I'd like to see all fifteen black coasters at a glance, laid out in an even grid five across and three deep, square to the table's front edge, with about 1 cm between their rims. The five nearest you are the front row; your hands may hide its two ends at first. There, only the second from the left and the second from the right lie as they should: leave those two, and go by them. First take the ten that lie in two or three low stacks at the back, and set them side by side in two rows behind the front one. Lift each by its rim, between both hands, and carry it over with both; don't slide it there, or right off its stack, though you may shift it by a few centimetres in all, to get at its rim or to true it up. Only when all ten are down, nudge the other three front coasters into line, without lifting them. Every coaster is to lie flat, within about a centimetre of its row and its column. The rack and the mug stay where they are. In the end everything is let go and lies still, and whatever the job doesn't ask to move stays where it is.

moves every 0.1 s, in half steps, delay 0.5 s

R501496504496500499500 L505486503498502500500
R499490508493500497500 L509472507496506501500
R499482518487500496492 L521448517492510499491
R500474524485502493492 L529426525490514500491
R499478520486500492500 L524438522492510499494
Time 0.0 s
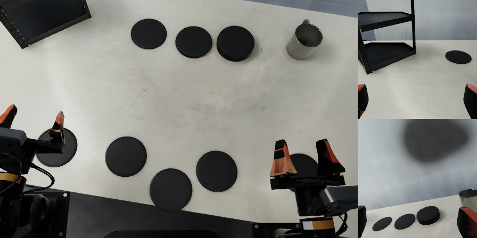C570 R560645292493494600594534509100 L421666314512522597599503487100

R500478524486500492492 L527440530492510499491
R500480533484500491492 L533444539488512500491
R498478537482500489500 L538438544486514500495
R499478543482500489492 L543438551488514500492
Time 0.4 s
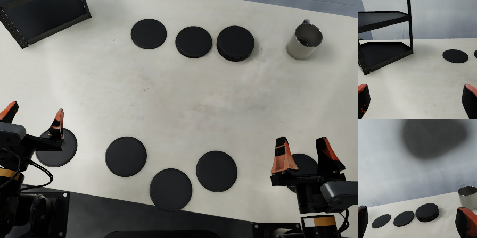C570 R560644293493499600594534507095 L423662315515526595599503483094

R500482545480500487493 L546444557488514500492
R498484547482500487500 L546450557488512500500
R499488551482500487493 L549458561488512502500
R499490553480498489493 L554462564488512502500
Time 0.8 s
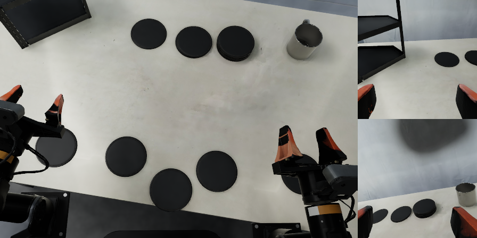C570 R560641298494510599595532503085 L428651321522532592597502476083

R497492553480498489500 L554468564488512502500
R498496557480498489500 L558474563490510502500
R498502559480498491500 L562480564490510502500
R498504559482498491500 L561484562490510502500
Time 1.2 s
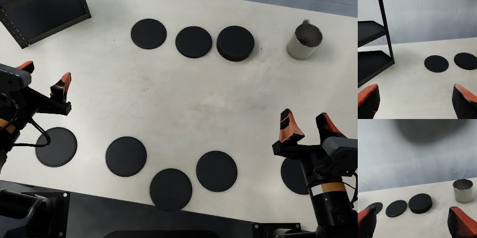C570 R559639304495520598596528500077 L434644329528538588595501469076

R498508561482498491500 L563490562490510502500
R500510561482498491500 L567496561490510502500
R500512561483498493500 L567496559490510502500
R500514559483498493500 L569502557490510502500
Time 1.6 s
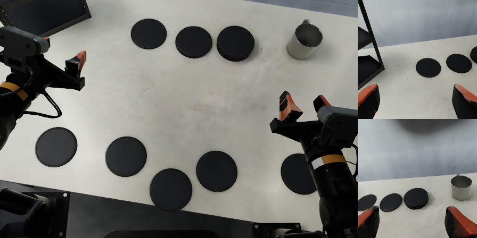C570 R559638313495532595597523497072 L443640340533544583593500463076

R500520559483500493500 L571508557490510502500
R502520557485500493500 L572512553492510503500
R502522557485500493500 L574516550492510503500
R500526557485498493500 L575520548492508501500
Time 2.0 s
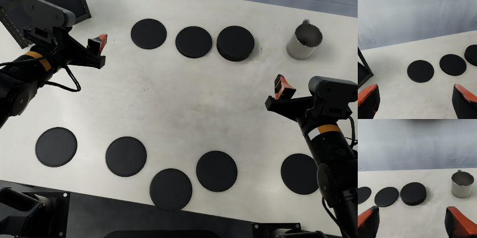C570 R558640323495542591598518497072 L453640350536551578591500458076

R499526555485498493500 L573522546492508503500
R499530553485496493500 L572526542492508503500
R501532551485496493500 L574530540492508503500
R500532549486496492500 L574530538492508503500
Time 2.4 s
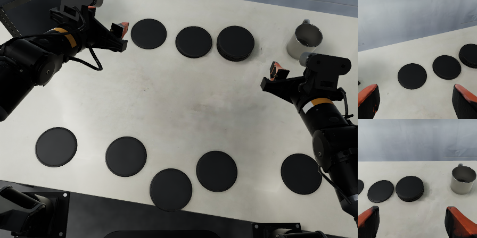C570 R558644332497552585599515495072 L464642359539556573588500453076

R500536549487496494500 L573534536494508503500
R500538549487498494500 L573538532494508503500
R500538547487498494500 L572538528494508503500
R502540544485498496500 L573542526494508503500
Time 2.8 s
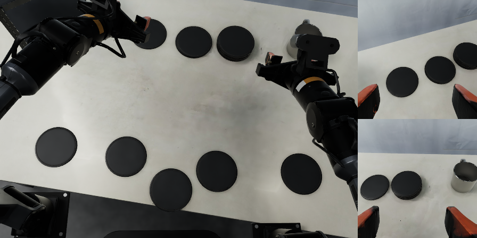C570 R558650341498560580599511494072 L475647367541560569586499449076

R501542542487496496500 L573544524494506503500
R501542542487496494500 L571544522494506503500
R503544540487498496500 L570548518494506503500
R503546540487498496500 L569550514494506503500
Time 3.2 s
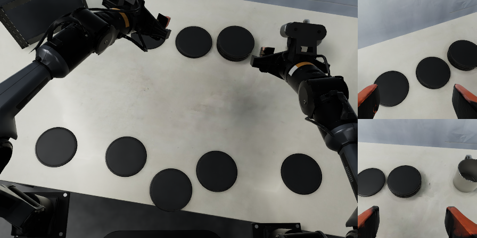C570 R558657349498567575600508496072 L486654372543564564583499445076

R503546538487498494500 L569550512494506503500
R504546536487498494500 L568554509494506503500
R504548534487498494500 L566554507494508503500
R503544530489496496500 L562552504496506503500
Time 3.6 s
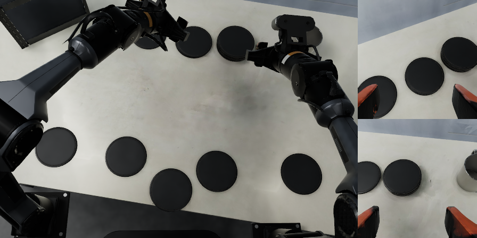C570 R557664355498573569600506497072 L497663376544567560581499442076

R504532522493496495500 L545534502
R503526518495496497500 L538528499498504502500
R505520515495498497500 L535522500
R505520515 L533520500498504500500
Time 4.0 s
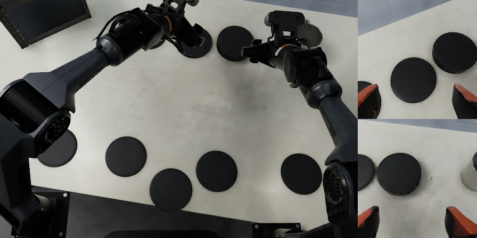C570 R557673361499578563600504497072 L508673379544570556579499439076

R504518513496500499500 L530520499
R504514511 L526514498
R504510511498500498500 L524510498500502500500
R504508510 L524508498
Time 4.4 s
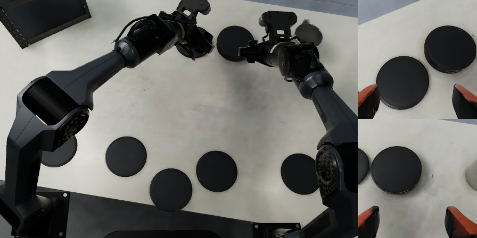C570 R557679364500581559600501499072 L514681379544573553577500436076

R504508510498498498500 L522506498
R504508510 L520506499500502500500
R504508510498498498500 L520506499
R505504507 L516500499
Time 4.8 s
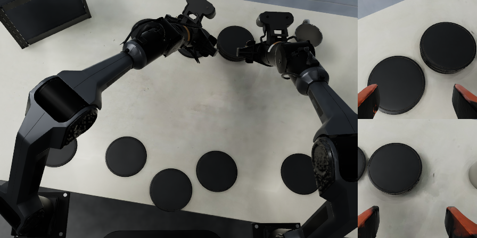C570 R557683366500582557600501499072 L517685379544574552576500435076

R505500505 L512498498
R505498503 L510494498
R505498503 L510494498
R505498503 L510494498
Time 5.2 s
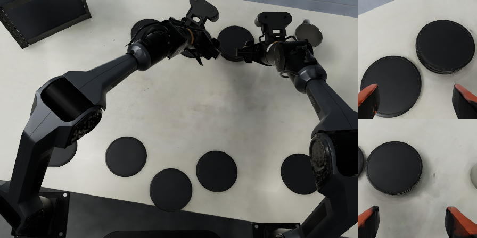C570 R557684367500583556600500500072 L519687379544574551576500435076

R505498503 L510494498
R503498504 L508496499
L504498499
hold
hold
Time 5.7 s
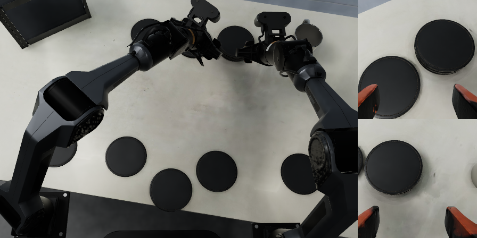C570 R557685367500583555600500500072 L520688379544574551576500435076

hold
R503504508496504501484 L504502510500498500482
R507508517494506499484 L507504517502496500482
R513518528487512498460 L512510532504492501460
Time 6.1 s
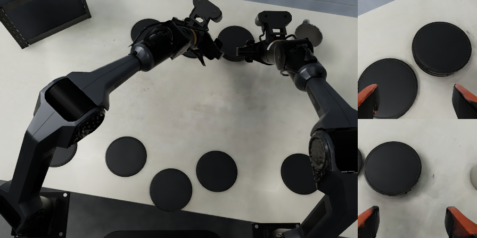C570 R558685367500583555600500500072 L521687379544574551575500434076

R521526537484516499466 L514516544507488503468
R528538542481522497479 L516526556511484502477
R533548541479526496500 L515534562513482502492
R539556536479528494500 L513542563512480500500
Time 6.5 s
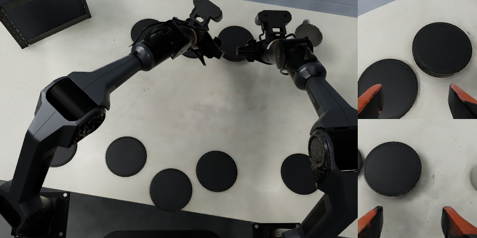C570 R558685368500584554600500500061 L522688379544574551576500435063

R539554528480528491500 L509544555512480500500
R531542517485522493500 L505534540510484498500
R526534510489518494500 L501528530510488498500
R524526508493516493500 L500522526508490499500
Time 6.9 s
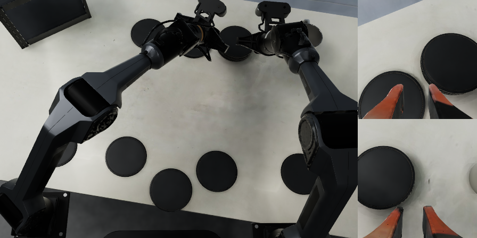C570 R560690375505588547600499491023 L525691387540571557580504440024

R521520506495514495500 L502516522508492499500
R515520504497508496500 L502516514506496499500
R510518500 L501516506
R506516501 L502514502
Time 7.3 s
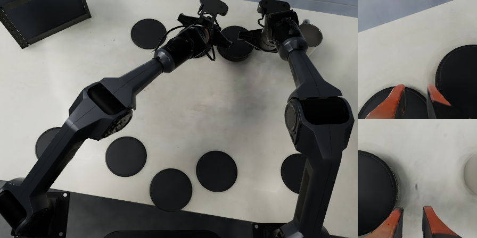C570 R565699380514592536597494478023 L526698396534568566586507449023

R504516501 L504514501
R504518501 L504516499
R504520501 L504522497
R504518501 L501522496
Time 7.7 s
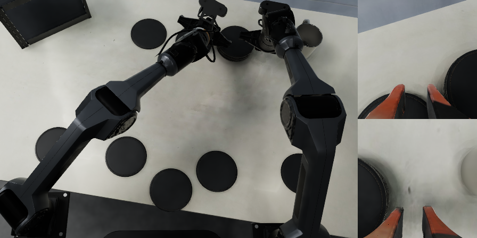C570 R568703381517593532596492472023 L526702399531565569588509453023

R504512501 L501518496
R504506501 L502512498
L502508498
L502506498
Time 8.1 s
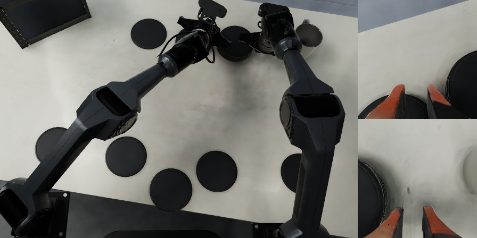C570 R568705381518593532596491472023 L526703399531564570588509453023

L504504497
L502504498
hold
hold
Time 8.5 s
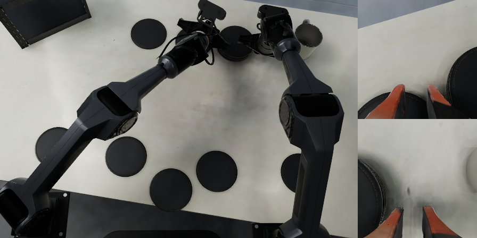C570 R568707381518593532596491472022 L526705399531564570588509453023

hold
hold
hold
R498498500500500500540 L502498500500500500540
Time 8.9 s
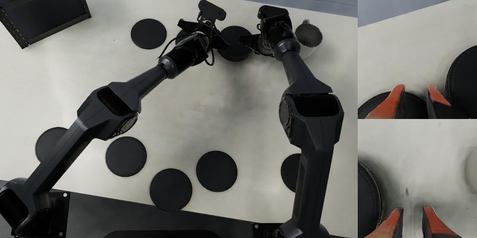C570 R568707381518593532595491472022 L526706399531564570588509453023

R498498500500500500540 L504498499500500500540
R498498500500500500535 L502498500500500500535
R498498500500500498516 L502498500500500500516
R490498502500500500506 L510498496500502498506
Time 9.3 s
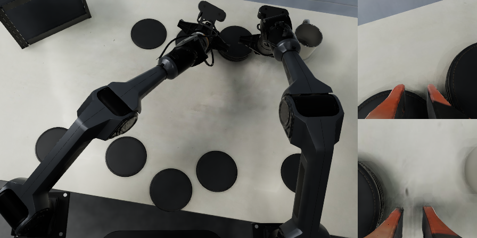C570 R568707381519593532595491472022 L526706399531565570588509452023

R486498500 L513498494
R486498500 L513498494
R486498500 L513498494
R488498502 L511498494
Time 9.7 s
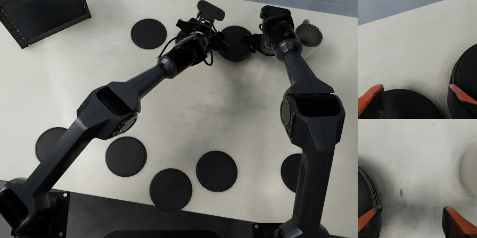C570 R570707381520593532595490471068 L525707400530565570588509453068

R488498502 L511498494
R488494502 L511494494
R490490504 L509490494
R492488503504498511500 L509486494496502489500
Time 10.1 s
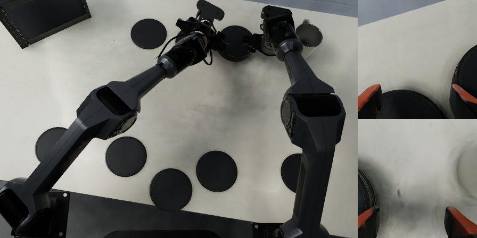C570 R571707381520593532595490470071 L525706400530565570588510453070

R493486505507498519500 L508484497491502481500
R495484505512498532500 L508482497487502470500
R497480509517498542500 L508478501483502460500
R500480512520500543500 L508476501482502456500
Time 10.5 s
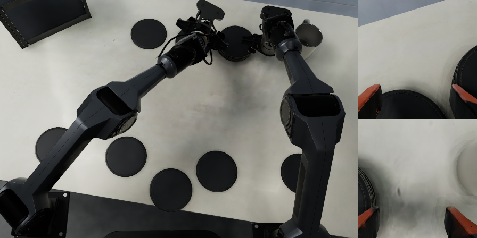C570 R571707380521593531595489470071 L525706400530565570588510453070

R500480512520500543500 L508476501485502458500
R499484508515500528500 L506478501491502471500
R499486506511500514500 L504482501497502484500
R499490504505500505500 L502486500
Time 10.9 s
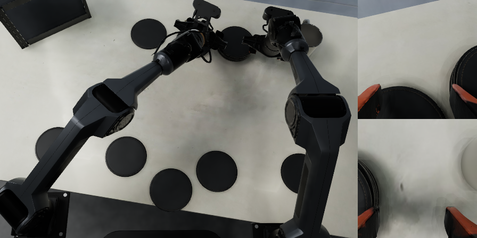C570 R570707379510594531596499471071 L524707399535567566589499454070

R501492504 L502488500
R500492502 L502488500
R500492502 L502488500
R500492502 L502490500
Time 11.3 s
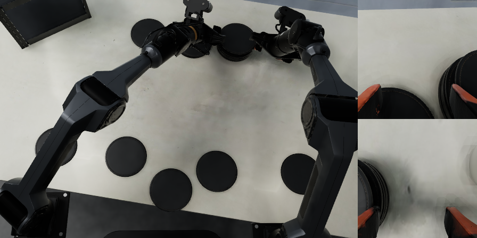C570 R570706380492592539593521471071 L525705399549564560586477455070

R500494502 L502492500
L502496498
hold
hold
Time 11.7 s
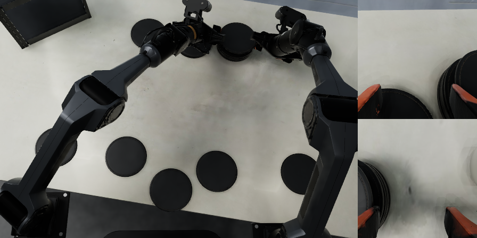C570 R570705380491591539593522471071 L525705399550563559586476455070

hold
hold
R496500499 L497500496498498502500
R493500495 L493500493
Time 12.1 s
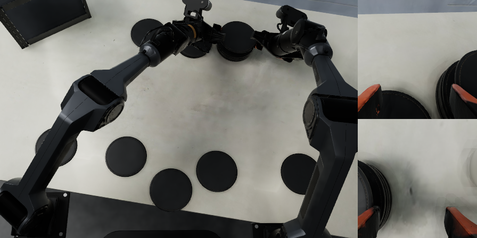C570 R570705381490591540593523472071 L525704399550563560585476454070

R484500491500498500500 L485500484496498503500
R478500488 L476502480497496505500
R468500481500494500500 L465502472495494507500
R460498479500492500500 L457502465495494507500
R451498472500488500500 L446502455493492509500
R442498469502488500500 L438502448493490509500
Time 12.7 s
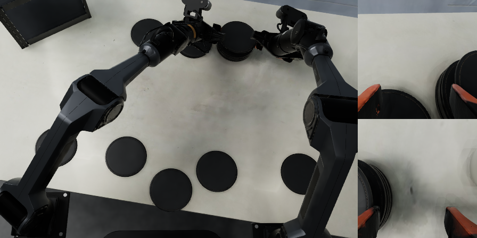C570 R569704380490591540593523472071 L525703399550563560586475455070

R457498477502490500500 L453502463495492507500
R455498477502492500500 L453502463495492507500
R453498474500490500500 L448500456495492507500
R455498475500490500500 L452500459495494505500
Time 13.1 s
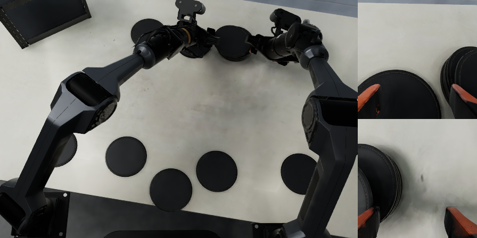C570 R564704377488591539594523475071 L519703393546566559588476459070

R451500474500490500500 L448502458495492505500
R448500470502490500500 L444502455495492507500
R446500471502490500500 L444500457495492505500
R444500469502488500500 L442500455495492507500
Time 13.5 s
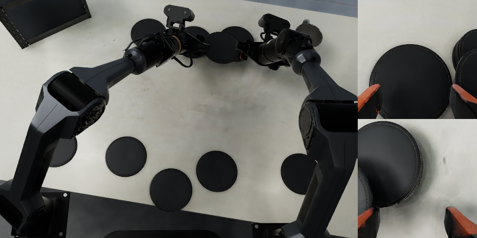C570 R556704372486591538595523480071 L510702386540571558591478465070

R442502467500488500500 L439502454495490507500
R437502464500488500500 L435502450495490507500
R455502475500490498500 L456502467497492505500
R455502475500492498500 L455502465497492505500
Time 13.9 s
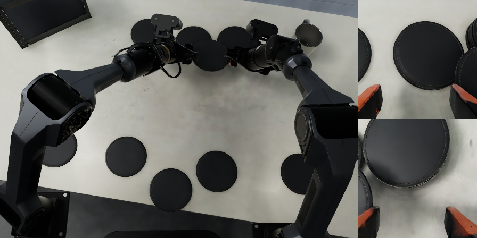C570 R548704367483591537596523486071 L500702377534575557593479471070

R451504472500490500500 L450500460497492505500
R441504465500488500500 L439502450495490505500
R457504475500492500500 L456502467497494505500
R455504475500492500500 L456502467497494505500
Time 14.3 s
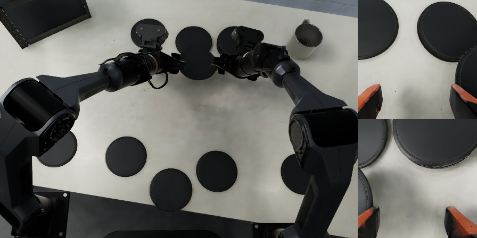C570 R538704361480591536597524493071 L490702369528578556596481478070

R451504472500492500500 L451502462497492505500
R439506466500490500500 L439504452495490505500
R457504475500494500500 L456502469498492502500
R457504475500492500500 L456502469498492502500
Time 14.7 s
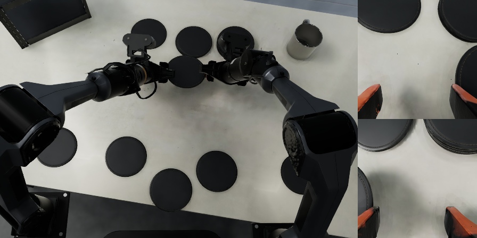C570 R530704356478592534597524499071 L482702361523581555597483484070

R451504474500492500500 L451502464498492502500
R439508466500490500500 L439504454496490503500
R457506475500494500500 L456504469498492502500
R455506475502492500500 L456504471498492502500
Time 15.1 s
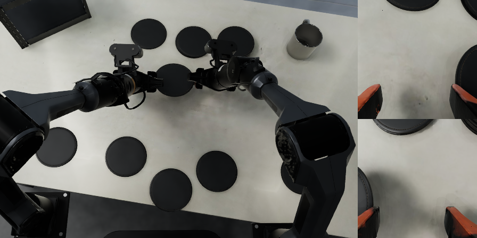C570 R521705352476592532597523504071 L473703353518583553598485490070

R451506474502490500500 L451504466498492502500
R440508468502488498500 L440506456497490505500
R455506477500492498500 L456504471499492504500
R455508477500492498500 L454504471500492502500
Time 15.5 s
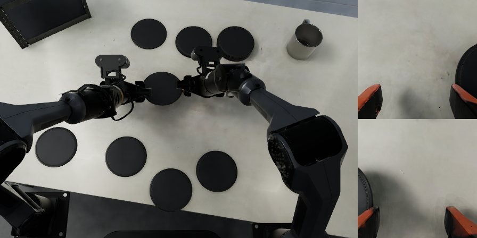C570 R513706347475592530597524510071 L465704345514585551599487496070

R451510476502492500500 L450504466500492502500
R460508482502492500500 L459504475500494502500
R469510487502494498500 L467504483500494502500
R474512490502496498500 L474502488
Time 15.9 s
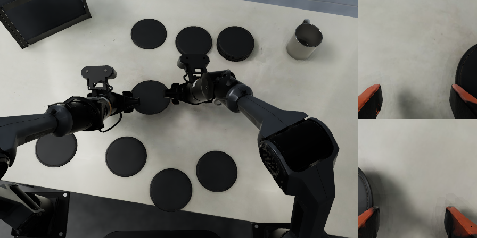C570 R505706342473592528596524515071 L456705337509586550599488502070

R483518495504498487500 L481508495501498508500
R492522501506498479500 L489516504502498514500
R501522508509500468500 L496518511501500518500
R503520508508500464500 L498520514501500520500
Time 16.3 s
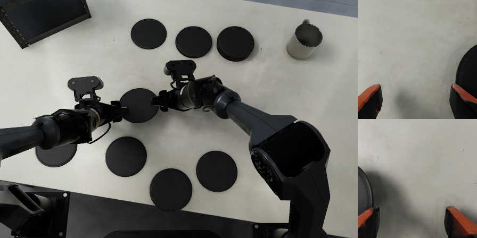C570 R497707337471592527595524520071 L449706330506587549599490507070

R505516507508500464500 L501512518501500520500
R506512509508500466500 L503506520503500518500
R506506509508502474500 L501502520503500516500
R504504510508502478500 L501500518502498512500
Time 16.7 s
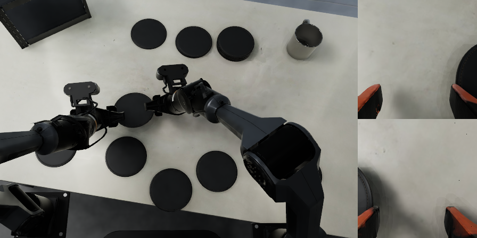C570 R494709335477593528596517521071 L446707327501587549599494508070

R502502512508500486500 L501498518503498508500
R500500512505500493500 L499498518
R498502513504500497478 L499498518503498504479
R498502513504500499478 L499500518502498502479
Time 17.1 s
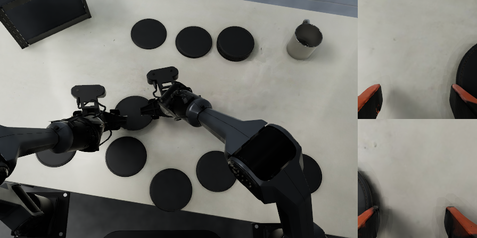C570 R495711335495595531597498523071 L446710327492587548600505507070

R506504513504500499489 L491500516503498504489
R517510513 L477504510501496508500
R522506512 L477500506501496508500
R520502509 L478494504501494506500
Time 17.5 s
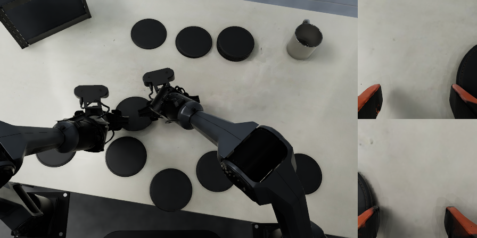C570 R494711335501594533597491523061 L448710327491587548600507506061

R515490506 L484484503501496504500
R511480502 L490476502
R511466502 L492464501
R511456502 L494458501
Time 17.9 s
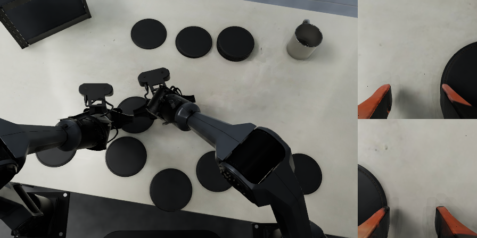C570 R492710335499594534597492524050 L449710328493587549600506504051

R508464501 L492468501
R508476501 L492482499
R508488501 L492492499
R508492501 L494494501
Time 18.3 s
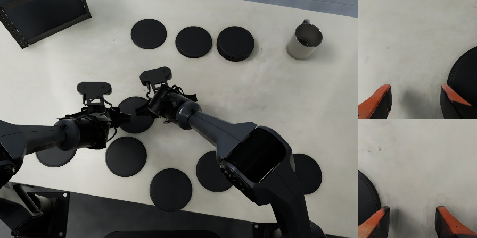C570 R493710336500594534597491523050 L448708329490587549600508505051

R506492501 L494494501
R506492501 L494494501
R506492501 L494496501
R504494501 L498496500
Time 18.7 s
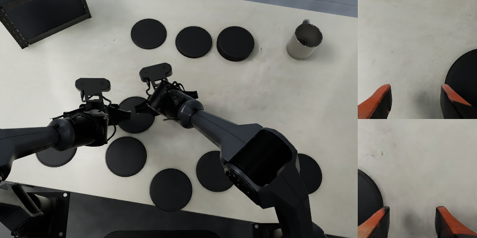C570 R493706336501594535597491523050 L448704329490587549600509505051

hold
hold
hold
hold
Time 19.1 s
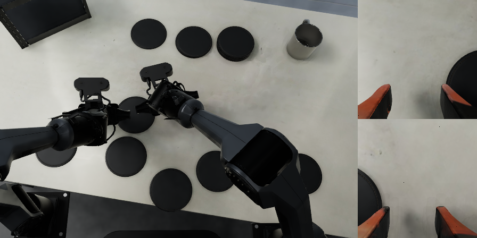C570 R494705336501594534597490523050 L447704329490587549599508506051

R509498507500502500472 L512500510502502500471
R520496513500506500472 L522500521504504499471
R541494525500508500485 L541496538506510501484
R556492533500512500500 L556496551507514503500
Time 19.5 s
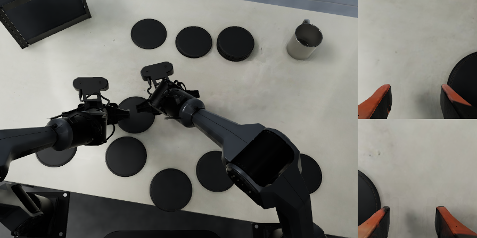C570 R494705336501594534597490523050 L447703329489587549599508507051

R549494526500510500500 L548498542506514501500
R551496526500510498500 L550500544507516503500
R555498525498510498500 L557500547507518503500
R564500530498510498500 L568498555507520503500
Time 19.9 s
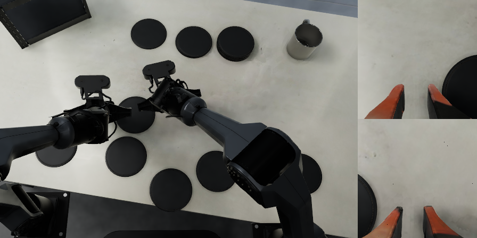C570 R496704337502594534597491521024 L449703331490586550600507506023

R569498533498512498500 L575498558508520501500
R569498535500512500500 L575500558508520501500
R565496535500512500500 L577500556508522501500
R563496538500512500500 L577500556508522501500
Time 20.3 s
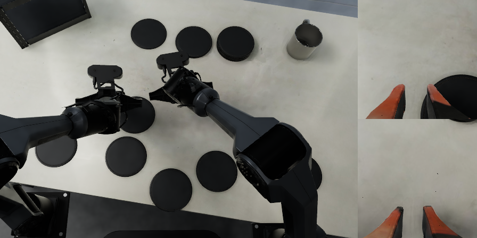C570 R504702343504594535598491515023 L456702339493584554600507502023

R561496538500512500500 L579502555508522501500
R563500536500512500500 L579502555508522501500
R565506535498512498500 L579504555508522501500
R565510534498512498500 L579502555508522499500
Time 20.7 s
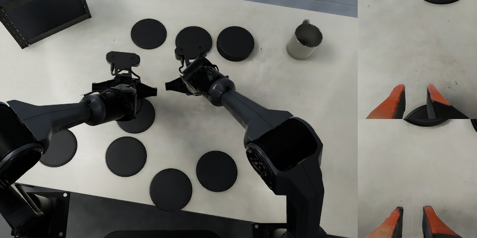C570 R516702349507594533599490508023 L467700349497581558600508495023

R563512534498512498500 L579502557510522498500
R542512521498508498500 L555504537506516499500
R540512521498508498500 L555506537506516499500
R545510527498508498500 L560506544506516499500
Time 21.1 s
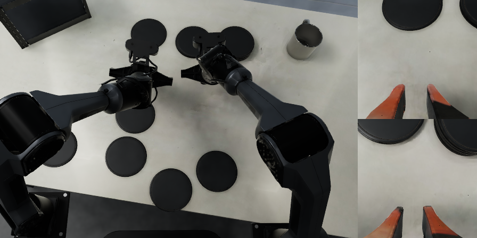C570 R526700355508594534600491500023 L478700359502578562599508486023

R556510533498510500500 L572506553508518499500
R545512523498508500500 L553506538506514499500
R544512521498508500500 L553508536504514497500
R545514525496510499500 L558508543506514497500
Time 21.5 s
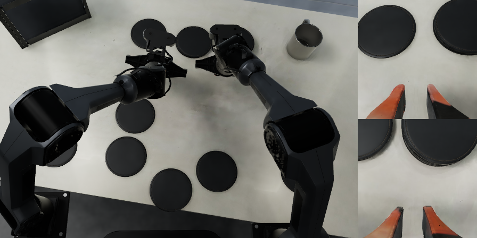C570 R535700361511594534599491494023 L488699367508576565597508478023

R554512533498512498500 L570508553507516495500
R543512523498508498500 L553508536504514497500
R544514521498508500500 L553508536504514497500
R547514524496508501500 L560508542506514497500
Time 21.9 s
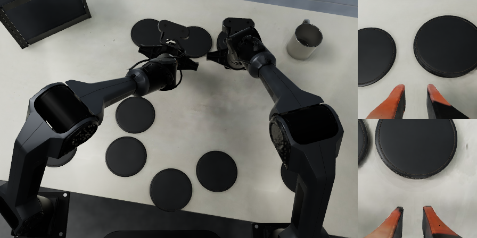C570 R543699366512594533599491488023 L497699375513573567595510472023

R554516533498512500500 L570508553507516495500
R543514523498508498500 L551508536506512497500
R542516521498508498500 L551508536504512497500
R541514523496508499500 L555508539505512495500
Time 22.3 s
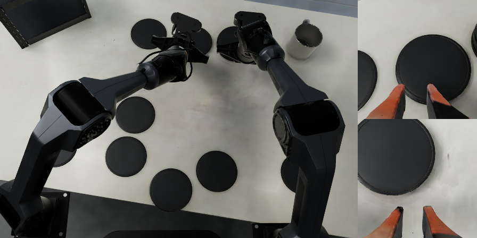C570 R551700370515594532598491483023 L506700382518570569594509466023

R543514525498508500500 L556506543506514497500
R536514518498508500500 L540510530504510497500
R529516513498506500500 L531510525502508500500
R522514512498504500500 L528508522502506500500
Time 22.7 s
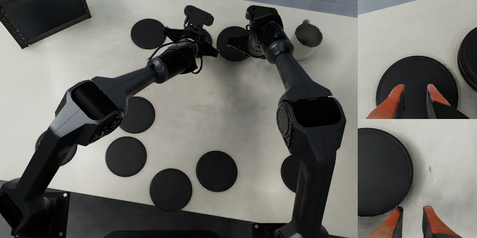C570 R559700375516594531597491477023 L515700389524568570591509460023

R518514511498504500500 L523508518502506500500
R511520506 L514514510
R504526501 L507522505
R500530500 L503524504
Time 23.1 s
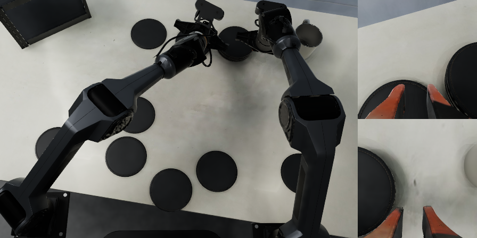C570 R565701379518594531596491473023 L524701396529565570589509455023

R500532500 L503524504
R500532500 L505518503
R500532502 L507518503
R500530500 L507514505
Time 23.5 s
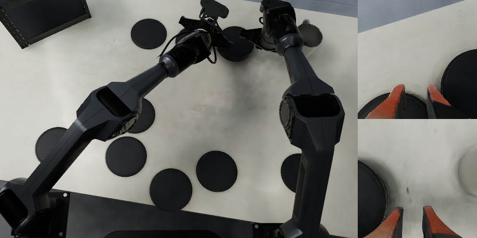C570 R568702381518594530595491471023 L527702398531565570587509452023

R500524500 L505512503
R500518500 L505510503
R500516500 L505504503
R500516502 L505504503
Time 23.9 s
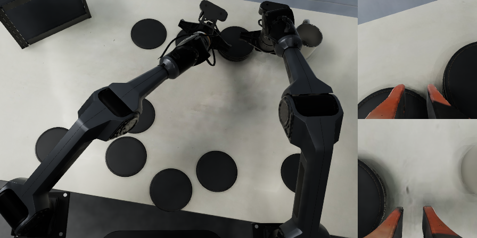C570 R568704381518594529595491471023 L527706398530566569588509453023

R500516502 L505506503
R502512500 L502506502
R502506500 L500504502
R500502500
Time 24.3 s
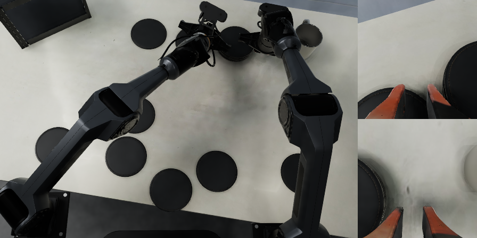C570 R568706381518594529595491471023 L527707398530566569588509453023

hold
hold
hold
R500502500498500500540 L500500500500500500540
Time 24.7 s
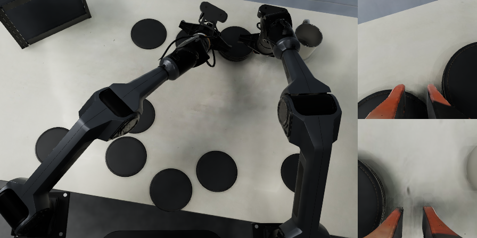C570 R568708381518594529595491471023 L527707398531565569587509452023

R498502500498500500540 L500500500500500500540
R498500500500500500535 L500500500500500500535
R496496503500500500515 L502500498500500498517
R490496504500498500505 L509500492500502498506
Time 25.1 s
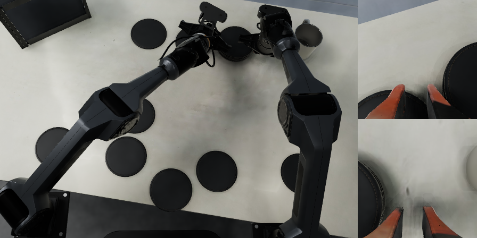C570 R568708381518594529595491471023 L527707399532565570587509452023

R487496504 L514498489
R488498502 L514498489
R488498502 L512498490
R488498502 L512498490
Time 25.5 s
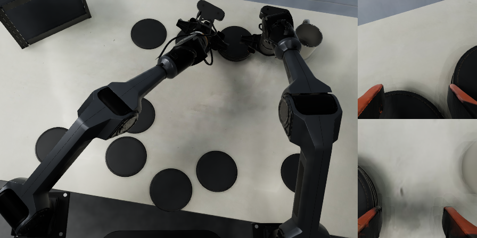C570 R570708381519594528595490470069 L525707400530565570588509454068

R490498502 L513498492
R490494502 L513494492
R490490502 L511490492
R492488501504498510500 L511488494496502490500
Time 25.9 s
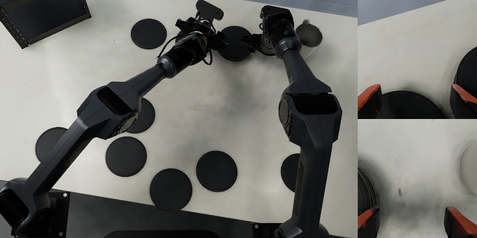C570 R570708381519594528595490470071 L525707400530565570588509454071

R494484501507498519500 L509484494491502483500
R496482503512498532500 L510480496487502470500
R497482507517500542500 L510476500483502458500
R500482510518500544500 L511472504482502454500
R500482510517502542500 L510466508484502456500
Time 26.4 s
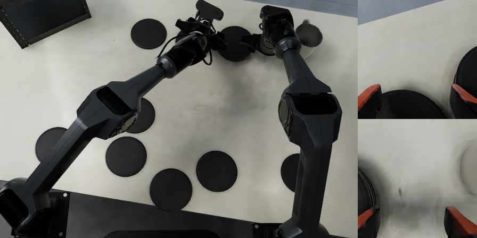C570 R570708380519594528595489470071 L524707400530565570588509454071

R501486508513502528500 L510464508493502469500
R501488506509502515500 L509468507499500482500
R501490504505500505500 L509474505503500491500
R502492502 L507476505503500495500
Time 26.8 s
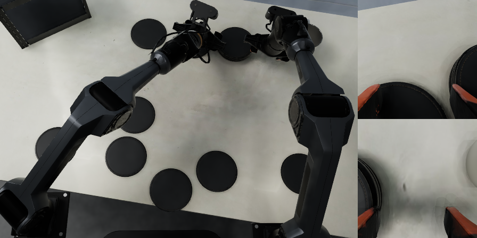C570 R569707380503595531595506471071 L524709399539567563588493454071

R502492502 L507476505
R502492502 L507476505
R502492502 L507478503
R500496502 L507480503
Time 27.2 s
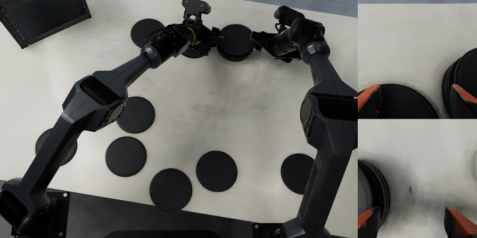C570 R569707380490593536593521471071 L525707399548565559586477455071

R500498500 L505486503
L504490501
L502494502
L502494502
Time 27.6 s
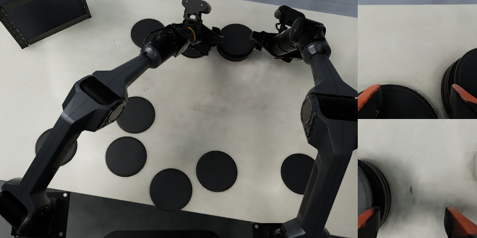C570 R569706381489592537593522471071 L525707399548565559586477455071

L502494502
hold
hold
hold
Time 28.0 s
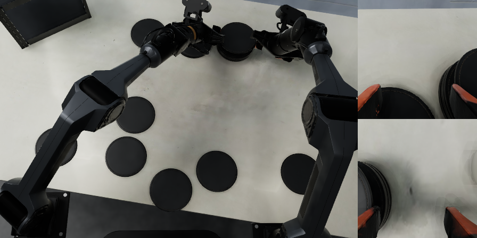C570 R570705381489592538593523471071 L525705399549564559586476455071

hold
hold
hold
hold
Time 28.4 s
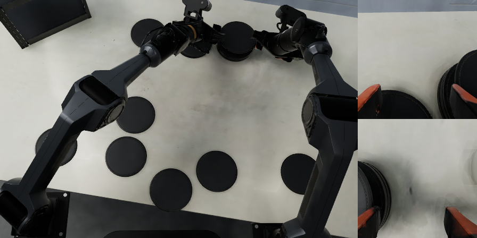C570 R570705381489592537593523471071 L525704400549563560586476455071

hold
R497500496 L497502494
R495500495 L494502491
R490498488 L489504482496500503500
R485498484500498500500 L483508474495498505500
R478496475500496500500 L474512464493496507500
R473494470500494500500 L468514455491494508500
R465494461500490500500 L460514442492494510500
R462492454500490500500 L452514433490492510500
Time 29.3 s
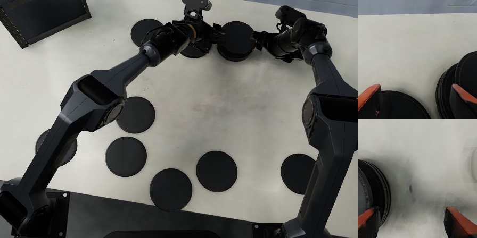C570 R569706380489592537593523471071 L525703399550562560586476454071

R457494449500488500500 L447514426490492512500
R455494449500488500500 L446514424490492512500
R468494465502492500500 L460514446492494510500
R468494465502492500500 L460514446491494508500
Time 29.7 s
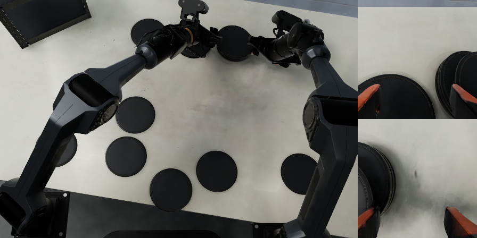C570 R566705375488593536593523472071 L521702394547565559587476457071

R463496460502490500500 L457514438491494508500
R465496463500492500500 L460516444491494508500
R465498461500492500500 L457516440493494509500
R460498456500490500500 L454516435493494509500
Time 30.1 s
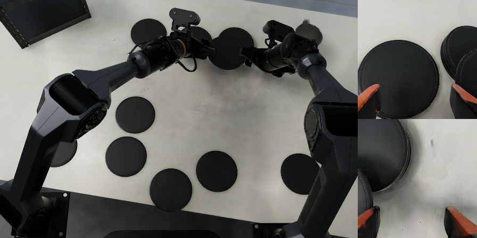C570 R559705366486593534595523477071 L514701382541571558590479462071

R460498456500490500500 L452516435492492510500
R458498455500490500500 L452516433492492510500
R457500453500490500500 L449516430492492510500
R457500453500490500500 L452516431493494507500
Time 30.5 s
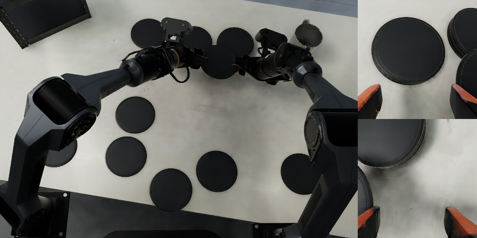C570 R554705359484593533595523481071 L508701373537574556592480467071

R457502451500490500500 L452516431493494507500
R457502451502490500500 L449516430493492507500
R457502453502490500500 L452514433493492507500
R457504453500490500500 L452516431495492507500
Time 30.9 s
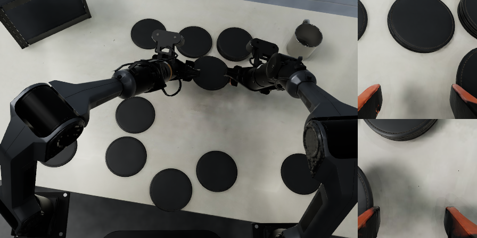C570 R547705351482593531596523485071 L500702363530578554594483472071

R455504451500490500500 L450516432495492507500
R457504453500490500500 L452516435497494505500
R457506453500490500500 L452516435497494505500
R457506453500492500500 L452516435497492505500
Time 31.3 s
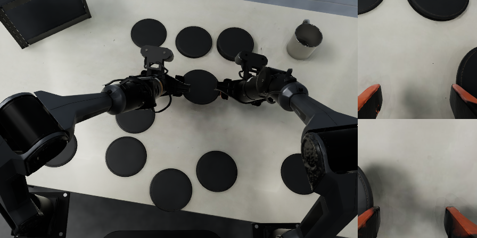C570 R540706342481594529597523490071 L492703351525582552596485478071

R465506461500494500500 L461514448499494504500
R473504472500496502500 L469510463500494502500
R488508488503498491500 L483514485501498506500
R496512499503500479500 L491520497502500512500
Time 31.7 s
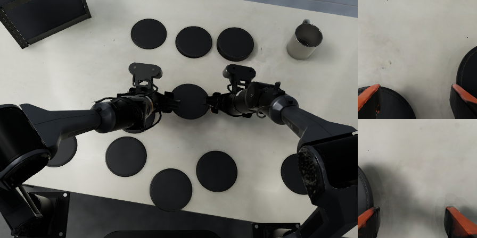C570 R532707332479594527597523496071 L484704339519584551598488483071

R501514504503500469500 L497524505503502518500
R505514507502500465500 L501526508505502519500
R506510511502500465500 L504518511505500519500
R506506511502500467500 L504512513505500517500
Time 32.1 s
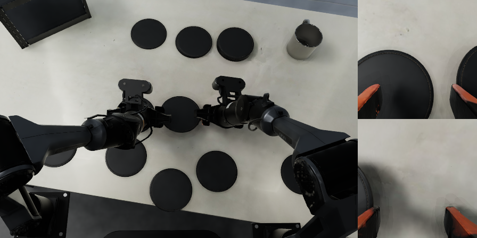C570 R527708325478594525597523500071 L478706329515585550599491487071

R504500513503500471500 L503506516504500513500
R503498516504500477500 L502504514504500511500
R501496518504500487500 L500502512503500508500
R499496520505500495500 L500502512
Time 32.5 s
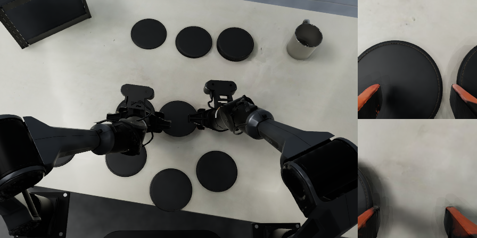C570 R526710324493597525600507500071 L477709328506586551599500487071

R499498520506500499479 L498506513502498502479
R497502519504500501479 L498508513502498502479
R503504518504500499490 L488512514501496504489
R516508509 L470512515501494508500
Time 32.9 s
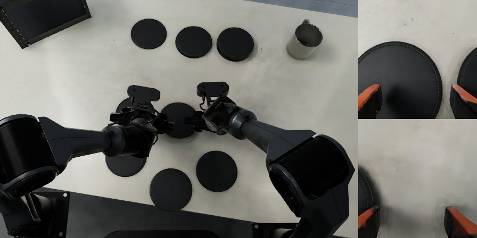C570 R527711323508597524600491501071 L478709328500585552599508486071

R521504504499502494500 L466506516502494510500
R521500504499502494500 L466502516502494510500
R523490504499502494500 L464492516502494510500
R523482504497502494500 L464482516502492510500
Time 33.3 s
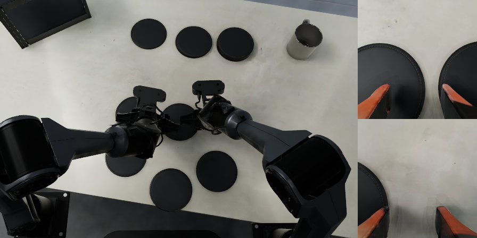C570 R524710325507596527600492501051 L482709327505585552598505483051

R523470502497502494500 L462470517504490510500
R522462500497502494500 L460464517504490510500
R526474500497502492500 L460476515502490510500
R526488500497502492500 L460490513502490510500
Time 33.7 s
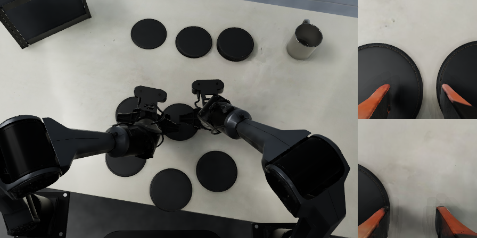C570 R524710325507596527600493501051 L483709327506585552598504482051

R526498498497502492500 L460500513502490510500
R524500498497502494500 L460502515502490510500
R524500500497502494500 L460504515502490510500
R526500500497502494500 L460504515502490512500
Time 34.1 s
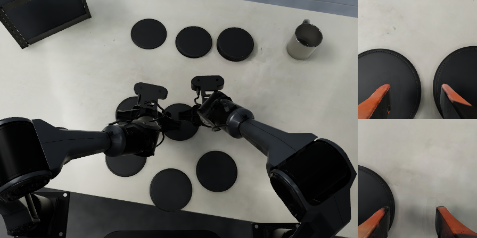C570 R523705326506596528600494502051 L483704328506585552598504482051

R524502498497504494500 L466504512502492510500
R518502499 L473504509501494506500
R510502498 L484504503
R506500499 L490504500
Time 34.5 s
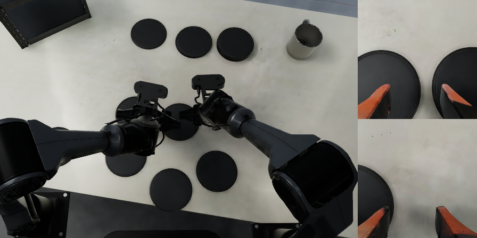C570 R523704326506596528600493502051 L483703327506585552598504482051

L496502499
hold
hold
hold
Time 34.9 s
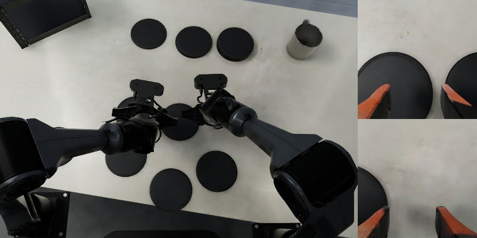C570 R526704326509596527600491501051 L479703329501585553599507486051

R510498510500502500471 L508498513500502500471
R518496519500502500471 L519496527502504500471
R531494537502504500485 L535492551506508499484
R535490553502506502500 L550490566508512499500
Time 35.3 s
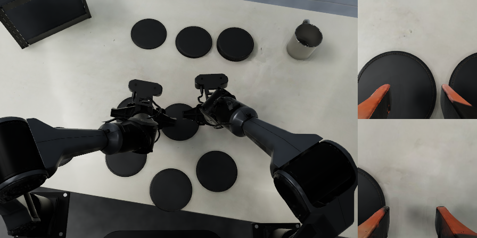C570 R526704326509596527600491501051 L479704329501585553599508486051

R528494546 L546492557508512499500
R530498546500506500500 L551492560508514497500
R532500547500506500500 L558492563508516497500
R538498556500508500500 L564490574510516496500
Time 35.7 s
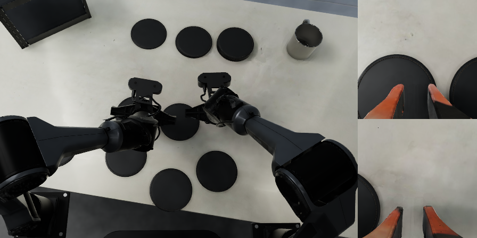C570 R528703328510596527600490499023 L479703331501584554599508486024

R525500540 L550492554508514497500
R526500542500504502500 L550494554508514497500
R528500546500506502500 L555494560507514495500
R536500557500508502500 L563492572509516494500
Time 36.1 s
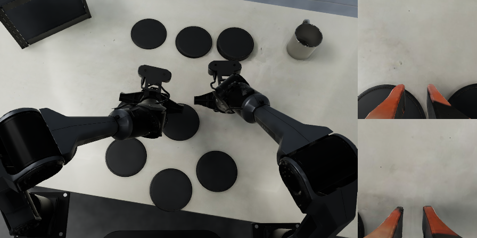C570 R534702335511595528599490495023 L485702341503582557598509482023

R525502540 L550492554507514495500
R525502540500504500500 L550494554508514497500
R528504546500506500500 L555494562510514496500
R534502557502506502500 L563494572509516494500
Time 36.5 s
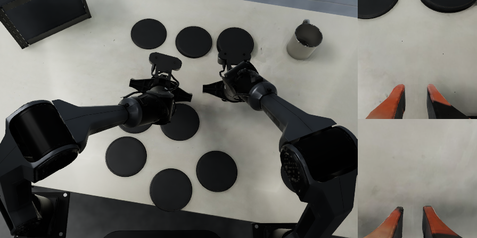C570 R540701342512595528599490491023 L491702350507580560597509477023

R526502542 L550492552507514495500
R526504542500504502500 L550492552507514495500
R529506548500506500500 L555494560507514495500
R534506557500508500500 L565496570509514492500
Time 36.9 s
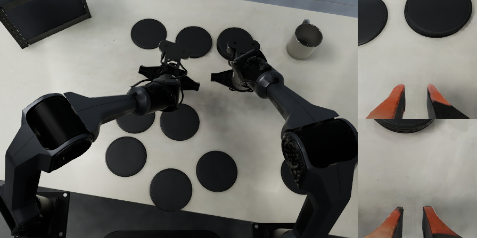C570 R546701350513595528599490487023 L498702360510577563596509473023

R525504540 L549496550507512493500
R525506540500506502500 L551496550507512493500
R529506548502506502500 L557496557507512493500
R534508557502506502500 L565496570509514492500
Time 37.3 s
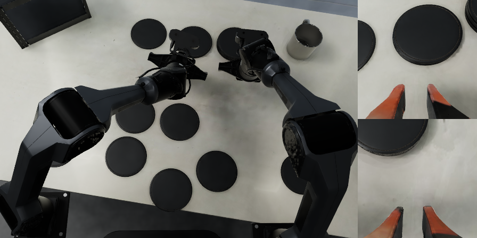C570 R552701357515595529598490483023 L504701370515574565594510467023

R525506540 L549496548505512493500
R525508540500504502500 L549496548507512493500
R524508545500506502500 L554496554507514491500
R527508550502506502500 L557494557508514490500
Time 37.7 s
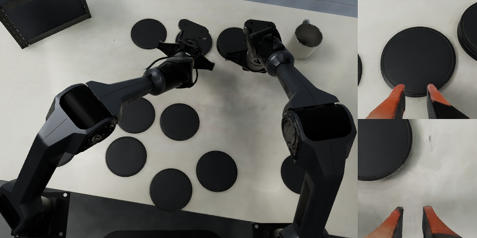C570 R558701366516594529597490478023 L512702380520571568592510463023

R521508537 L544494545507512493500
R517508530500504502500 L539494536505510493500
R513506526 L536492530505508495500
R510506525 L531492527503506495500
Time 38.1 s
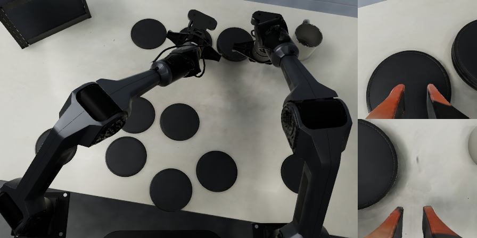C570 R563702372518594529596490475023 L518703388524569569590510459023

R503512516 L521500517503504495500
R497518509 L514506508
R495522505 L511510502
R493522507 L511508504
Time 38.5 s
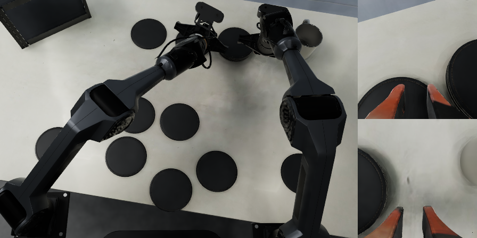C570 R567703378519594529595490471023 L524704396529566569589509454023

R493522507 L511508504503504495500
R493524507 L511512504501504496500
R493522507 L511510502
R495516507 L511504502
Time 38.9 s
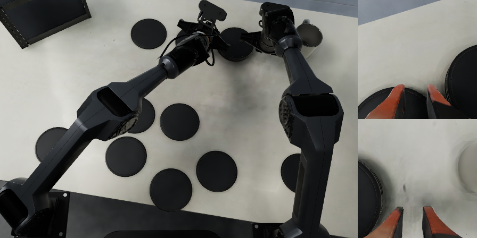C570 R569705380519594528595490471023 L526706398530566569588510453023

R495510507 L513494504503504495500
R495508507 L515490504503504495500
R495506507 L515490504503504495500
R495506507 L513490504503502495500
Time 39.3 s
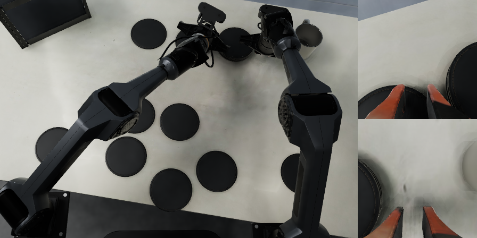C570 R569707380519594528595490471023 L526708398530566569588509453023

R495506505 L509490503
R497504505 L506492501
R496502503 L504496499
hold
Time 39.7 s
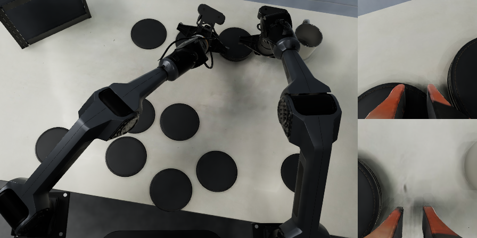C570 R569708380519594528595490471023 L526710398530566569588509453023

hold
hold
hold
hold
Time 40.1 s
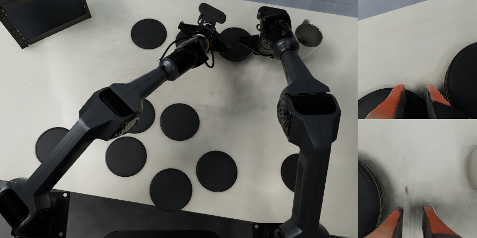C570 R568709381518594528595490472023 L527708399531565569588509453023

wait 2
R500496502502500500540 L498500500500500500540
R498496502502500500540 L498500500500500500540
R498496500502500500535 L498500498500500500535
R498496500500500500516 L502500498500502500517
R492498499500500500505 L509500492500502500506
R488498500 L512500490
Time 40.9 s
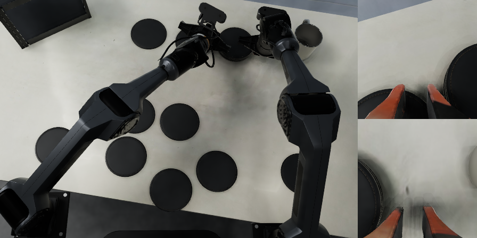C570 R568709381518594528595490472030 L527708399531565570588508453029

R488498500 L512500490
R490498500 L512500490
R490498500 L513500492
R490498500 L513500492
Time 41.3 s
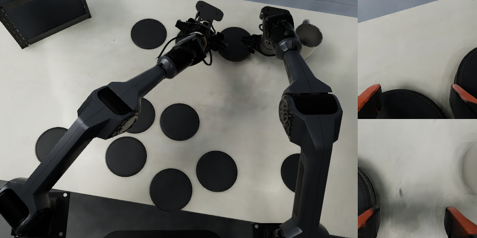C570 R570709381519594528595490470071 L525708400530565570588509454071

R492494501 L511496492
R492490501 L511492492
R494488501504498510500 L509490492496502490500
R496486503507498519500 L509486494491504481500
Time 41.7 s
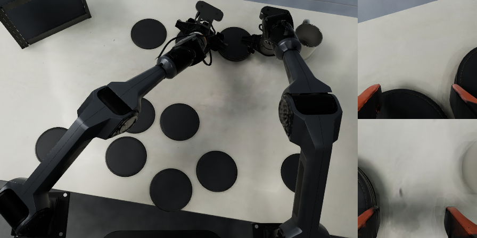C570 R570709381519594528595490470071 L524708400530565570588509454071

R499484504514498532500 L510482496487504470500
R500484510517498540500 L509478503483502458500
R500482512520500543500 L507472507482500456500
R500482512519500541500 L508464509484500456500
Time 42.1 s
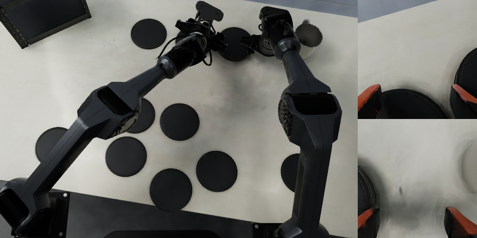C570 R570709380519594528595489470071 L524708400530565570588509454071

R500486510513500528500 L508466509491500469500
R501490508509500515500 L505472507497500480500
R501492506505500505500 L505478505503500491500
R501494504 L505482503
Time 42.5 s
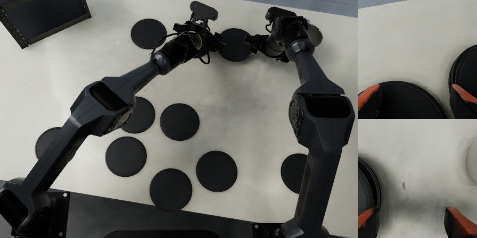C570 R569708379504595531595506470071 L524709398539567563588493453071

R503496504 L505482503
R503494506 L505480505
R503496506 L505482503
R501498504 L505486503
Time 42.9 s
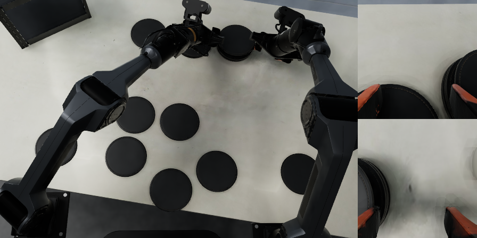C570 R569706380490593536593521471071 L525707399548565559586477455071

L505488503
L502492502
L502496502
L502496502
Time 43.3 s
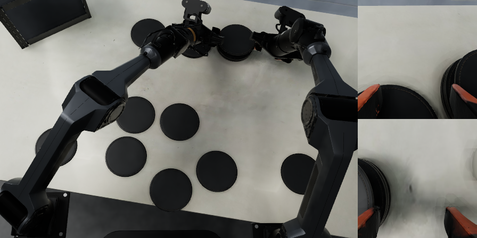C570 R569706380489592537593522471071 L525707399549564560586476455071

hold
hold
hold
hold
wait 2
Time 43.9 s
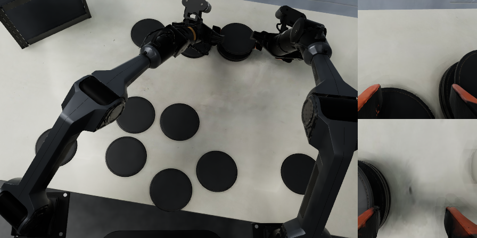C570 R569706380489592538593523471071 L525705399549563560586476455071

R499498494 L499500494
R498496490 L498498488498500500500
R497498480 L496500476494500501500
R495500470498498500500 L494506465492500503500
R493502457496496501500 L489512447491498506500
R491500445496494501500 L485514434489498508500
R488498433496492501500 L482512420487498508500
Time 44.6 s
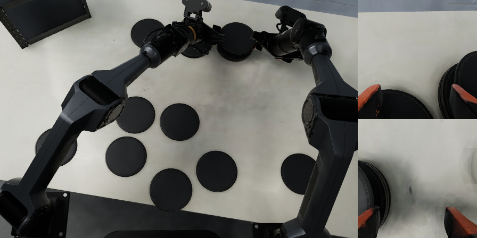C570 R569706380489592538593523471071 L525704400550562560586476455071

R487496427496492501500 L481512412487498508500
R492496444498494500500 L486512431489498506500
R492496443498494498500 L486512429491498506500
R489498435498494498500 L485514423489498508500
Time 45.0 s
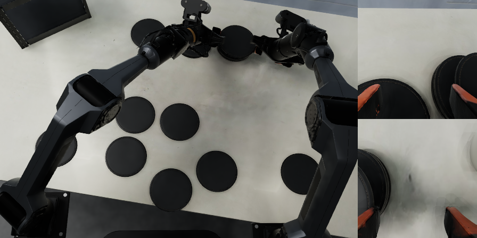C570 R568705375488592537593523471071 L524703394549564559586475456071

R490498441498494500500 L486514429491498506500
R489500439496492501500 L483516426491498508500
R486502431496492501500 L480516420489498508500
R489502437496494501500 L483516426491498506500
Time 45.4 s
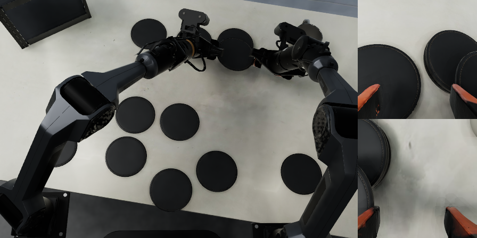C570 R566704364487593535593524473071 L522702382546569556588475459071

R488502433496494501500 L483516424491498506500
R486504429496492501500 L482516418491498506500
R487504435496494501500 L483516426493498505500
R486506433496492501500 L481516424493498507500
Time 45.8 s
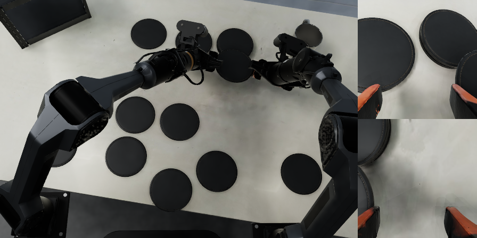C570 R565704355485593534594524476071 L520702371543573554589475463071

R485508427496492501500 L480518420493498507500
R486508433494494501500 L481516426495500505500
R486510431494494501500 L481516424495500505500
R485510425494494501500 L481516422495500505500
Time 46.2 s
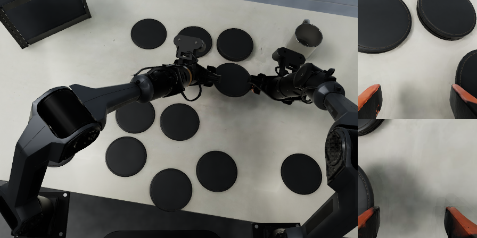C570 R563704344484593532595524478071 L517702359541576551590474466071

R486510433494494501500 L484514432
R487512435494494501500 L485514436496498503500
R487512435494494501500 L485514436
R490512443494494501500 L489512447
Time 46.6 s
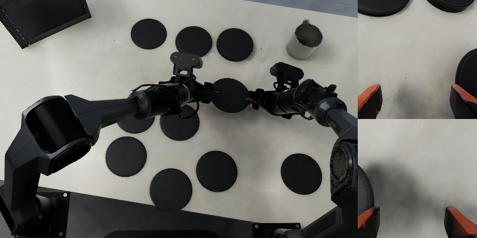C570 R561704333483594530595524481071 L514703346538579549592475470071

R492512453494496501500 L491510461500500500500
R495516468492496491500 L495512483504502511500
R496522478491498481500 L495516495508502521500
R499526484489500471500 L498520502511504531500
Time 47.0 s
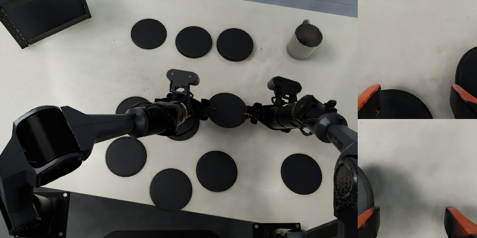C570 R559705323482594529596523483071 L512705334535581547593476472071

R503530483486500466500 L503522504510504533500
R506528485486500466500 L507518505509504531500
R508520490490500467500 L507512505509504529500
R509512494491500473500 L509504507508504523500
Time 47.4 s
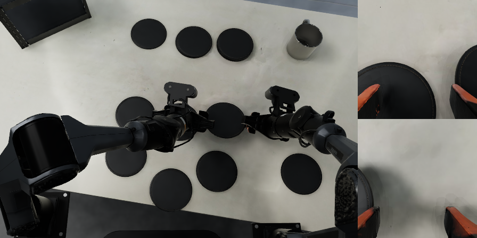C570 R557706319486595529597520484071 L509707328530582549595481474071

R510508498494500477500 L510500508507502517500
R509506503497500484500 L508498509506502509500
R507504505498500490500 L508498511
R505506507499500496479 L506502511502500500479
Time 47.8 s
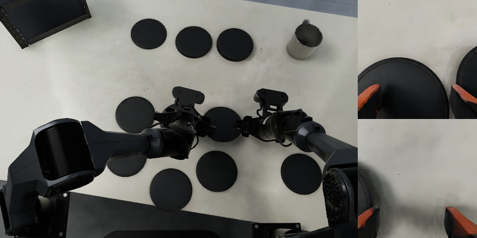C570 R557709317501597524599503484071 L509710327516584552596499472071

R505506507502498498479 L504504511500500500479
R509508505500498498489 L494508513500498502489
R518510497 L471514519501494508500
R521508492495502495500 L461514521502492512500
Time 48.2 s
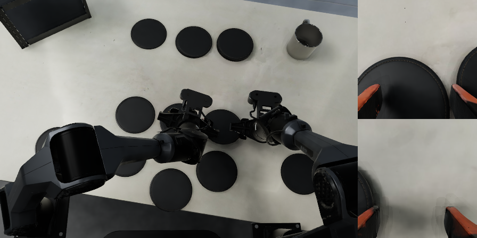C570 R558710315512597521598491484071 L509710327508583555595510471071

R521504492495502495500 L461510521502492512500
R521494492495502495500 L461500521502492512500
R519484493495502495500 L463490519502492512500
R519472493495502495500 L465478518502492510500
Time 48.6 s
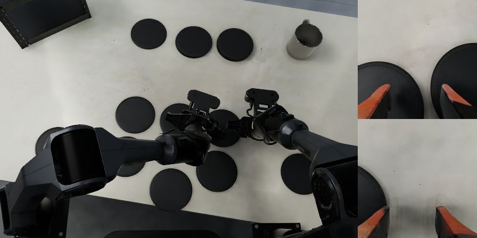C570 R555709317511597524599493485051 L516708325516583554594503467051

R517462493495502497500 L469464518501492508500
R517474493495502497500 L470470517501492506500
R517488491495502497500 L470484517501492508500
R519498493495502495500 L470496517501492508500
R519500493497502494500 L470500517501492508500
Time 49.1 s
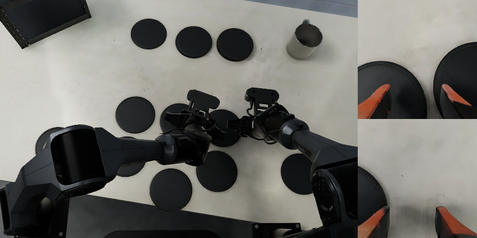C570 R555708318511597524599493485050 L515708325515583554594505467051

R519500493 L470500517501492506500
R519500495 L470500517501492506500
R517500493 L476502514501494506500
R511500494 L481502509499496504500
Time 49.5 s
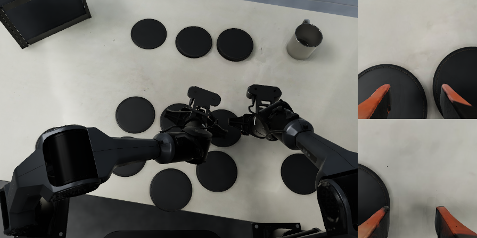C570 R555704317511597523599493485050 L515704326515583554594505467051

R508500497 L489502504
R504500497 L494502499
L498502498
L498504498
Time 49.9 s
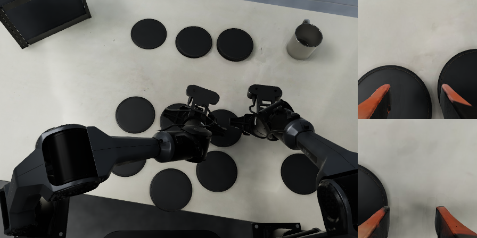C570 R556704317512597522599492485050 L513703327513583555595506468051

L498504498
hold
hold
hold
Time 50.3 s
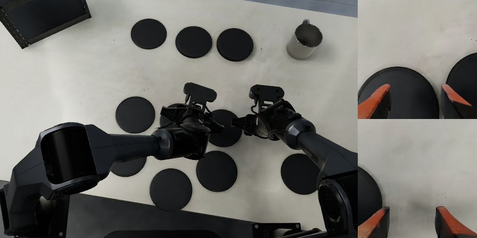C570 R557704317513597522598490485050 L512703328511583555595507470051

hold
R502498514500500500472 L505498515502502500471
R505498528500502500472 L507496531504502499471
R507494552502504502485 L516492556508506499484
R510492569502504502500 L525488577511510496500
R506494558 L526490569510510496500
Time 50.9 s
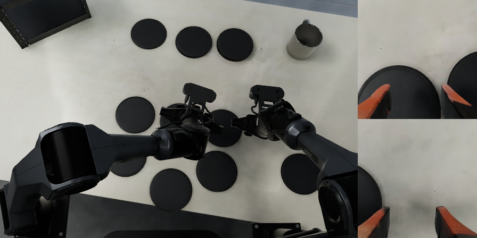C570 R557704317513597522598490485050 L511704328510583555595508470051

R506496560502504500500 L529490572511512496500
R507498564502504500500 L530490578512512498500
R509498576504506499500 L533490588514514498500
R507498554 L525492565510512496500
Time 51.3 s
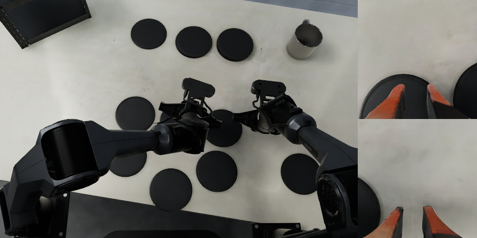C570 R559703323514596522598490482023 L511703334510582556595509470023

R507500554502504502500 L525492565510512496500
R509500561502504500500 L529494572511512496500
R511500575502506500500 L535492585513514496500
R510500580502506502500 L532492592513514496500
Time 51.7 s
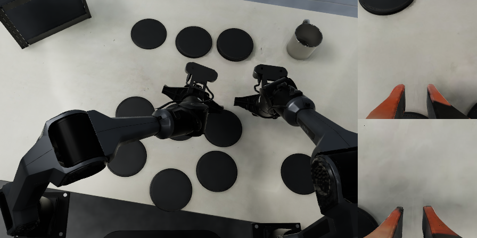C570 R560702331515596523597490480023 L513702345513580559594509467023

R510502580502506502500 L530492594513514496500
R509504578504506501500 L532494592513514496500
R509506578504506499500 L532496592513514496500
R509506578504506499500 L534498590513514496500
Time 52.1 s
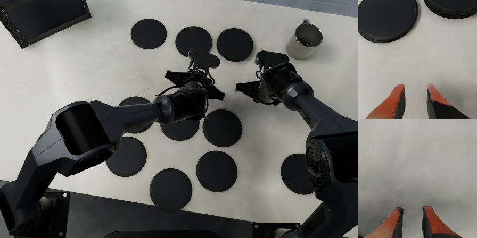C570 R562701341516596525597490477023 L516702355517577562592509463023

R509506578502506500500 L532498590513514494500
R512506579502506500500 L531498588511512494500
R511508577502506502500 L531500588511512494500
R508510570502504502500 L530500580511512494500
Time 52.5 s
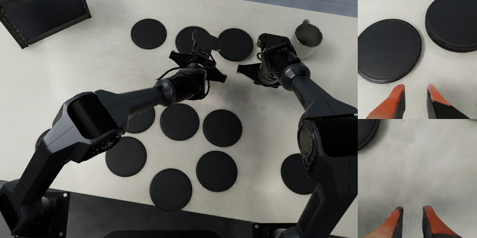C570 R564702354517595526596490473023 L519702371522573565590510458023

R505508550 L526500556509510494500
R503508542502502500500 L522498547507508495500
R501506538 L523496541507508495500
R500506536502502502500 L521494539507508495500
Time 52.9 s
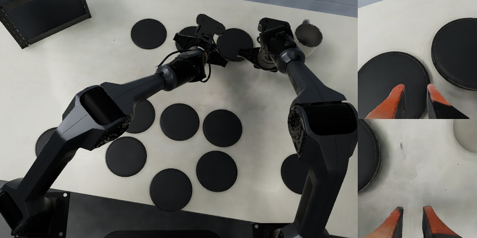C570 R566703369519594527594490469023 L523703387528568568587512453023

R500504526 L513496528505504495500
R501512516 L507506517
R499516508 L505512507
R497520507 L507514503
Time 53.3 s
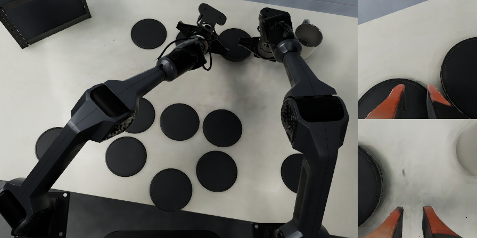C570 R567704376520594527594490467023 L525704395531565569586512450023

R495520507 L507512503
R495522509 L509510505
R495522509 L509512505
R495520507 L509512503
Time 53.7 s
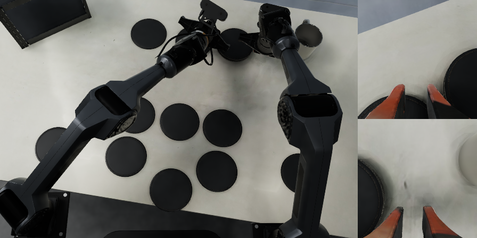C570 R568705379520594527593490466023 L527705399534564570585512448023

R495514507 L509504503
R497510507 L509500503
R497506509 L509498503
R497506509 L509498503
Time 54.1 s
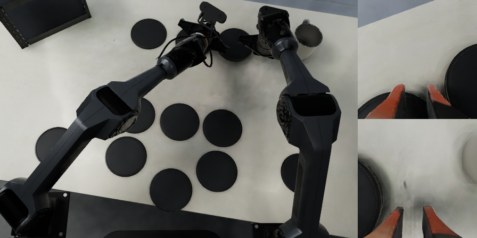C570 R568708379520594527594490466023 L527708399533564569585512448023

R497506507 L507498503
R497504507 L507498503
R497504507 L504496501
R499502504 L504496501
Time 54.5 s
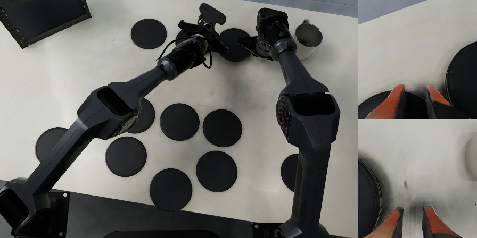C570 R568709379520594527594490466023 L527709399533564570585512449023

L502496502
hold
hold
hold
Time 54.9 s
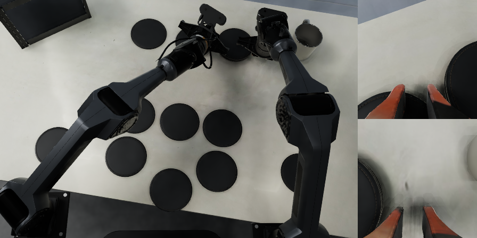C570 R568710379520594528594490467023 L527709399534563570585512448023

hold
hold
hold
hold
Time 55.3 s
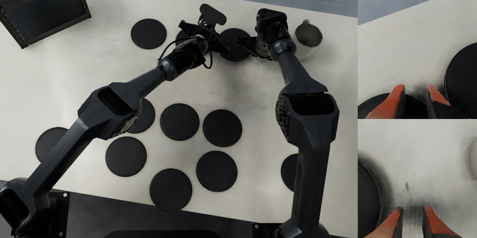C570 R568710379520594528594490467023 L527709400534563570585512448023

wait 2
R498500500500500500540 L500500498498500500540
R498500500500500500540 L500500498498500500540
R498500500500500500535 L498500498498500500535
R496500501500500500516 L500500498498500500517
R492500501500498500505 L507500493500502500506
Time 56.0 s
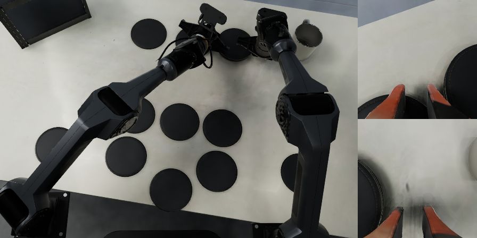C570 R568710380519594528594491466023 L528709400535562570585511448023

R486500500 L512500490
R488500500 L512500490
R488500500 L512500490
R488500502 L512500490
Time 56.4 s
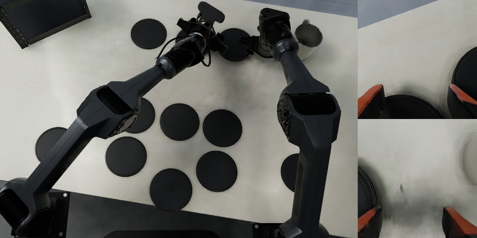C570 R569710379520594527593490465069 L526709401533563570585512449068

R490500502 L511500492
R490496502 L511498492500502498500
R492492501 L511494492497502496500
R494490501506500509500 L509492494492502487500
R494486501509500519500 L508488497488504478500
R496484503514500532500 L508484499482504467500
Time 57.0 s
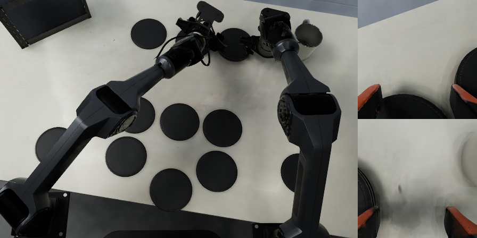C570 R570710379520594527593490465071 L525709401533563570585512449071

R499480508519500541500 L509480503481502459500
R502472512522500543500 L509468507482502454500
R502464512523500541500 L507458507482500456500
R500470512517502528500 L507464507489500471500
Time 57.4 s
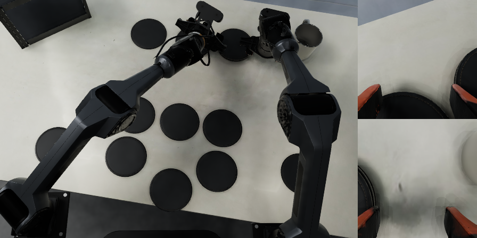C570 R569710379519594527593491466071 L525709401534564569586509449071

R500476510511502514500 L505472507497500482500
R499484506505502507500 L505478505501500492500
R501488504 L505482503
R501488504 L505482503
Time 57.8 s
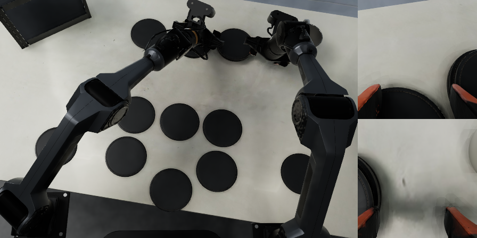C570 R569709378499595533593512466071 L525709400547565560585486449071

R500488502 L505482503
R500488502 L505484503
R500492502 L504488501
R500496502 L502490502
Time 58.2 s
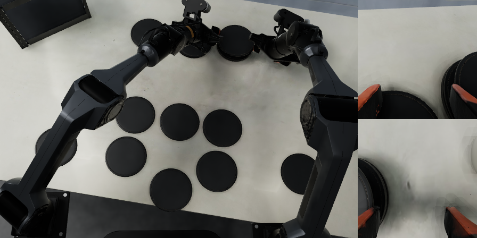C570 R569707379492593537592521466071 L525707400552563558583476450071

L502494502
L502496502
hold
hold
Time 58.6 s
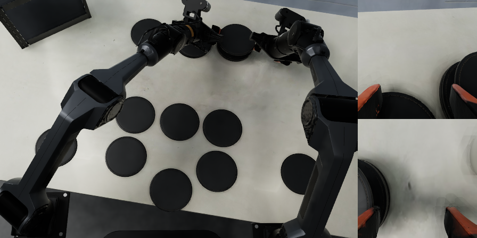C570 R569706379491592538591523466071 L525706400553562558583475450071

hold
hold
hold
hold
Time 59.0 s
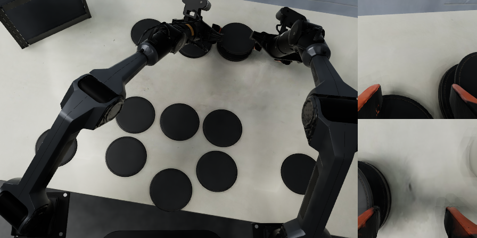C570 R569706379491592538591523466071 L526705401553561558583475450071

L500504498
hold
L500504498
R501500494 L501502492
R502498487 L504500485
R505498473 L507500470498500502500
R510494466500498500500 L509500460498500502500
R518492452 L515498445497500505500
R523490445498498500500 L519496434
R526490439 L520498428497502505500
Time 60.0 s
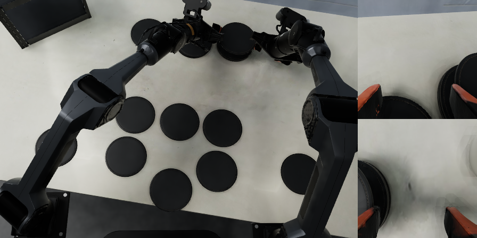C570 R569706379491592538591523466071 L526704401553561558583475450071

R526490437498498500500 L522498425496502503500
R524492437 L520498426496502503500
R524492437500500500500 L520498426
R524492437498500500500 L520500428498502502500
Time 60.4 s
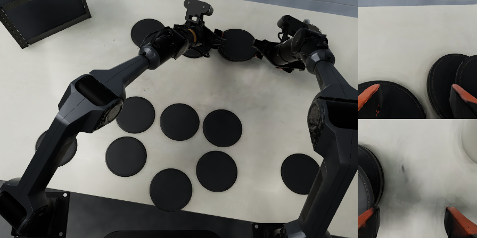C570 R570706371490593536591523466071 L527704394552563557584475451071

R526492437 L522498427498502502500
R525494431498498500500 L523500423
R524498427496498503500 L523500419498502502500
R525500423 L524502415499502504500
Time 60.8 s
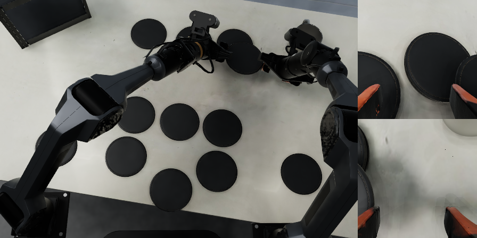C570 R573705360489593534592523467071 L530703382551567555585475453071

R527502418494498503500 L526502412499502504500
R519502436 L521500433
R519504436 L521498433500504500500
R520506428494498501500 L522498429500504498500
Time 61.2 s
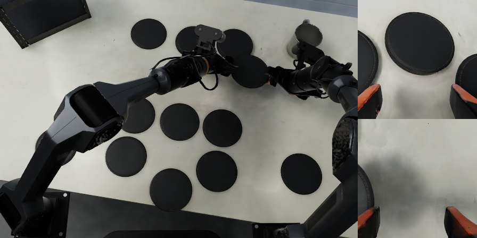C570 R576704349488594533592523468071 L533703370549568554585475455071

R521508421492498503500 L526496427500504498500
R522510415492498503500 L527498422500504498500
R521512411492498503500 L527498420
R518514414490498504500 L526496425500504498500
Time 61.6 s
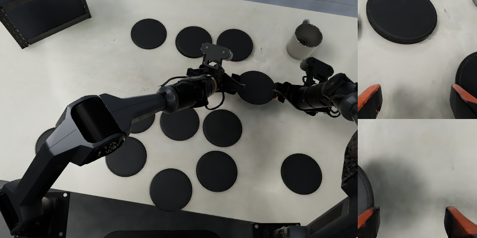C570 R580704337487594532592523468071 L535704357546571553587476457071

R517516412491498506500 L526498427
R517516410491498506500 L526498427
R510516419491498506500 L522498441
R505516434491496506500 L517496458502502498500
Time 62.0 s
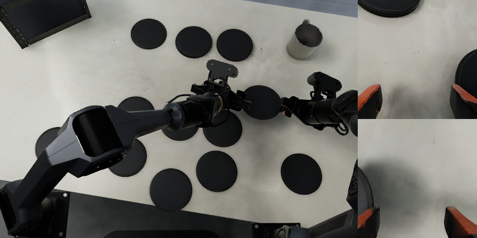C570 R584704324487594531592523469071 L539706342545573552587477457071

R500520455487498496500 L511498484507502507500
R495526468486498488500 L506504501513504516500
R494528475482500479500 L504510510516504524500
R493530473479500475500 L504514513517504528500
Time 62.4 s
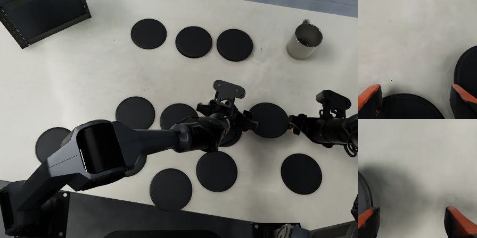C570 R587704314488595530592522469071 L542707330544574551588477458071

R493528473479500475500 L506510513517504528500
R495524472479500475500 L508502513516504524500
R498520474482500479500 L510494512513504518500
R500516476482502481500 L512488512512504512500
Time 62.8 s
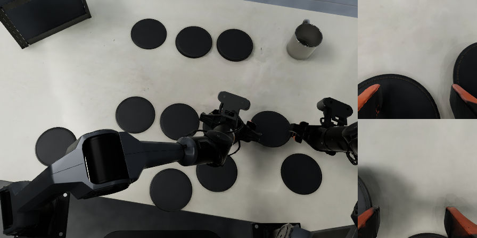C570 R589706311494596529594516469071 L543708325539575554589484457071

R502516477486502488500 L514486512509504505500
R504516477489502494500 L516488511506504499500
R504518479489500498479 L518492511503504495479
R504520479490500500479 L517496513503504495479
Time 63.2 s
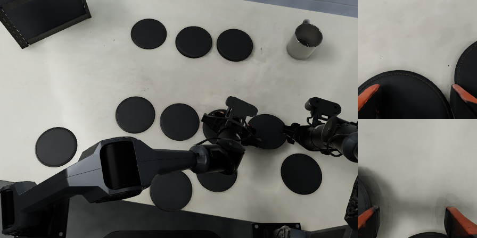C570 R588708310510597522595498469071 L541712325525576560589506456071

R509518480492500499489 L507498517504500497489
R513514480492502499500 L485506531502496502500
R513510482492502499500 L476506539503492506500
R513506482492504499500 L475504541503492506500
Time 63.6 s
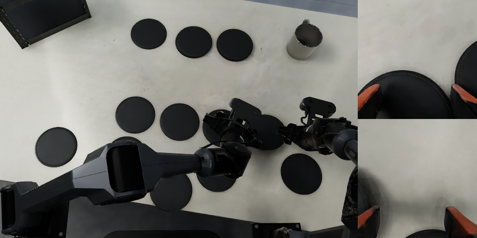C570 R587708310515597520595492469066 L542711325522576561589510455066

R513496482492504499500 L473494541503492506500
R515486481492502499500 L473484541505492505500
R515474481494502499500 L473472543505492505500
R516466485493502497500 L471460544505492505500
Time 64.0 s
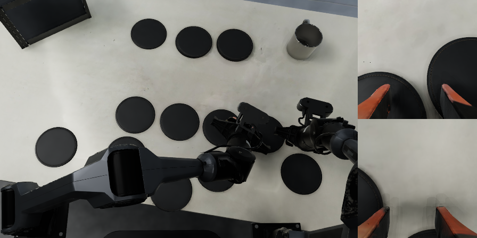C570 R586709309514597519595492470051 L547709321529575560587506451051

R516476485493502497500 L471468544505490505500
R516490485493502497500 L471482544505490505500
R516498485494502499500 L471494544503490506500
R516502485494502499500 L471500542503490506500
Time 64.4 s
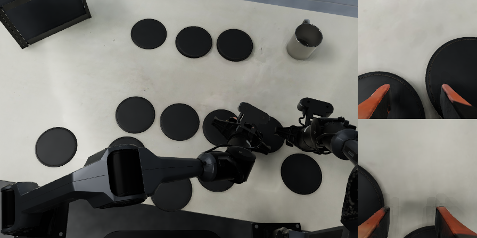C570 R586708309514597518595493470051 L547708321529575559587505451051

R516502485494504499500 L471498542505490505500
R516502485493504497500 L471498544505490505500
R514502487494504499500 L476498539505492503500
R513502492 L483498529505496503500
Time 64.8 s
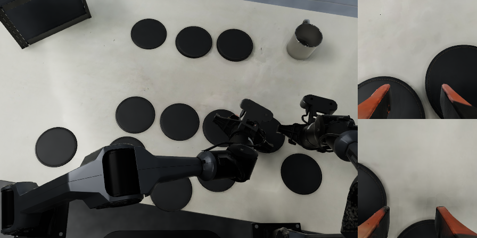C570 R586704309514597519595492470051 L548704321529575559587506450051

R510500496 L491500516
R504502497 L495502505
L498504498
L497504496
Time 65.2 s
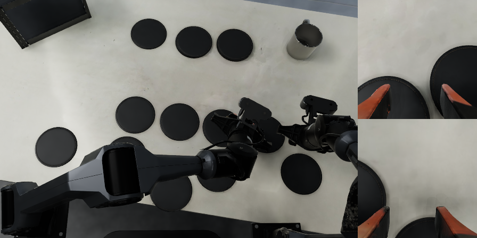C570 R586704308514598517595492469051 L546704323527575560588506452051

L499502496
hold
hold
hold
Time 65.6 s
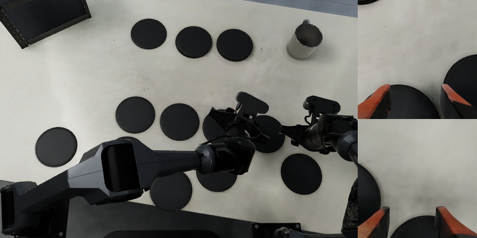C570 R588703307514598516594492468050 L544703326526574562588508454051

hold
hold
R496500513502500500472 L498498514500500500471
R493500528504500497472 L495496527502502500471
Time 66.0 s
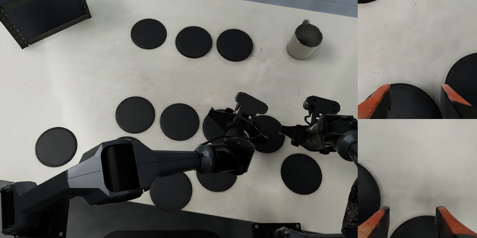C570 R588704307514598515594491468050 L544704326525574562588509454051

R485496553506502497485 L491494554504504499484
R478492571508504499500 L487492575506506499500
R483492556506504499500 L490494561504506499500
R481492556506504499500 L490494563504508499500
R478494563506504499500 L490494569506508499500
R475494567506504499500 L491494568506510499500
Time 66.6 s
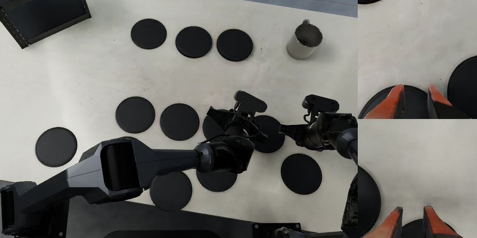C570 R587704309515598516595491469023 L543704328525574562589509454023

R474494573508504499500 L487494579506510501500
R474494575508504499500 L486496584506510501500
R476494571506504499500 L489496577506510501500
R474496571506506499500 L492498581508510499500
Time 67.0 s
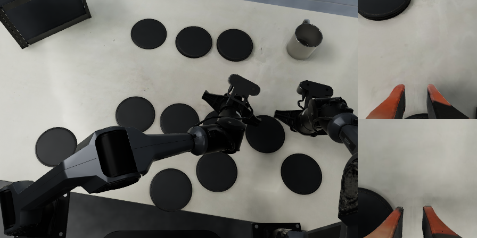C570 R585703319516597519594491467023 L541703340526573564588509453023

R474496573506506499500 L494500582508510499500
R476498571506506499500 L495500578508510499500
R474498573508504497500 L494502582508510499500
R472498576508504497500 L494502584508510499500
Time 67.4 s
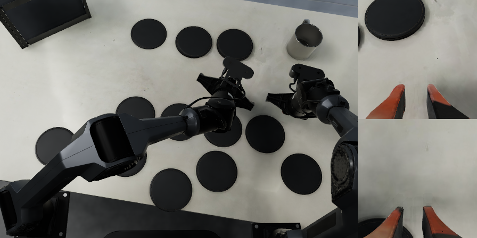C570 R581703332518596522593491466023 L537702352529571565586510450023

R473498570508504499500 L495502580506510499500
R474498571508504499500 L494504580506510497500
R474500573506504499500 L494506580506510497500
R474500571506504497500 L494506574505510495500
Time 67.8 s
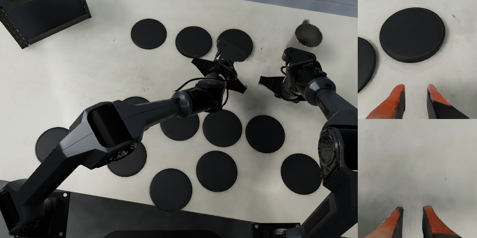C570 R578703344519595524593491463023 L535701365531568566585511448023

R472502572506504497500 L493508576505508495500
R474502571508506499500 L493506578505508495500
R475502567508504499500 L494506574505508495500
R481498544506504499500 L498504549504508497500
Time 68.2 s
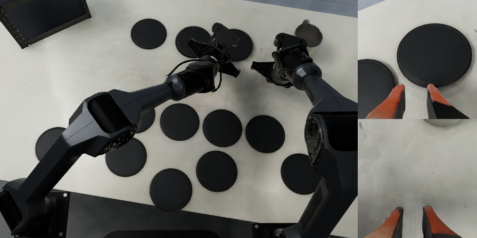C570 R574704356521594528592491461023 L532702379534566567582514445023

R484498537 L501504540501506496500
R486498535 L503502538503506495500
R486498535504502499500 L504502536503506495500
R486498525 L502502526
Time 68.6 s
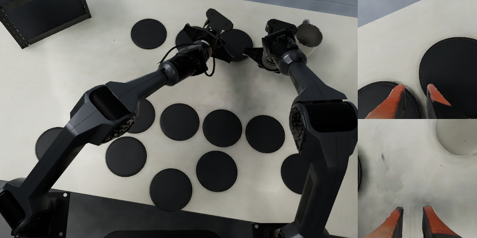C570 R570705369523592530591490459023 L530703392537563568580515442023

R488504512 L501510518
R491508506 L501516508
R492510503 L505520503
R493512505 L505520503
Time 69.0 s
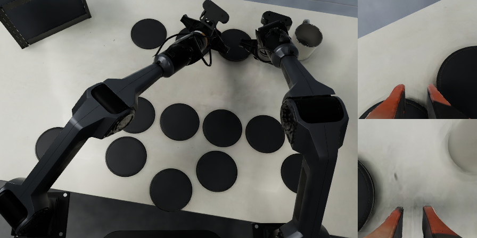C570 R569706375525592531590490458023 L529704399540562568579515440023

R491512506 L507518503
R491512506 L507514505
R491510506 L507508505
R491506506 L507502505
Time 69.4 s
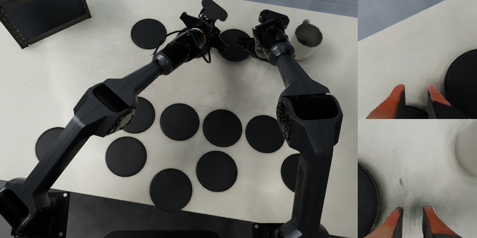C570 R568708377525592531590490458023 L528706401540562567578515440023

R492500503 L507500505
R492498503 L507500503
R493496505 L507500503
R491496506 L505500503
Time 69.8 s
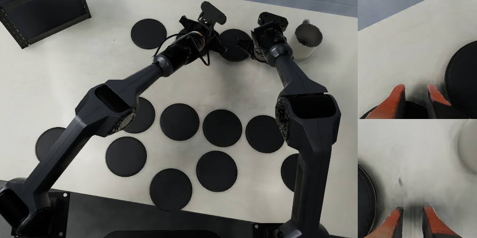C570 R568711377525592531590490457023 L528710401540563567578515440023

R492496503 L505496503
R494496503 L503494504
R498496500 L500496502
R500494502
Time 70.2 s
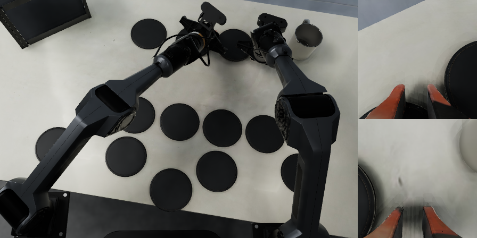C570 R568712377525592531590490457023 L528710401540562567578514439023

R500494502
R500494502
R500496502
R500496500
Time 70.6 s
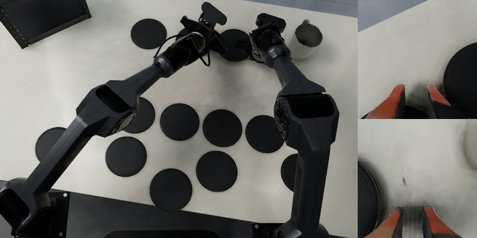C570 R567712378525592532590490458023 L529710401541561567578514439023

hold
hold
hold
hold
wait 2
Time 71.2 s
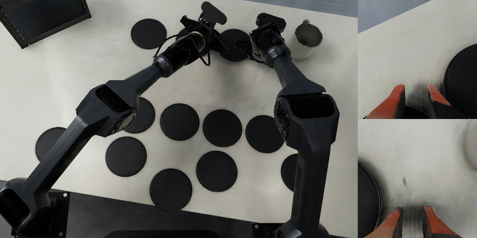C570 R567711378525591532590491458023 L529709402542561568578514439023

hold
hold
R500500500500500500540 L500496500500500500540
R500500500500500500540 L500498500500500500540
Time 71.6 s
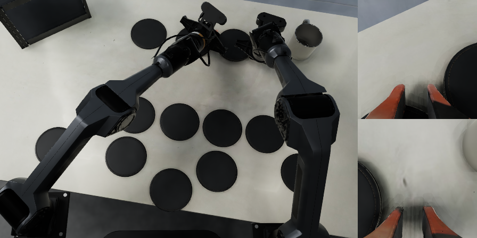C570 R567711378525591532590491458023 L529710401541561567578514439023

R500500500500500500535 L500498500500500500535
R500500502500500500516 L502498500500500500517
R494500503500500502505 L509498492500502500506
R490500504 L514498489
R490500504 L514498489
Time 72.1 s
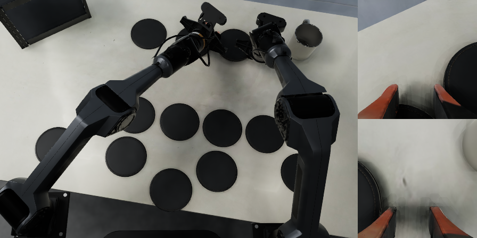C570 R567711378525591532590490458046 L529710402541561567578514439045

R490500504 L514500489
R492500503 L512500490
R492500503 L513498492
R492496503 L511496492500502498500
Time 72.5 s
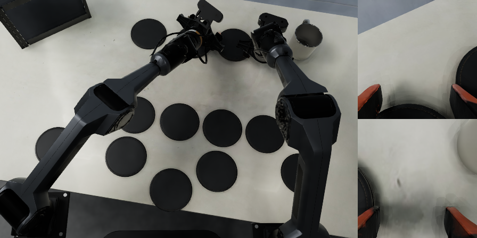C570 R569711377526591531590490457071 L526710403540561568579514441071

R494492503 L511494492497502494500
R494488503506498509500 L509492494489502484500
R494486503511498516500 L508488497481504475500
R495482505517498530500 L506484501478502465500
R495478509523496537500 L505478505477502459500
R496470511525496538500 L503470506476500457500
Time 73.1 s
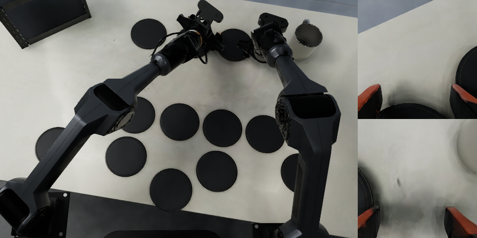C570 R568711377526592531589490457071 L526710403540562568579514441071

R496464511525498538500 L503464506477500459500
R495470509519498525500 L501472506485498472500
R495480507512498512500 L501482504491498485500
R494490503507498503500 L500490502497498494500
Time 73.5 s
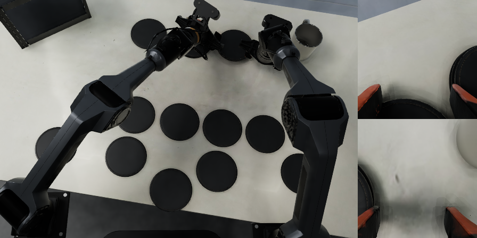C570 R569711376516593533590500456071 L527710402547564560579499439071

R496494501 L500492500
R496494499 L500492500
R496492499 L500494500
R496494501 L500494500
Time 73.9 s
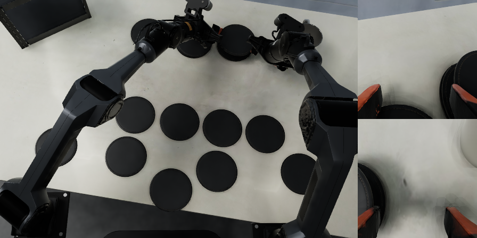C570 R568707377499590543587522457071 L527706403559560554577477441071

R496496501
hold
hold
hold
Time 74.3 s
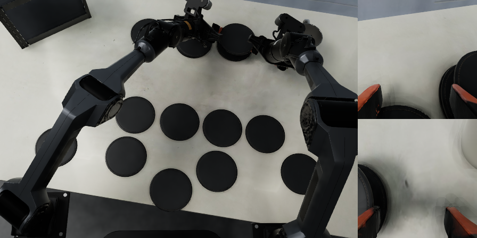C570 R568707377498590544587523457071 L527706403559560554577477441071

hold
R496498499 L497498496496500501500
R493494497500496500500 L493494493
R486494492500494500500 L485496486492496503500
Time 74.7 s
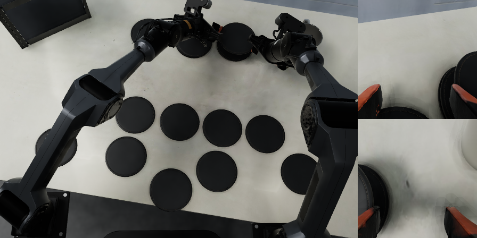C570 R568706377498589545588523458071 L527705403559560554577476441071

R482496491498492500500 L478500479493494505500
R475498486498490500500 L469504471489492508500
R471502483498488500500 L461508464490492512500
R463500476498484500500 L452506456488488512500
R459496475498482500500 L446504448488486512500
R455494473500480500500 L442502445490484510500
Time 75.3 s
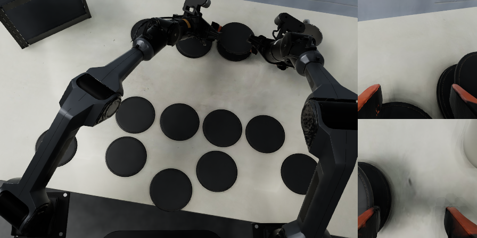C570 R567705377497589545589523460071 L525704401558562553579474444071

R451494474500480500500 L440502443490484510500
R467498483500486500500 L459502464495490507500
R469500483498486500500 L462502468499490504500
R466500479498486500500 L459502462499488504500
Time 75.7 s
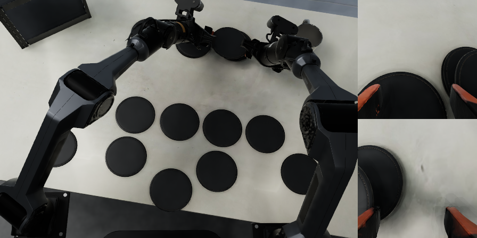C570 R562706374493590544591523466071 L518704395552569551583474451071

R461502476498484500500 L456502459498486502500
R459504477496484501500 L457500463500486502500
R464506478496486501500 L462498470504488501500
R468508477496486501500 L467498473504490499500
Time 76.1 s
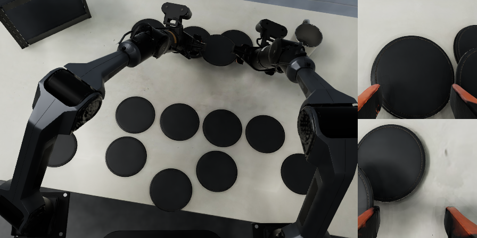C570 R555705370489590543594523476071 L509704386543575549589474462071

R472508476496488501500 L472496476506492499500
R474510478496488501500 L476496480506494499500
R476510480496490499500 L479496481508494497500
R478510479494490499500 L481496485508494497500
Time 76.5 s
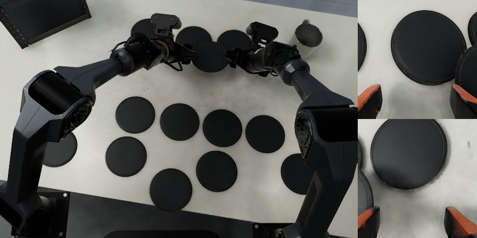C570 R547704367484589542596523486071 L500705376536579550593475473071

R480512479494492499500 L481496485506496497500
R480512479494492501500 L483496485506496497500
R482514477494492501500 L483496485505496495500
R482514479494490501500 L483498485505496495500
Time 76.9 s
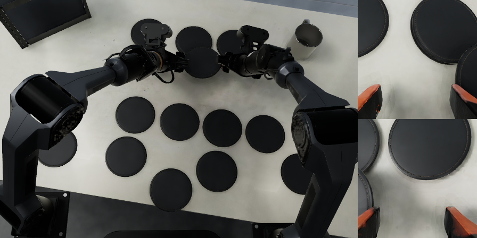C570 R542705365481589541597524493071 L495706371531580551595477479071

R480514479494490499500 L483498485505496495500
R480516477494490499500 L481500483505496495500
R482516477494490499500 L483500483503496495500
R486516476492492499500 L485500484504498497500
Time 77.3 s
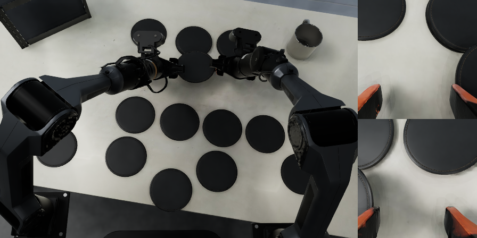C570 R538705363479589540597524498071 L490706366527580554596478485071

R490514479492494499500 L492500489
R493516481492494499500 L495500493504500497500
R499522482494498489500 L498508498504502510500
R503528483494500479500 L501514504503504520500
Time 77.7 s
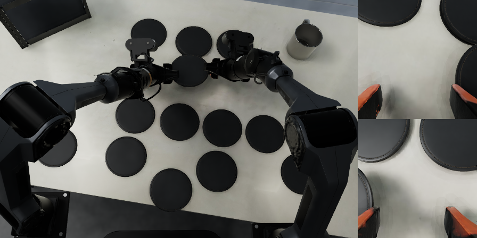C570 R533706361477589539597524504071 L485707362524579556597477491071

R506532485495502470500 L503516506505508530500
R510532488494502465500 L508518509504508534500
R510530490496502464500 L510512510503508532500
R511524494496504466500 L510506512505506530500
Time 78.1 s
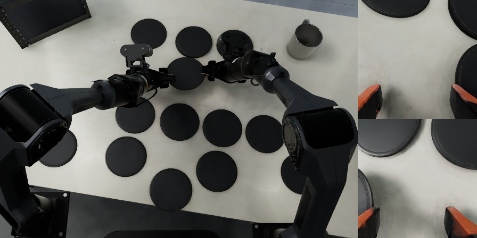C570 R531706360476589538597523507071 L483707359522579558597477494071

R513518496497504472500 L512502512504506524500
R514512498498504476500 L515500514503508518500
R512508500497504484500 L515498514504508510500
R513508502498504490500 L515498516503508504500
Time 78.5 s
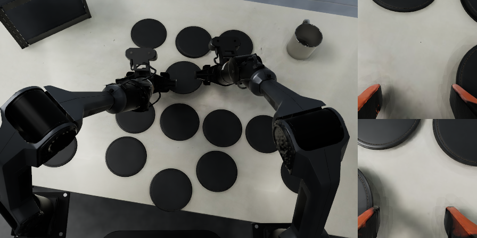C570 R530709359491592538599505509071 L481710358506581559600496494071

R511508502497504494479 L515500516502506500479
R511510502497504496479 L515502516502506498479
R517510503497506496489 L507504515502504500489
R529514501497508496500 L488510512
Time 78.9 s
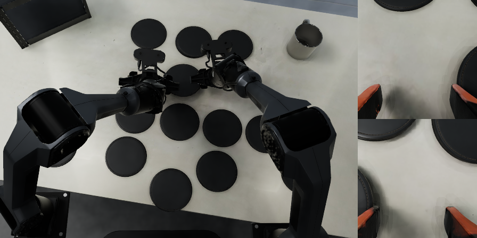C570 R530710358503592538599493509071 L481710357497581559599508494071

R531508503497508496500 L482506511
R527500502497504496500 L485496509
R516490499 L487484508
R510480498 L491474506
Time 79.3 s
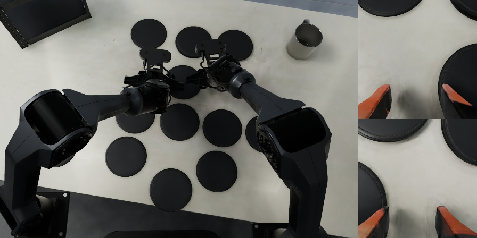C570 R527710358503592539599492511051 L485709358501580560599506490051

R508466499 L492462503
R508454499 L492454501
R506462499 L492464501
R506478499 L492478501
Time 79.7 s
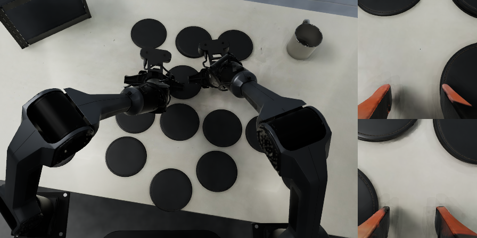C570 R530710358505592538599492508050 L485710358501580560599507489051

R508490499 L492488499
R508494499 L492492499
R508494499 L492492499
R508494499 L494494501
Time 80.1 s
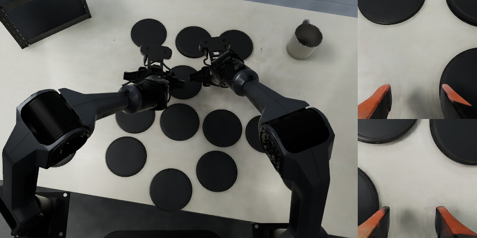C570 R530707358505593537599491509050 L485706359500580560599509488051

R506494499 L496496501
R502494500
hold
hold
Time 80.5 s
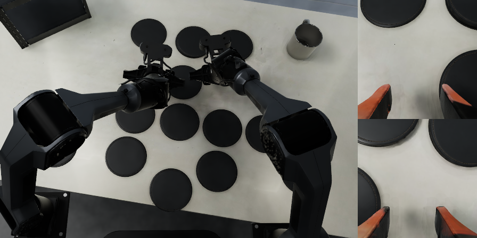C570 R530705358505593537599491509050 L485705359500580560599509488051

hold
hold
R509496505500504500472 L508496511502504500471
R520494509500508500472 L518494523504510499471
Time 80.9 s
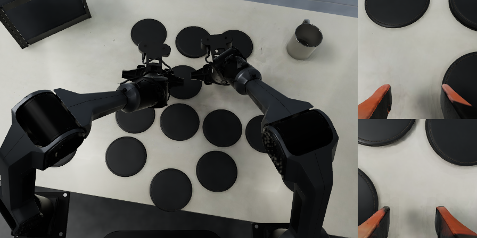C570 R531705358506593537599491508050 L484704359499580560599508490051

R535492516500516500485 L538492542508518501484
R548492522498522500500 L554496556510526500500
R539498516498520500500 L546504545509524503500
R541504515498520500500 L551504546509526503500
R543510515496522501500 L557504551511528502500
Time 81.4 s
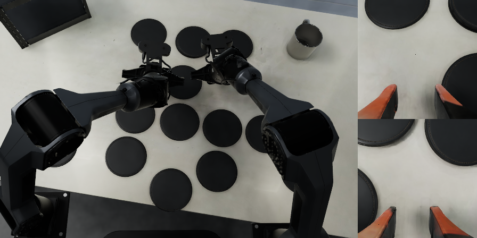C570 R531704358506593537599491507031 L484703360500580561599508490031

R550512518496524501500 L565504558512530500500
R554512521496526499500 L569504561512532500500
R554512521496526499500 L571506561512532500500
R552514519496526499500 L569508559512532500500
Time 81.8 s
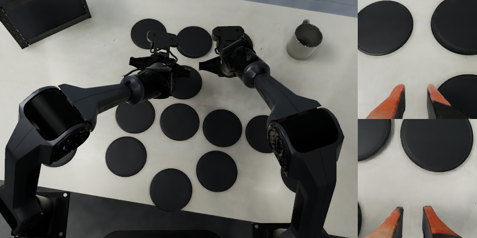C570 R538701362509592537600491498023 L490701367506577564598509481023

R552516519496526499500 L571510557512532498500
R552516521498526498500 L573512557512532498500
R552518521498524498500 L573512557512532498500
R552518521496524499500 L574514554511532496500
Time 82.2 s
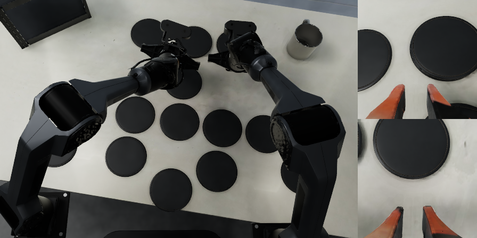C570 R545701365513593535599492485023 L500701377515572567594510469023

R552520521496526499500 L574514554511532494500
R543520517496522499500 L562514542509526494500
R537520514496520499500 L557514539507524495500
R533520513498518498500 L554512533507520495500
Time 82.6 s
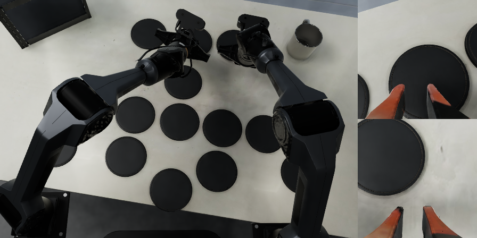C570 R553702369517593532595492471023 L510701388526567569588513454023

R528518511498514498500 L547510526507518495500
R526518508498512498500 L540510521505516495500
R524518508498510498500 L534510521505514495500
R519516505498508498500 L527508516503512495500
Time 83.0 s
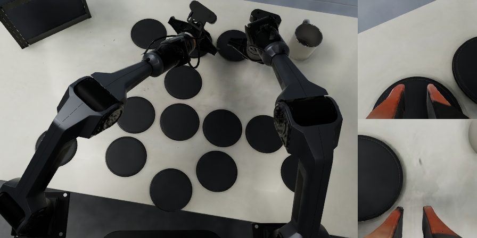C570 R560703373521594528591492459023 L520703397538563568581514443023

R513522502498506498500 L515516507502506498500
R508526499 L507522503
R506528497 L504526501
R504526499 L504522499
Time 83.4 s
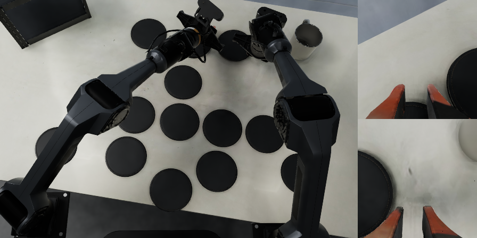C570 R564705376523594527588492453023 L527704402545560566575515436023

R504528499 L504520501
R504530501 L506518501
R504528499 L506516501
R504524499 L506512501
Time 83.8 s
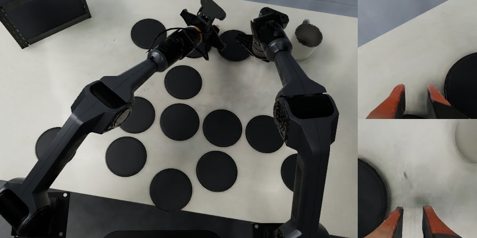C570 R565706376523594525586492450023 L529706403548559565574514434023

R504520497 L506506501
R504516499 L508504501
R504516499 L506504501
R504516499 L506504499
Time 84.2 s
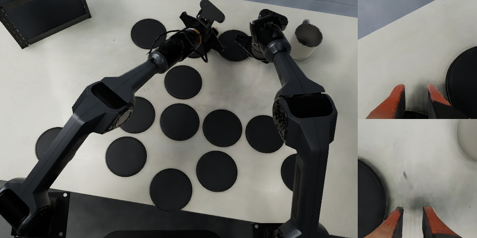C570 R565708376523594525586492450023 L529709403547560565574514434023

R504514499 L504502499
R502512498
R502508498
R500504500 L500504498
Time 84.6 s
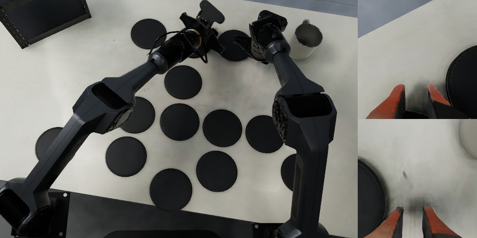C570 R565709376523594525586492450023 L529709403547559565574514434023

L500504498
L500504498
L500504498
L498504498
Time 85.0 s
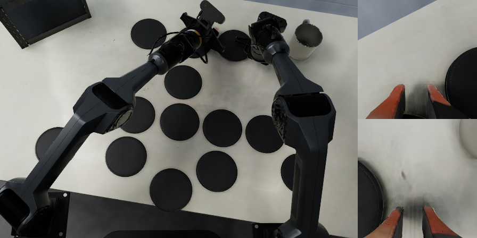C570 R566711376524594525586491450023 L530709403548558566574514434023

L500504498
hold
hold
hold
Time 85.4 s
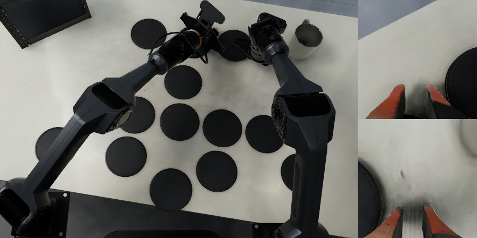C570 R566711376524594525586491450023 L530709403548558566574514434023

R500500500500500500540 L498500502500500500540
R500502500500500500540 L498502502500500500540
R500502500500500500535 L500502500500500500535
R500502500500500500515 L502502500500502500516
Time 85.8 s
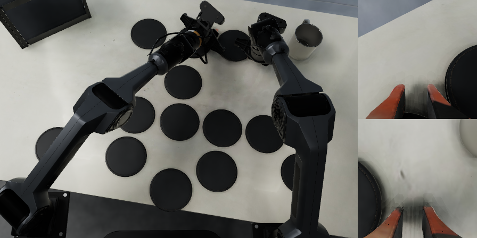C570 R566711376524594525586491450023 L530710403548558565573514434023

R496502501500500500505 L507500495500502500506
R490502502 L511500492
R492500501 L513500492
R492502501 L511500492
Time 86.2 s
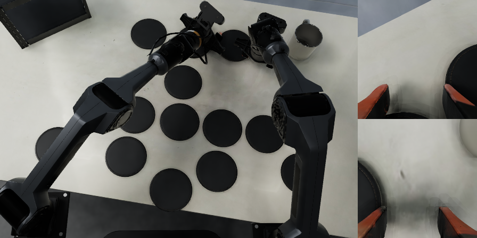C570 R566711376525594524586491449061 L529710404548559566574514434060

R492502501 L511500492
R492500501 L511500492
R494496501 L509496494497502496500
R494492501 L509494494495502495500
R494488501506498509500 L507490495487502486500
R496486501511498516500 L506486497482502477500
R496482503519498529500 L506484499474500468500
R497480507525498536500 L504478501472500464500
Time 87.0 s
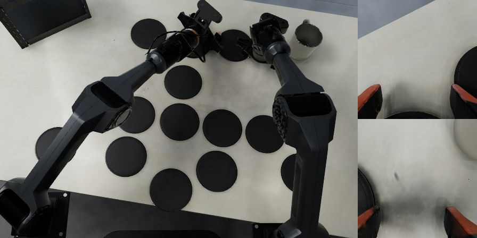C570 R567711376525594524585490449071 L528710405547559566574514434071

R498468513529498540500 L502470502472500464500
R498460513529498538500 L500464502472500466500
R498464513521498525500 L500474500480500477500
R498470511515498514500 L500484498490500488500
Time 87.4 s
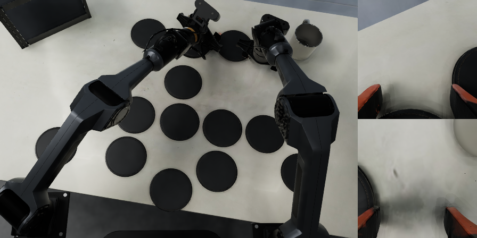C570 R567712374521594525586494449071 L528711404552560561574504433071

R499480506509498505500 L501494496495500495500
R501484504 L501498496
R501482504 L499496496
R501480506 L499496496
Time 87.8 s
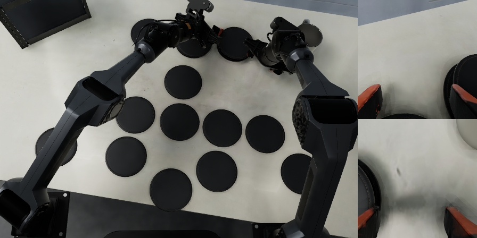C570 R567710374502593536584518449071 L528707404563558552573481434071

R501484506 L499498496
R501488506 L500496498
R498494502 L502496498
L504494497
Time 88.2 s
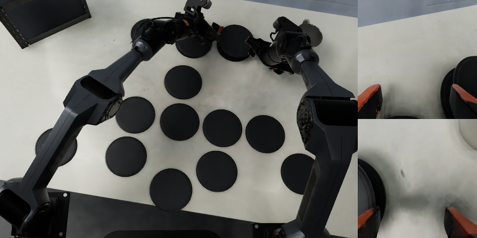C570 R567709375499592538584522450071 L529706404564557551572476435071

L502496498
L502496498
L502496498
hold
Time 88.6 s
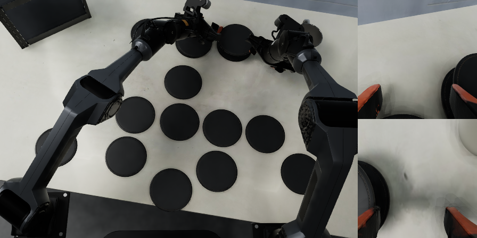C570 R567707375498592540584523451071 L528707404564557551573475436071

hold
hold
L502504498
L502504498
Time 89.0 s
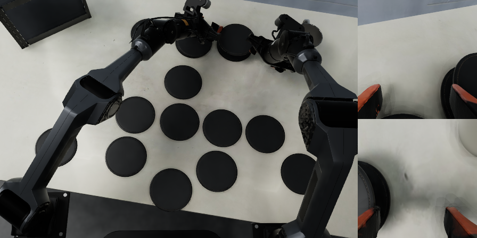C570 R567707375498591540584523451071 L528706404565557551573475436071

R500492498 L501494496
R499484496 L499486492498500502500
R498486490498496500500 L497486484497498505500
R498490486498494500500 L496492478495496505500
R498498478498490500500 L492502465491492508500
R501502469498488500500 L493506457489490508500
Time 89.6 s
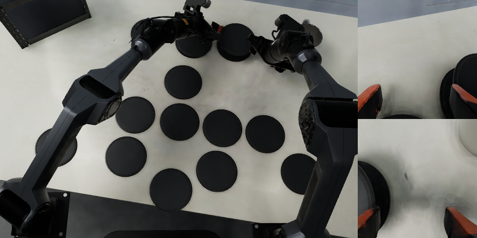C570 R567707375498591540584523451071 L528706404565557551572475436071

R502500467500486500500 L491504449490488510500
R503498469500484498500 L489500445491486508500
R501496471502484498500 L487496447493486507500
R501496471502484500500 L490496451497486505500
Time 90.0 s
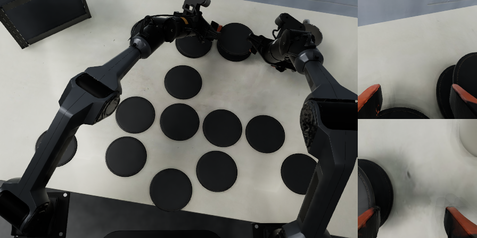C570 R566705374497591540585524453071 L527704402563560550574475437071

R500498474502486500500 L493494457498486502500
R500498474500488500500 L493494461500488500500
R500500476500488500500 L496492464500488500500
R500500476500490500500 L497488468502490498500
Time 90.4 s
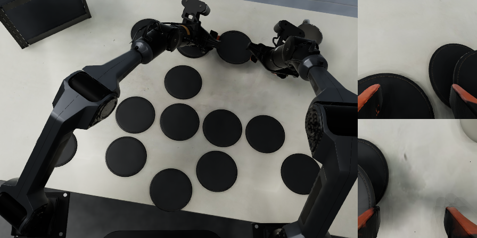C570 R566706368494592539589523460071 L524705392555567549579475445071

R500502476500490500500 L499486472504490497500
R500502478498490500500 L502486475506492497500
R500502478498490500500 L504486477508492497500
R502502475498490500500 L504486479507492495500
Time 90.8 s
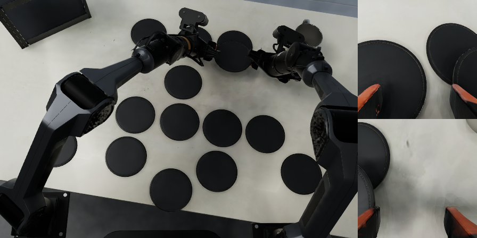C570 R565705364491592539592523467071 L521706383549572549585475453071

R502504473498490500500 L504484479507494493500
R502506473496492501500 L506482479507494493500
R502506473496492501500 L506482479505494493500
R502506473496492501500 L506484479505494493500
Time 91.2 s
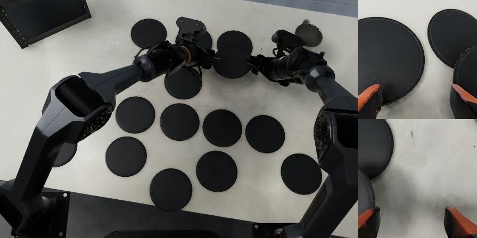C570 R564705361488591539593523473071 L519706376543575550588476459071

R499510472496490501500 L506486477505494493500
R499514470494490501500 L504490475505492493500
R499514468494488501500 L503492473505492493500
R498514466494488501500 L503492471505492493500
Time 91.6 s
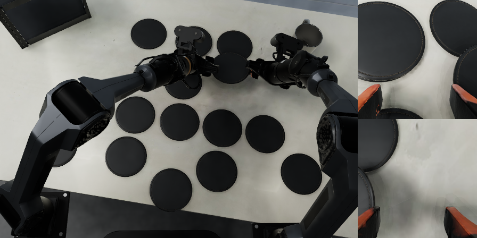C570 R564704358486591539595524479071 L517707370539575553591477465071

R498512466494488501500 L503490471505494493500
R498510466494488501500 L503490473503494493500
R499512470494490501500 L505492481503496493500
R500514474494492501500 L506494487503496495500
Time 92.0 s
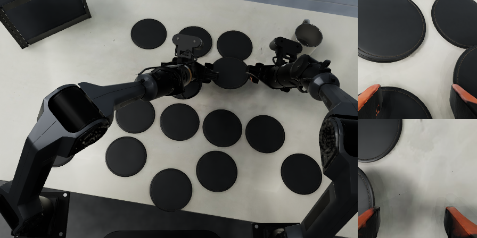C570 R563704355484591539596523484071 L516707365536575556593478470071

R503520479494496491500 L508500497507500505500
R503524483493498481500 L507506503509502515500
R504528487491500471500 L508510509510504525500
R504530487490500467500 L508516513511504531500
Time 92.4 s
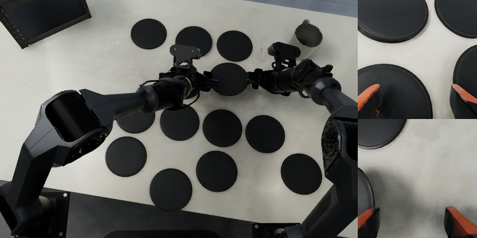C570 R562705352482591538597523490071 L514707359533574558594478475071

R506528487490500467500 L510514512509504529500
R506526487491500469500 L512510510509504527500
R508522488491502473500 L512502510508504521500
R508516490492502477500 L512498512507504517500
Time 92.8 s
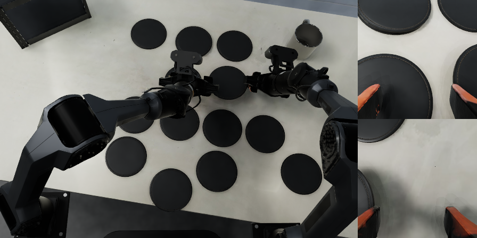C570 R562706350487592537598517491071 L514708356527574561596484477071

R510514490491502485500 L515494514505504507500
R513512492492502491500 L515494514
R513514492493502495479 L515498514503502495479
R511516492493502495479 L515502516503502495479
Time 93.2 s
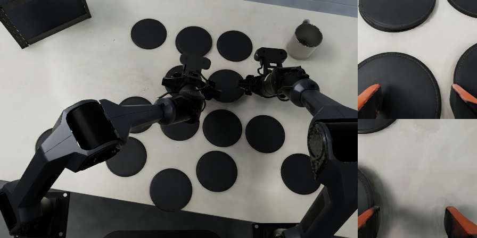C570 R562708350505593536600498492071 L513710356512576564597505476071

R513516492493502495489 L509502517503502495488
R515514491495502495500 L501504520
R517506493495502497500 L496502523
R515502493495502497500 L494498523
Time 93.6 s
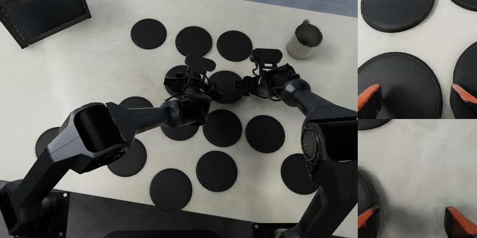C570 R561709350509593535599493492066 L513710356509576565596510475066

R515494491495502497500 L494488523
R515484491495502497500 L494480523
R515472491 L494466523
R515460493 L494456523
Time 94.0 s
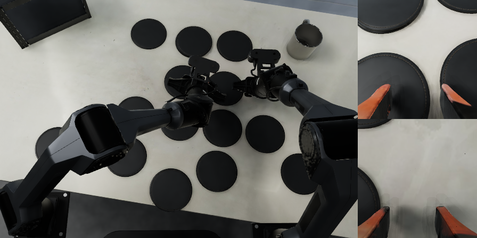C570 R561710350510593535599492492050 L516710355512575565596508473050

R513472494 L492464524
R515486493 L492478524
R515498491 L490490524
R515500491 L490494524
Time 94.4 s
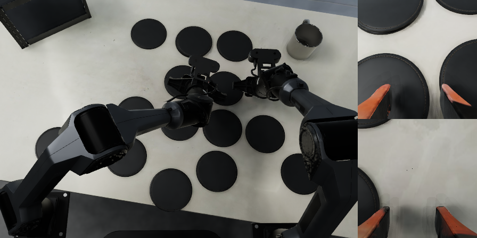C570 R561708349511593534599492492050 L516709355512575565596508472050

R513500492 L492494524
R513500492 L492494524
R511500494 L492494522
R510498496 L491498518
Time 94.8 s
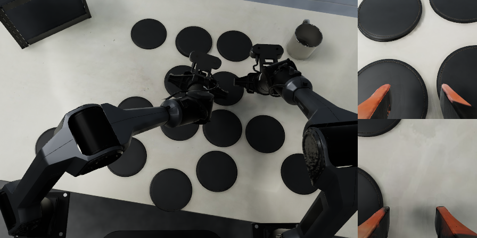C570 R561704350510593535599492492050 L517704355513575565596508472050

R508498499 L494500511
R504500501 L497502507
hold
hold
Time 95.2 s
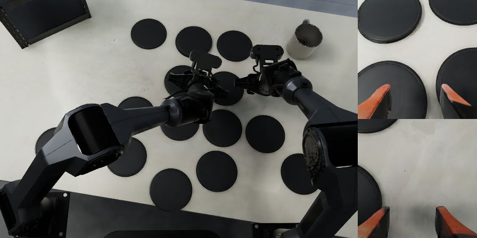C570 R561704349511594533599491492050 L517704355513575565596508472050

hold
hold
hold
hold
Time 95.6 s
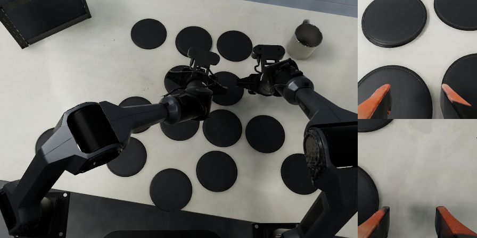C570 R562704349511594533599491492050 L516703357512574566596508473050

hold
hold
R501498508500504500472 L504498513502504500472
R505496515500508500472 L507498529504508499472
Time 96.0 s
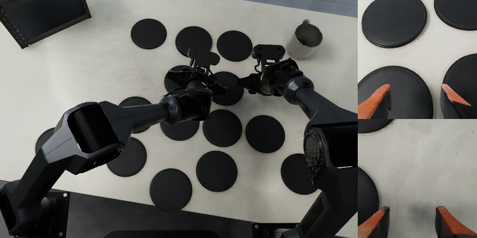C570 R562704349511594533599491492050 L516703357512574566596508473050

R507496529502514500485 L515494554508516501484
R510500537502520500500 L523492573512524500500
R509502527502516500500 L522492557510522500500
R507504529502516500500 L523494561510524500500
R506504535502518500500 L526494567510526500500
R507504539502520500500 L533494572512528498500
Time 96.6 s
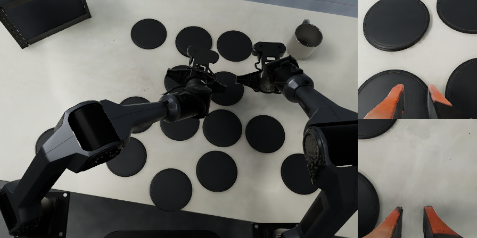C570 R562703351512594533599491489023 L515704360513574566596508472023

R505506544502522498500 L532496578514530498500
R504510544502522498500 L534498579514530498500
R503510542500522498500 L533498575514530498500
R501512542502522498500 L535500573514530498500
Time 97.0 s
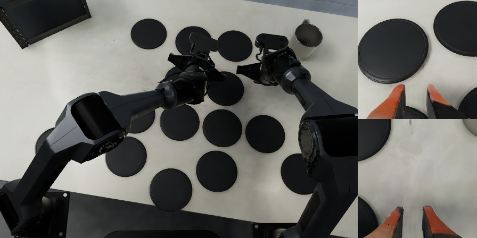C570 R564703357515593534597492479023 L518703371520570568592510463022

R501512540502520498500 L534502569511528496500
R501512528502514498500 L529500550507520495500
R500512524500512498500 L525500540505518495500
R497510521500512498500 L522498535505516495500
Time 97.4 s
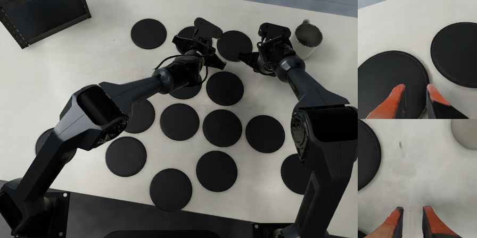C570 R566704365520592533594492466023 L522704385532565569586512450022

R497508519500510498500 L523496528505516495500
R496508515500508498500 L521494525505514495500
R498508513500506498500 L518494523505510495500
R497506509 L515492518505508495500
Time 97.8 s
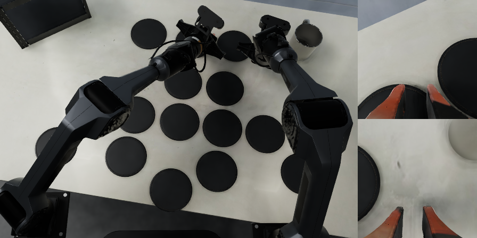C570 R566705372524592532590492456023 L526706396541561568579514440022

R497510505 L512496510503506495500
R496514501 L509502503
R496516499 L508502501
R496518499 L510502500
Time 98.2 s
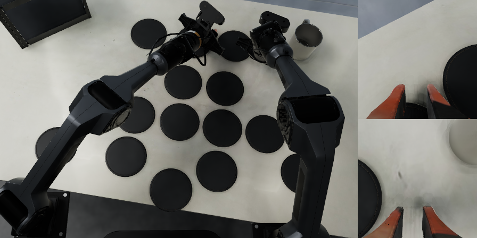C570 R567707375526591531587492451023 L528707401546559566574515434022

R494518501 L508504501
R494516501 L508502501
R494514501 L508494501
R494510499 L506494501
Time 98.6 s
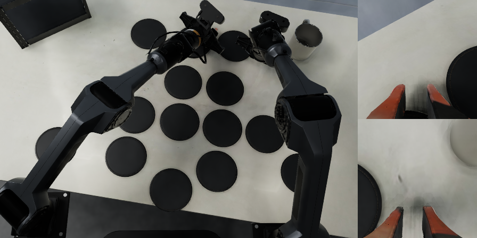C570 R567708376527591531586492449023 L529709403548559565572516433022

R494508499 L506494501
R494506499 L506494501
R494506499 L506494501
R494506499 L506494501
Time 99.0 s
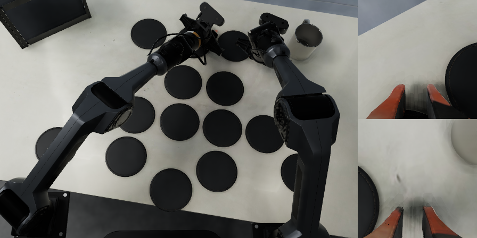C570 R567710376527591530586491449023 L529711403549558565572515433022

R494506499 L504494501
R496504499 L504494499
L502494500
L502494500
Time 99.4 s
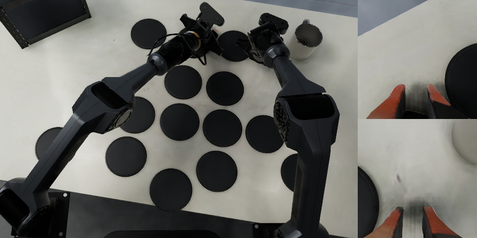C570 R567710376527591530586491449023 L530711403549558565572515433022

hold
hold
hold
R498506500 L500502500
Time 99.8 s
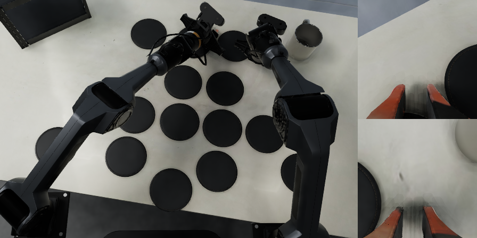C570 R566711376527591531586491450023 L530710403549557565572515432022

R496514501498502500500 L500506500
R494512501 L500506500
R496506503 L500506500
R498502502500500500540 L500506500498500500540
R500502500500500500540 L500508500498498500540
R500504498498500500535 L498508500498498500536
R498504498498500500516 L496510499498498502517
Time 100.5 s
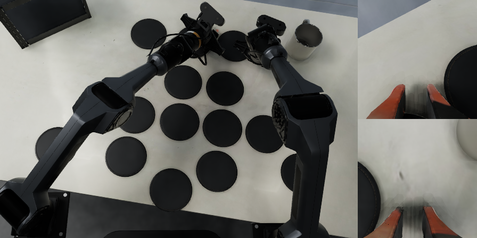C570 R566712376527591530586491450023 L530710403550557565572515432022

R497506496498500500505 L496510499498500502506
R497506496 L496510499
R497506496 L498510498
R497504496 L498508498
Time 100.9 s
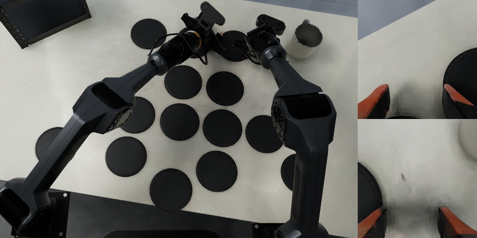C570 R566712376528591531586491450061 L531710403550556565572514432060

R498504498 L498508498
R498504498 L498508498
R498504498 L498508498
R498504498 L498506498
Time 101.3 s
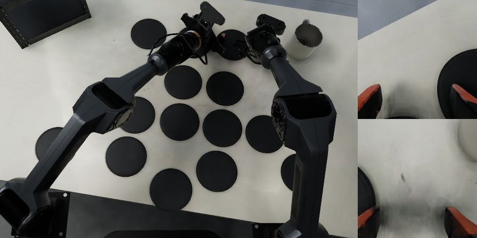C570 R566712376528591531586491450071 L531710403550556565572514432071

R498504498 L498506498
R500504498 L498506498
L498506498
R500504498 L498506498
L498506498
L498506498
L498506498
L498506498
R500496498 L498500498496498499500
R500490498 L498494498495500495500
R500488498503500508500 L496492501485500486500
R502486498509500517500 L496490503480500479500
R502484498517498528500 L496486503473500470500
R504480501525498536500 L499480504470500465500
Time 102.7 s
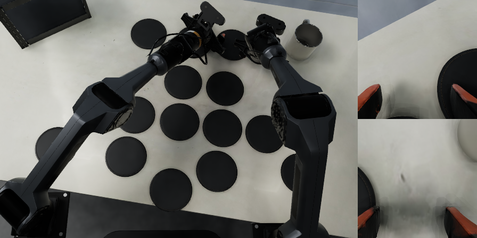C570 R566712376528591531586491449071 L531710403550556565572514432071

R507468507529498540500 L503466506471500460500
R508460509529500542500 L503460506469500459500
R506458509529502542500 L503458504469500459500
R504454510529502540500 L507454503469500461500
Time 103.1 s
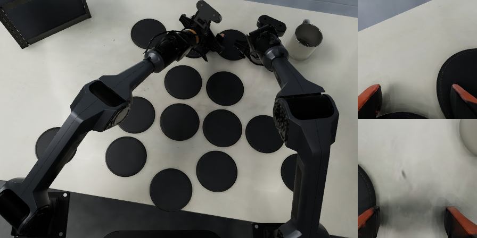C570 R565712375523592532586497449071 L530711403554559560573503432071

R504460510523502527500 L507462503481498471500
R508466509516500511500 L509468503491498483500
R510470508511500502500 L507472505499498492500
R512472508508500499500 L507474505
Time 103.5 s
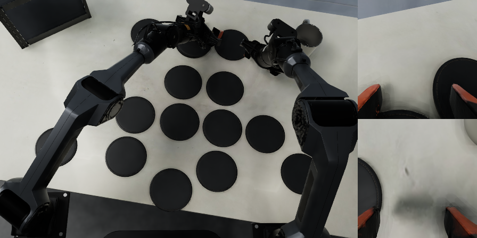C570 R565710375498590544583526451071 L529708403567557548570473434071

R512472508508500497500 L505474507503498495500
R512472508508500497500 L505474507503498495500
R512472508508500497500 L505476507505498495500
R510476510506500497500 L503478508
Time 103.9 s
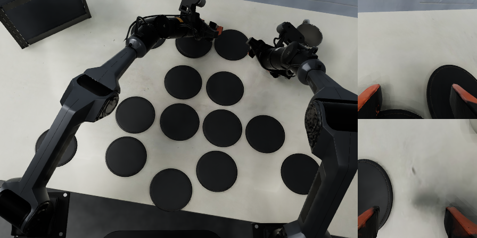C570 R564709375487586550579539453071 L529707402572555543567459438071

R510484508 L503482506
R507490505 L503484506
R505494505 L503486504
R501494504 L502490502
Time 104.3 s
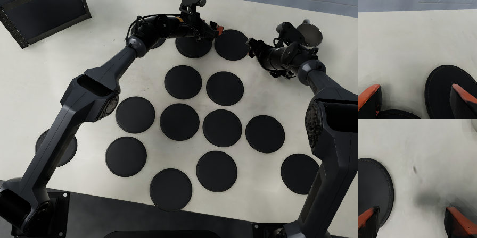C570 R564708375487585551579540453071 L529706402572554542567459438071

R501496504 L502494500
hold
hold
L500506498
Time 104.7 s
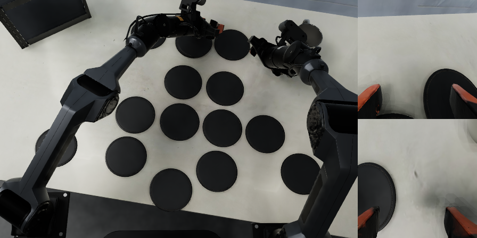C570 R565706375488585552579540454071 L529705403573553543567458439071

L500506498
L502506498
L502506498
L500504498
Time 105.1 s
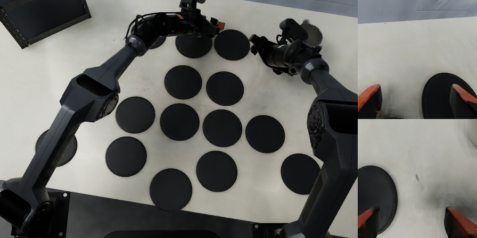C570 R565705376488584553579540454071 L529703404573552544567459438071

L500504498
L500504498
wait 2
R494492499500502498460 L494496501499500504460
R488484500499502496460 L488488500501502506460
R476484500499504492466 L478488502504502511465
R464486502498502488485 L468486505506504513484
R452492502497502482495 L455490510509504519494
R448496503497502480500 L445496513510506523500
R440500502496504474500 L432500516511506529500
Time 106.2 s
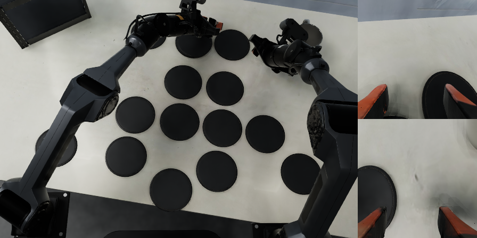C570 R565705376489585552579539453047 L529704403573553544567459438048

R433504501493506471500 L424502517512506532500
R425514501492506467500 L416506517515506538500
R421520499490508463500 L411510515515506540500
R422522497490506463500 L411512515515504542500
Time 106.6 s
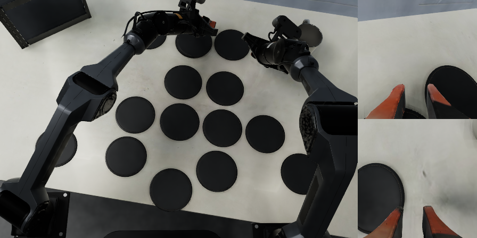C570 R561703376497586551581532451023 L526703402570557543568465436023

R430522496490506465500 L416510517515502538500
R448518495491504473500 L432504516513502528500
R461516495492504477500 L442500516510500523500
R469514495493504481500 L452498516509498519500
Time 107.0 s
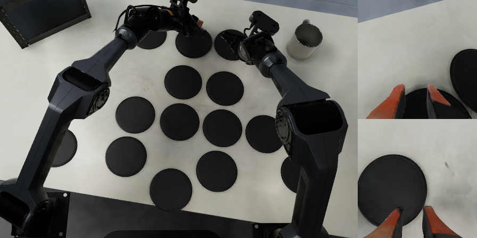C570 R549703378512586549584517448023 L515704404561566544571481432023

R473514495493504483500 L456498516509498517500
R483512493494502487500 L468496514508498509500
R491518493497500492500 L478502514505498503500
R499522494 L484504513
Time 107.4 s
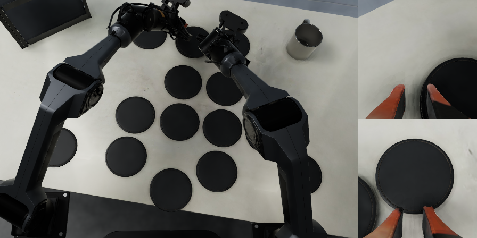C570 R537705378528585546585500447023 L504707404549574546570499428023

R499524496 L488508512
R499526494 L490512510
R499530494 L490516510
R497530494 L489522508
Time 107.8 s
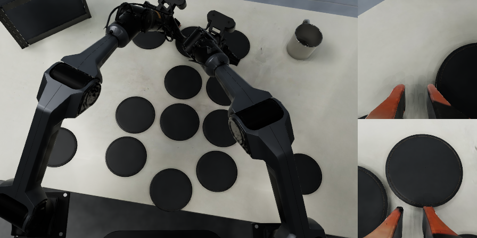C570 R533706378535583543584493446023 L500708405543576548569507428023

R497528496 L489522508
R497522494 L489516508
R497516494 L489510508
R497514496 L489506508
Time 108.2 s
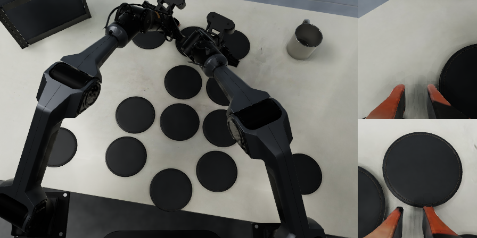C570 R533708378536583543583492445023 L499708406543576549569507428023

R495512497 L489504508
R495512497 L491504506
R495510497 L494504503
R497508496
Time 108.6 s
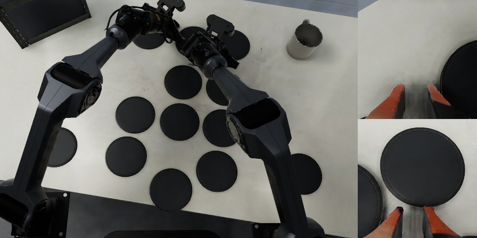C570 R533710378536583543583492445023 L499710406543576549569507428023

R498504498
hold
hold
hold
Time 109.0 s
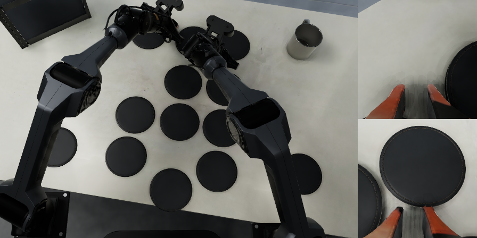C570 R533711378536583543584491446023 L498711407543575550570508429023

hold
hold
hold
hold
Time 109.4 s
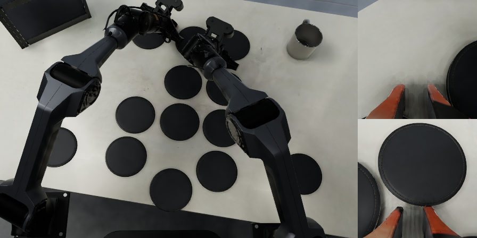C570 R533711378537583542584491446023 L498711407543576550570508429023

R500502500500500500540 L500502500502500500540
R500504500500500500540 L500504500502500500540
R500504500500500500535 L500502500500500500535
R500504500500500500515 L502498500500500500516
R496504501500500502505 L509500494498500500506
R496504501 L514500489
R496504501 L514500489
R496504503 L515500491
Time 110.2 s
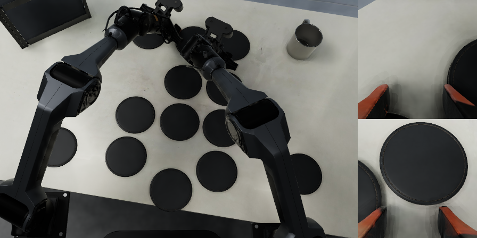C570 R533711377537583542584490446061 L497712407542575551570508429060

R496504501 L515500491
R496504501 L515500491
R496502501 L513498492
R496498503 L513496492
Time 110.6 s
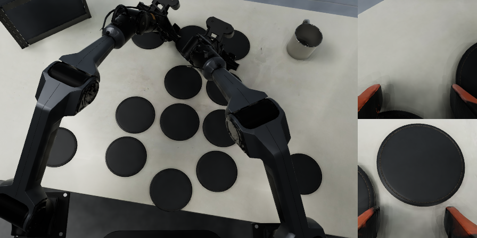C570 R534711377537583542583490446071 L495711408542575551571508430070

R498496502 L511494492
R498492500 L511492492
R496488501 L511488492
R496484501 L509484492
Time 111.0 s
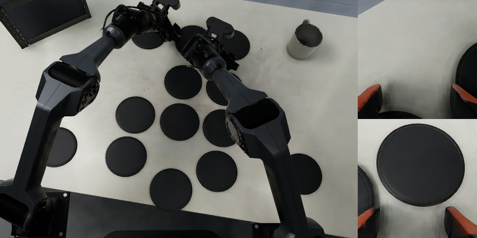C570 R534711377537583542583490446071 L495711408541575552571509430070

R496486501505498507500 L509486492495504495500
R496488501511498516500 L509486494490504488500
R494486503519498527500 L510484496482504479500
R489482508526498536500 L504486499475502474500
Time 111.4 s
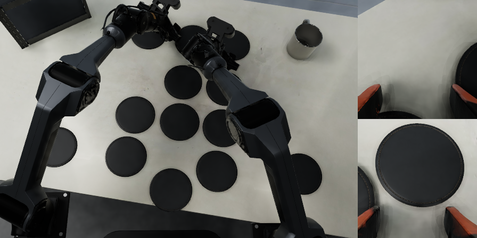C570 R534711377537583542583490445071 L495711408541575551571508430070

R488472510529496538500 L498488498471500473500
R486464511529496538500 L491488495469500473500
R486468513521496527500 L489494496479500481500
R486472513515498516500 L487498498488500490500
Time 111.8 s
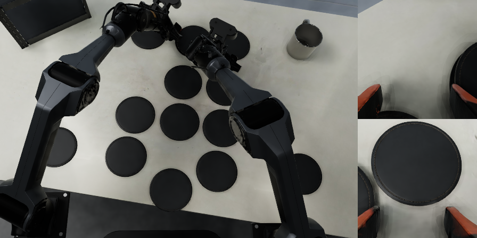C570 R535712376534584543583495445071 L497709407544576548571504429070

R488476510509498507500 L490502500495502497500
R489478508507498503500 L492504499
R489478508506496501500 L492506499
R489478508506496501500 L490506500
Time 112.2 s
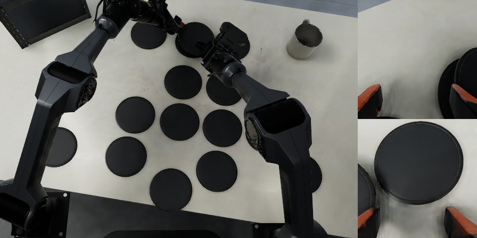C570 R535711376517583554581519445071 L498706407556574537570482431070

R489480508504496501500 L492504501
R491482508 L492504501
R493484505 L496502501
R495488505
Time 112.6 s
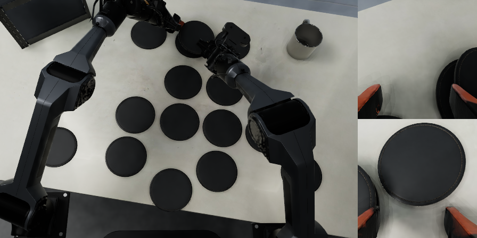C570 R535710377516582555581521445071 L498706407557574536570480431070

R494492503
R496494503
R496496503
hold
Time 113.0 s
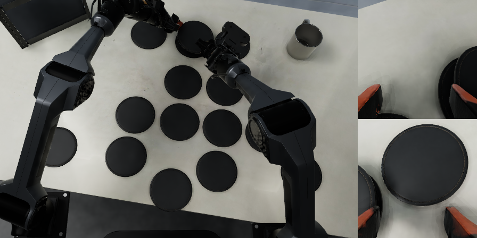C570 R535709377515582556581522446071 L497706407558574536569479431070

hold
L504500497
L504500497
L504500497
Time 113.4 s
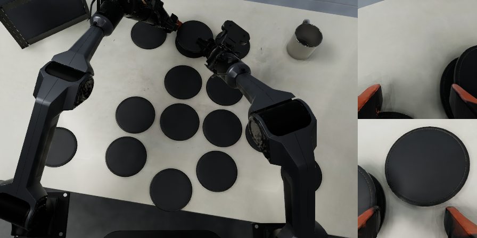C570 R534708377514582556582523447071 L497706408557574536569479431070

R498494498 L501496496
R495488497 L499490494498498500500
R493488495 L492490491
R489492494502496500500 L487492486498496500500
R482496491502494502500 L479496481498494500500
R475500486500492502500 L474496476498494500500
R466504481500488502500 L465496472496492503500
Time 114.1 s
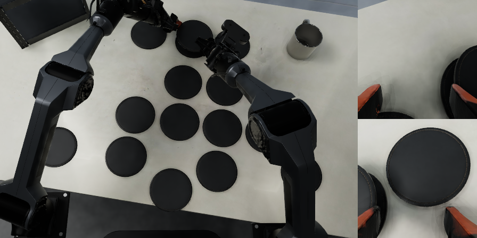C570 R534708377514582556581523446071 L496706408557574536569479431070

R460504480500486502500 L458494467496490503500
R453504476500484502500 L449494462496488503500
R449504474500482502500 L444496457496486503500
R444502471500482500500 L437494452496484503500
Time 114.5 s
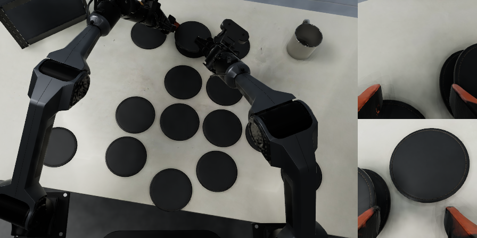C570 R533706376514581556582522447071 L494706405556575535571479433070

R442500467500480500500 L432492449496484503500
R457500477502484500500 L451492466498488502500
R455502477502482500500 L451492464496488503500
R451502474500482500500 L444492457494486503500
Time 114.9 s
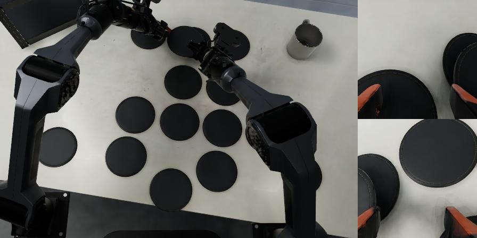C570 R527706373510582556585523452071 L487706399553577536575478438070

R453502476500484502500 L446494457494488503500
R449502472500482502500 L441494453494486501500
R446502469500482502500 L439496450494484501500
R444502469500480502500 L436496448492484503500
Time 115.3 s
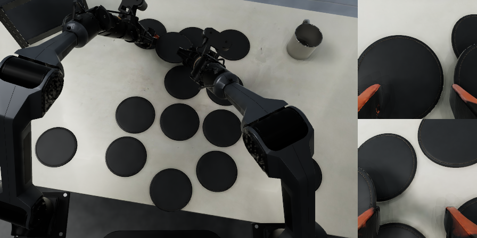C570 R520705369506582557588523459071 L477706392548578539580478444070

R440504468498480502500 L434498444492484503500
R437504466498480502500 L429498443492484503500
R437504464498480502500 L429500441492484503500
R437504464500480502500 L429500439492482503500
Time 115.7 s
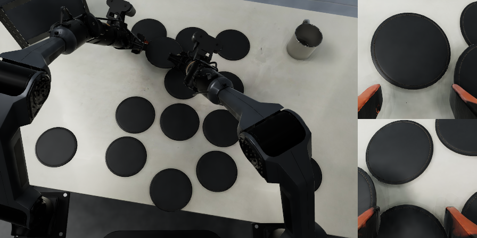C570 R513705365501582558591523466071 L469705385544580540584478451070

R435506465500478502500 L429500439492482503500
R437506466498480502500 L431500441492482501500
R435506466498480502500 L429502439490482502500
R433506465498480502500 L428504437490482502500
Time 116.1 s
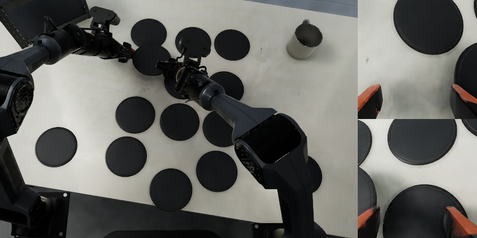C570 R504704360496582557594523474071 L459704376540582540589478459070

R434504469500480502500 L429504439492482501500
R432506469500480502500 L427504440492482501500
R432508469500480502500 L426506438490480502500
R434512469498480502500 L431506439490482502500
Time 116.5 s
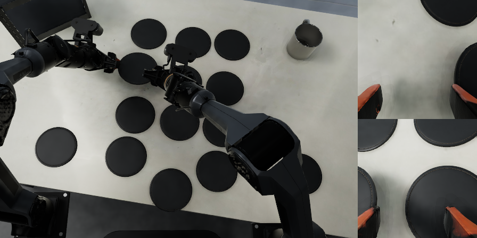C570 R495704355490582556596522483071 L448704367535585540592478468070

R433514467498480500500 L430506435490482502500
R431516465498480500500 L429508431490482502500
R433518465498480500500 L432510433490484502500
R435518465498482500500 L433510430488484500500
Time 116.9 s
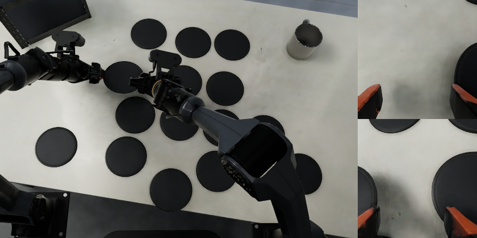C570 R485704350485582554597523493071 L438704357531587540595476478070

R435518463498480498500 L435508428488486500500
R446518469498484498500 L446508436490490500500
R459520473498486498500 L458510446492494499500
R479528481500492488500 L475518464494498511500
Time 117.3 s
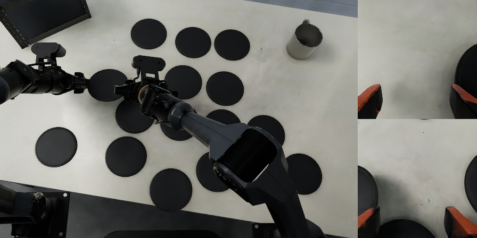C570 R475704346479582553597523503071 L427705349526588540597476490070

R492534489500496478500 L487522474496498521500
R497534492502498473500 L493522481496498523500
R499528492502498475500 L493518485496500523500
R499524494503498479500 L492516487497500521500
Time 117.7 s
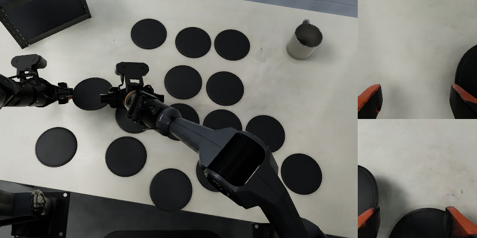C570 R465704342473582550596524512071 L417705340522590538597476499070

R497522494503498481500 L492516489497500521500
R495518495503498483500 L492514489499500518500
R493516495503498483500 L493512493499498518500
R495514497502498486500 L493510497501498516500
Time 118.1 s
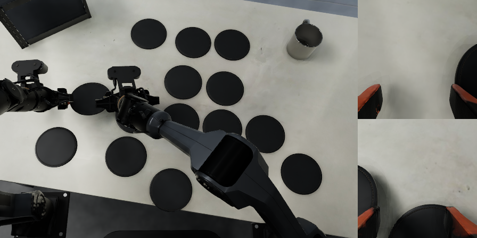C570 R464707340481585550598514514071 L416707338514592537599485500070

R495514497502498486500 L494508499503500516500
R495512495501498484500 L496506501503500516500
R497512494503498481500 L498504502503500516500
R499512494502498486500 L499502506506500509500
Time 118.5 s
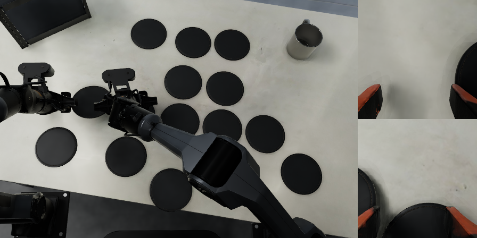C570 R465709340490585551599503514071 L416709336504594535600495500070

R501516494500498490500 L502500510507502503500
R505520495499500494479 L504500513508502497479
R508524497499500494479 L506502513507502495479
R516526497497502492490 L502504512506500497489
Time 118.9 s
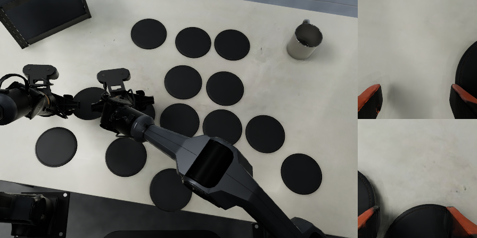C570 R464709340496585552599496514071 L415710334494594533600506500070

R529528503496504490500 L496504503
R538526508496506489500 L492500499
R540524507496508489500 L493496497
R542516509496508489500 L493486497
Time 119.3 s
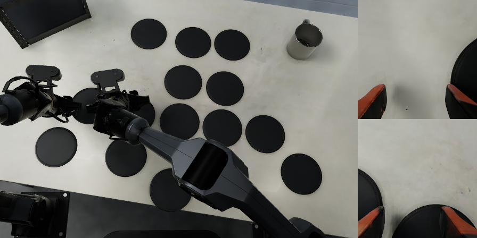C570 R460708339496584554599494516056 L415710335491594534600510500056

R542504509496508489500 L493476497
R542492507496508487500 L492464499
R542482507496508487500 L492456503
R542492507496508489500 L493464505
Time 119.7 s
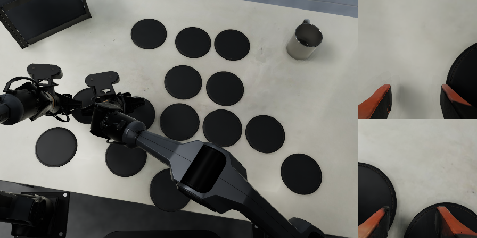C570 R458707338493584554598496518051 L416710336492593536600509500051

R542506507494508489500 L495478505
R542518507494508489500 L493488505
R544524507494508487500 L493490505
R544522507494510487500 L493490507
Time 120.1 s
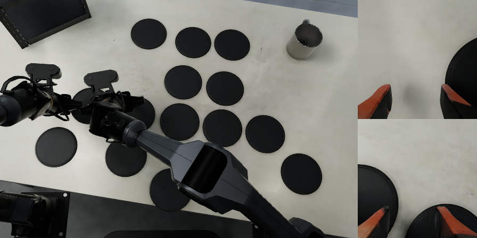C570 R457705338493583555598496519051 L416708335492594534600509500051

R544522509494510489500 L493490507
R538520508496508490500 L493492505
R527518503497506492500 L494494503
R514514500497502494500 L496498501
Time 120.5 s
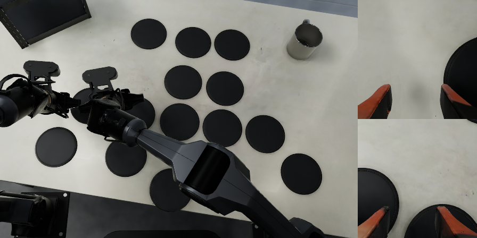C570 R457702338493583555598496519051 L416705335492594534600509499051

R506508499
R502508500
R500504500
hold
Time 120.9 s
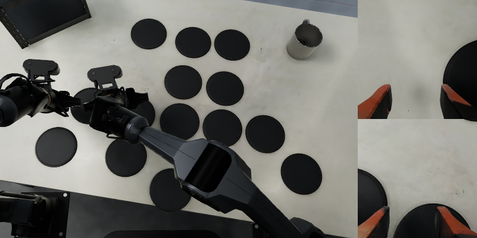C570 R461703339497584553598493516051 L416704335492593535600509499051

hold
hold
hold
R509500505500504500471 L510498510502504500471
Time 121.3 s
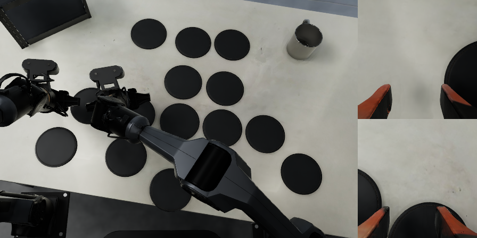C570 R462704339499585553598491516051 L415704336492593535600509500051

R520500511500506500471 L520498523504508499471
R540498521500512502485 L542496542508514499484
R558496529500516500500 L560498555508520499500
R547490524502514502500 L553500546508516499500
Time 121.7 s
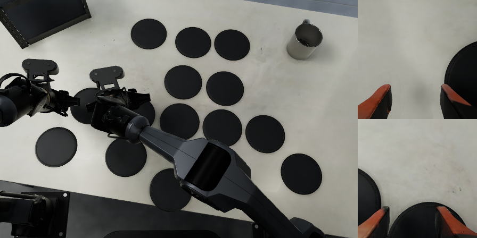C570 R462704339499585553598491516051 L415704336492593535600509500051

R545486527503514504500 L555500549508516499500
R547484528503514504500 L560502553510518498500
R550486532503514504500 L567500559510520498500
R555486535505516503500 L572500563511522496500
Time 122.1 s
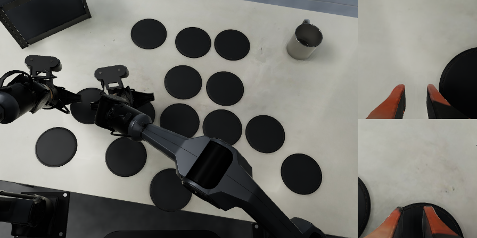C570 R467705341502586552599490512023 L418703339493593537600509497022

R555488535505516503500 L574500564510522496500
R555488535505516503500 L574502562510522496500
R555488535505516503500 L575502560510524498500
R555488535503516504500 L577502560510524498500
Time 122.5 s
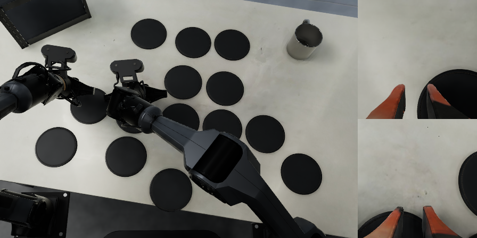C570 R476705345507586550599489504023 L426703347497591542599509488022

R553488536503516504500 L577504560510524498500
R553490536502516502500 L579504559511524496500
R554492533502516502500 L579504559511524496500
R554492531502516502500 L579504557511524496500
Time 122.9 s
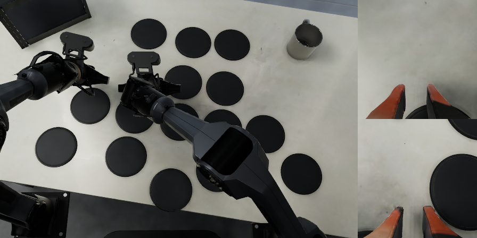C570 R486705350512586550599489494023 L437702358503588547597508479022

R554494533502518502500 L581504557510524496500
R554496533502518502500 L583504557509522494500
R555498535502518502500 L582506555509522492500
R556500533502518502500 L582506555509522492500
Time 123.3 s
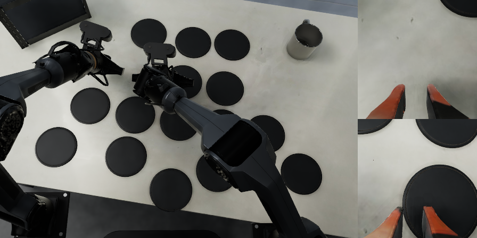C570 R495705355517586549598490485023 L448703368509586551595509468022

R556502533502518502500 L582506555509522494500
R556502533502518500500 L584506554509522494500
R555504535502518500500 L584506554511522492500
R555504535500518500500 L584506554509522492500
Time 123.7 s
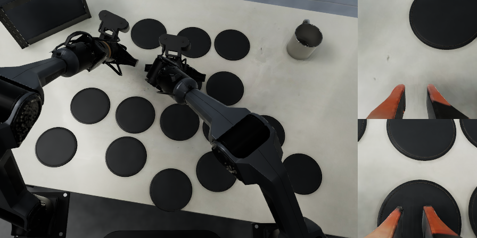C570 R504704361520586547597491476023 L459703378517583554590509458022

R555504535500520500500 L584508554509522492500
R554504533500520500500 L586508552509522492500
R554506531500518500500 L583510547507522495500
R547506528500516502500 L576512540507520495500
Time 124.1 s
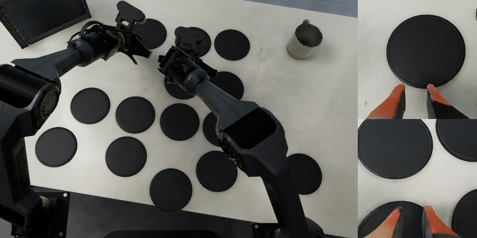C570 R513705366524586545594491466023 L470704387525580555585509448022

R534504521500512502500 L560510528503514495500
R527502518500510500500 L550510522503512495500
R523502516500508500500 L546508519501510496500
R521502515500506500500 L542508517504510497500
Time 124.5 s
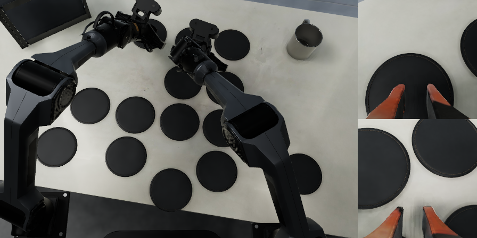C570 R523706372529586543590491456023 L482705398534576556579509439022

R518502511500506500500 L539508512502510498500
R514500510 L532506507502508498500
R507504505 L525512502
R503510504 L518516497
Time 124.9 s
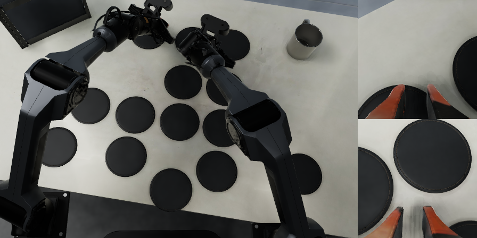C570 R529708376532586540586491450023 L491706404540573555574509434022

R498510502 L513518496
R498514502 L513518496
R498514502 L514518498
R498510502 L514516498
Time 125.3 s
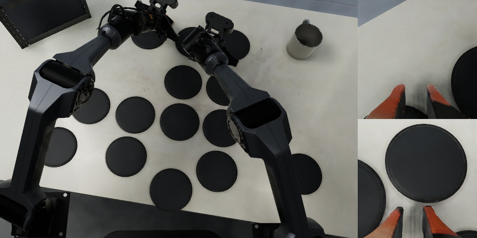C570 R532708378534586539585491447023 L495707407544572554571509431022

R496506503 L512510498
R497502505 L514504498
R497502505 L512504498
R497502505 L512504498
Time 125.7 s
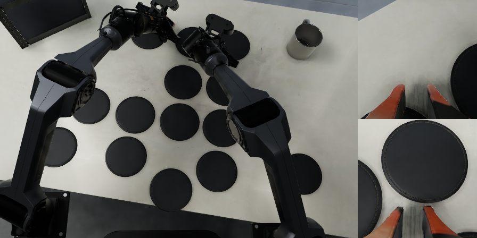C570 R533710377534586538584490448023 L495709407544573553571508430022

R497500505 L512504498
R498498502 L510504496
R498498502 L506502497
L502502498
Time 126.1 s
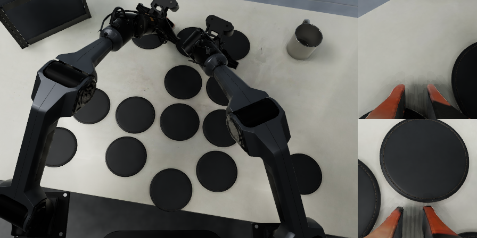C570 R533711377534586537584490447023 L495710407544572553571508430022

L500504498
L500504498
L498504498
L500504498
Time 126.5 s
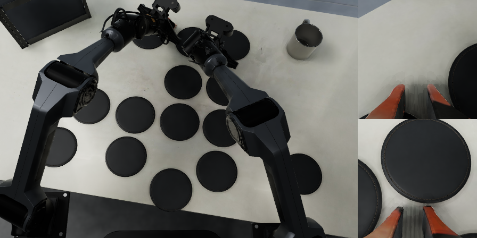C570 R532712377534586538584490447023 L497710407545572554571509430022

hold
hold
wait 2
R498502500 L500506500
R498506500 L500512500
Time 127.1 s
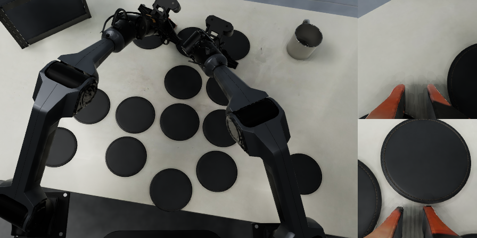C570 R532712377534586538584490447023 L497711406545572554571508430022

R500506500 L500514500
R500506500 L500508500
R500506500
R500506498500500500540 L500504500498500498540
R500506498500500500540 L500504500498500498540
R502508498500500500535 L500504498498500500536
R502508498498500500515 L498506498498500500517
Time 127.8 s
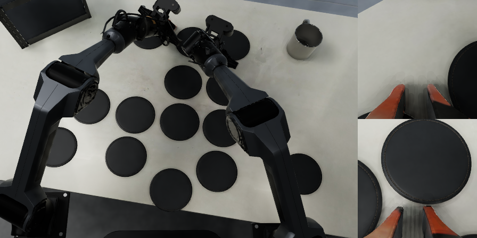C570 R532712378534586539584491447023 L497712406544572554571509430022

R496508501498500502505 L505506493498500500506
R494508501 L510508490
R494508501 L510506490
R494508501 L510506490
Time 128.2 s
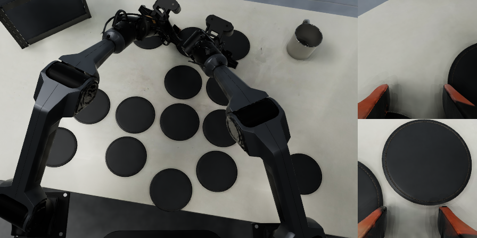C570 R533712378534585539584491447061 L497712407545571554571509430060

R494506501 L508506490
R494506501 L508506490
R494506501 L508506490
R494506501 L508506490
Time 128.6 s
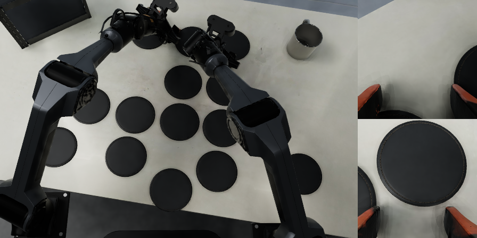C570 R534711378535585539584490446071 L495711408544571555572509431071

R496506501 L507506491
R494506501 L507506491
R494504501 L507506493
R496504501 L507506493
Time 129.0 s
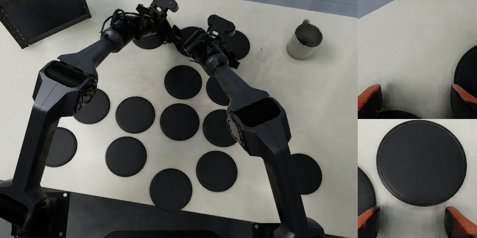C570 R534711378535586538583490446071 L495711408544571555572509431071

R496504501 L507504493
R496504501 L507504493
R496504501 L505504493
R496504501 L505502495
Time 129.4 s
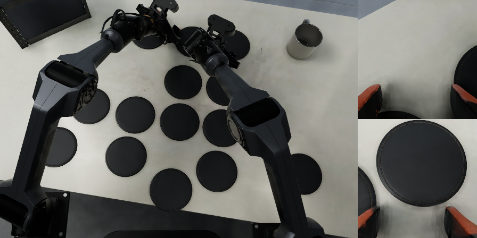C570 R534711378535586538583490446071 L495711408544570556572509431071

R496504501 L505502495
R496504501 L505502495
R496504501 L505502495
R496504501 L505502495
R496504501 L505502495
R494504501 L505502495
R494504501 L505502495
R496504501 L505502495
R496504501 L505502495
R496502501 L506500497
R496502501 L506498497
R496500501 L503496495
R496498501 L505494495
R496494499 L505490495
R496490499 L503484495
R496486499 L503480495
R496482499 L505476495
R494486499508498511500 L504478497493502493500
R492488501516498520500 L504480501485502484500
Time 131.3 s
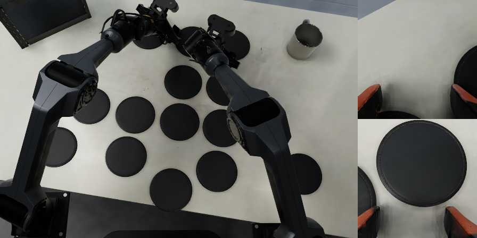C570 R534711378535586538583490446071 L496711408544570556572509431071

R490488504524498532500 L503478504480502477500
R485484509529498540500 L500472510476500470500
R482472511532498543500 L498462513476498466500
R480464512532498545500 L496454513474498466500
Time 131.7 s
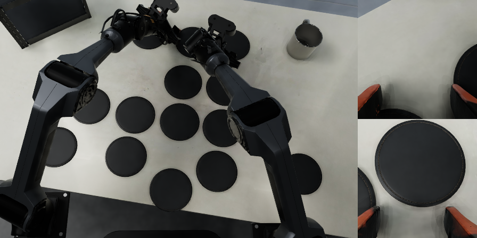C570 R534711377535586538584490446071 L496711407544572554572508431071

R478462512532498545500 L494450513474498466500
R476458514532498547500 L494446511474498466500
R476462514526498534500 L492452514483496474500
R474468513518498521500 L491458516493496483500
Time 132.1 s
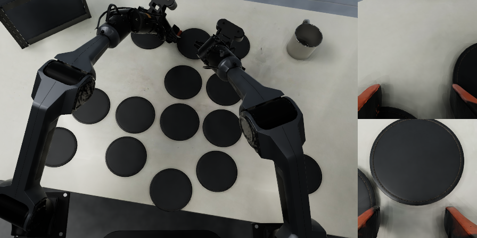C570 R536712376522587545584506446071 L497712406552573544571492430071

R473474509512498510500 L491462518500496490500
R475476506509496505500 L491464518503496491500
R475476506509494505500 L491464518505496491500
R475476506507494503500 L491464520505496491500
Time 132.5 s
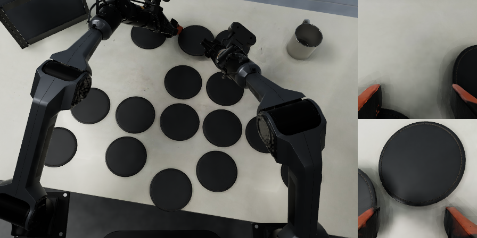C570 R536709376505583556579531448071 L498709405562571533568471432071

R474476504507492503500 L491466518505496493500
R476478504507494503500 L493470515505496495500
R483480505506494501500 L494478511
R489480506 L497486507
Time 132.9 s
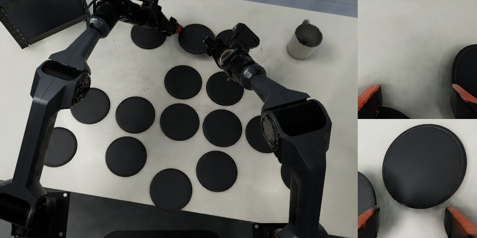C570 R536709377502581559576537446071 L497709405565570530567466434071

R497482507 L499496504
R501484508 L500506500
R503486508 L500510498
R503488506 L500510498
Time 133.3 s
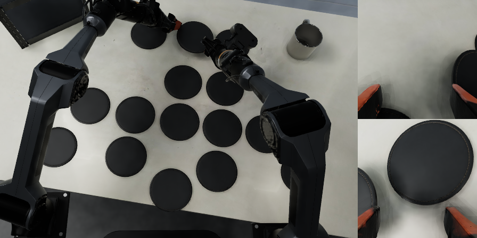C570 R534709377500580559577538448071 L497706406566568532567465435071

R503492506 L499510496
R503494506 L499510496
R503496504 L499510496
R503496504 L499510496
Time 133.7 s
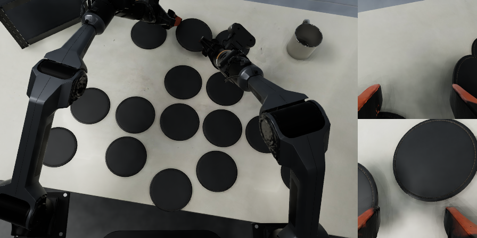C570 R533708377499580560577539450071 L497703407567566534568465435071

R503496504 L499510496
R503498504 L499508496
L499508496
L499506496
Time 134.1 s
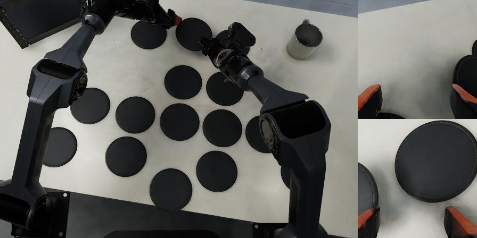C570 R533707377499580561577539450071 L496703408567566534568466435071

L499506496
L499504496
hold
hold
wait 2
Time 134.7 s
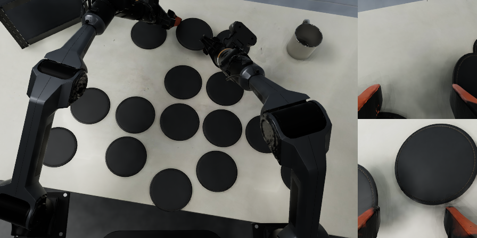C570 R533707378499579561577539450071 L496704408566567534568466435071

hold
L502496500
L502496500
L502496502
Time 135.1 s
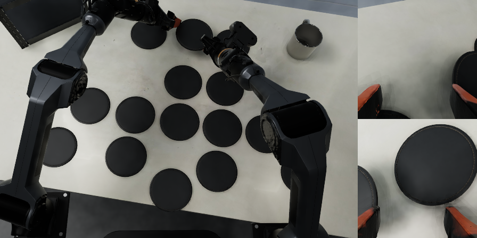C570 R533707378499579561577539450071 L496705407566567533568466435071

hold
R495494497 L500490498
R493488495 L497482496
R486490490 L490484490
R481492485498498500500 L483488487500500500500
R472500476 L476492480498498500500
R464504468496496501500 L471492475
R454508457494496501500 L462488466497496496500
R447506450494494501500 L455480461497494496500
R440504445494492499500 L448478456497494496500
R436504444494492499500 L443478453497494496500
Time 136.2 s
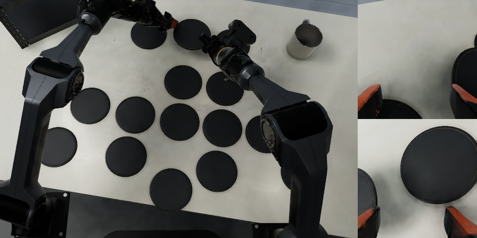C570 R532704378498578562577540451071 L493704405565569533568466435071

R452508456496494499500 L460480466499494496500
R451512454496494499500 L459482464497494496500
R449512450493492497500 L454484457497494496500
R451514452493492497500 L454486457497496496500
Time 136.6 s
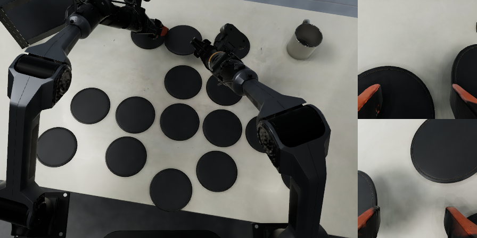C570 R525703373496579561578541452071 L485705398563571532570465438071

R446516448493492497500 L452488456495496495500
R444518445494492499500 L449492452495496495500
R448518448495492497500 L451492454495496495500
R449520450495492497500 L451494454495496497500
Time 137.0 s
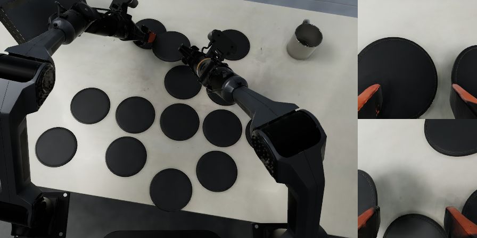C570 R516702367493579561579542455071 L476704392562571533572464441071

R449522450495492497500 L451496452495496497500
R458520456495494497500 L460496458495496495500
R467520463495496497500 L470496465495498495500
R482522479495498495500 L492498475
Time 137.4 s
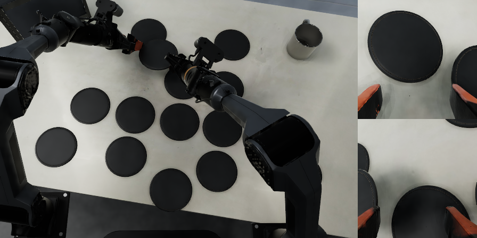C570 R507702360490580559580542457071 L466705384561572532574463444071

R490524490495498493500 L506502479498502498500
R493526497496498490491 L515504481500502498491
R492528501496500490491 L521506480500504498491
R492528501494500491486 L525506478500504500485
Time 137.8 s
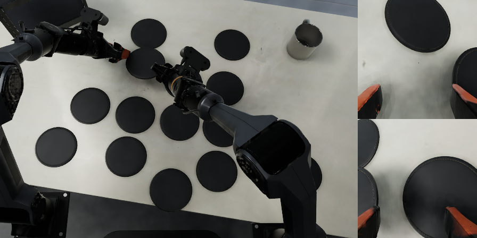C570 R498703354487580558582542460071 L457705377560573533576462447071

R494526501494500491490 L525506478500504500490
R494524501495500493486 L525506478500504500485
R492524501497500492490 L525506478500504500490
R490522504497500492485 L525506478500504500486
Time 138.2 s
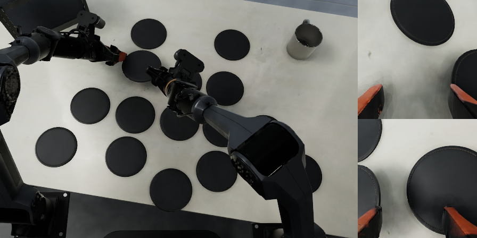C570 R495705353488581557583540461064 L456707376558573535577463448064

R492522503497500492490 L523508480500504500490
R496518501497500494485 L519504481498506498485
R500514500497502496490 L515500483497506496490
R504510497497502496495 L512498486497504496495
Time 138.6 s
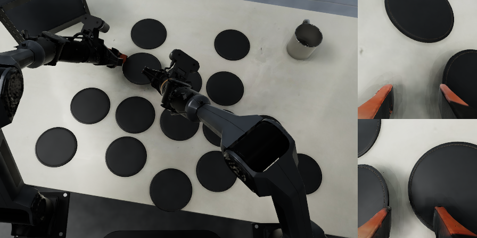C570 R493707353491582556584537460045 L458708375557574536578466448044

R508512499 L506498489497504496500
R510512498 L506498487497504496500
R510512498 L506498489497504496500
R510510498497502496485 L506498489497502496484
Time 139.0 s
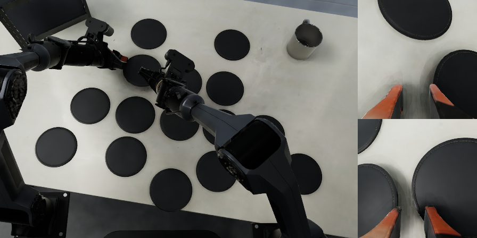C570 R491709354492583555585535461024 L460709373555575537579468447024

R508508499498502498485 L505498491497502496484
R510506498498502498494 L498498500500500498494
R512508500 L486498511
R512506500 L486500513502496502505
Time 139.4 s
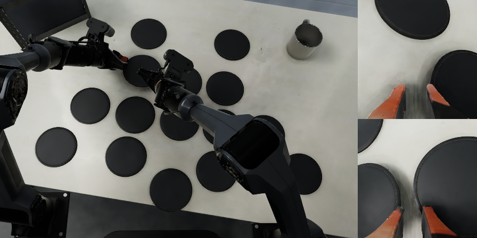C570 R491709354492583555585534460021 L460710373556575537578468446021

R512506500 L486500513500494502505
R510506500 L486500511500494502500
R512506498 L484500513
R511506496 L484500513
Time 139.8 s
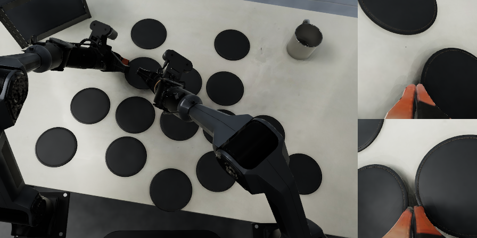C570 R490709354492583555585534461002 L463709370559574533575465444001

R515502493 L482496513
R521498492 L480492516
R523488492 L480482516
R523478494 L481472519505496503500
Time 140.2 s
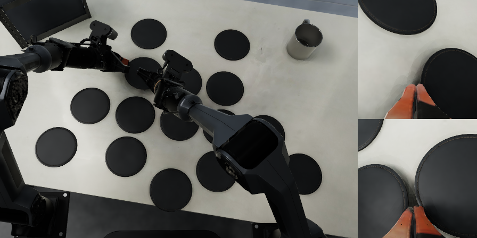C570 R490709354492583555585535461002 L463709370559574533575464444002

R521482494 L481476521505496505500
R523492494497504494500 L481484521505496505500
R525502494497504492500 L483490519505496503500
R525506494497504492500 L483494519505496503500
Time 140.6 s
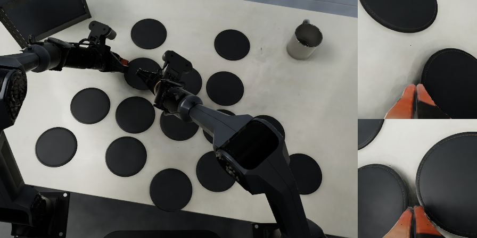C570 R490709353490583555585535462002 L462709369560574532575463445002

R525506494497506492500 L483494519505494503500
R525504494497506492500 L483494521507494503500
R523504494497506494500 L485496519505496503500
R520506497497504494500 L487496517505496503500
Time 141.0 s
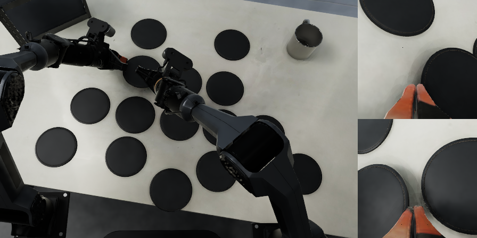C570 R489706354489582556585537463002 L462707370560574531575463445002

R512506500 L488498512505496503500
R508502501 L491502506
L494502503
hold
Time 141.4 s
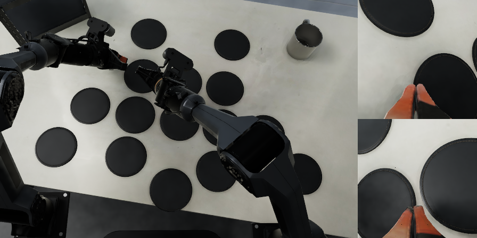C570 R490706353490583556585536462002 L462706370560574531575463444002

hold
hold
hold
R502500510502496498520 L499502504500496502520
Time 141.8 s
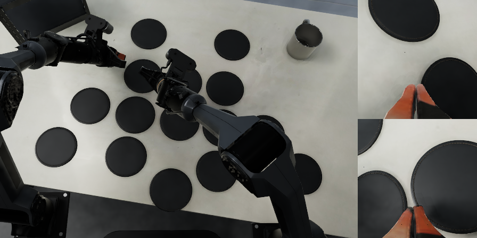C570 R492706353493583555585534460002 L460706372558574534576466445002

R503500520501492494520 L497502509501492506520
R509498539504486489510 L495500519502484510510
R511498553506482485500 L495498527500478514500
R513498565507478481500 L496498533501476518500
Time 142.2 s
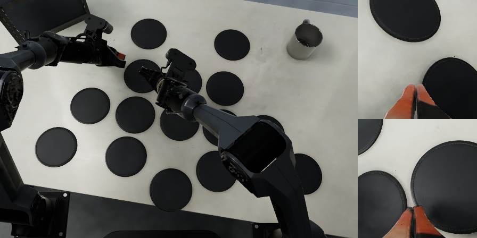C570 R492706353493583555585534460002 L460706372558574534576466445002

R514500571508476478500 L497496541503474520500
R514502567508476478500 L497494541505476519500
R510502559509478482500 L497494539505478517500
R509504551507482485500 L498498533502480514500
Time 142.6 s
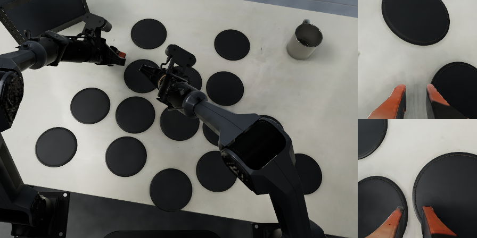C570 R493706357493583556589530466021 L459706375553575539581469450021

R506502546508484486500 L499502529500482512500
R504502546508484488500 L500506526500482512500
R504502546508484488500 L500506526500484514500
R505502552510480488500 L500506526500482514500
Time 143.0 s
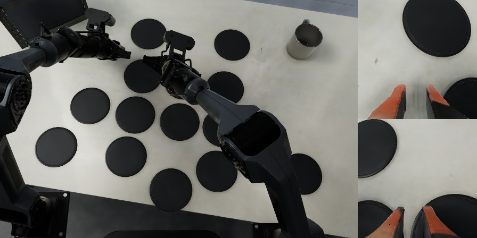C570 R496705368495581559596521480021 L458705380540580545589478461021

R504502556512480488500 L501506528499480516500
R502500569516474485500 L501510530497476519500
R500500581520470484500 L502510534496472521500
R498498585522466484500 L502512534496470521500
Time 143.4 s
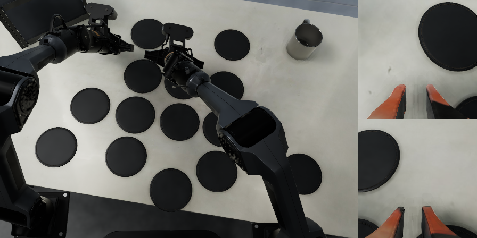C570 R498706376496579562599513490021 L456705384529582549594484471021

R497500578520470486500 L499512531495472519500
R495500566517474491500 L500510524495476517500
R491498552515478493500 L499510520494480515500
R489496544513482496500 L501508516496484513500
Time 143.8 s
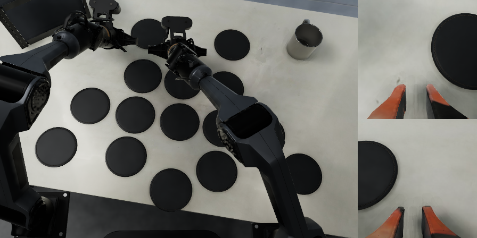C570 R500706385495575565600504503021 L456705389515585551598493483021

R488496537512484498500 L502506512498486511500
R489494528510488500500 L503506508497490509500
R489500518507492503500 L503510506499494506500
R490504512505496505500 L503516504
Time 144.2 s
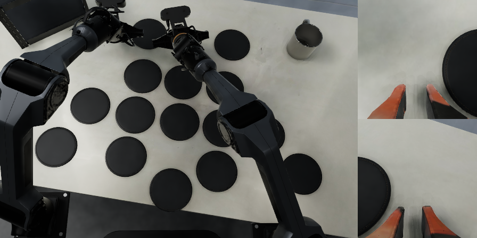C570 R501708397491570570598494519021 L456707394500587550600502498021

R489504508505498505500 L503516504
R489506508505498505500 L505516503
R489508508505500505500 L507518503
R489506508505500505500 L507516505
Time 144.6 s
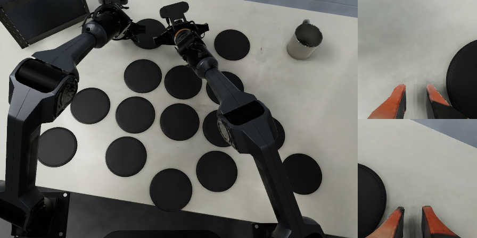C570 R501709402488568572596490526021 L455707396492588547600506505021

R489500508505500505500 L507512505
R489496506505498505500 L507508503
R489496506505498505500 L507506503
R491496506505498503500 L507506503
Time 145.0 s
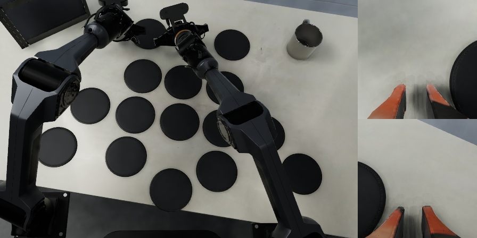C570 R501711402487568572596490527021 L455710395491588546600507506021

R490496504 L506506501
R492496503 L504502501
R492496503
R494496501
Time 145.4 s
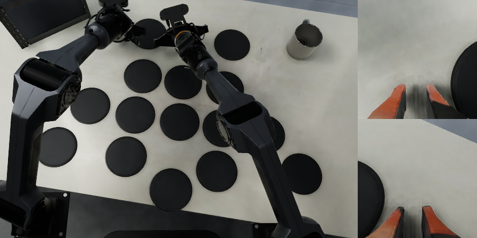C570 R501712402487568573596490527021 L455711396491588547600507506021

R496496501
R496498499
R498498498
hold
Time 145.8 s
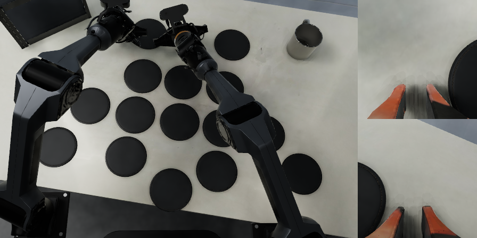C570 R500712403486566573596491527021 L456711396490587547600508506021

hold
hold
hold
R500504500 L500504500
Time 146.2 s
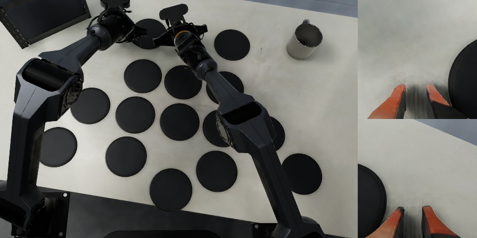C570 R500712403485566574596491527021 L456711396490587547600508505021

R500510500 L502508500
R500508500 L502506500
R500508500 L502504500
R502510500498500500540 L502502500500500500540
R502510500498500500540 L500502500500500500540
R502508500498500500536 L500502500500500500536
R502510498498500500517 L502502500500500500518
R493508495498500500506 L508502499500502498507
R485508493 L512504498
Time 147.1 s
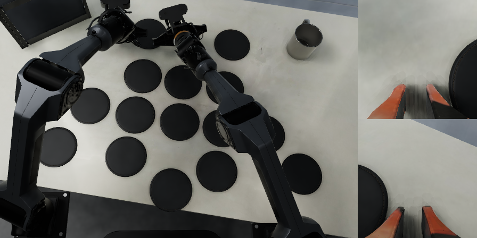C570 R500711403485566574596491527028 L456712396490588547599508506028

R486508492 L512504498
R486508492 L510504498
R486508492 L510502498
R486508492 L510502498
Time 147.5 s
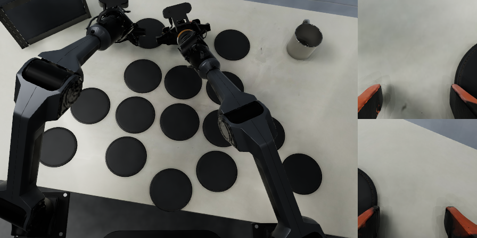C570 R503711405487565574596491526071 L454712396489587548599509506070

R489506494 L508502499
R489506494 L508502499
R489506494 L508502499
R491506493 L508502499
R491506495 L508502499
R491506495 L506502499
R491504495 L506502499
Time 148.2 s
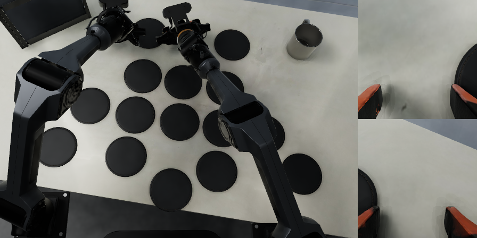C570 R503711405487566574596491525071 L454712396489587548599509506070

R491504495 L506502499
R491504495 L506502499
R493504495 L506502499
R493504495 L506502499
R491504495 L506502499
R491504495 L506502499
R491504495 L506502499
R491504495 L506502499
R491504495 L508502499
R491504495 L506502499
R491502495 L506500499
R491500495 L506498499
R493498495 L506496499
R493496495 L506494499
R491492495 L506492499
R493488495 L506488499
R493484495 L506484499
R491480497 L506480499
R494484499498496511500 L506482499502498489500
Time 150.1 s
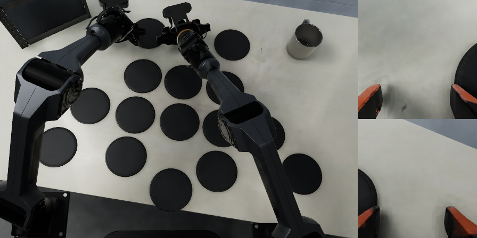C570 R503711405487566574596491525071 L454712396489587548599509506070

R496486501496496523500 L504484501504500479500
R498482502494498536500 L505482503506500466500
R501478506495498543500 L506478509507500458500
R501468508494498546500 L508466511509500456500
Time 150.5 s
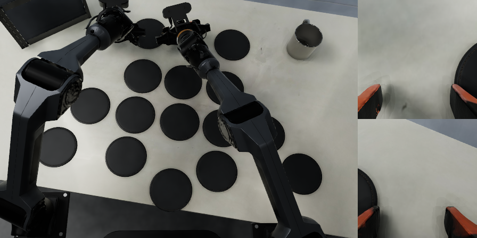C570 R503711404487566574596491525071 L454712396489588547599510505070

R503466508492500548500 L508456511509500456500
R505464503490502546500 L510454508509500458500
R504462501488502547500 L512450508509500458500
R504466499491500532500 L510456508509500472500
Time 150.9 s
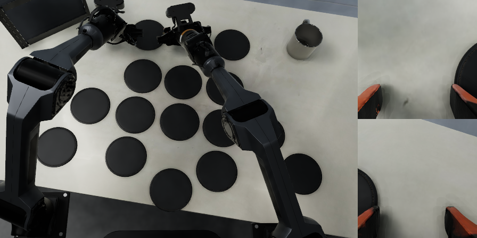C570 R502712403478568570596504526071 L454712395498589546600499506070

R502472498495496517500 L508460509507500485500
R501476496497494505500 L503466508507500493500
R501476496498494500500 L501470504
R499478494498494500500 L499470504
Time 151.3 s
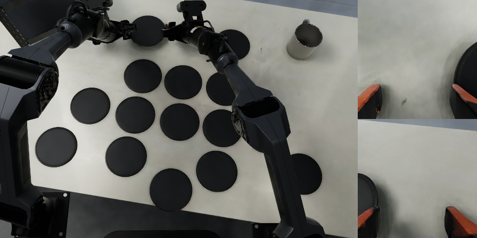C570 R502709404460562567591533524071 L454710395521586547596473507070

R499478494498494500500 L501470504
R499478496500494500500 L501474504
R500482498 L500484502
R498488498 L500496500
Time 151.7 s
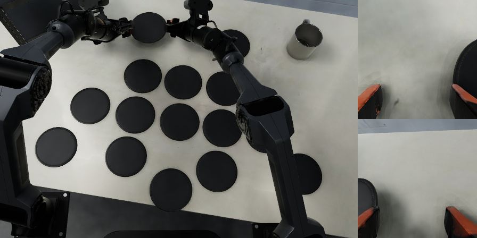C570 R502708405457560568589540521071 L455709395527583548594466506070

R498494500
R498496500 L502504498
L502504498
L502502498
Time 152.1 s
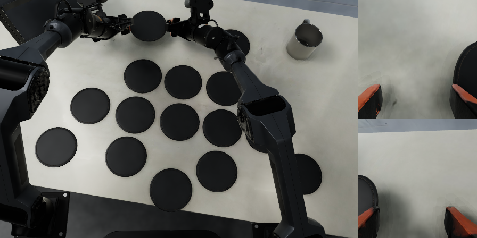C570 R502707404456561566589540522071 L455705396527582550594466505070

R500496502
R500496502
R500496502
hold
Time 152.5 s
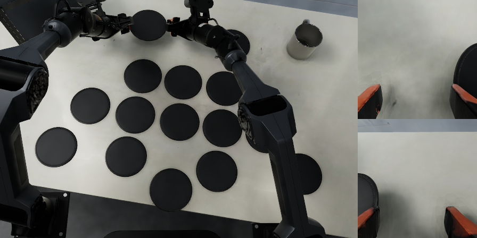C570 R502706404455561566589540524071 L455705396527582551594465505070

hold
R496496499 L497500494
R491494495 L494500491
R484494489498498500500 L485498482496500501500
R475496482 L475498474
R463496474498496498500 L465500463494498499500
R456496469496494499500 L460500456494498499500
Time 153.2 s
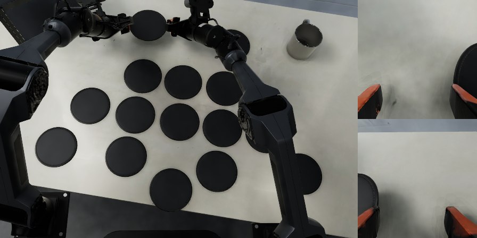C570 R502706404455561566589540524071 L455705396527582550594465506070

R451496464496492499500 L453500453494496499500
R449496462496492499500 L451500450496496499500
R448496460497492496500 L451500450496498499500
R447498460497492496500 L449500450496498499500
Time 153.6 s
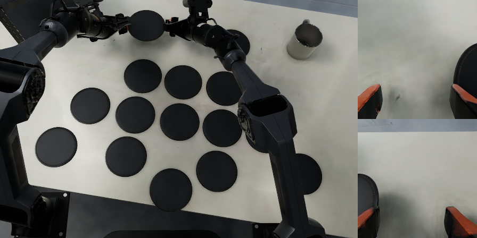C570 R500705402454561565588541524071 L453704394527582550593465507070

R448500460497492496500 L449502450496498499500
R447502460497492496500 L448502448495496497500
R446506459495492497500 L450504448495496497500
R446506459495492497500 L450506448493496497500
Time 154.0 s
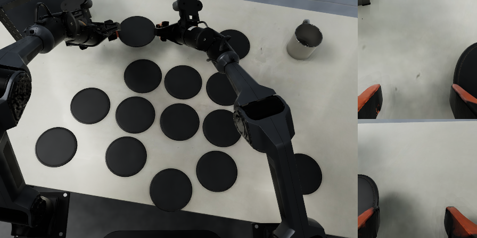C570 R493703397452563561587541526071 L446703387527584547592463511070

R448510458495492497500 L452508447493498497500
R448510458497492496500 L452508445493498497500
R446514459497492496500 L451512441491498497500
R446514459497492496500 L453514439491496495500
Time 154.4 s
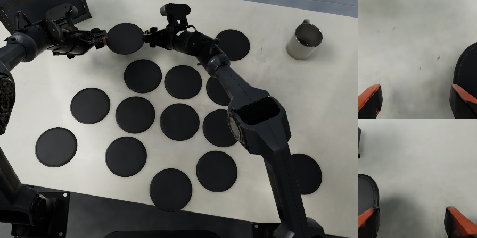C570 R483702389449564557586541530071 L437702378528584546591462514070

R453514461497492494500 L460514442491498495500
R458514467497494494500 L464514445491498495500
R469514475497496496500 L476512455493500495500
R477510484 L483514460493502495500
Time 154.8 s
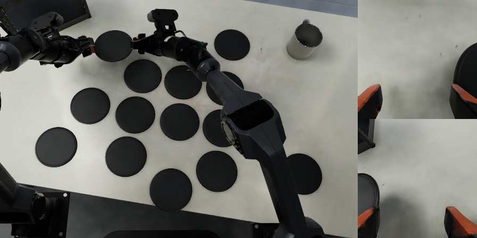C570 R475702383447566554585542532071 L429703371528585545590461517070

R485514493502498498500 L499520470491502497500
R487520496503500495500 L512528474492504499500
R486522498505500495491 L520530474490504502491
R484522499505500495491 L526534473488506502491
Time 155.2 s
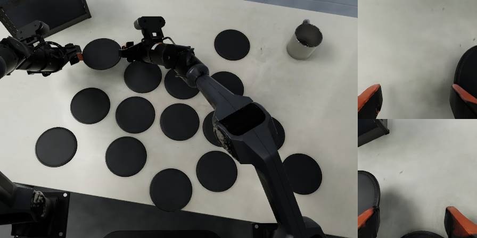C570 R468704378447568551585541534071 L422703366527585545590460520070

R484518503507502495485 L529538471486506500485
R485512507508502497490 L529540469484506501490
R483504509510504498485 L527540467484508503485
R484504511508504499490 L525540469484508503490
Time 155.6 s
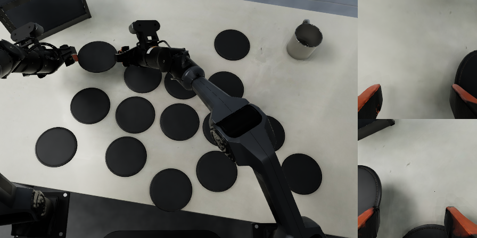C570 R466705375447569548584540535069 L420703366526584548590461521068

R482506511508504499485 L525540469486508502485
R482506511508504499490 L525538471486508502490
R486504511508504501485 L521534470486508502485
R492500512507504503490 L517530469486508502490
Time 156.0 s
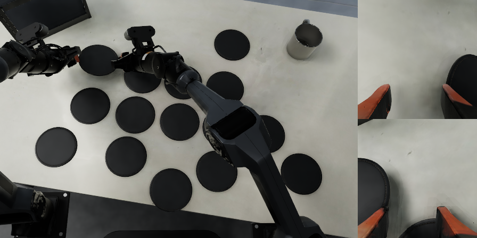C570 R464709373449572547586537536050 L422704367524584548590462523049

R494500511507502503495 L513528467486508500495
R499498516509504503500 L507526470488508500500
R499496516509504503500 L507524470488508500500
R499496516507504503500 L507524470488508500500
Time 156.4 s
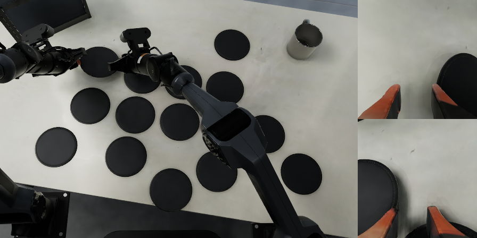C570 R462710373451573548587534536029 L425706367522585547590464523029

R499496516507502505485 L507522472490506500484
R498496514507502503485 L506518477492504499484
R504496513504502501494 L498512486494502501494
R515496516 L488502502
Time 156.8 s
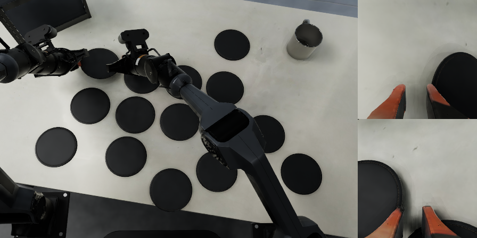C570 R461711372451573548587534537021 L426707367522586546591465523022

R517496513 L487494508
R516502509 L488492512506494501500
R516502509 L488492512506494501500
R518502509 L486494513504496501500
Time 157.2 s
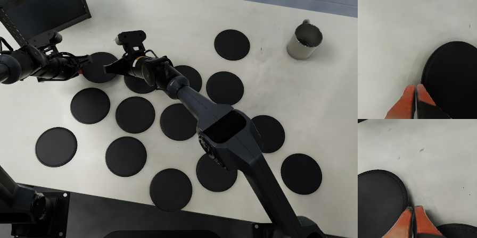C570 R459711372450571550586534538002 L429711362525589539591465521002

R515502506 L487494508
R517500507 L487490504
R519496507 L485488505
R519486507 L487478504
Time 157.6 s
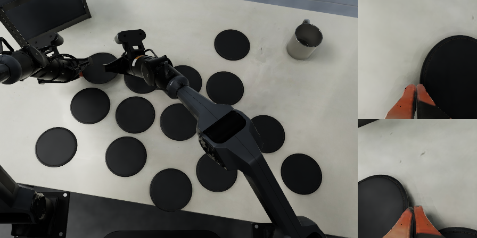C570 R458710372450570551586535537002 L429711361525589538592466520002

R521480506 L490472502
R519486505 L494476501
R519498503 L496486501
R518506501 L496492501
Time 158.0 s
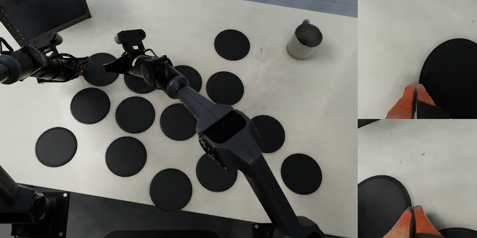C570 R458710373450570551586534538002 L428710362524589540592466521002

R518510501 L496494501
R518510501 L496494501
R518510501 L496494501
R514508502 L498496500
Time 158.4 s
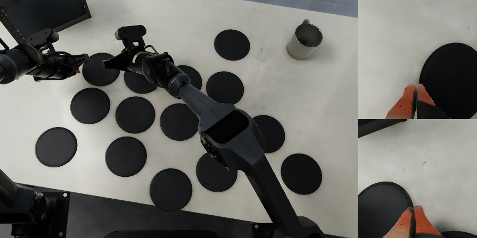C570 R459706373449569552586535538002 L427708362524588540591466521002

R508504501
R504502499
hold
hold
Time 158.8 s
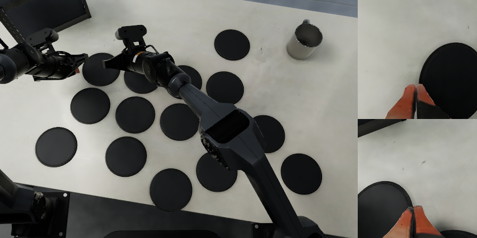C570 R459706373449569551586535538002 L427707362524588540591465521002

hold
hold
R514498502500502500520 L513500506502502502520
R531498505500506498520 L526498512505504505520
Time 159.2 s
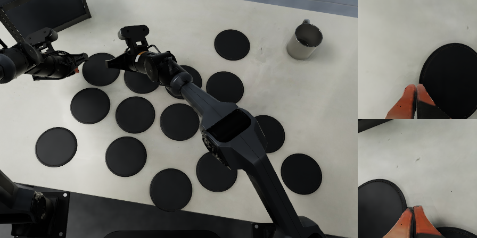C570 R461707373451571551586534537002 L426707362524588540591465521002

R559496510501510494510 L548496520508508509511
R578494515501514492500 L568496529510512510500
R566494515501512494500 L559498524510510508500
R568492517501514494500 L561502526510512510500
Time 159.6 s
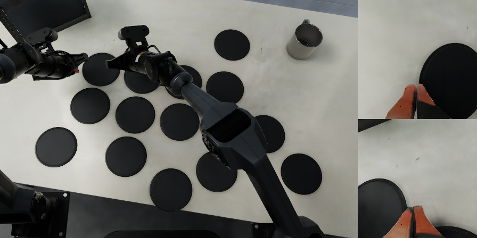C570 R461707373451571550587534537007 L426707362524588540591465521006

R573494514501514492500 L568504527510512510500
R581496512500514490500 L578504531510514512500
R559496512503510493500 L557504523508510509500
R561496512501512494500 L557504523510510508500
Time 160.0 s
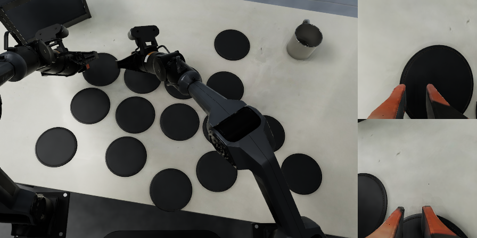C570 R470707373456574551590531532021 L433705365522588542594469516021

R567496511501512492500 L565504525510512508500
R579496513498514490500 L580504531512514508500
R588498513498516490500 L589502531514516510500
R591500511496518490500 L591504531514518510500
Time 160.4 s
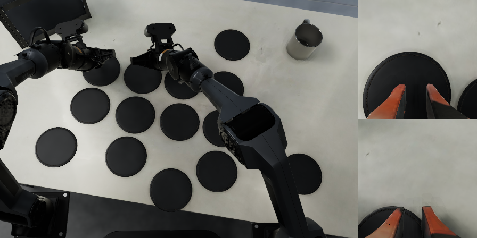C570 R483707375464577553593526525021 L444705369520587545596474508021

R590504507496516489500 L589504531514518510500
R590504507494516489500 L588506529512518508500
R590504507494516489500 L590508527512516508500
R588504505494516489500 L588510526512516510500
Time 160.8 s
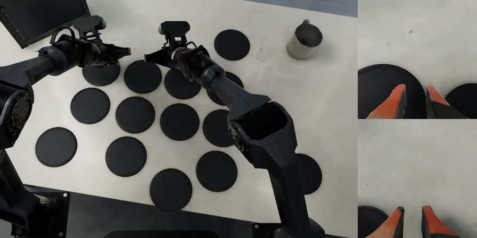C570 R494706376472578555596521519021 L454705373518586548598479501021

R588506505492518489500 L587510524512516510500
R588506505492518489500 L588510526512518510500
R590508503492518489500 L590510525512518510500
R588506503492516489500 L589512523512518508500
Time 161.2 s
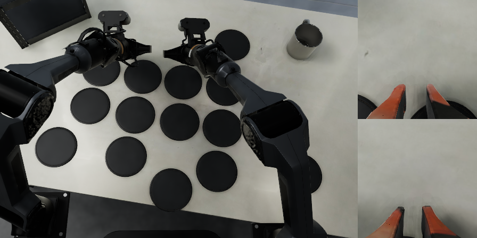C570 R509705378482581556598516510021 L467704379519582554598484490021

R588508503492516489500 L589512523514518508500
R586508503492516489500 L589512523514518508500
R560504504495512493500 L563512513509514507500
R558504504495512493500 L563512512507514507500
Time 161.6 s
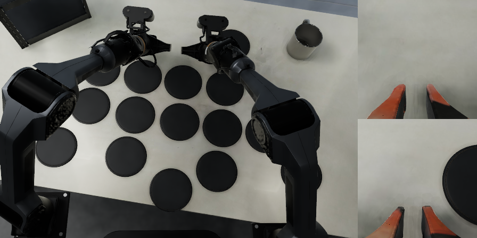C570 R524706379492584554599510500021 L481704385520579558598490480021

R562504508495514493500 L570512516509514507500
R574506508492516491500 L585512522512518508500
R558508506493512493500 L566512509509516507500
R562514504493514493500 L566514509509516507500
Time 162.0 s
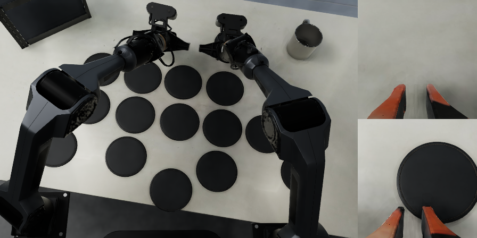C570 R538706380501586551599504491021 L495704390523575563596495471021

R562516504493514493500 L569514512509516507500
R564514505492514491500 L574514516512518508500
R558514504493512493500 L566514509509516507500
R549512502493510495500 L557514502507514505500
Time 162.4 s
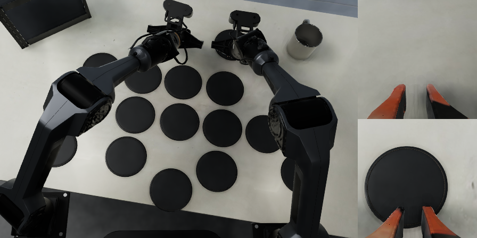C570 R548706381508587549599500484021 L505705395525571565594499465021

R539512501493508495500 L547514500505510503500
R531512503493508495500 L540514499503510504500
R527512502495506497500 L536514498502508502500
R516512501 L527514493500508502500
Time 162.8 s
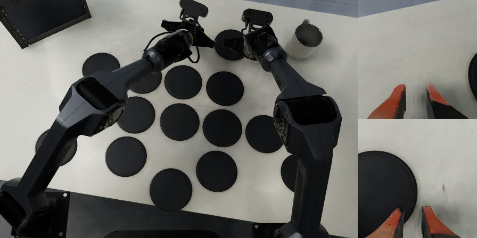C570 R557706381515588545597496477021 L515705399528567568591505458021

R510516500 L521520490
R504522501 L514524489
R502522502 L512524490
R500524502 L512526490
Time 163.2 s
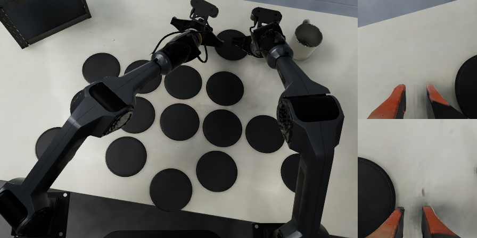C570 R564707382519589542596493472021 L522705401531565570588508453021

R500526502 L514526489
R499524504 L514522489
R498522502 L515516491
R500518500 L517512491
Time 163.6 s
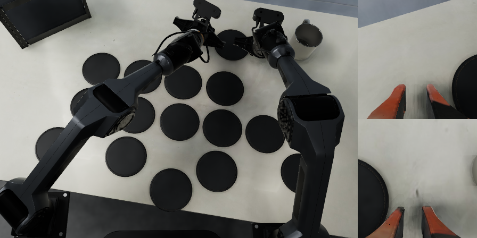C570 R565708382520589541595492471021 L523707401531565569588509452021

R498514500 L515512491
R500512500 L515510491
R500512500 L517508491
R498510500 L513508492
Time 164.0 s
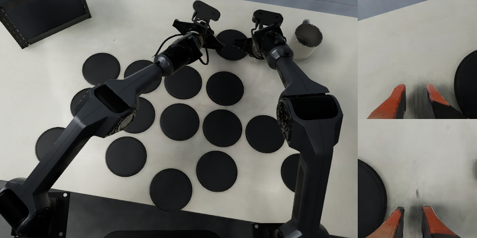C570 R565710382520589541595492471021 L523709401531566569588509453021

R500508500 L509506494
R500504500 L504502497
hold
hold
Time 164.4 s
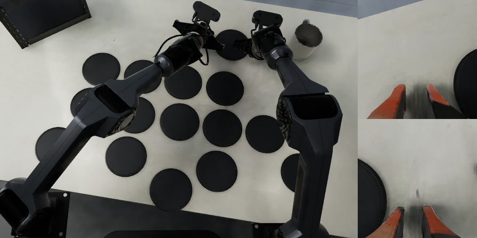C570 R565710382520589541595492471021 L523710401531566569588509452021

hold
R500502500 L498508500
R500506500 L498514500
R500506500 L498514500
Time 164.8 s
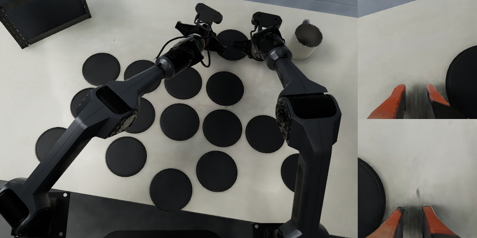C570 R565712382520589541595492471021 L525710400533565569587508451021

R500506500 L498512500
R500504500 L498506500
R500504500498500500540 L498504500500498500540
R500504500498500500540 L498504500500498500540
R500504498498500500536 L498504498498500500536
R497506496498500500517 L500506498498500502517
R491506497498498500506 L507506491498502500507
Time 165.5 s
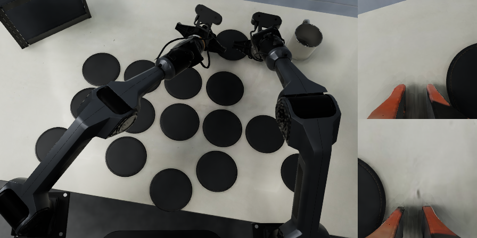C570 R565712382520589541595492471021 L525712400532565569587508451021

R486506498 L510506488
R486506498 L510506488
R487506498 L510506490
R487506498 L510506490
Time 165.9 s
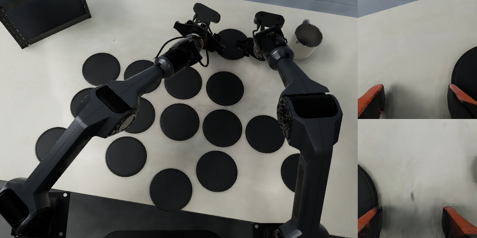C570 R568712382521589541595492470068 L523711401531565570588508453067

R487504498 L510506490
R489504498 L510504490
R489504498 L510504490
R490504500 L509504492
R492504499 L509504492
R492504499 L509504492
R492504499 L507504493
R492504499 L507504493
R492504499 L509504492
R492504499 L507504495
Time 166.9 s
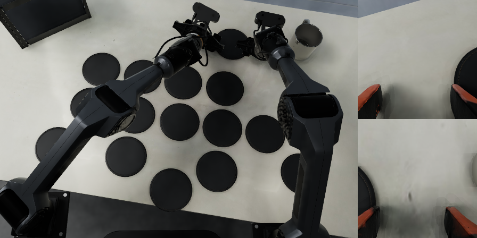C570 R568712382521589541595491470071 L523711401531565570588508453071

R492504499 L507504495
R492504499 L507504495
R492504499 L507504495
R492504499 L507504495
R492504499 L507504495
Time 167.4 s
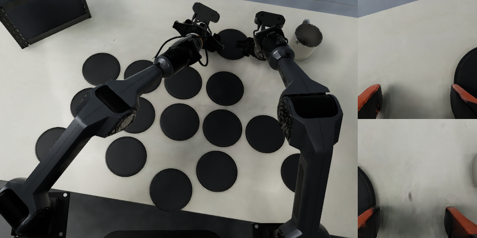C570 R568712382521589541595491470071 L523711401531565569588508453071

R492504499 L507504495
R492504499 L507504495
R492504499 L507504495
R492502499 L507502495
R492500499 L507500495
R492498499 L507498495
R492496499 L507494495
R492494499 L507490495
R492490499 L507486495
R492486501 L508482497
R494482501 L508478497
R494484503506502513500 L508480499496502489500
R497488505510502523500 L506482501492502479500
R499486506514502536500 L507480505486502466500
R502480510519502541500 L506476509484500456500
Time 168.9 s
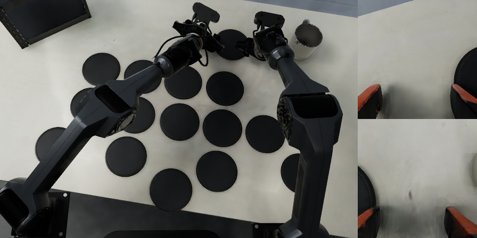C570 R568711382522589540595490471071 L523711401531566569588509452071

R502470512522502545500 L506464509484500454500
R502462512522504545500 L506460509481498450500
R500458512522504545500 L506458509480498453500
R498456513520504543500 L503456508480498455500
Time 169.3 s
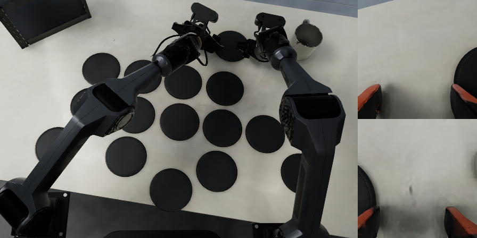C570 R567712380516591539596495472071 L522712400534568565588502452071

R498462511515504530500 L503462506487498470500
R497468509509504517500 L503468504495500485500
R499470506506504509500 L503472504499500494500
R501472506505504505500 L500474502
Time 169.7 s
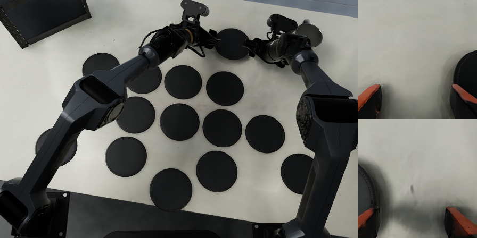C570 R567710380492588547593523472071 L523710400552564556584473453071

R501472504505504505500 L500474502
R501472504505504503500 L500474502
R501474506 L502476502
R501476506 L500480502
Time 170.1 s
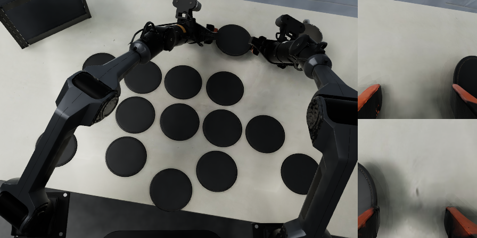C570 R567709381483584551590535473071 L523708400559560554581460457071

R501482506 L502484502
R501488504 L502490502
R500494502 L502496500
hold
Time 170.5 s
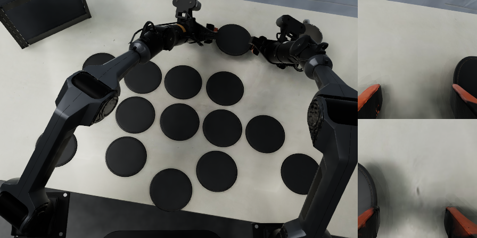C570 R567709381482584551589536472071 L523708400559560554581459457071

hold
hold
R504496497500498500500 L503498493
R507494493 L506496489
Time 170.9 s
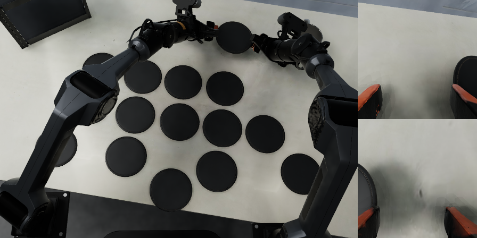C570 R567706381482583553589537472071 L523705401560560553580459457071

R513496482498498500500 L512496478
R518498473496496501500 L517500469496500501500
R523502459494496501500 L523502455
R528502451494494503500 L527502447496498503500
R531502444494494503500 L531500442496496503500
R533502442494492503500 L532498440
R529504442494492503500 L529498446500496500500
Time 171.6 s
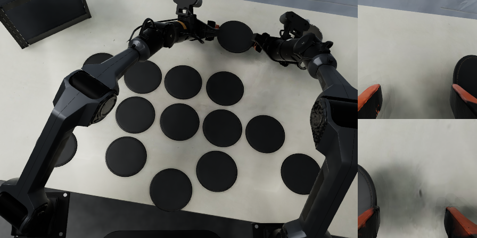C570 R568705380482583553589537472071 L524703399560560553580459457071

R522508441492490503500 L528494453502494498500
R516514442492490503500 L524488465503494495500
R514518441490490504500 L524480474507494493500
R513522443489490504500 L523476480509494492500
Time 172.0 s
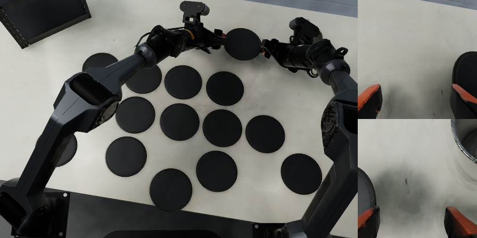C570 R574702373480583552589538473071 L529703388558564551582459459071

R512526441489490504500 L524472484508494490500
R514526441489490504500 L524468486508494488500
R514528439487490504500 L524468488508496486500
R514530439487490504500 L524470486508496486500
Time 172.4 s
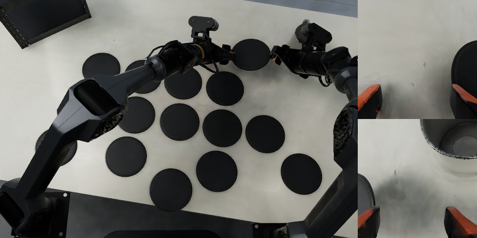C570 R579700368479583553589538475071 L533706379554568549584461461071

R513530437487490506500 L524470486508496486500
R515532434487490506500 L528472483508496486500
R517532432487490506500 L529472481506496487500
R522534425487490506500 L532476472506496487500
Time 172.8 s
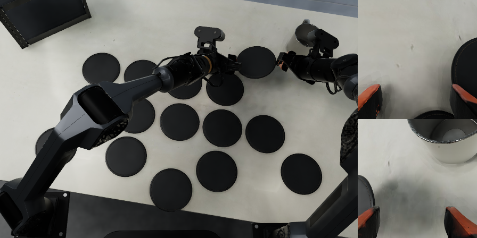C570 R582700363478583552590538477071 L536707372552569551585463463071

R523534421487490506500 L535478468504496487500
R521534423487490506500 L533480468504498487500
R518532428487490506500 L532482472502498487500
R510530437489490506500 L523484482502500487500
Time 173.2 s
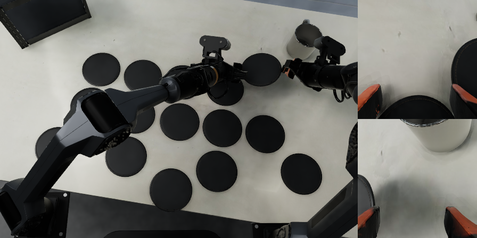C570 R585700357476583550590538478071 L539707365550568553586464465071

R505530444489490506500 L519484493502500487500
R495534456489492504500 L516490501502502489500
R486536464489494504500 L518492509503502491500
R478538469490494502491 L520496511501504494491
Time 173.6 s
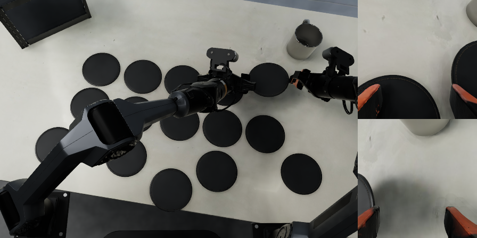C570 R590701349475584547590539480071 L544706357549567556587464467071

R475538472490494502491 L524498510501504496491
R473538474490494500485 L524498510503504495485
R476538476490494500489 L526498510503504493490
R476538476490496500485 L526500510503506493485
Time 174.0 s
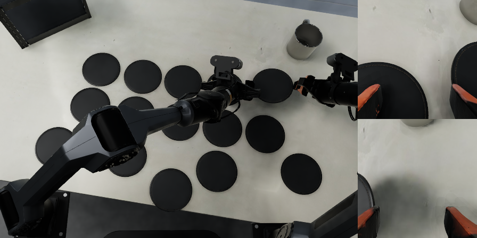C570 R593702346474585546590538481071 L546707353548566558588464468071

R478538475490496500490 L528498511503506493489
R478538475490498502485 L528498511503506493484
R478538475490498502490 L528500509501506496490
R481534473488498502485 L524498510501506494485
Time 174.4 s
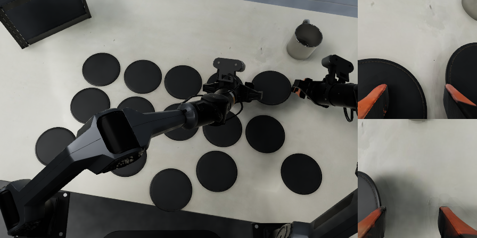C570 R590704346476586545591536481055 L547708352546567558589466469055

R485532472489496504489 L518496511501506492489
R489530471489498506495 L515494514500506490495
R495528470489498504500 L511492518500504490500
R495528470490498504500 L511492518500504490500
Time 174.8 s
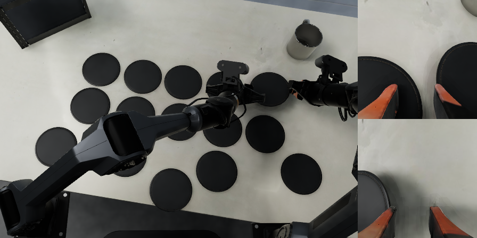C570 R588706346478586545593533482035 L549710352545567559589469468035

R495528470490498504500 L511492518500504490500
R496526474490496504484 L511492516500504490484
R495518483492496503484 L511494514501504492484
R501510492496498501494 L500498512500500498493
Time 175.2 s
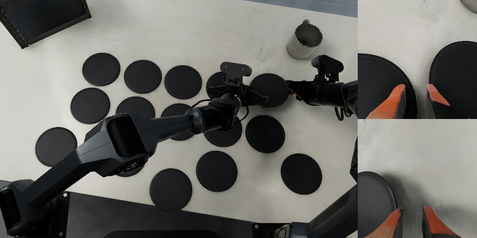C570 R587706346478587545593533482022 L551710351544567559590470468022

R508500499 L488506514
R511498502 L485508509
R511498502 L485512507
R509498503 L485512505
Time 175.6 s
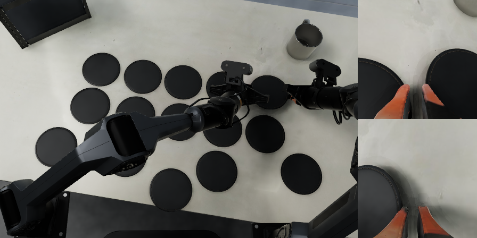C570 R585709343476588541592534481007 L553709351549566558587466465008

R511498502 L483512505
R513498502 L483510505
R514494502 L481506505
R516490499 L481500505
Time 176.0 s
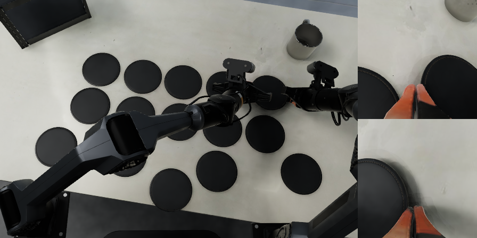C570 R585710342475588540592534482002 L554708352551564558586464464002

R516480501 L481486505
R515470504 L485472507
R513472506 L489474506
R512478508 L490484504
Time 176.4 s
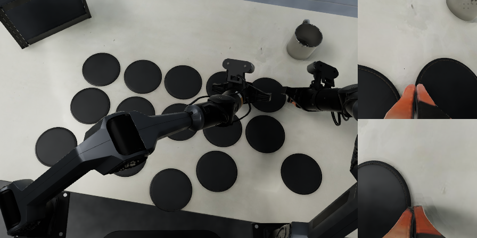C570 R585710342475588540592534482002 L554708352550565557587464465002

R512484508 L490494504
R512486508 L490496504
R512488508 L490496504
R512488508 L490496504
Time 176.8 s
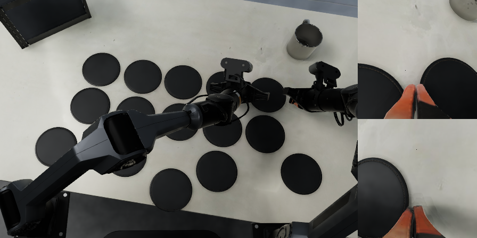C570 R585709341474589538592534482002 L552707352549565557587465465002

R509490507 L492496503
R505494505 L494498503
R503496504
hold
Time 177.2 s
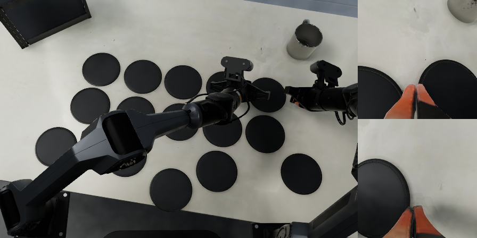C570 R586708341474589539592534482002 L552706353549565557587465465002

hold
hold
hold
R499498492500496498507 L489498504503502504507
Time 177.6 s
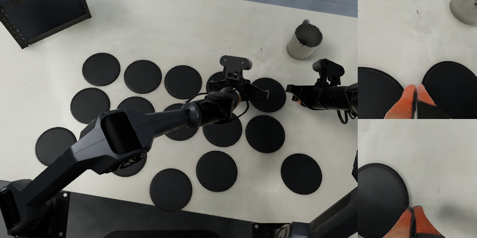C570 R587707342475588540592534482002 L551706353549566558587466466002

R495496485497492494507 L477496508504504510507
R491492469492482489518 L456490518507506519517
R484492456488476488516 L439486525511510527514
R478492445485470486527 L426486527509510531525
R475494439483468485520 L417486526508512533519
R477496447486472488509 L430490520507510527510
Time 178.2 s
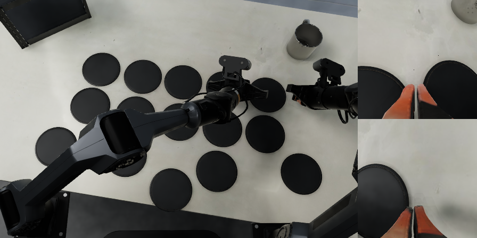C570 R587706342476588540592534482006 L550706353548566558588467466005

R481496447486472488520 L430492516505510528519
R482496444484472489519 L427492515505512530518
R485498450486474488509 L435494511505510528509
R487500447486474488520 L429494510503510528518
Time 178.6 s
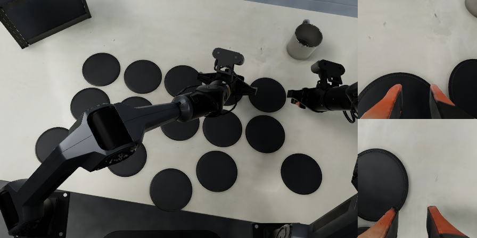C570 R586703336479592533597524495041 L538703357540570559590483459037

R489500445485472486520 L424494509503512530518
R488500451486474488510 L430494506501512528510
R489500449486472488520 L426494505501512528519
R493500446485470486519 L421494501499512531518
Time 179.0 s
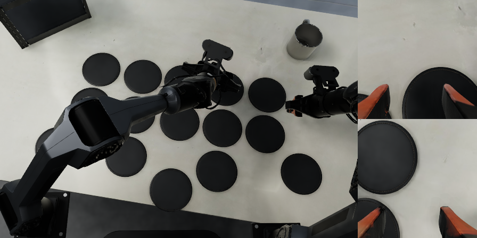C570 R585701330482595526598517507059 L528701360533574558588497453055

R493500450486472488509 L429496500500512526509
R495502450486470488500 L425498499498512527511
R497502450484470489500 L422498495497512529510
R496504454486472488500 L428498494497512527505
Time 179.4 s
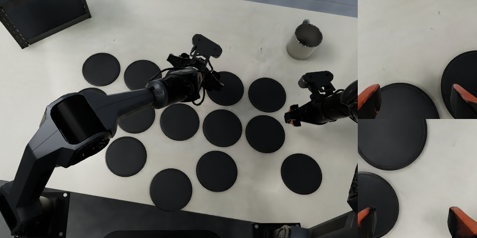C570 R585699323487597518598510519084 L516700361525578558585512448077

R498504452485470486500 L425500491497512527500
R500504451485468486500 L421500489495514527500
R500504455486470488500 L427500488494512525500
R502506455486470488500 L422500485495514527500
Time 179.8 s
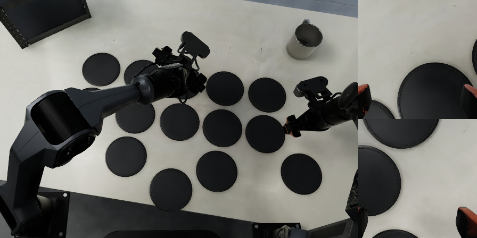C570 R585698317492599511594504533097 L503698361516581556578524442096

R502506455485470486500 L420502481493514528500
R503506457486472488500 L426502482492514526500
R505506457486472488500 L424502481492514526500
R507506456486470488500 L423504475490514526500
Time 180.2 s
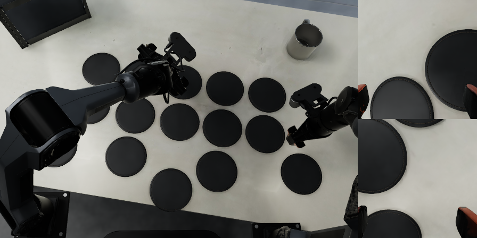C570 R586697311500600505587498548097 L489697360506585553567536435099

R505508459486472488500 L427504476490512526500
R507508460485470486500 L424506472488514526500
R507510460485470486500 L422506469488514526500
R508508464486470488500 L426506468488514524500
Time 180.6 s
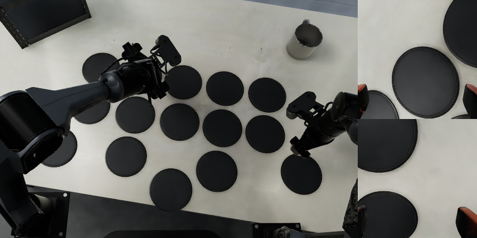C570 R587696306507600500579495561097 L476697357498587549556542428099

R508510466488470488500 L425506466486514523500
R511510468488470488500 L425506464486516525500
R511510470488470488500 L429506464486514523500
R512512474488470488500 L428508460486514523500
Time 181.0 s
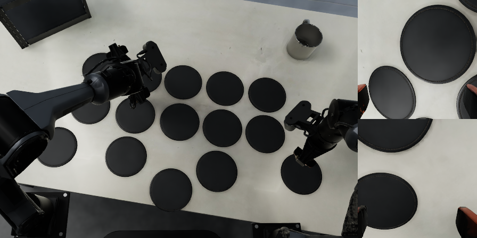C570 R589697301513599497570493571097 L465697353490589546545545422099

R512512476489468486500 L425508456484516523500
R510512478490470488500 L430510457483514521500
R510512478490470488500 L429510455481516521500
R511514480490468488500 L429510451481516521500
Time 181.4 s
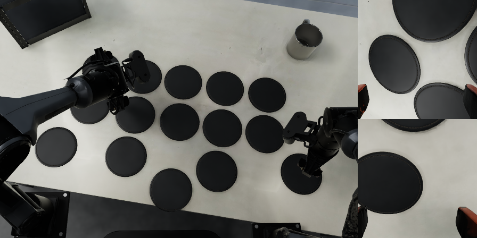C570 R591697295522597493556493582097 L451697347481590539530544415099

R511514480490470488500 L433510453481514521500
R511514482490468488500 L434512448481514521500
R511516482490468488500 L432512447479516520500
R509516484492470487500 L436512448481516519500
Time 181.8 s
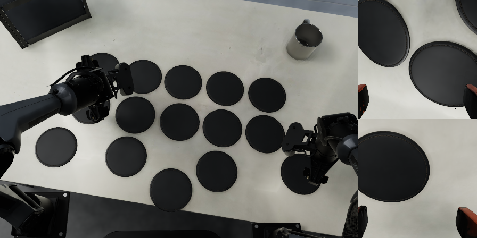C570 R593698293529595492544494589097 L441698341475590534519540410099

R510516486492470487500 L436512444479516520500
R510516486490470488500 L435512442477516520500
R508516486490472488500 L438512446479516518500
R506518487490474490500 L437512442477516518500
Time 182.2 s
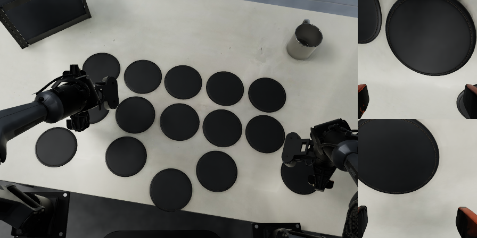C570 R595699290537593494529494595097 L430699333468590528508532406099

R504518489492478491500 L439512438477518518500
R502518489493480493500 L441512441477516518500
R500528490493488495500 L448512446478516516500
R496536490494494499500 L456510457482514513500
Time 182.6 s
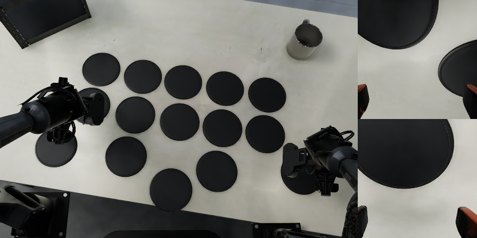C570 R598701289545590498512497599097 L420700323461590521497521402099

R496538489494498501500 L463508464486512511500
R494528489494498501500 L476504478489508508500
R494526489494498501500 L486512490495506505500
R496526489494498501500 L491518497
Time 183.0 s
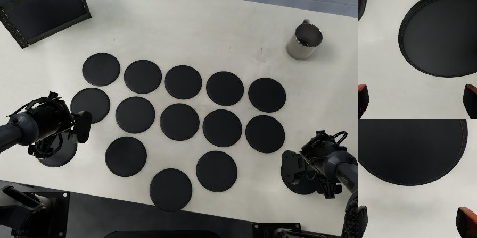C570 R599702289549587502501498600097 L411702313456589513488508401099

R496526487494498501500 L494524499
R496524487 L498526500
R496520487 L498526500
R496516487 L498524498
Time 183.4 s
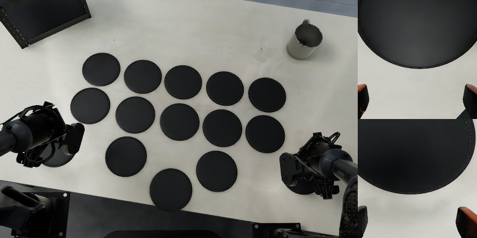C570 R599706289550587502500498600097 L406704308453588509482501402099

R496512487494498501500 L498524498
R493512485494498501500 L498520498
R493512485494500501500 L498514498
R496508489 L498510498
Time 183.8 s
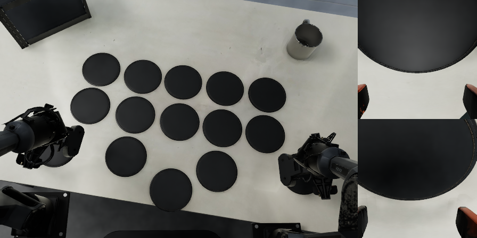C570 R599708289550586502499498600097 L406707308452587510481501402099

R499504494 L498508498
L498508498
L498508498
L498506498
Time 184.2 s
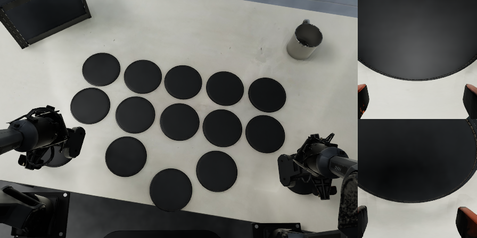C570 R599709288550587501499499600097 L405709308452587510481501402099

hold
hold
hold
hold
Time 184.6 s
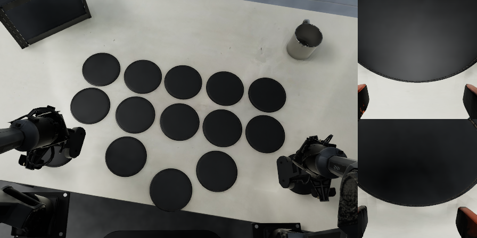C570 R599710287550587500499500600097 L405709308452587510481500402099

R500504500 L500506500
R502508500 L500512500
R502510500 L500514500
R502510502 L500512500
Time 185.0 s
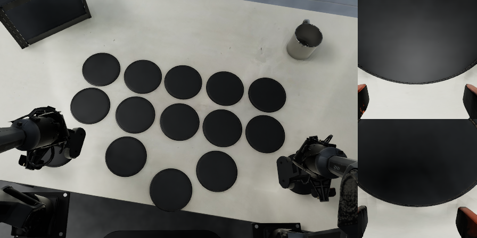C570 R598710287550587500499500600097 L405710308452587509481500402099

R500508502 L500510500
R500508502 L500506502
R500504502 L502504502
R498502502 L504504499
R492502501 L510504498
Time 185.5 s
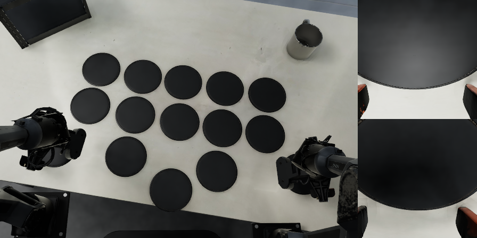C570 R598711287550587500499501600097 L405712307452587509481499402099

R490502500 L514502498
R484502499 L520502497
R479502497 L524502496
R477502496 L528502495
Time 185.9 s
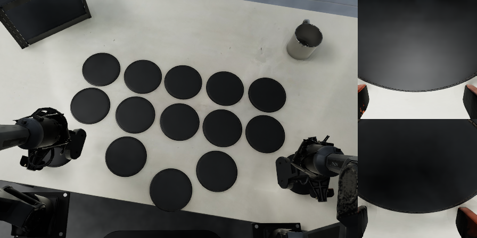C570 R599712287550587500500500600097 L405712308451587509481500402099

R475502494 L532502497
R470502493 L536502498
R466502492 L540504499
R462502490 L542504499
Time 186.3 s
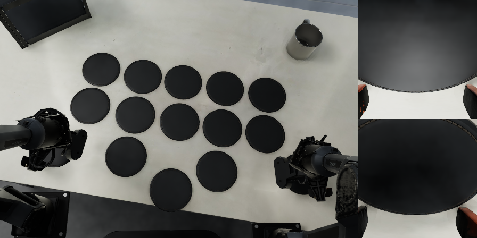C570 R597712288550586501498500600097 L406712307451586510480500402099

R462502490 L547504500
R460502491 L551504499
R462502492 L551504501501498494500
R462502492 L551504501501498494500
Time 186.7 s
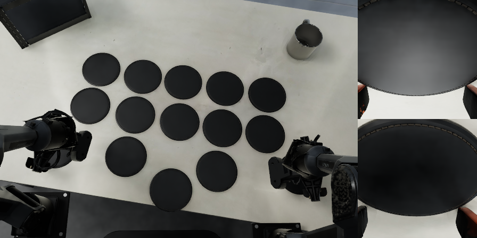C570 R593712288551586501498501600098 L409712306450586510480499402099

R462502492 L553504501501498494500
R460502493 L553504501501500492500
R462502492 L553504501501500492500
R462502494 L553504501501500492500
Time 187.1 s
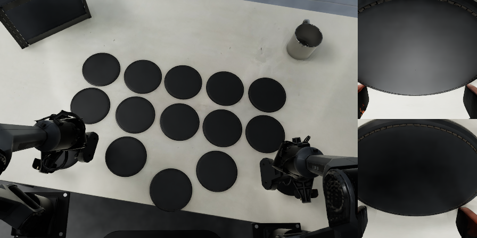C570 R588712287551586500498500600098 L413712306448585509480499402099

R461502495 L553504499501500494500
R461502497 L543502501501498494500
R459502499 L535500502501498492500
R458504501 L527500503501498492500
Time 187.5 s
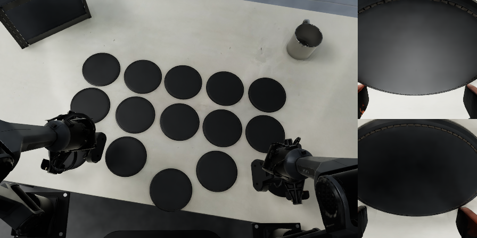C570 R582712286551586500498500600098 L418712306448585509481499402099

R462502503 L523500502501500494500
R468502503 L521500504501500494500
R472502503 L521500504501500494500
R474502502 L521500503501500494500
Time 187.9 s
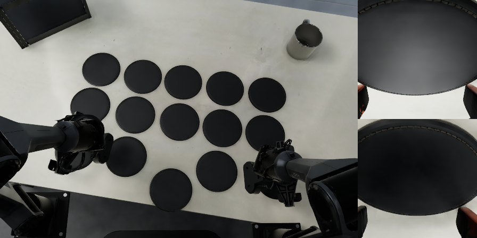C570 R577711284552585500498501600098 L422712305448585509481499402099

R474502502 L519500503
R474502504 L513500504
R481500505 L509500503
R485498505 L505500503
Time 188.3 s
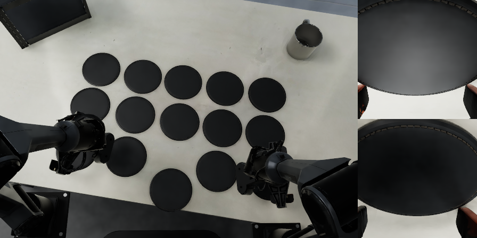C570 R572712284552585500498501600098 L423712305449585508481499402099

R487498506
R489498506
R491498508
R491498508
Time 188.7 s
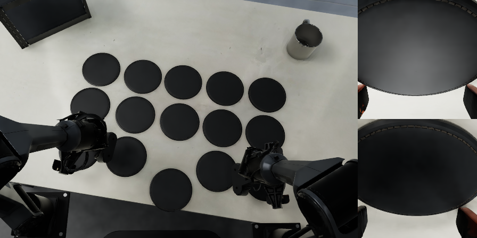C570 R570712283552585500499501600098 L425712305450586508481499402099

R491498508
R491498508
R493498507
R495500507
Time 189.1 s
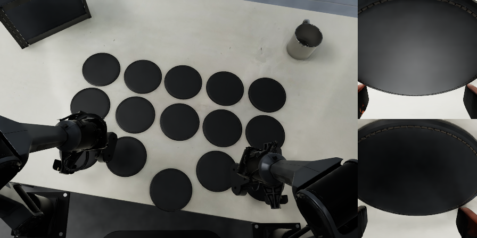C570 R569711283552585499499501600098 L425712305450586509481499402099

R495500505
R497500505
R497500505
hold
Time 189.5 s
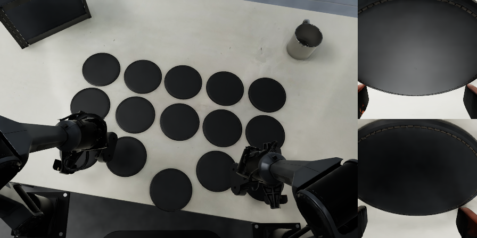C570 R569711283552586499499502600098 L425712305450586509481499402099

hold
hold
R504498501 L496498501
R508494501 L492496501
R510480500 L488480500
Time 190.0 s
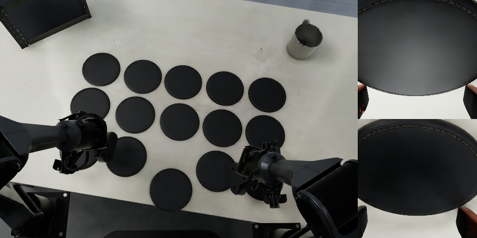C570 R568711284551586500499501600098 L425712305451587509481499402099

R514466498 L486466498
R507468495500504500500 L483468497498496502500
R505478491500510498500 L478474492496490503500
R492486491502518502500 L474478490498482500500
R481488493507524503500 L474478490502474498500
R469486495511532504500 L472476491503466495500
R461486495513538506500 L472474491505462493500
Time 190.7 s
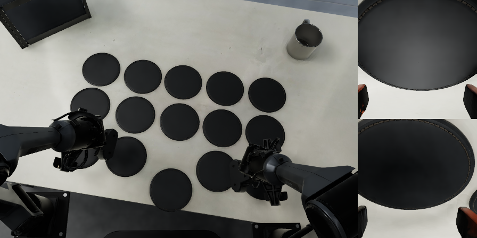C570 R568708286548587503498498600098 L426709307454588511481503402099

R456486491513542506500 L474472490507456491500
R454486490514542508500 L474474488507456491500
R453486488512544508500 L474476490507454491500
R451488488510544508500 L476476490507454491500
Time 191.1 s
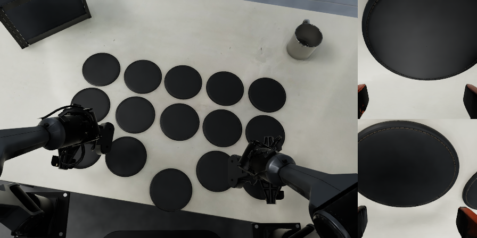C570 R564706286545589502507494600098 L425706308458590509491506401099

R451490486510544508500 L476478492506454489500
R448490483508544509500 L476478492506456489500
R448492481508544509500 L476480492506456489500
R448494479506544509500 L478482492506456489500
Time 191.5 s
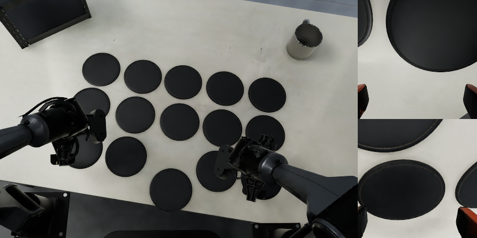C570 R555704287540592502529485594098 L423702308464593506514512402099

R447496477503544508500 L478484492506456489500
R445496475501546508500 L479486494506454489500
R445498473501546508500 L479486494506454489500
R444500469499546506500 L479486496508456488500
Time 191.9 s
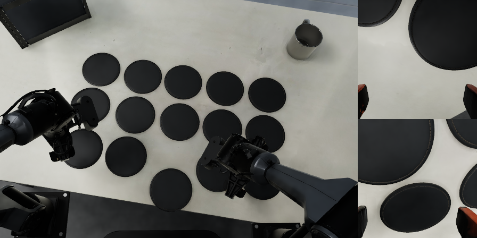C570 R545703287532595501552481583098 L421698309472596505538516409099

R446502467497546507500 L479488496508456488500
R443504465497546507500 L481490497508456488500
R443504463495544507500 L479490497508456488500
R443506461493544507500 L480492499510456488500
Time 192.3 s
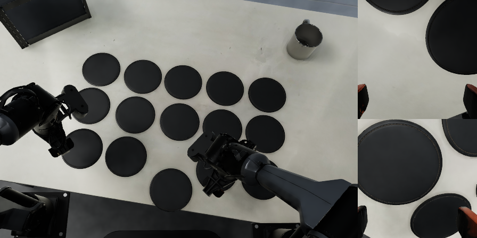C570 R534701285524597500572482567098 L419695311479597506560518422099

R440506460493544507500 L480492501512456486500
R438508458493546507500 L480494503512456486500
R438510456491546508500 L480496501512456486500
R437510454489546506500 L480498501512458488500
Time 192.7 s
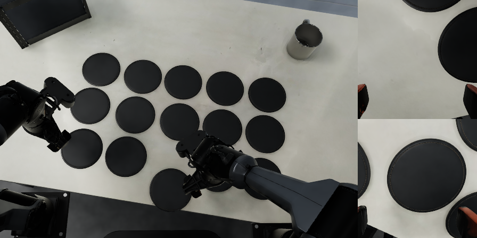C570 R523701282516599497587487547098 L416693311484598508578518440099

R435512452489544506500 L480500499512458488500
R441512453489542506500 L479504496510460488500
R459510464490530504500 L484508491505470491500
R468510469490526502500 L482510491504470489500
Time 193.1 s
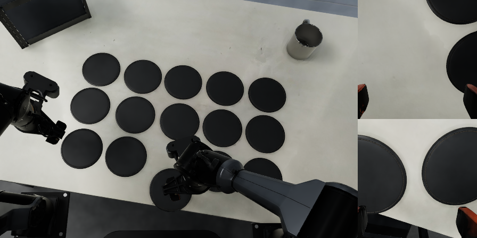C570 R512701276509599492597493525098 L413691313489598513592515463099

R473510472492522499500 L482510491506468489500
R482510477492516499500 L486510488505474491500
R493520485493510497500 L486512488503476491500
R503526491495504497500 L486512488503476493500
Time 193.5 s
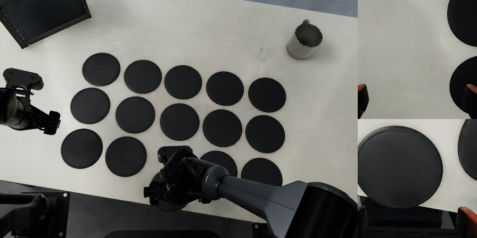C570 R501702269501599487600499501098 L410689316492597521598511485099

R505530495 L486512488503478493500
R509528494 L488512490503480493500
R513528492497498494500 L490512488501482494500
R515528491497498494500 L492512487501482494500
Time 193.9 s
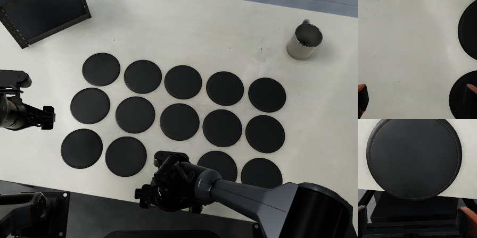C570 R496703265497599484599501490098 L407689317493596526600507501099

R515530491497498494500 L492512487501484494500
R515526491497498494500 L494512487499486494500
R517520491495498493500 L498512486497492496500
R516514489495498493500 L500512486495496497500
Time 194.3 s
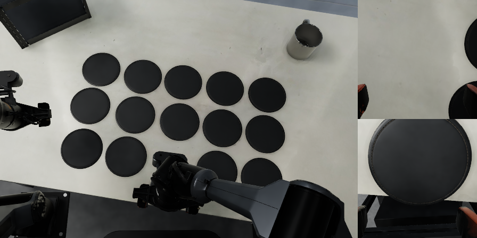C570 R494706266496599484599502488098 L404689318493595530599503514099

R516512489495498495500 L501512484
R514510489497498494500 L501512484
R515510491497498494500 L501512484
R513508494497498494500 L502510486
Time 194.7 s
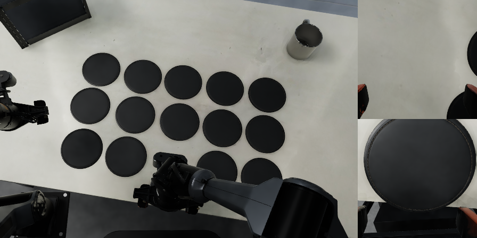C570 R494708266496599484599502487098 L403689318493594532598501520099

R510506496 L500508490
R506502497 L501504494
R504500497 L501502496
hold
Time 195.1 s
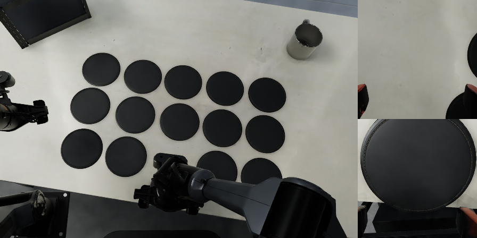C570 R495709265496599484599502487098 L403689318493594532598500522099

hold
hold
hold
hold
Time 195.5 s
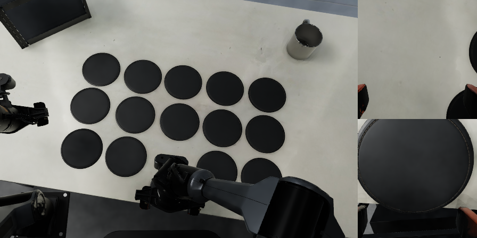C570 R496710265498599483599500488098 L403690317494595531598499522099

R500506498
R499512496
R499514496
R498514500
R496512503
R494510503
R494508503
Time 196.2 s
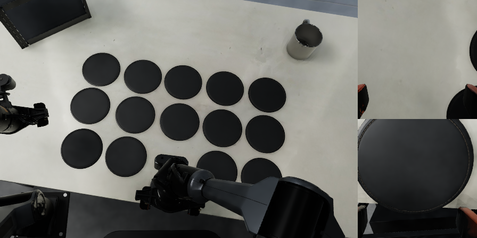C570 R496710265498598483599500488098 L403690316494595530598500522099

R495506505
R495504509
R496504511
R496504515
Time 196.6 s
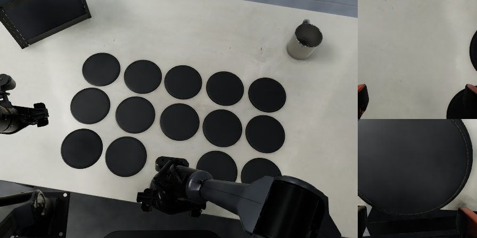C570 R497712264500598482599498489098 L403690316494595530598500522099

R497504519
R497504527
R495504531
R494504536
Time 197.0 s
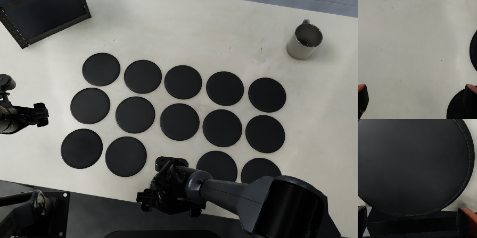C570 R497712264500598482599499489098 L403690316494595530598500522099

R495504539
R497504541
R499504543
R501504542
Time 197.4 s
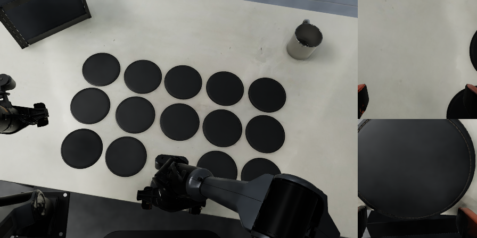C570 R496712266499598482599499489098 L403690316494595530598500522099

R501504542
R502502544
R502502544
R501504542
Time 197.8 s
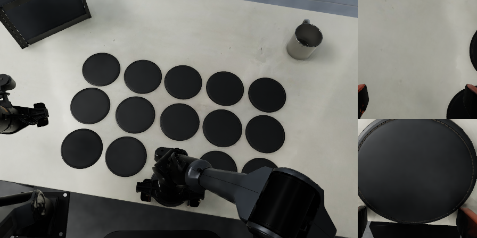C570 R496712270498598482599500488098 L403690316494595530598500522099

R501504538
R501504532
R501504530
R501504530
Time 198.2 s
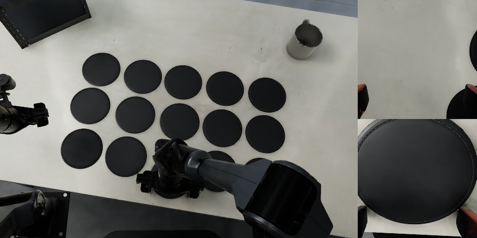C570 R496712276498598482599500488098 L403690316494595530598500522099

R503504530
R503504528
R502500524
R501498518
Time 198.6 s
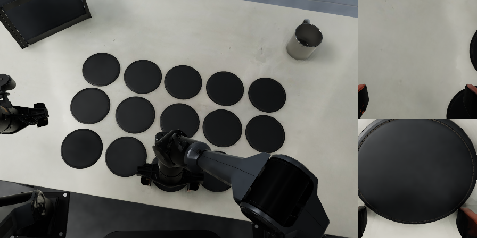C570 R496712280498598481599500488098 L403690316494595530598500522099

R502500514
R502500512
R500500512
R500500512
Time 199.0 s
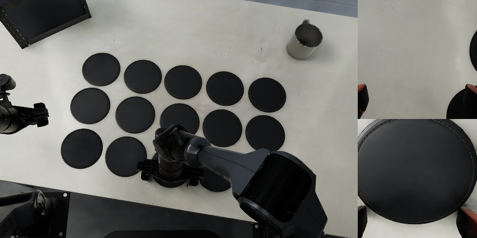C570 R496712282498598481599500488098 L403690316494595530598500522099

R500500512
R502500510
R501500506
hold
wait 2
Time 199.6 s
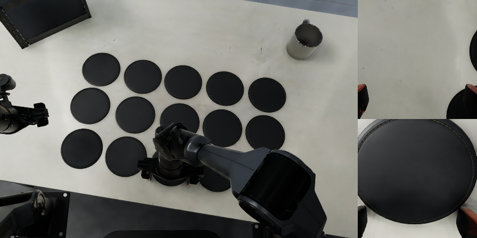C570 R496712284498598482599500488098 L403690316494595530598500522099

R497494496
R499490492
R498476490
R498460486
R506460497502502502500
R514466512505502503500
R532472531507504505500
R551472546507508507500
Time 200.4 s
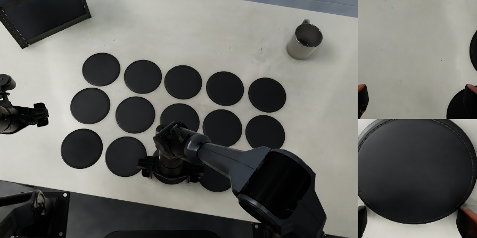C570 R496712284498598482599500488098 L403690316494595530598500522099

R542480533505506505500
R547480535507504505500
R553478538511506504500
R558476543511506506500
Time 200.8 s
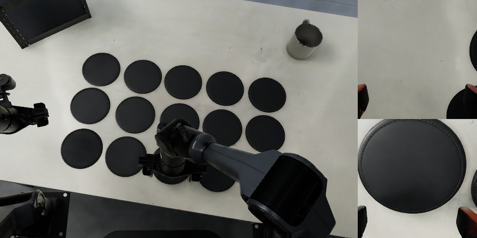C570 R497707285497599484599501487098 L403690316494595530598500522099

R564476544513508506500
R566476543513506506500
R566476539513506504500
R569478535515506504500
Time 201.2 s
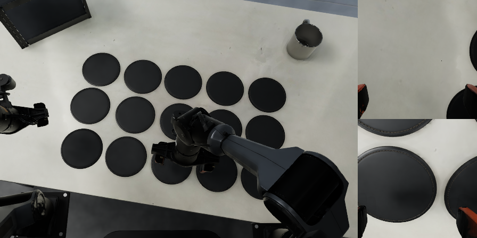C570 R505704292495599486598503483098 L403690316494595530598500522099

R573478532514508502500
R572480528514508502500
R573480526514508502500
R577480521514506502500
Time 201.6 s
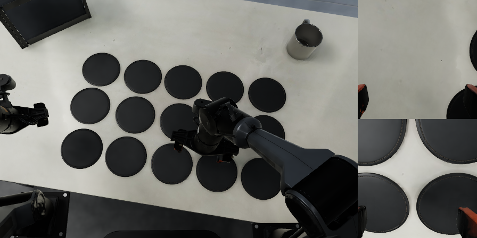C570 R518700300492599492597506477098 L403690316494595530598500522099

R574480518514506502500
R577482513516506499500
R581482510516508497500
R578484507516508497500
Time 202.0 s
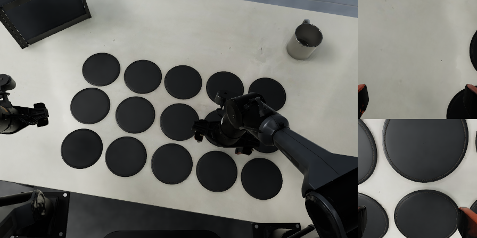C570 R529698304491600498596508473098 L403690316494595530598500522099

R580484503513508496500
R581486496515508495500
R578486495515506493500
R577488489515506493500
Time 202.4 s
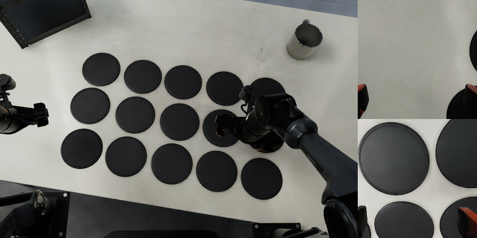C570 R542695307491600505594510469098 L403690316494595530598500522099

R579488486515508491500
R576488483513508492500
R575490477513508492500
R576490473512508490500
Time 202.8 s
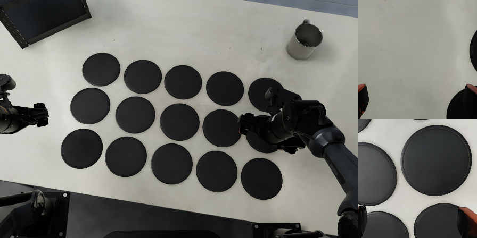C570 R556693307494599511593510463098 L403690316494595530598500522099

R572492471512508490500
R567492466512508488500
R559494465510508488500
R551494469510506488500
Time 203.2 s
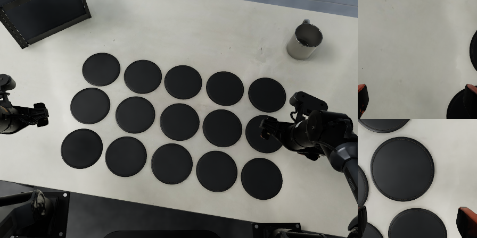C570 R569692304499599517591508459098 L403690316494595530598500522099

R542496474508504490500
R530496485507502493500
R522496488507502493500
R518496489505502493500
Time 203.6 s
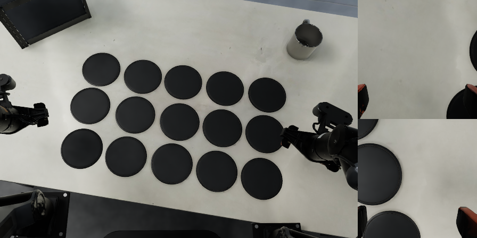C570 R581691298505598521588506453098 L403690316494595530598500522099

R516496489505502493500
R514498489505502495500
R515498491505502495500
R515498491505502495500
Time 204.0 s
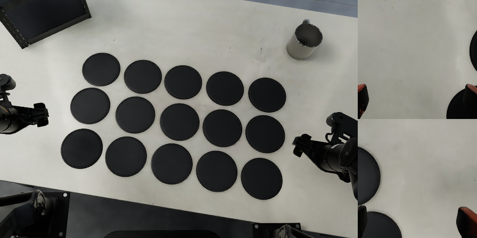C570 R588690293510597523587503451098 L403690316494595530598500522099

R513496492505502495500
R509496494505500495500
R506496499505498495500
R502496502506498497500
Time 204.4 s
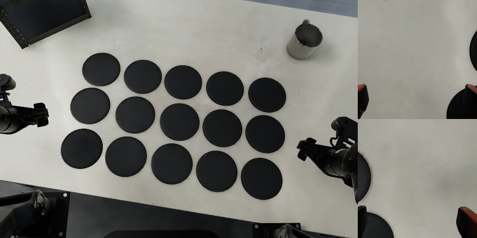C570 R590691291512596523586501449098 L403690316494595530598500522099

R501496504
R501498504
R499498504
R499498504
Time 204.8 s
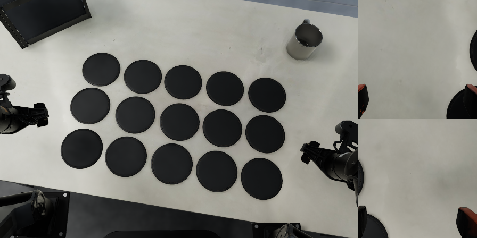C570 R592690289514596524585500448098 L403690316494595530598500522099

R498498502
hold
hold
hold
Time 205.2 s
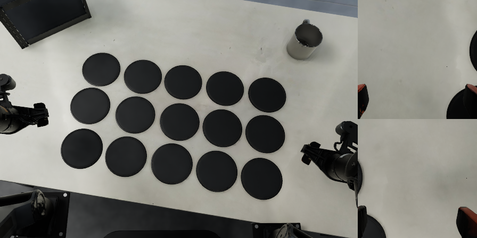C570 R593690289515596525586500449098 L403690316494595530598500522099

hold
hold
hold
hold
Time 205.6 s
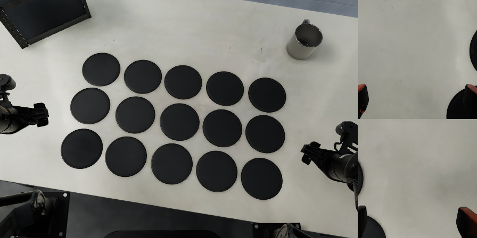C570 R593690289515595526586500449098 L403690316494595530598500522099

hold
hold
hold
hold
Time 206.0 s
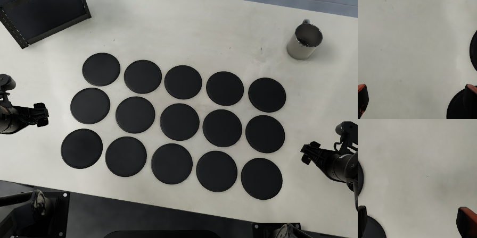C570 R593690289515595526586500448098 L403690316494595530598500522099

hold
hold
hold
hold
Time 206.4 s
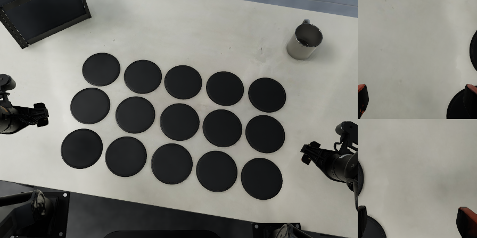C570 R593690289515595526586500448098 L403690316494595530598500522099

done
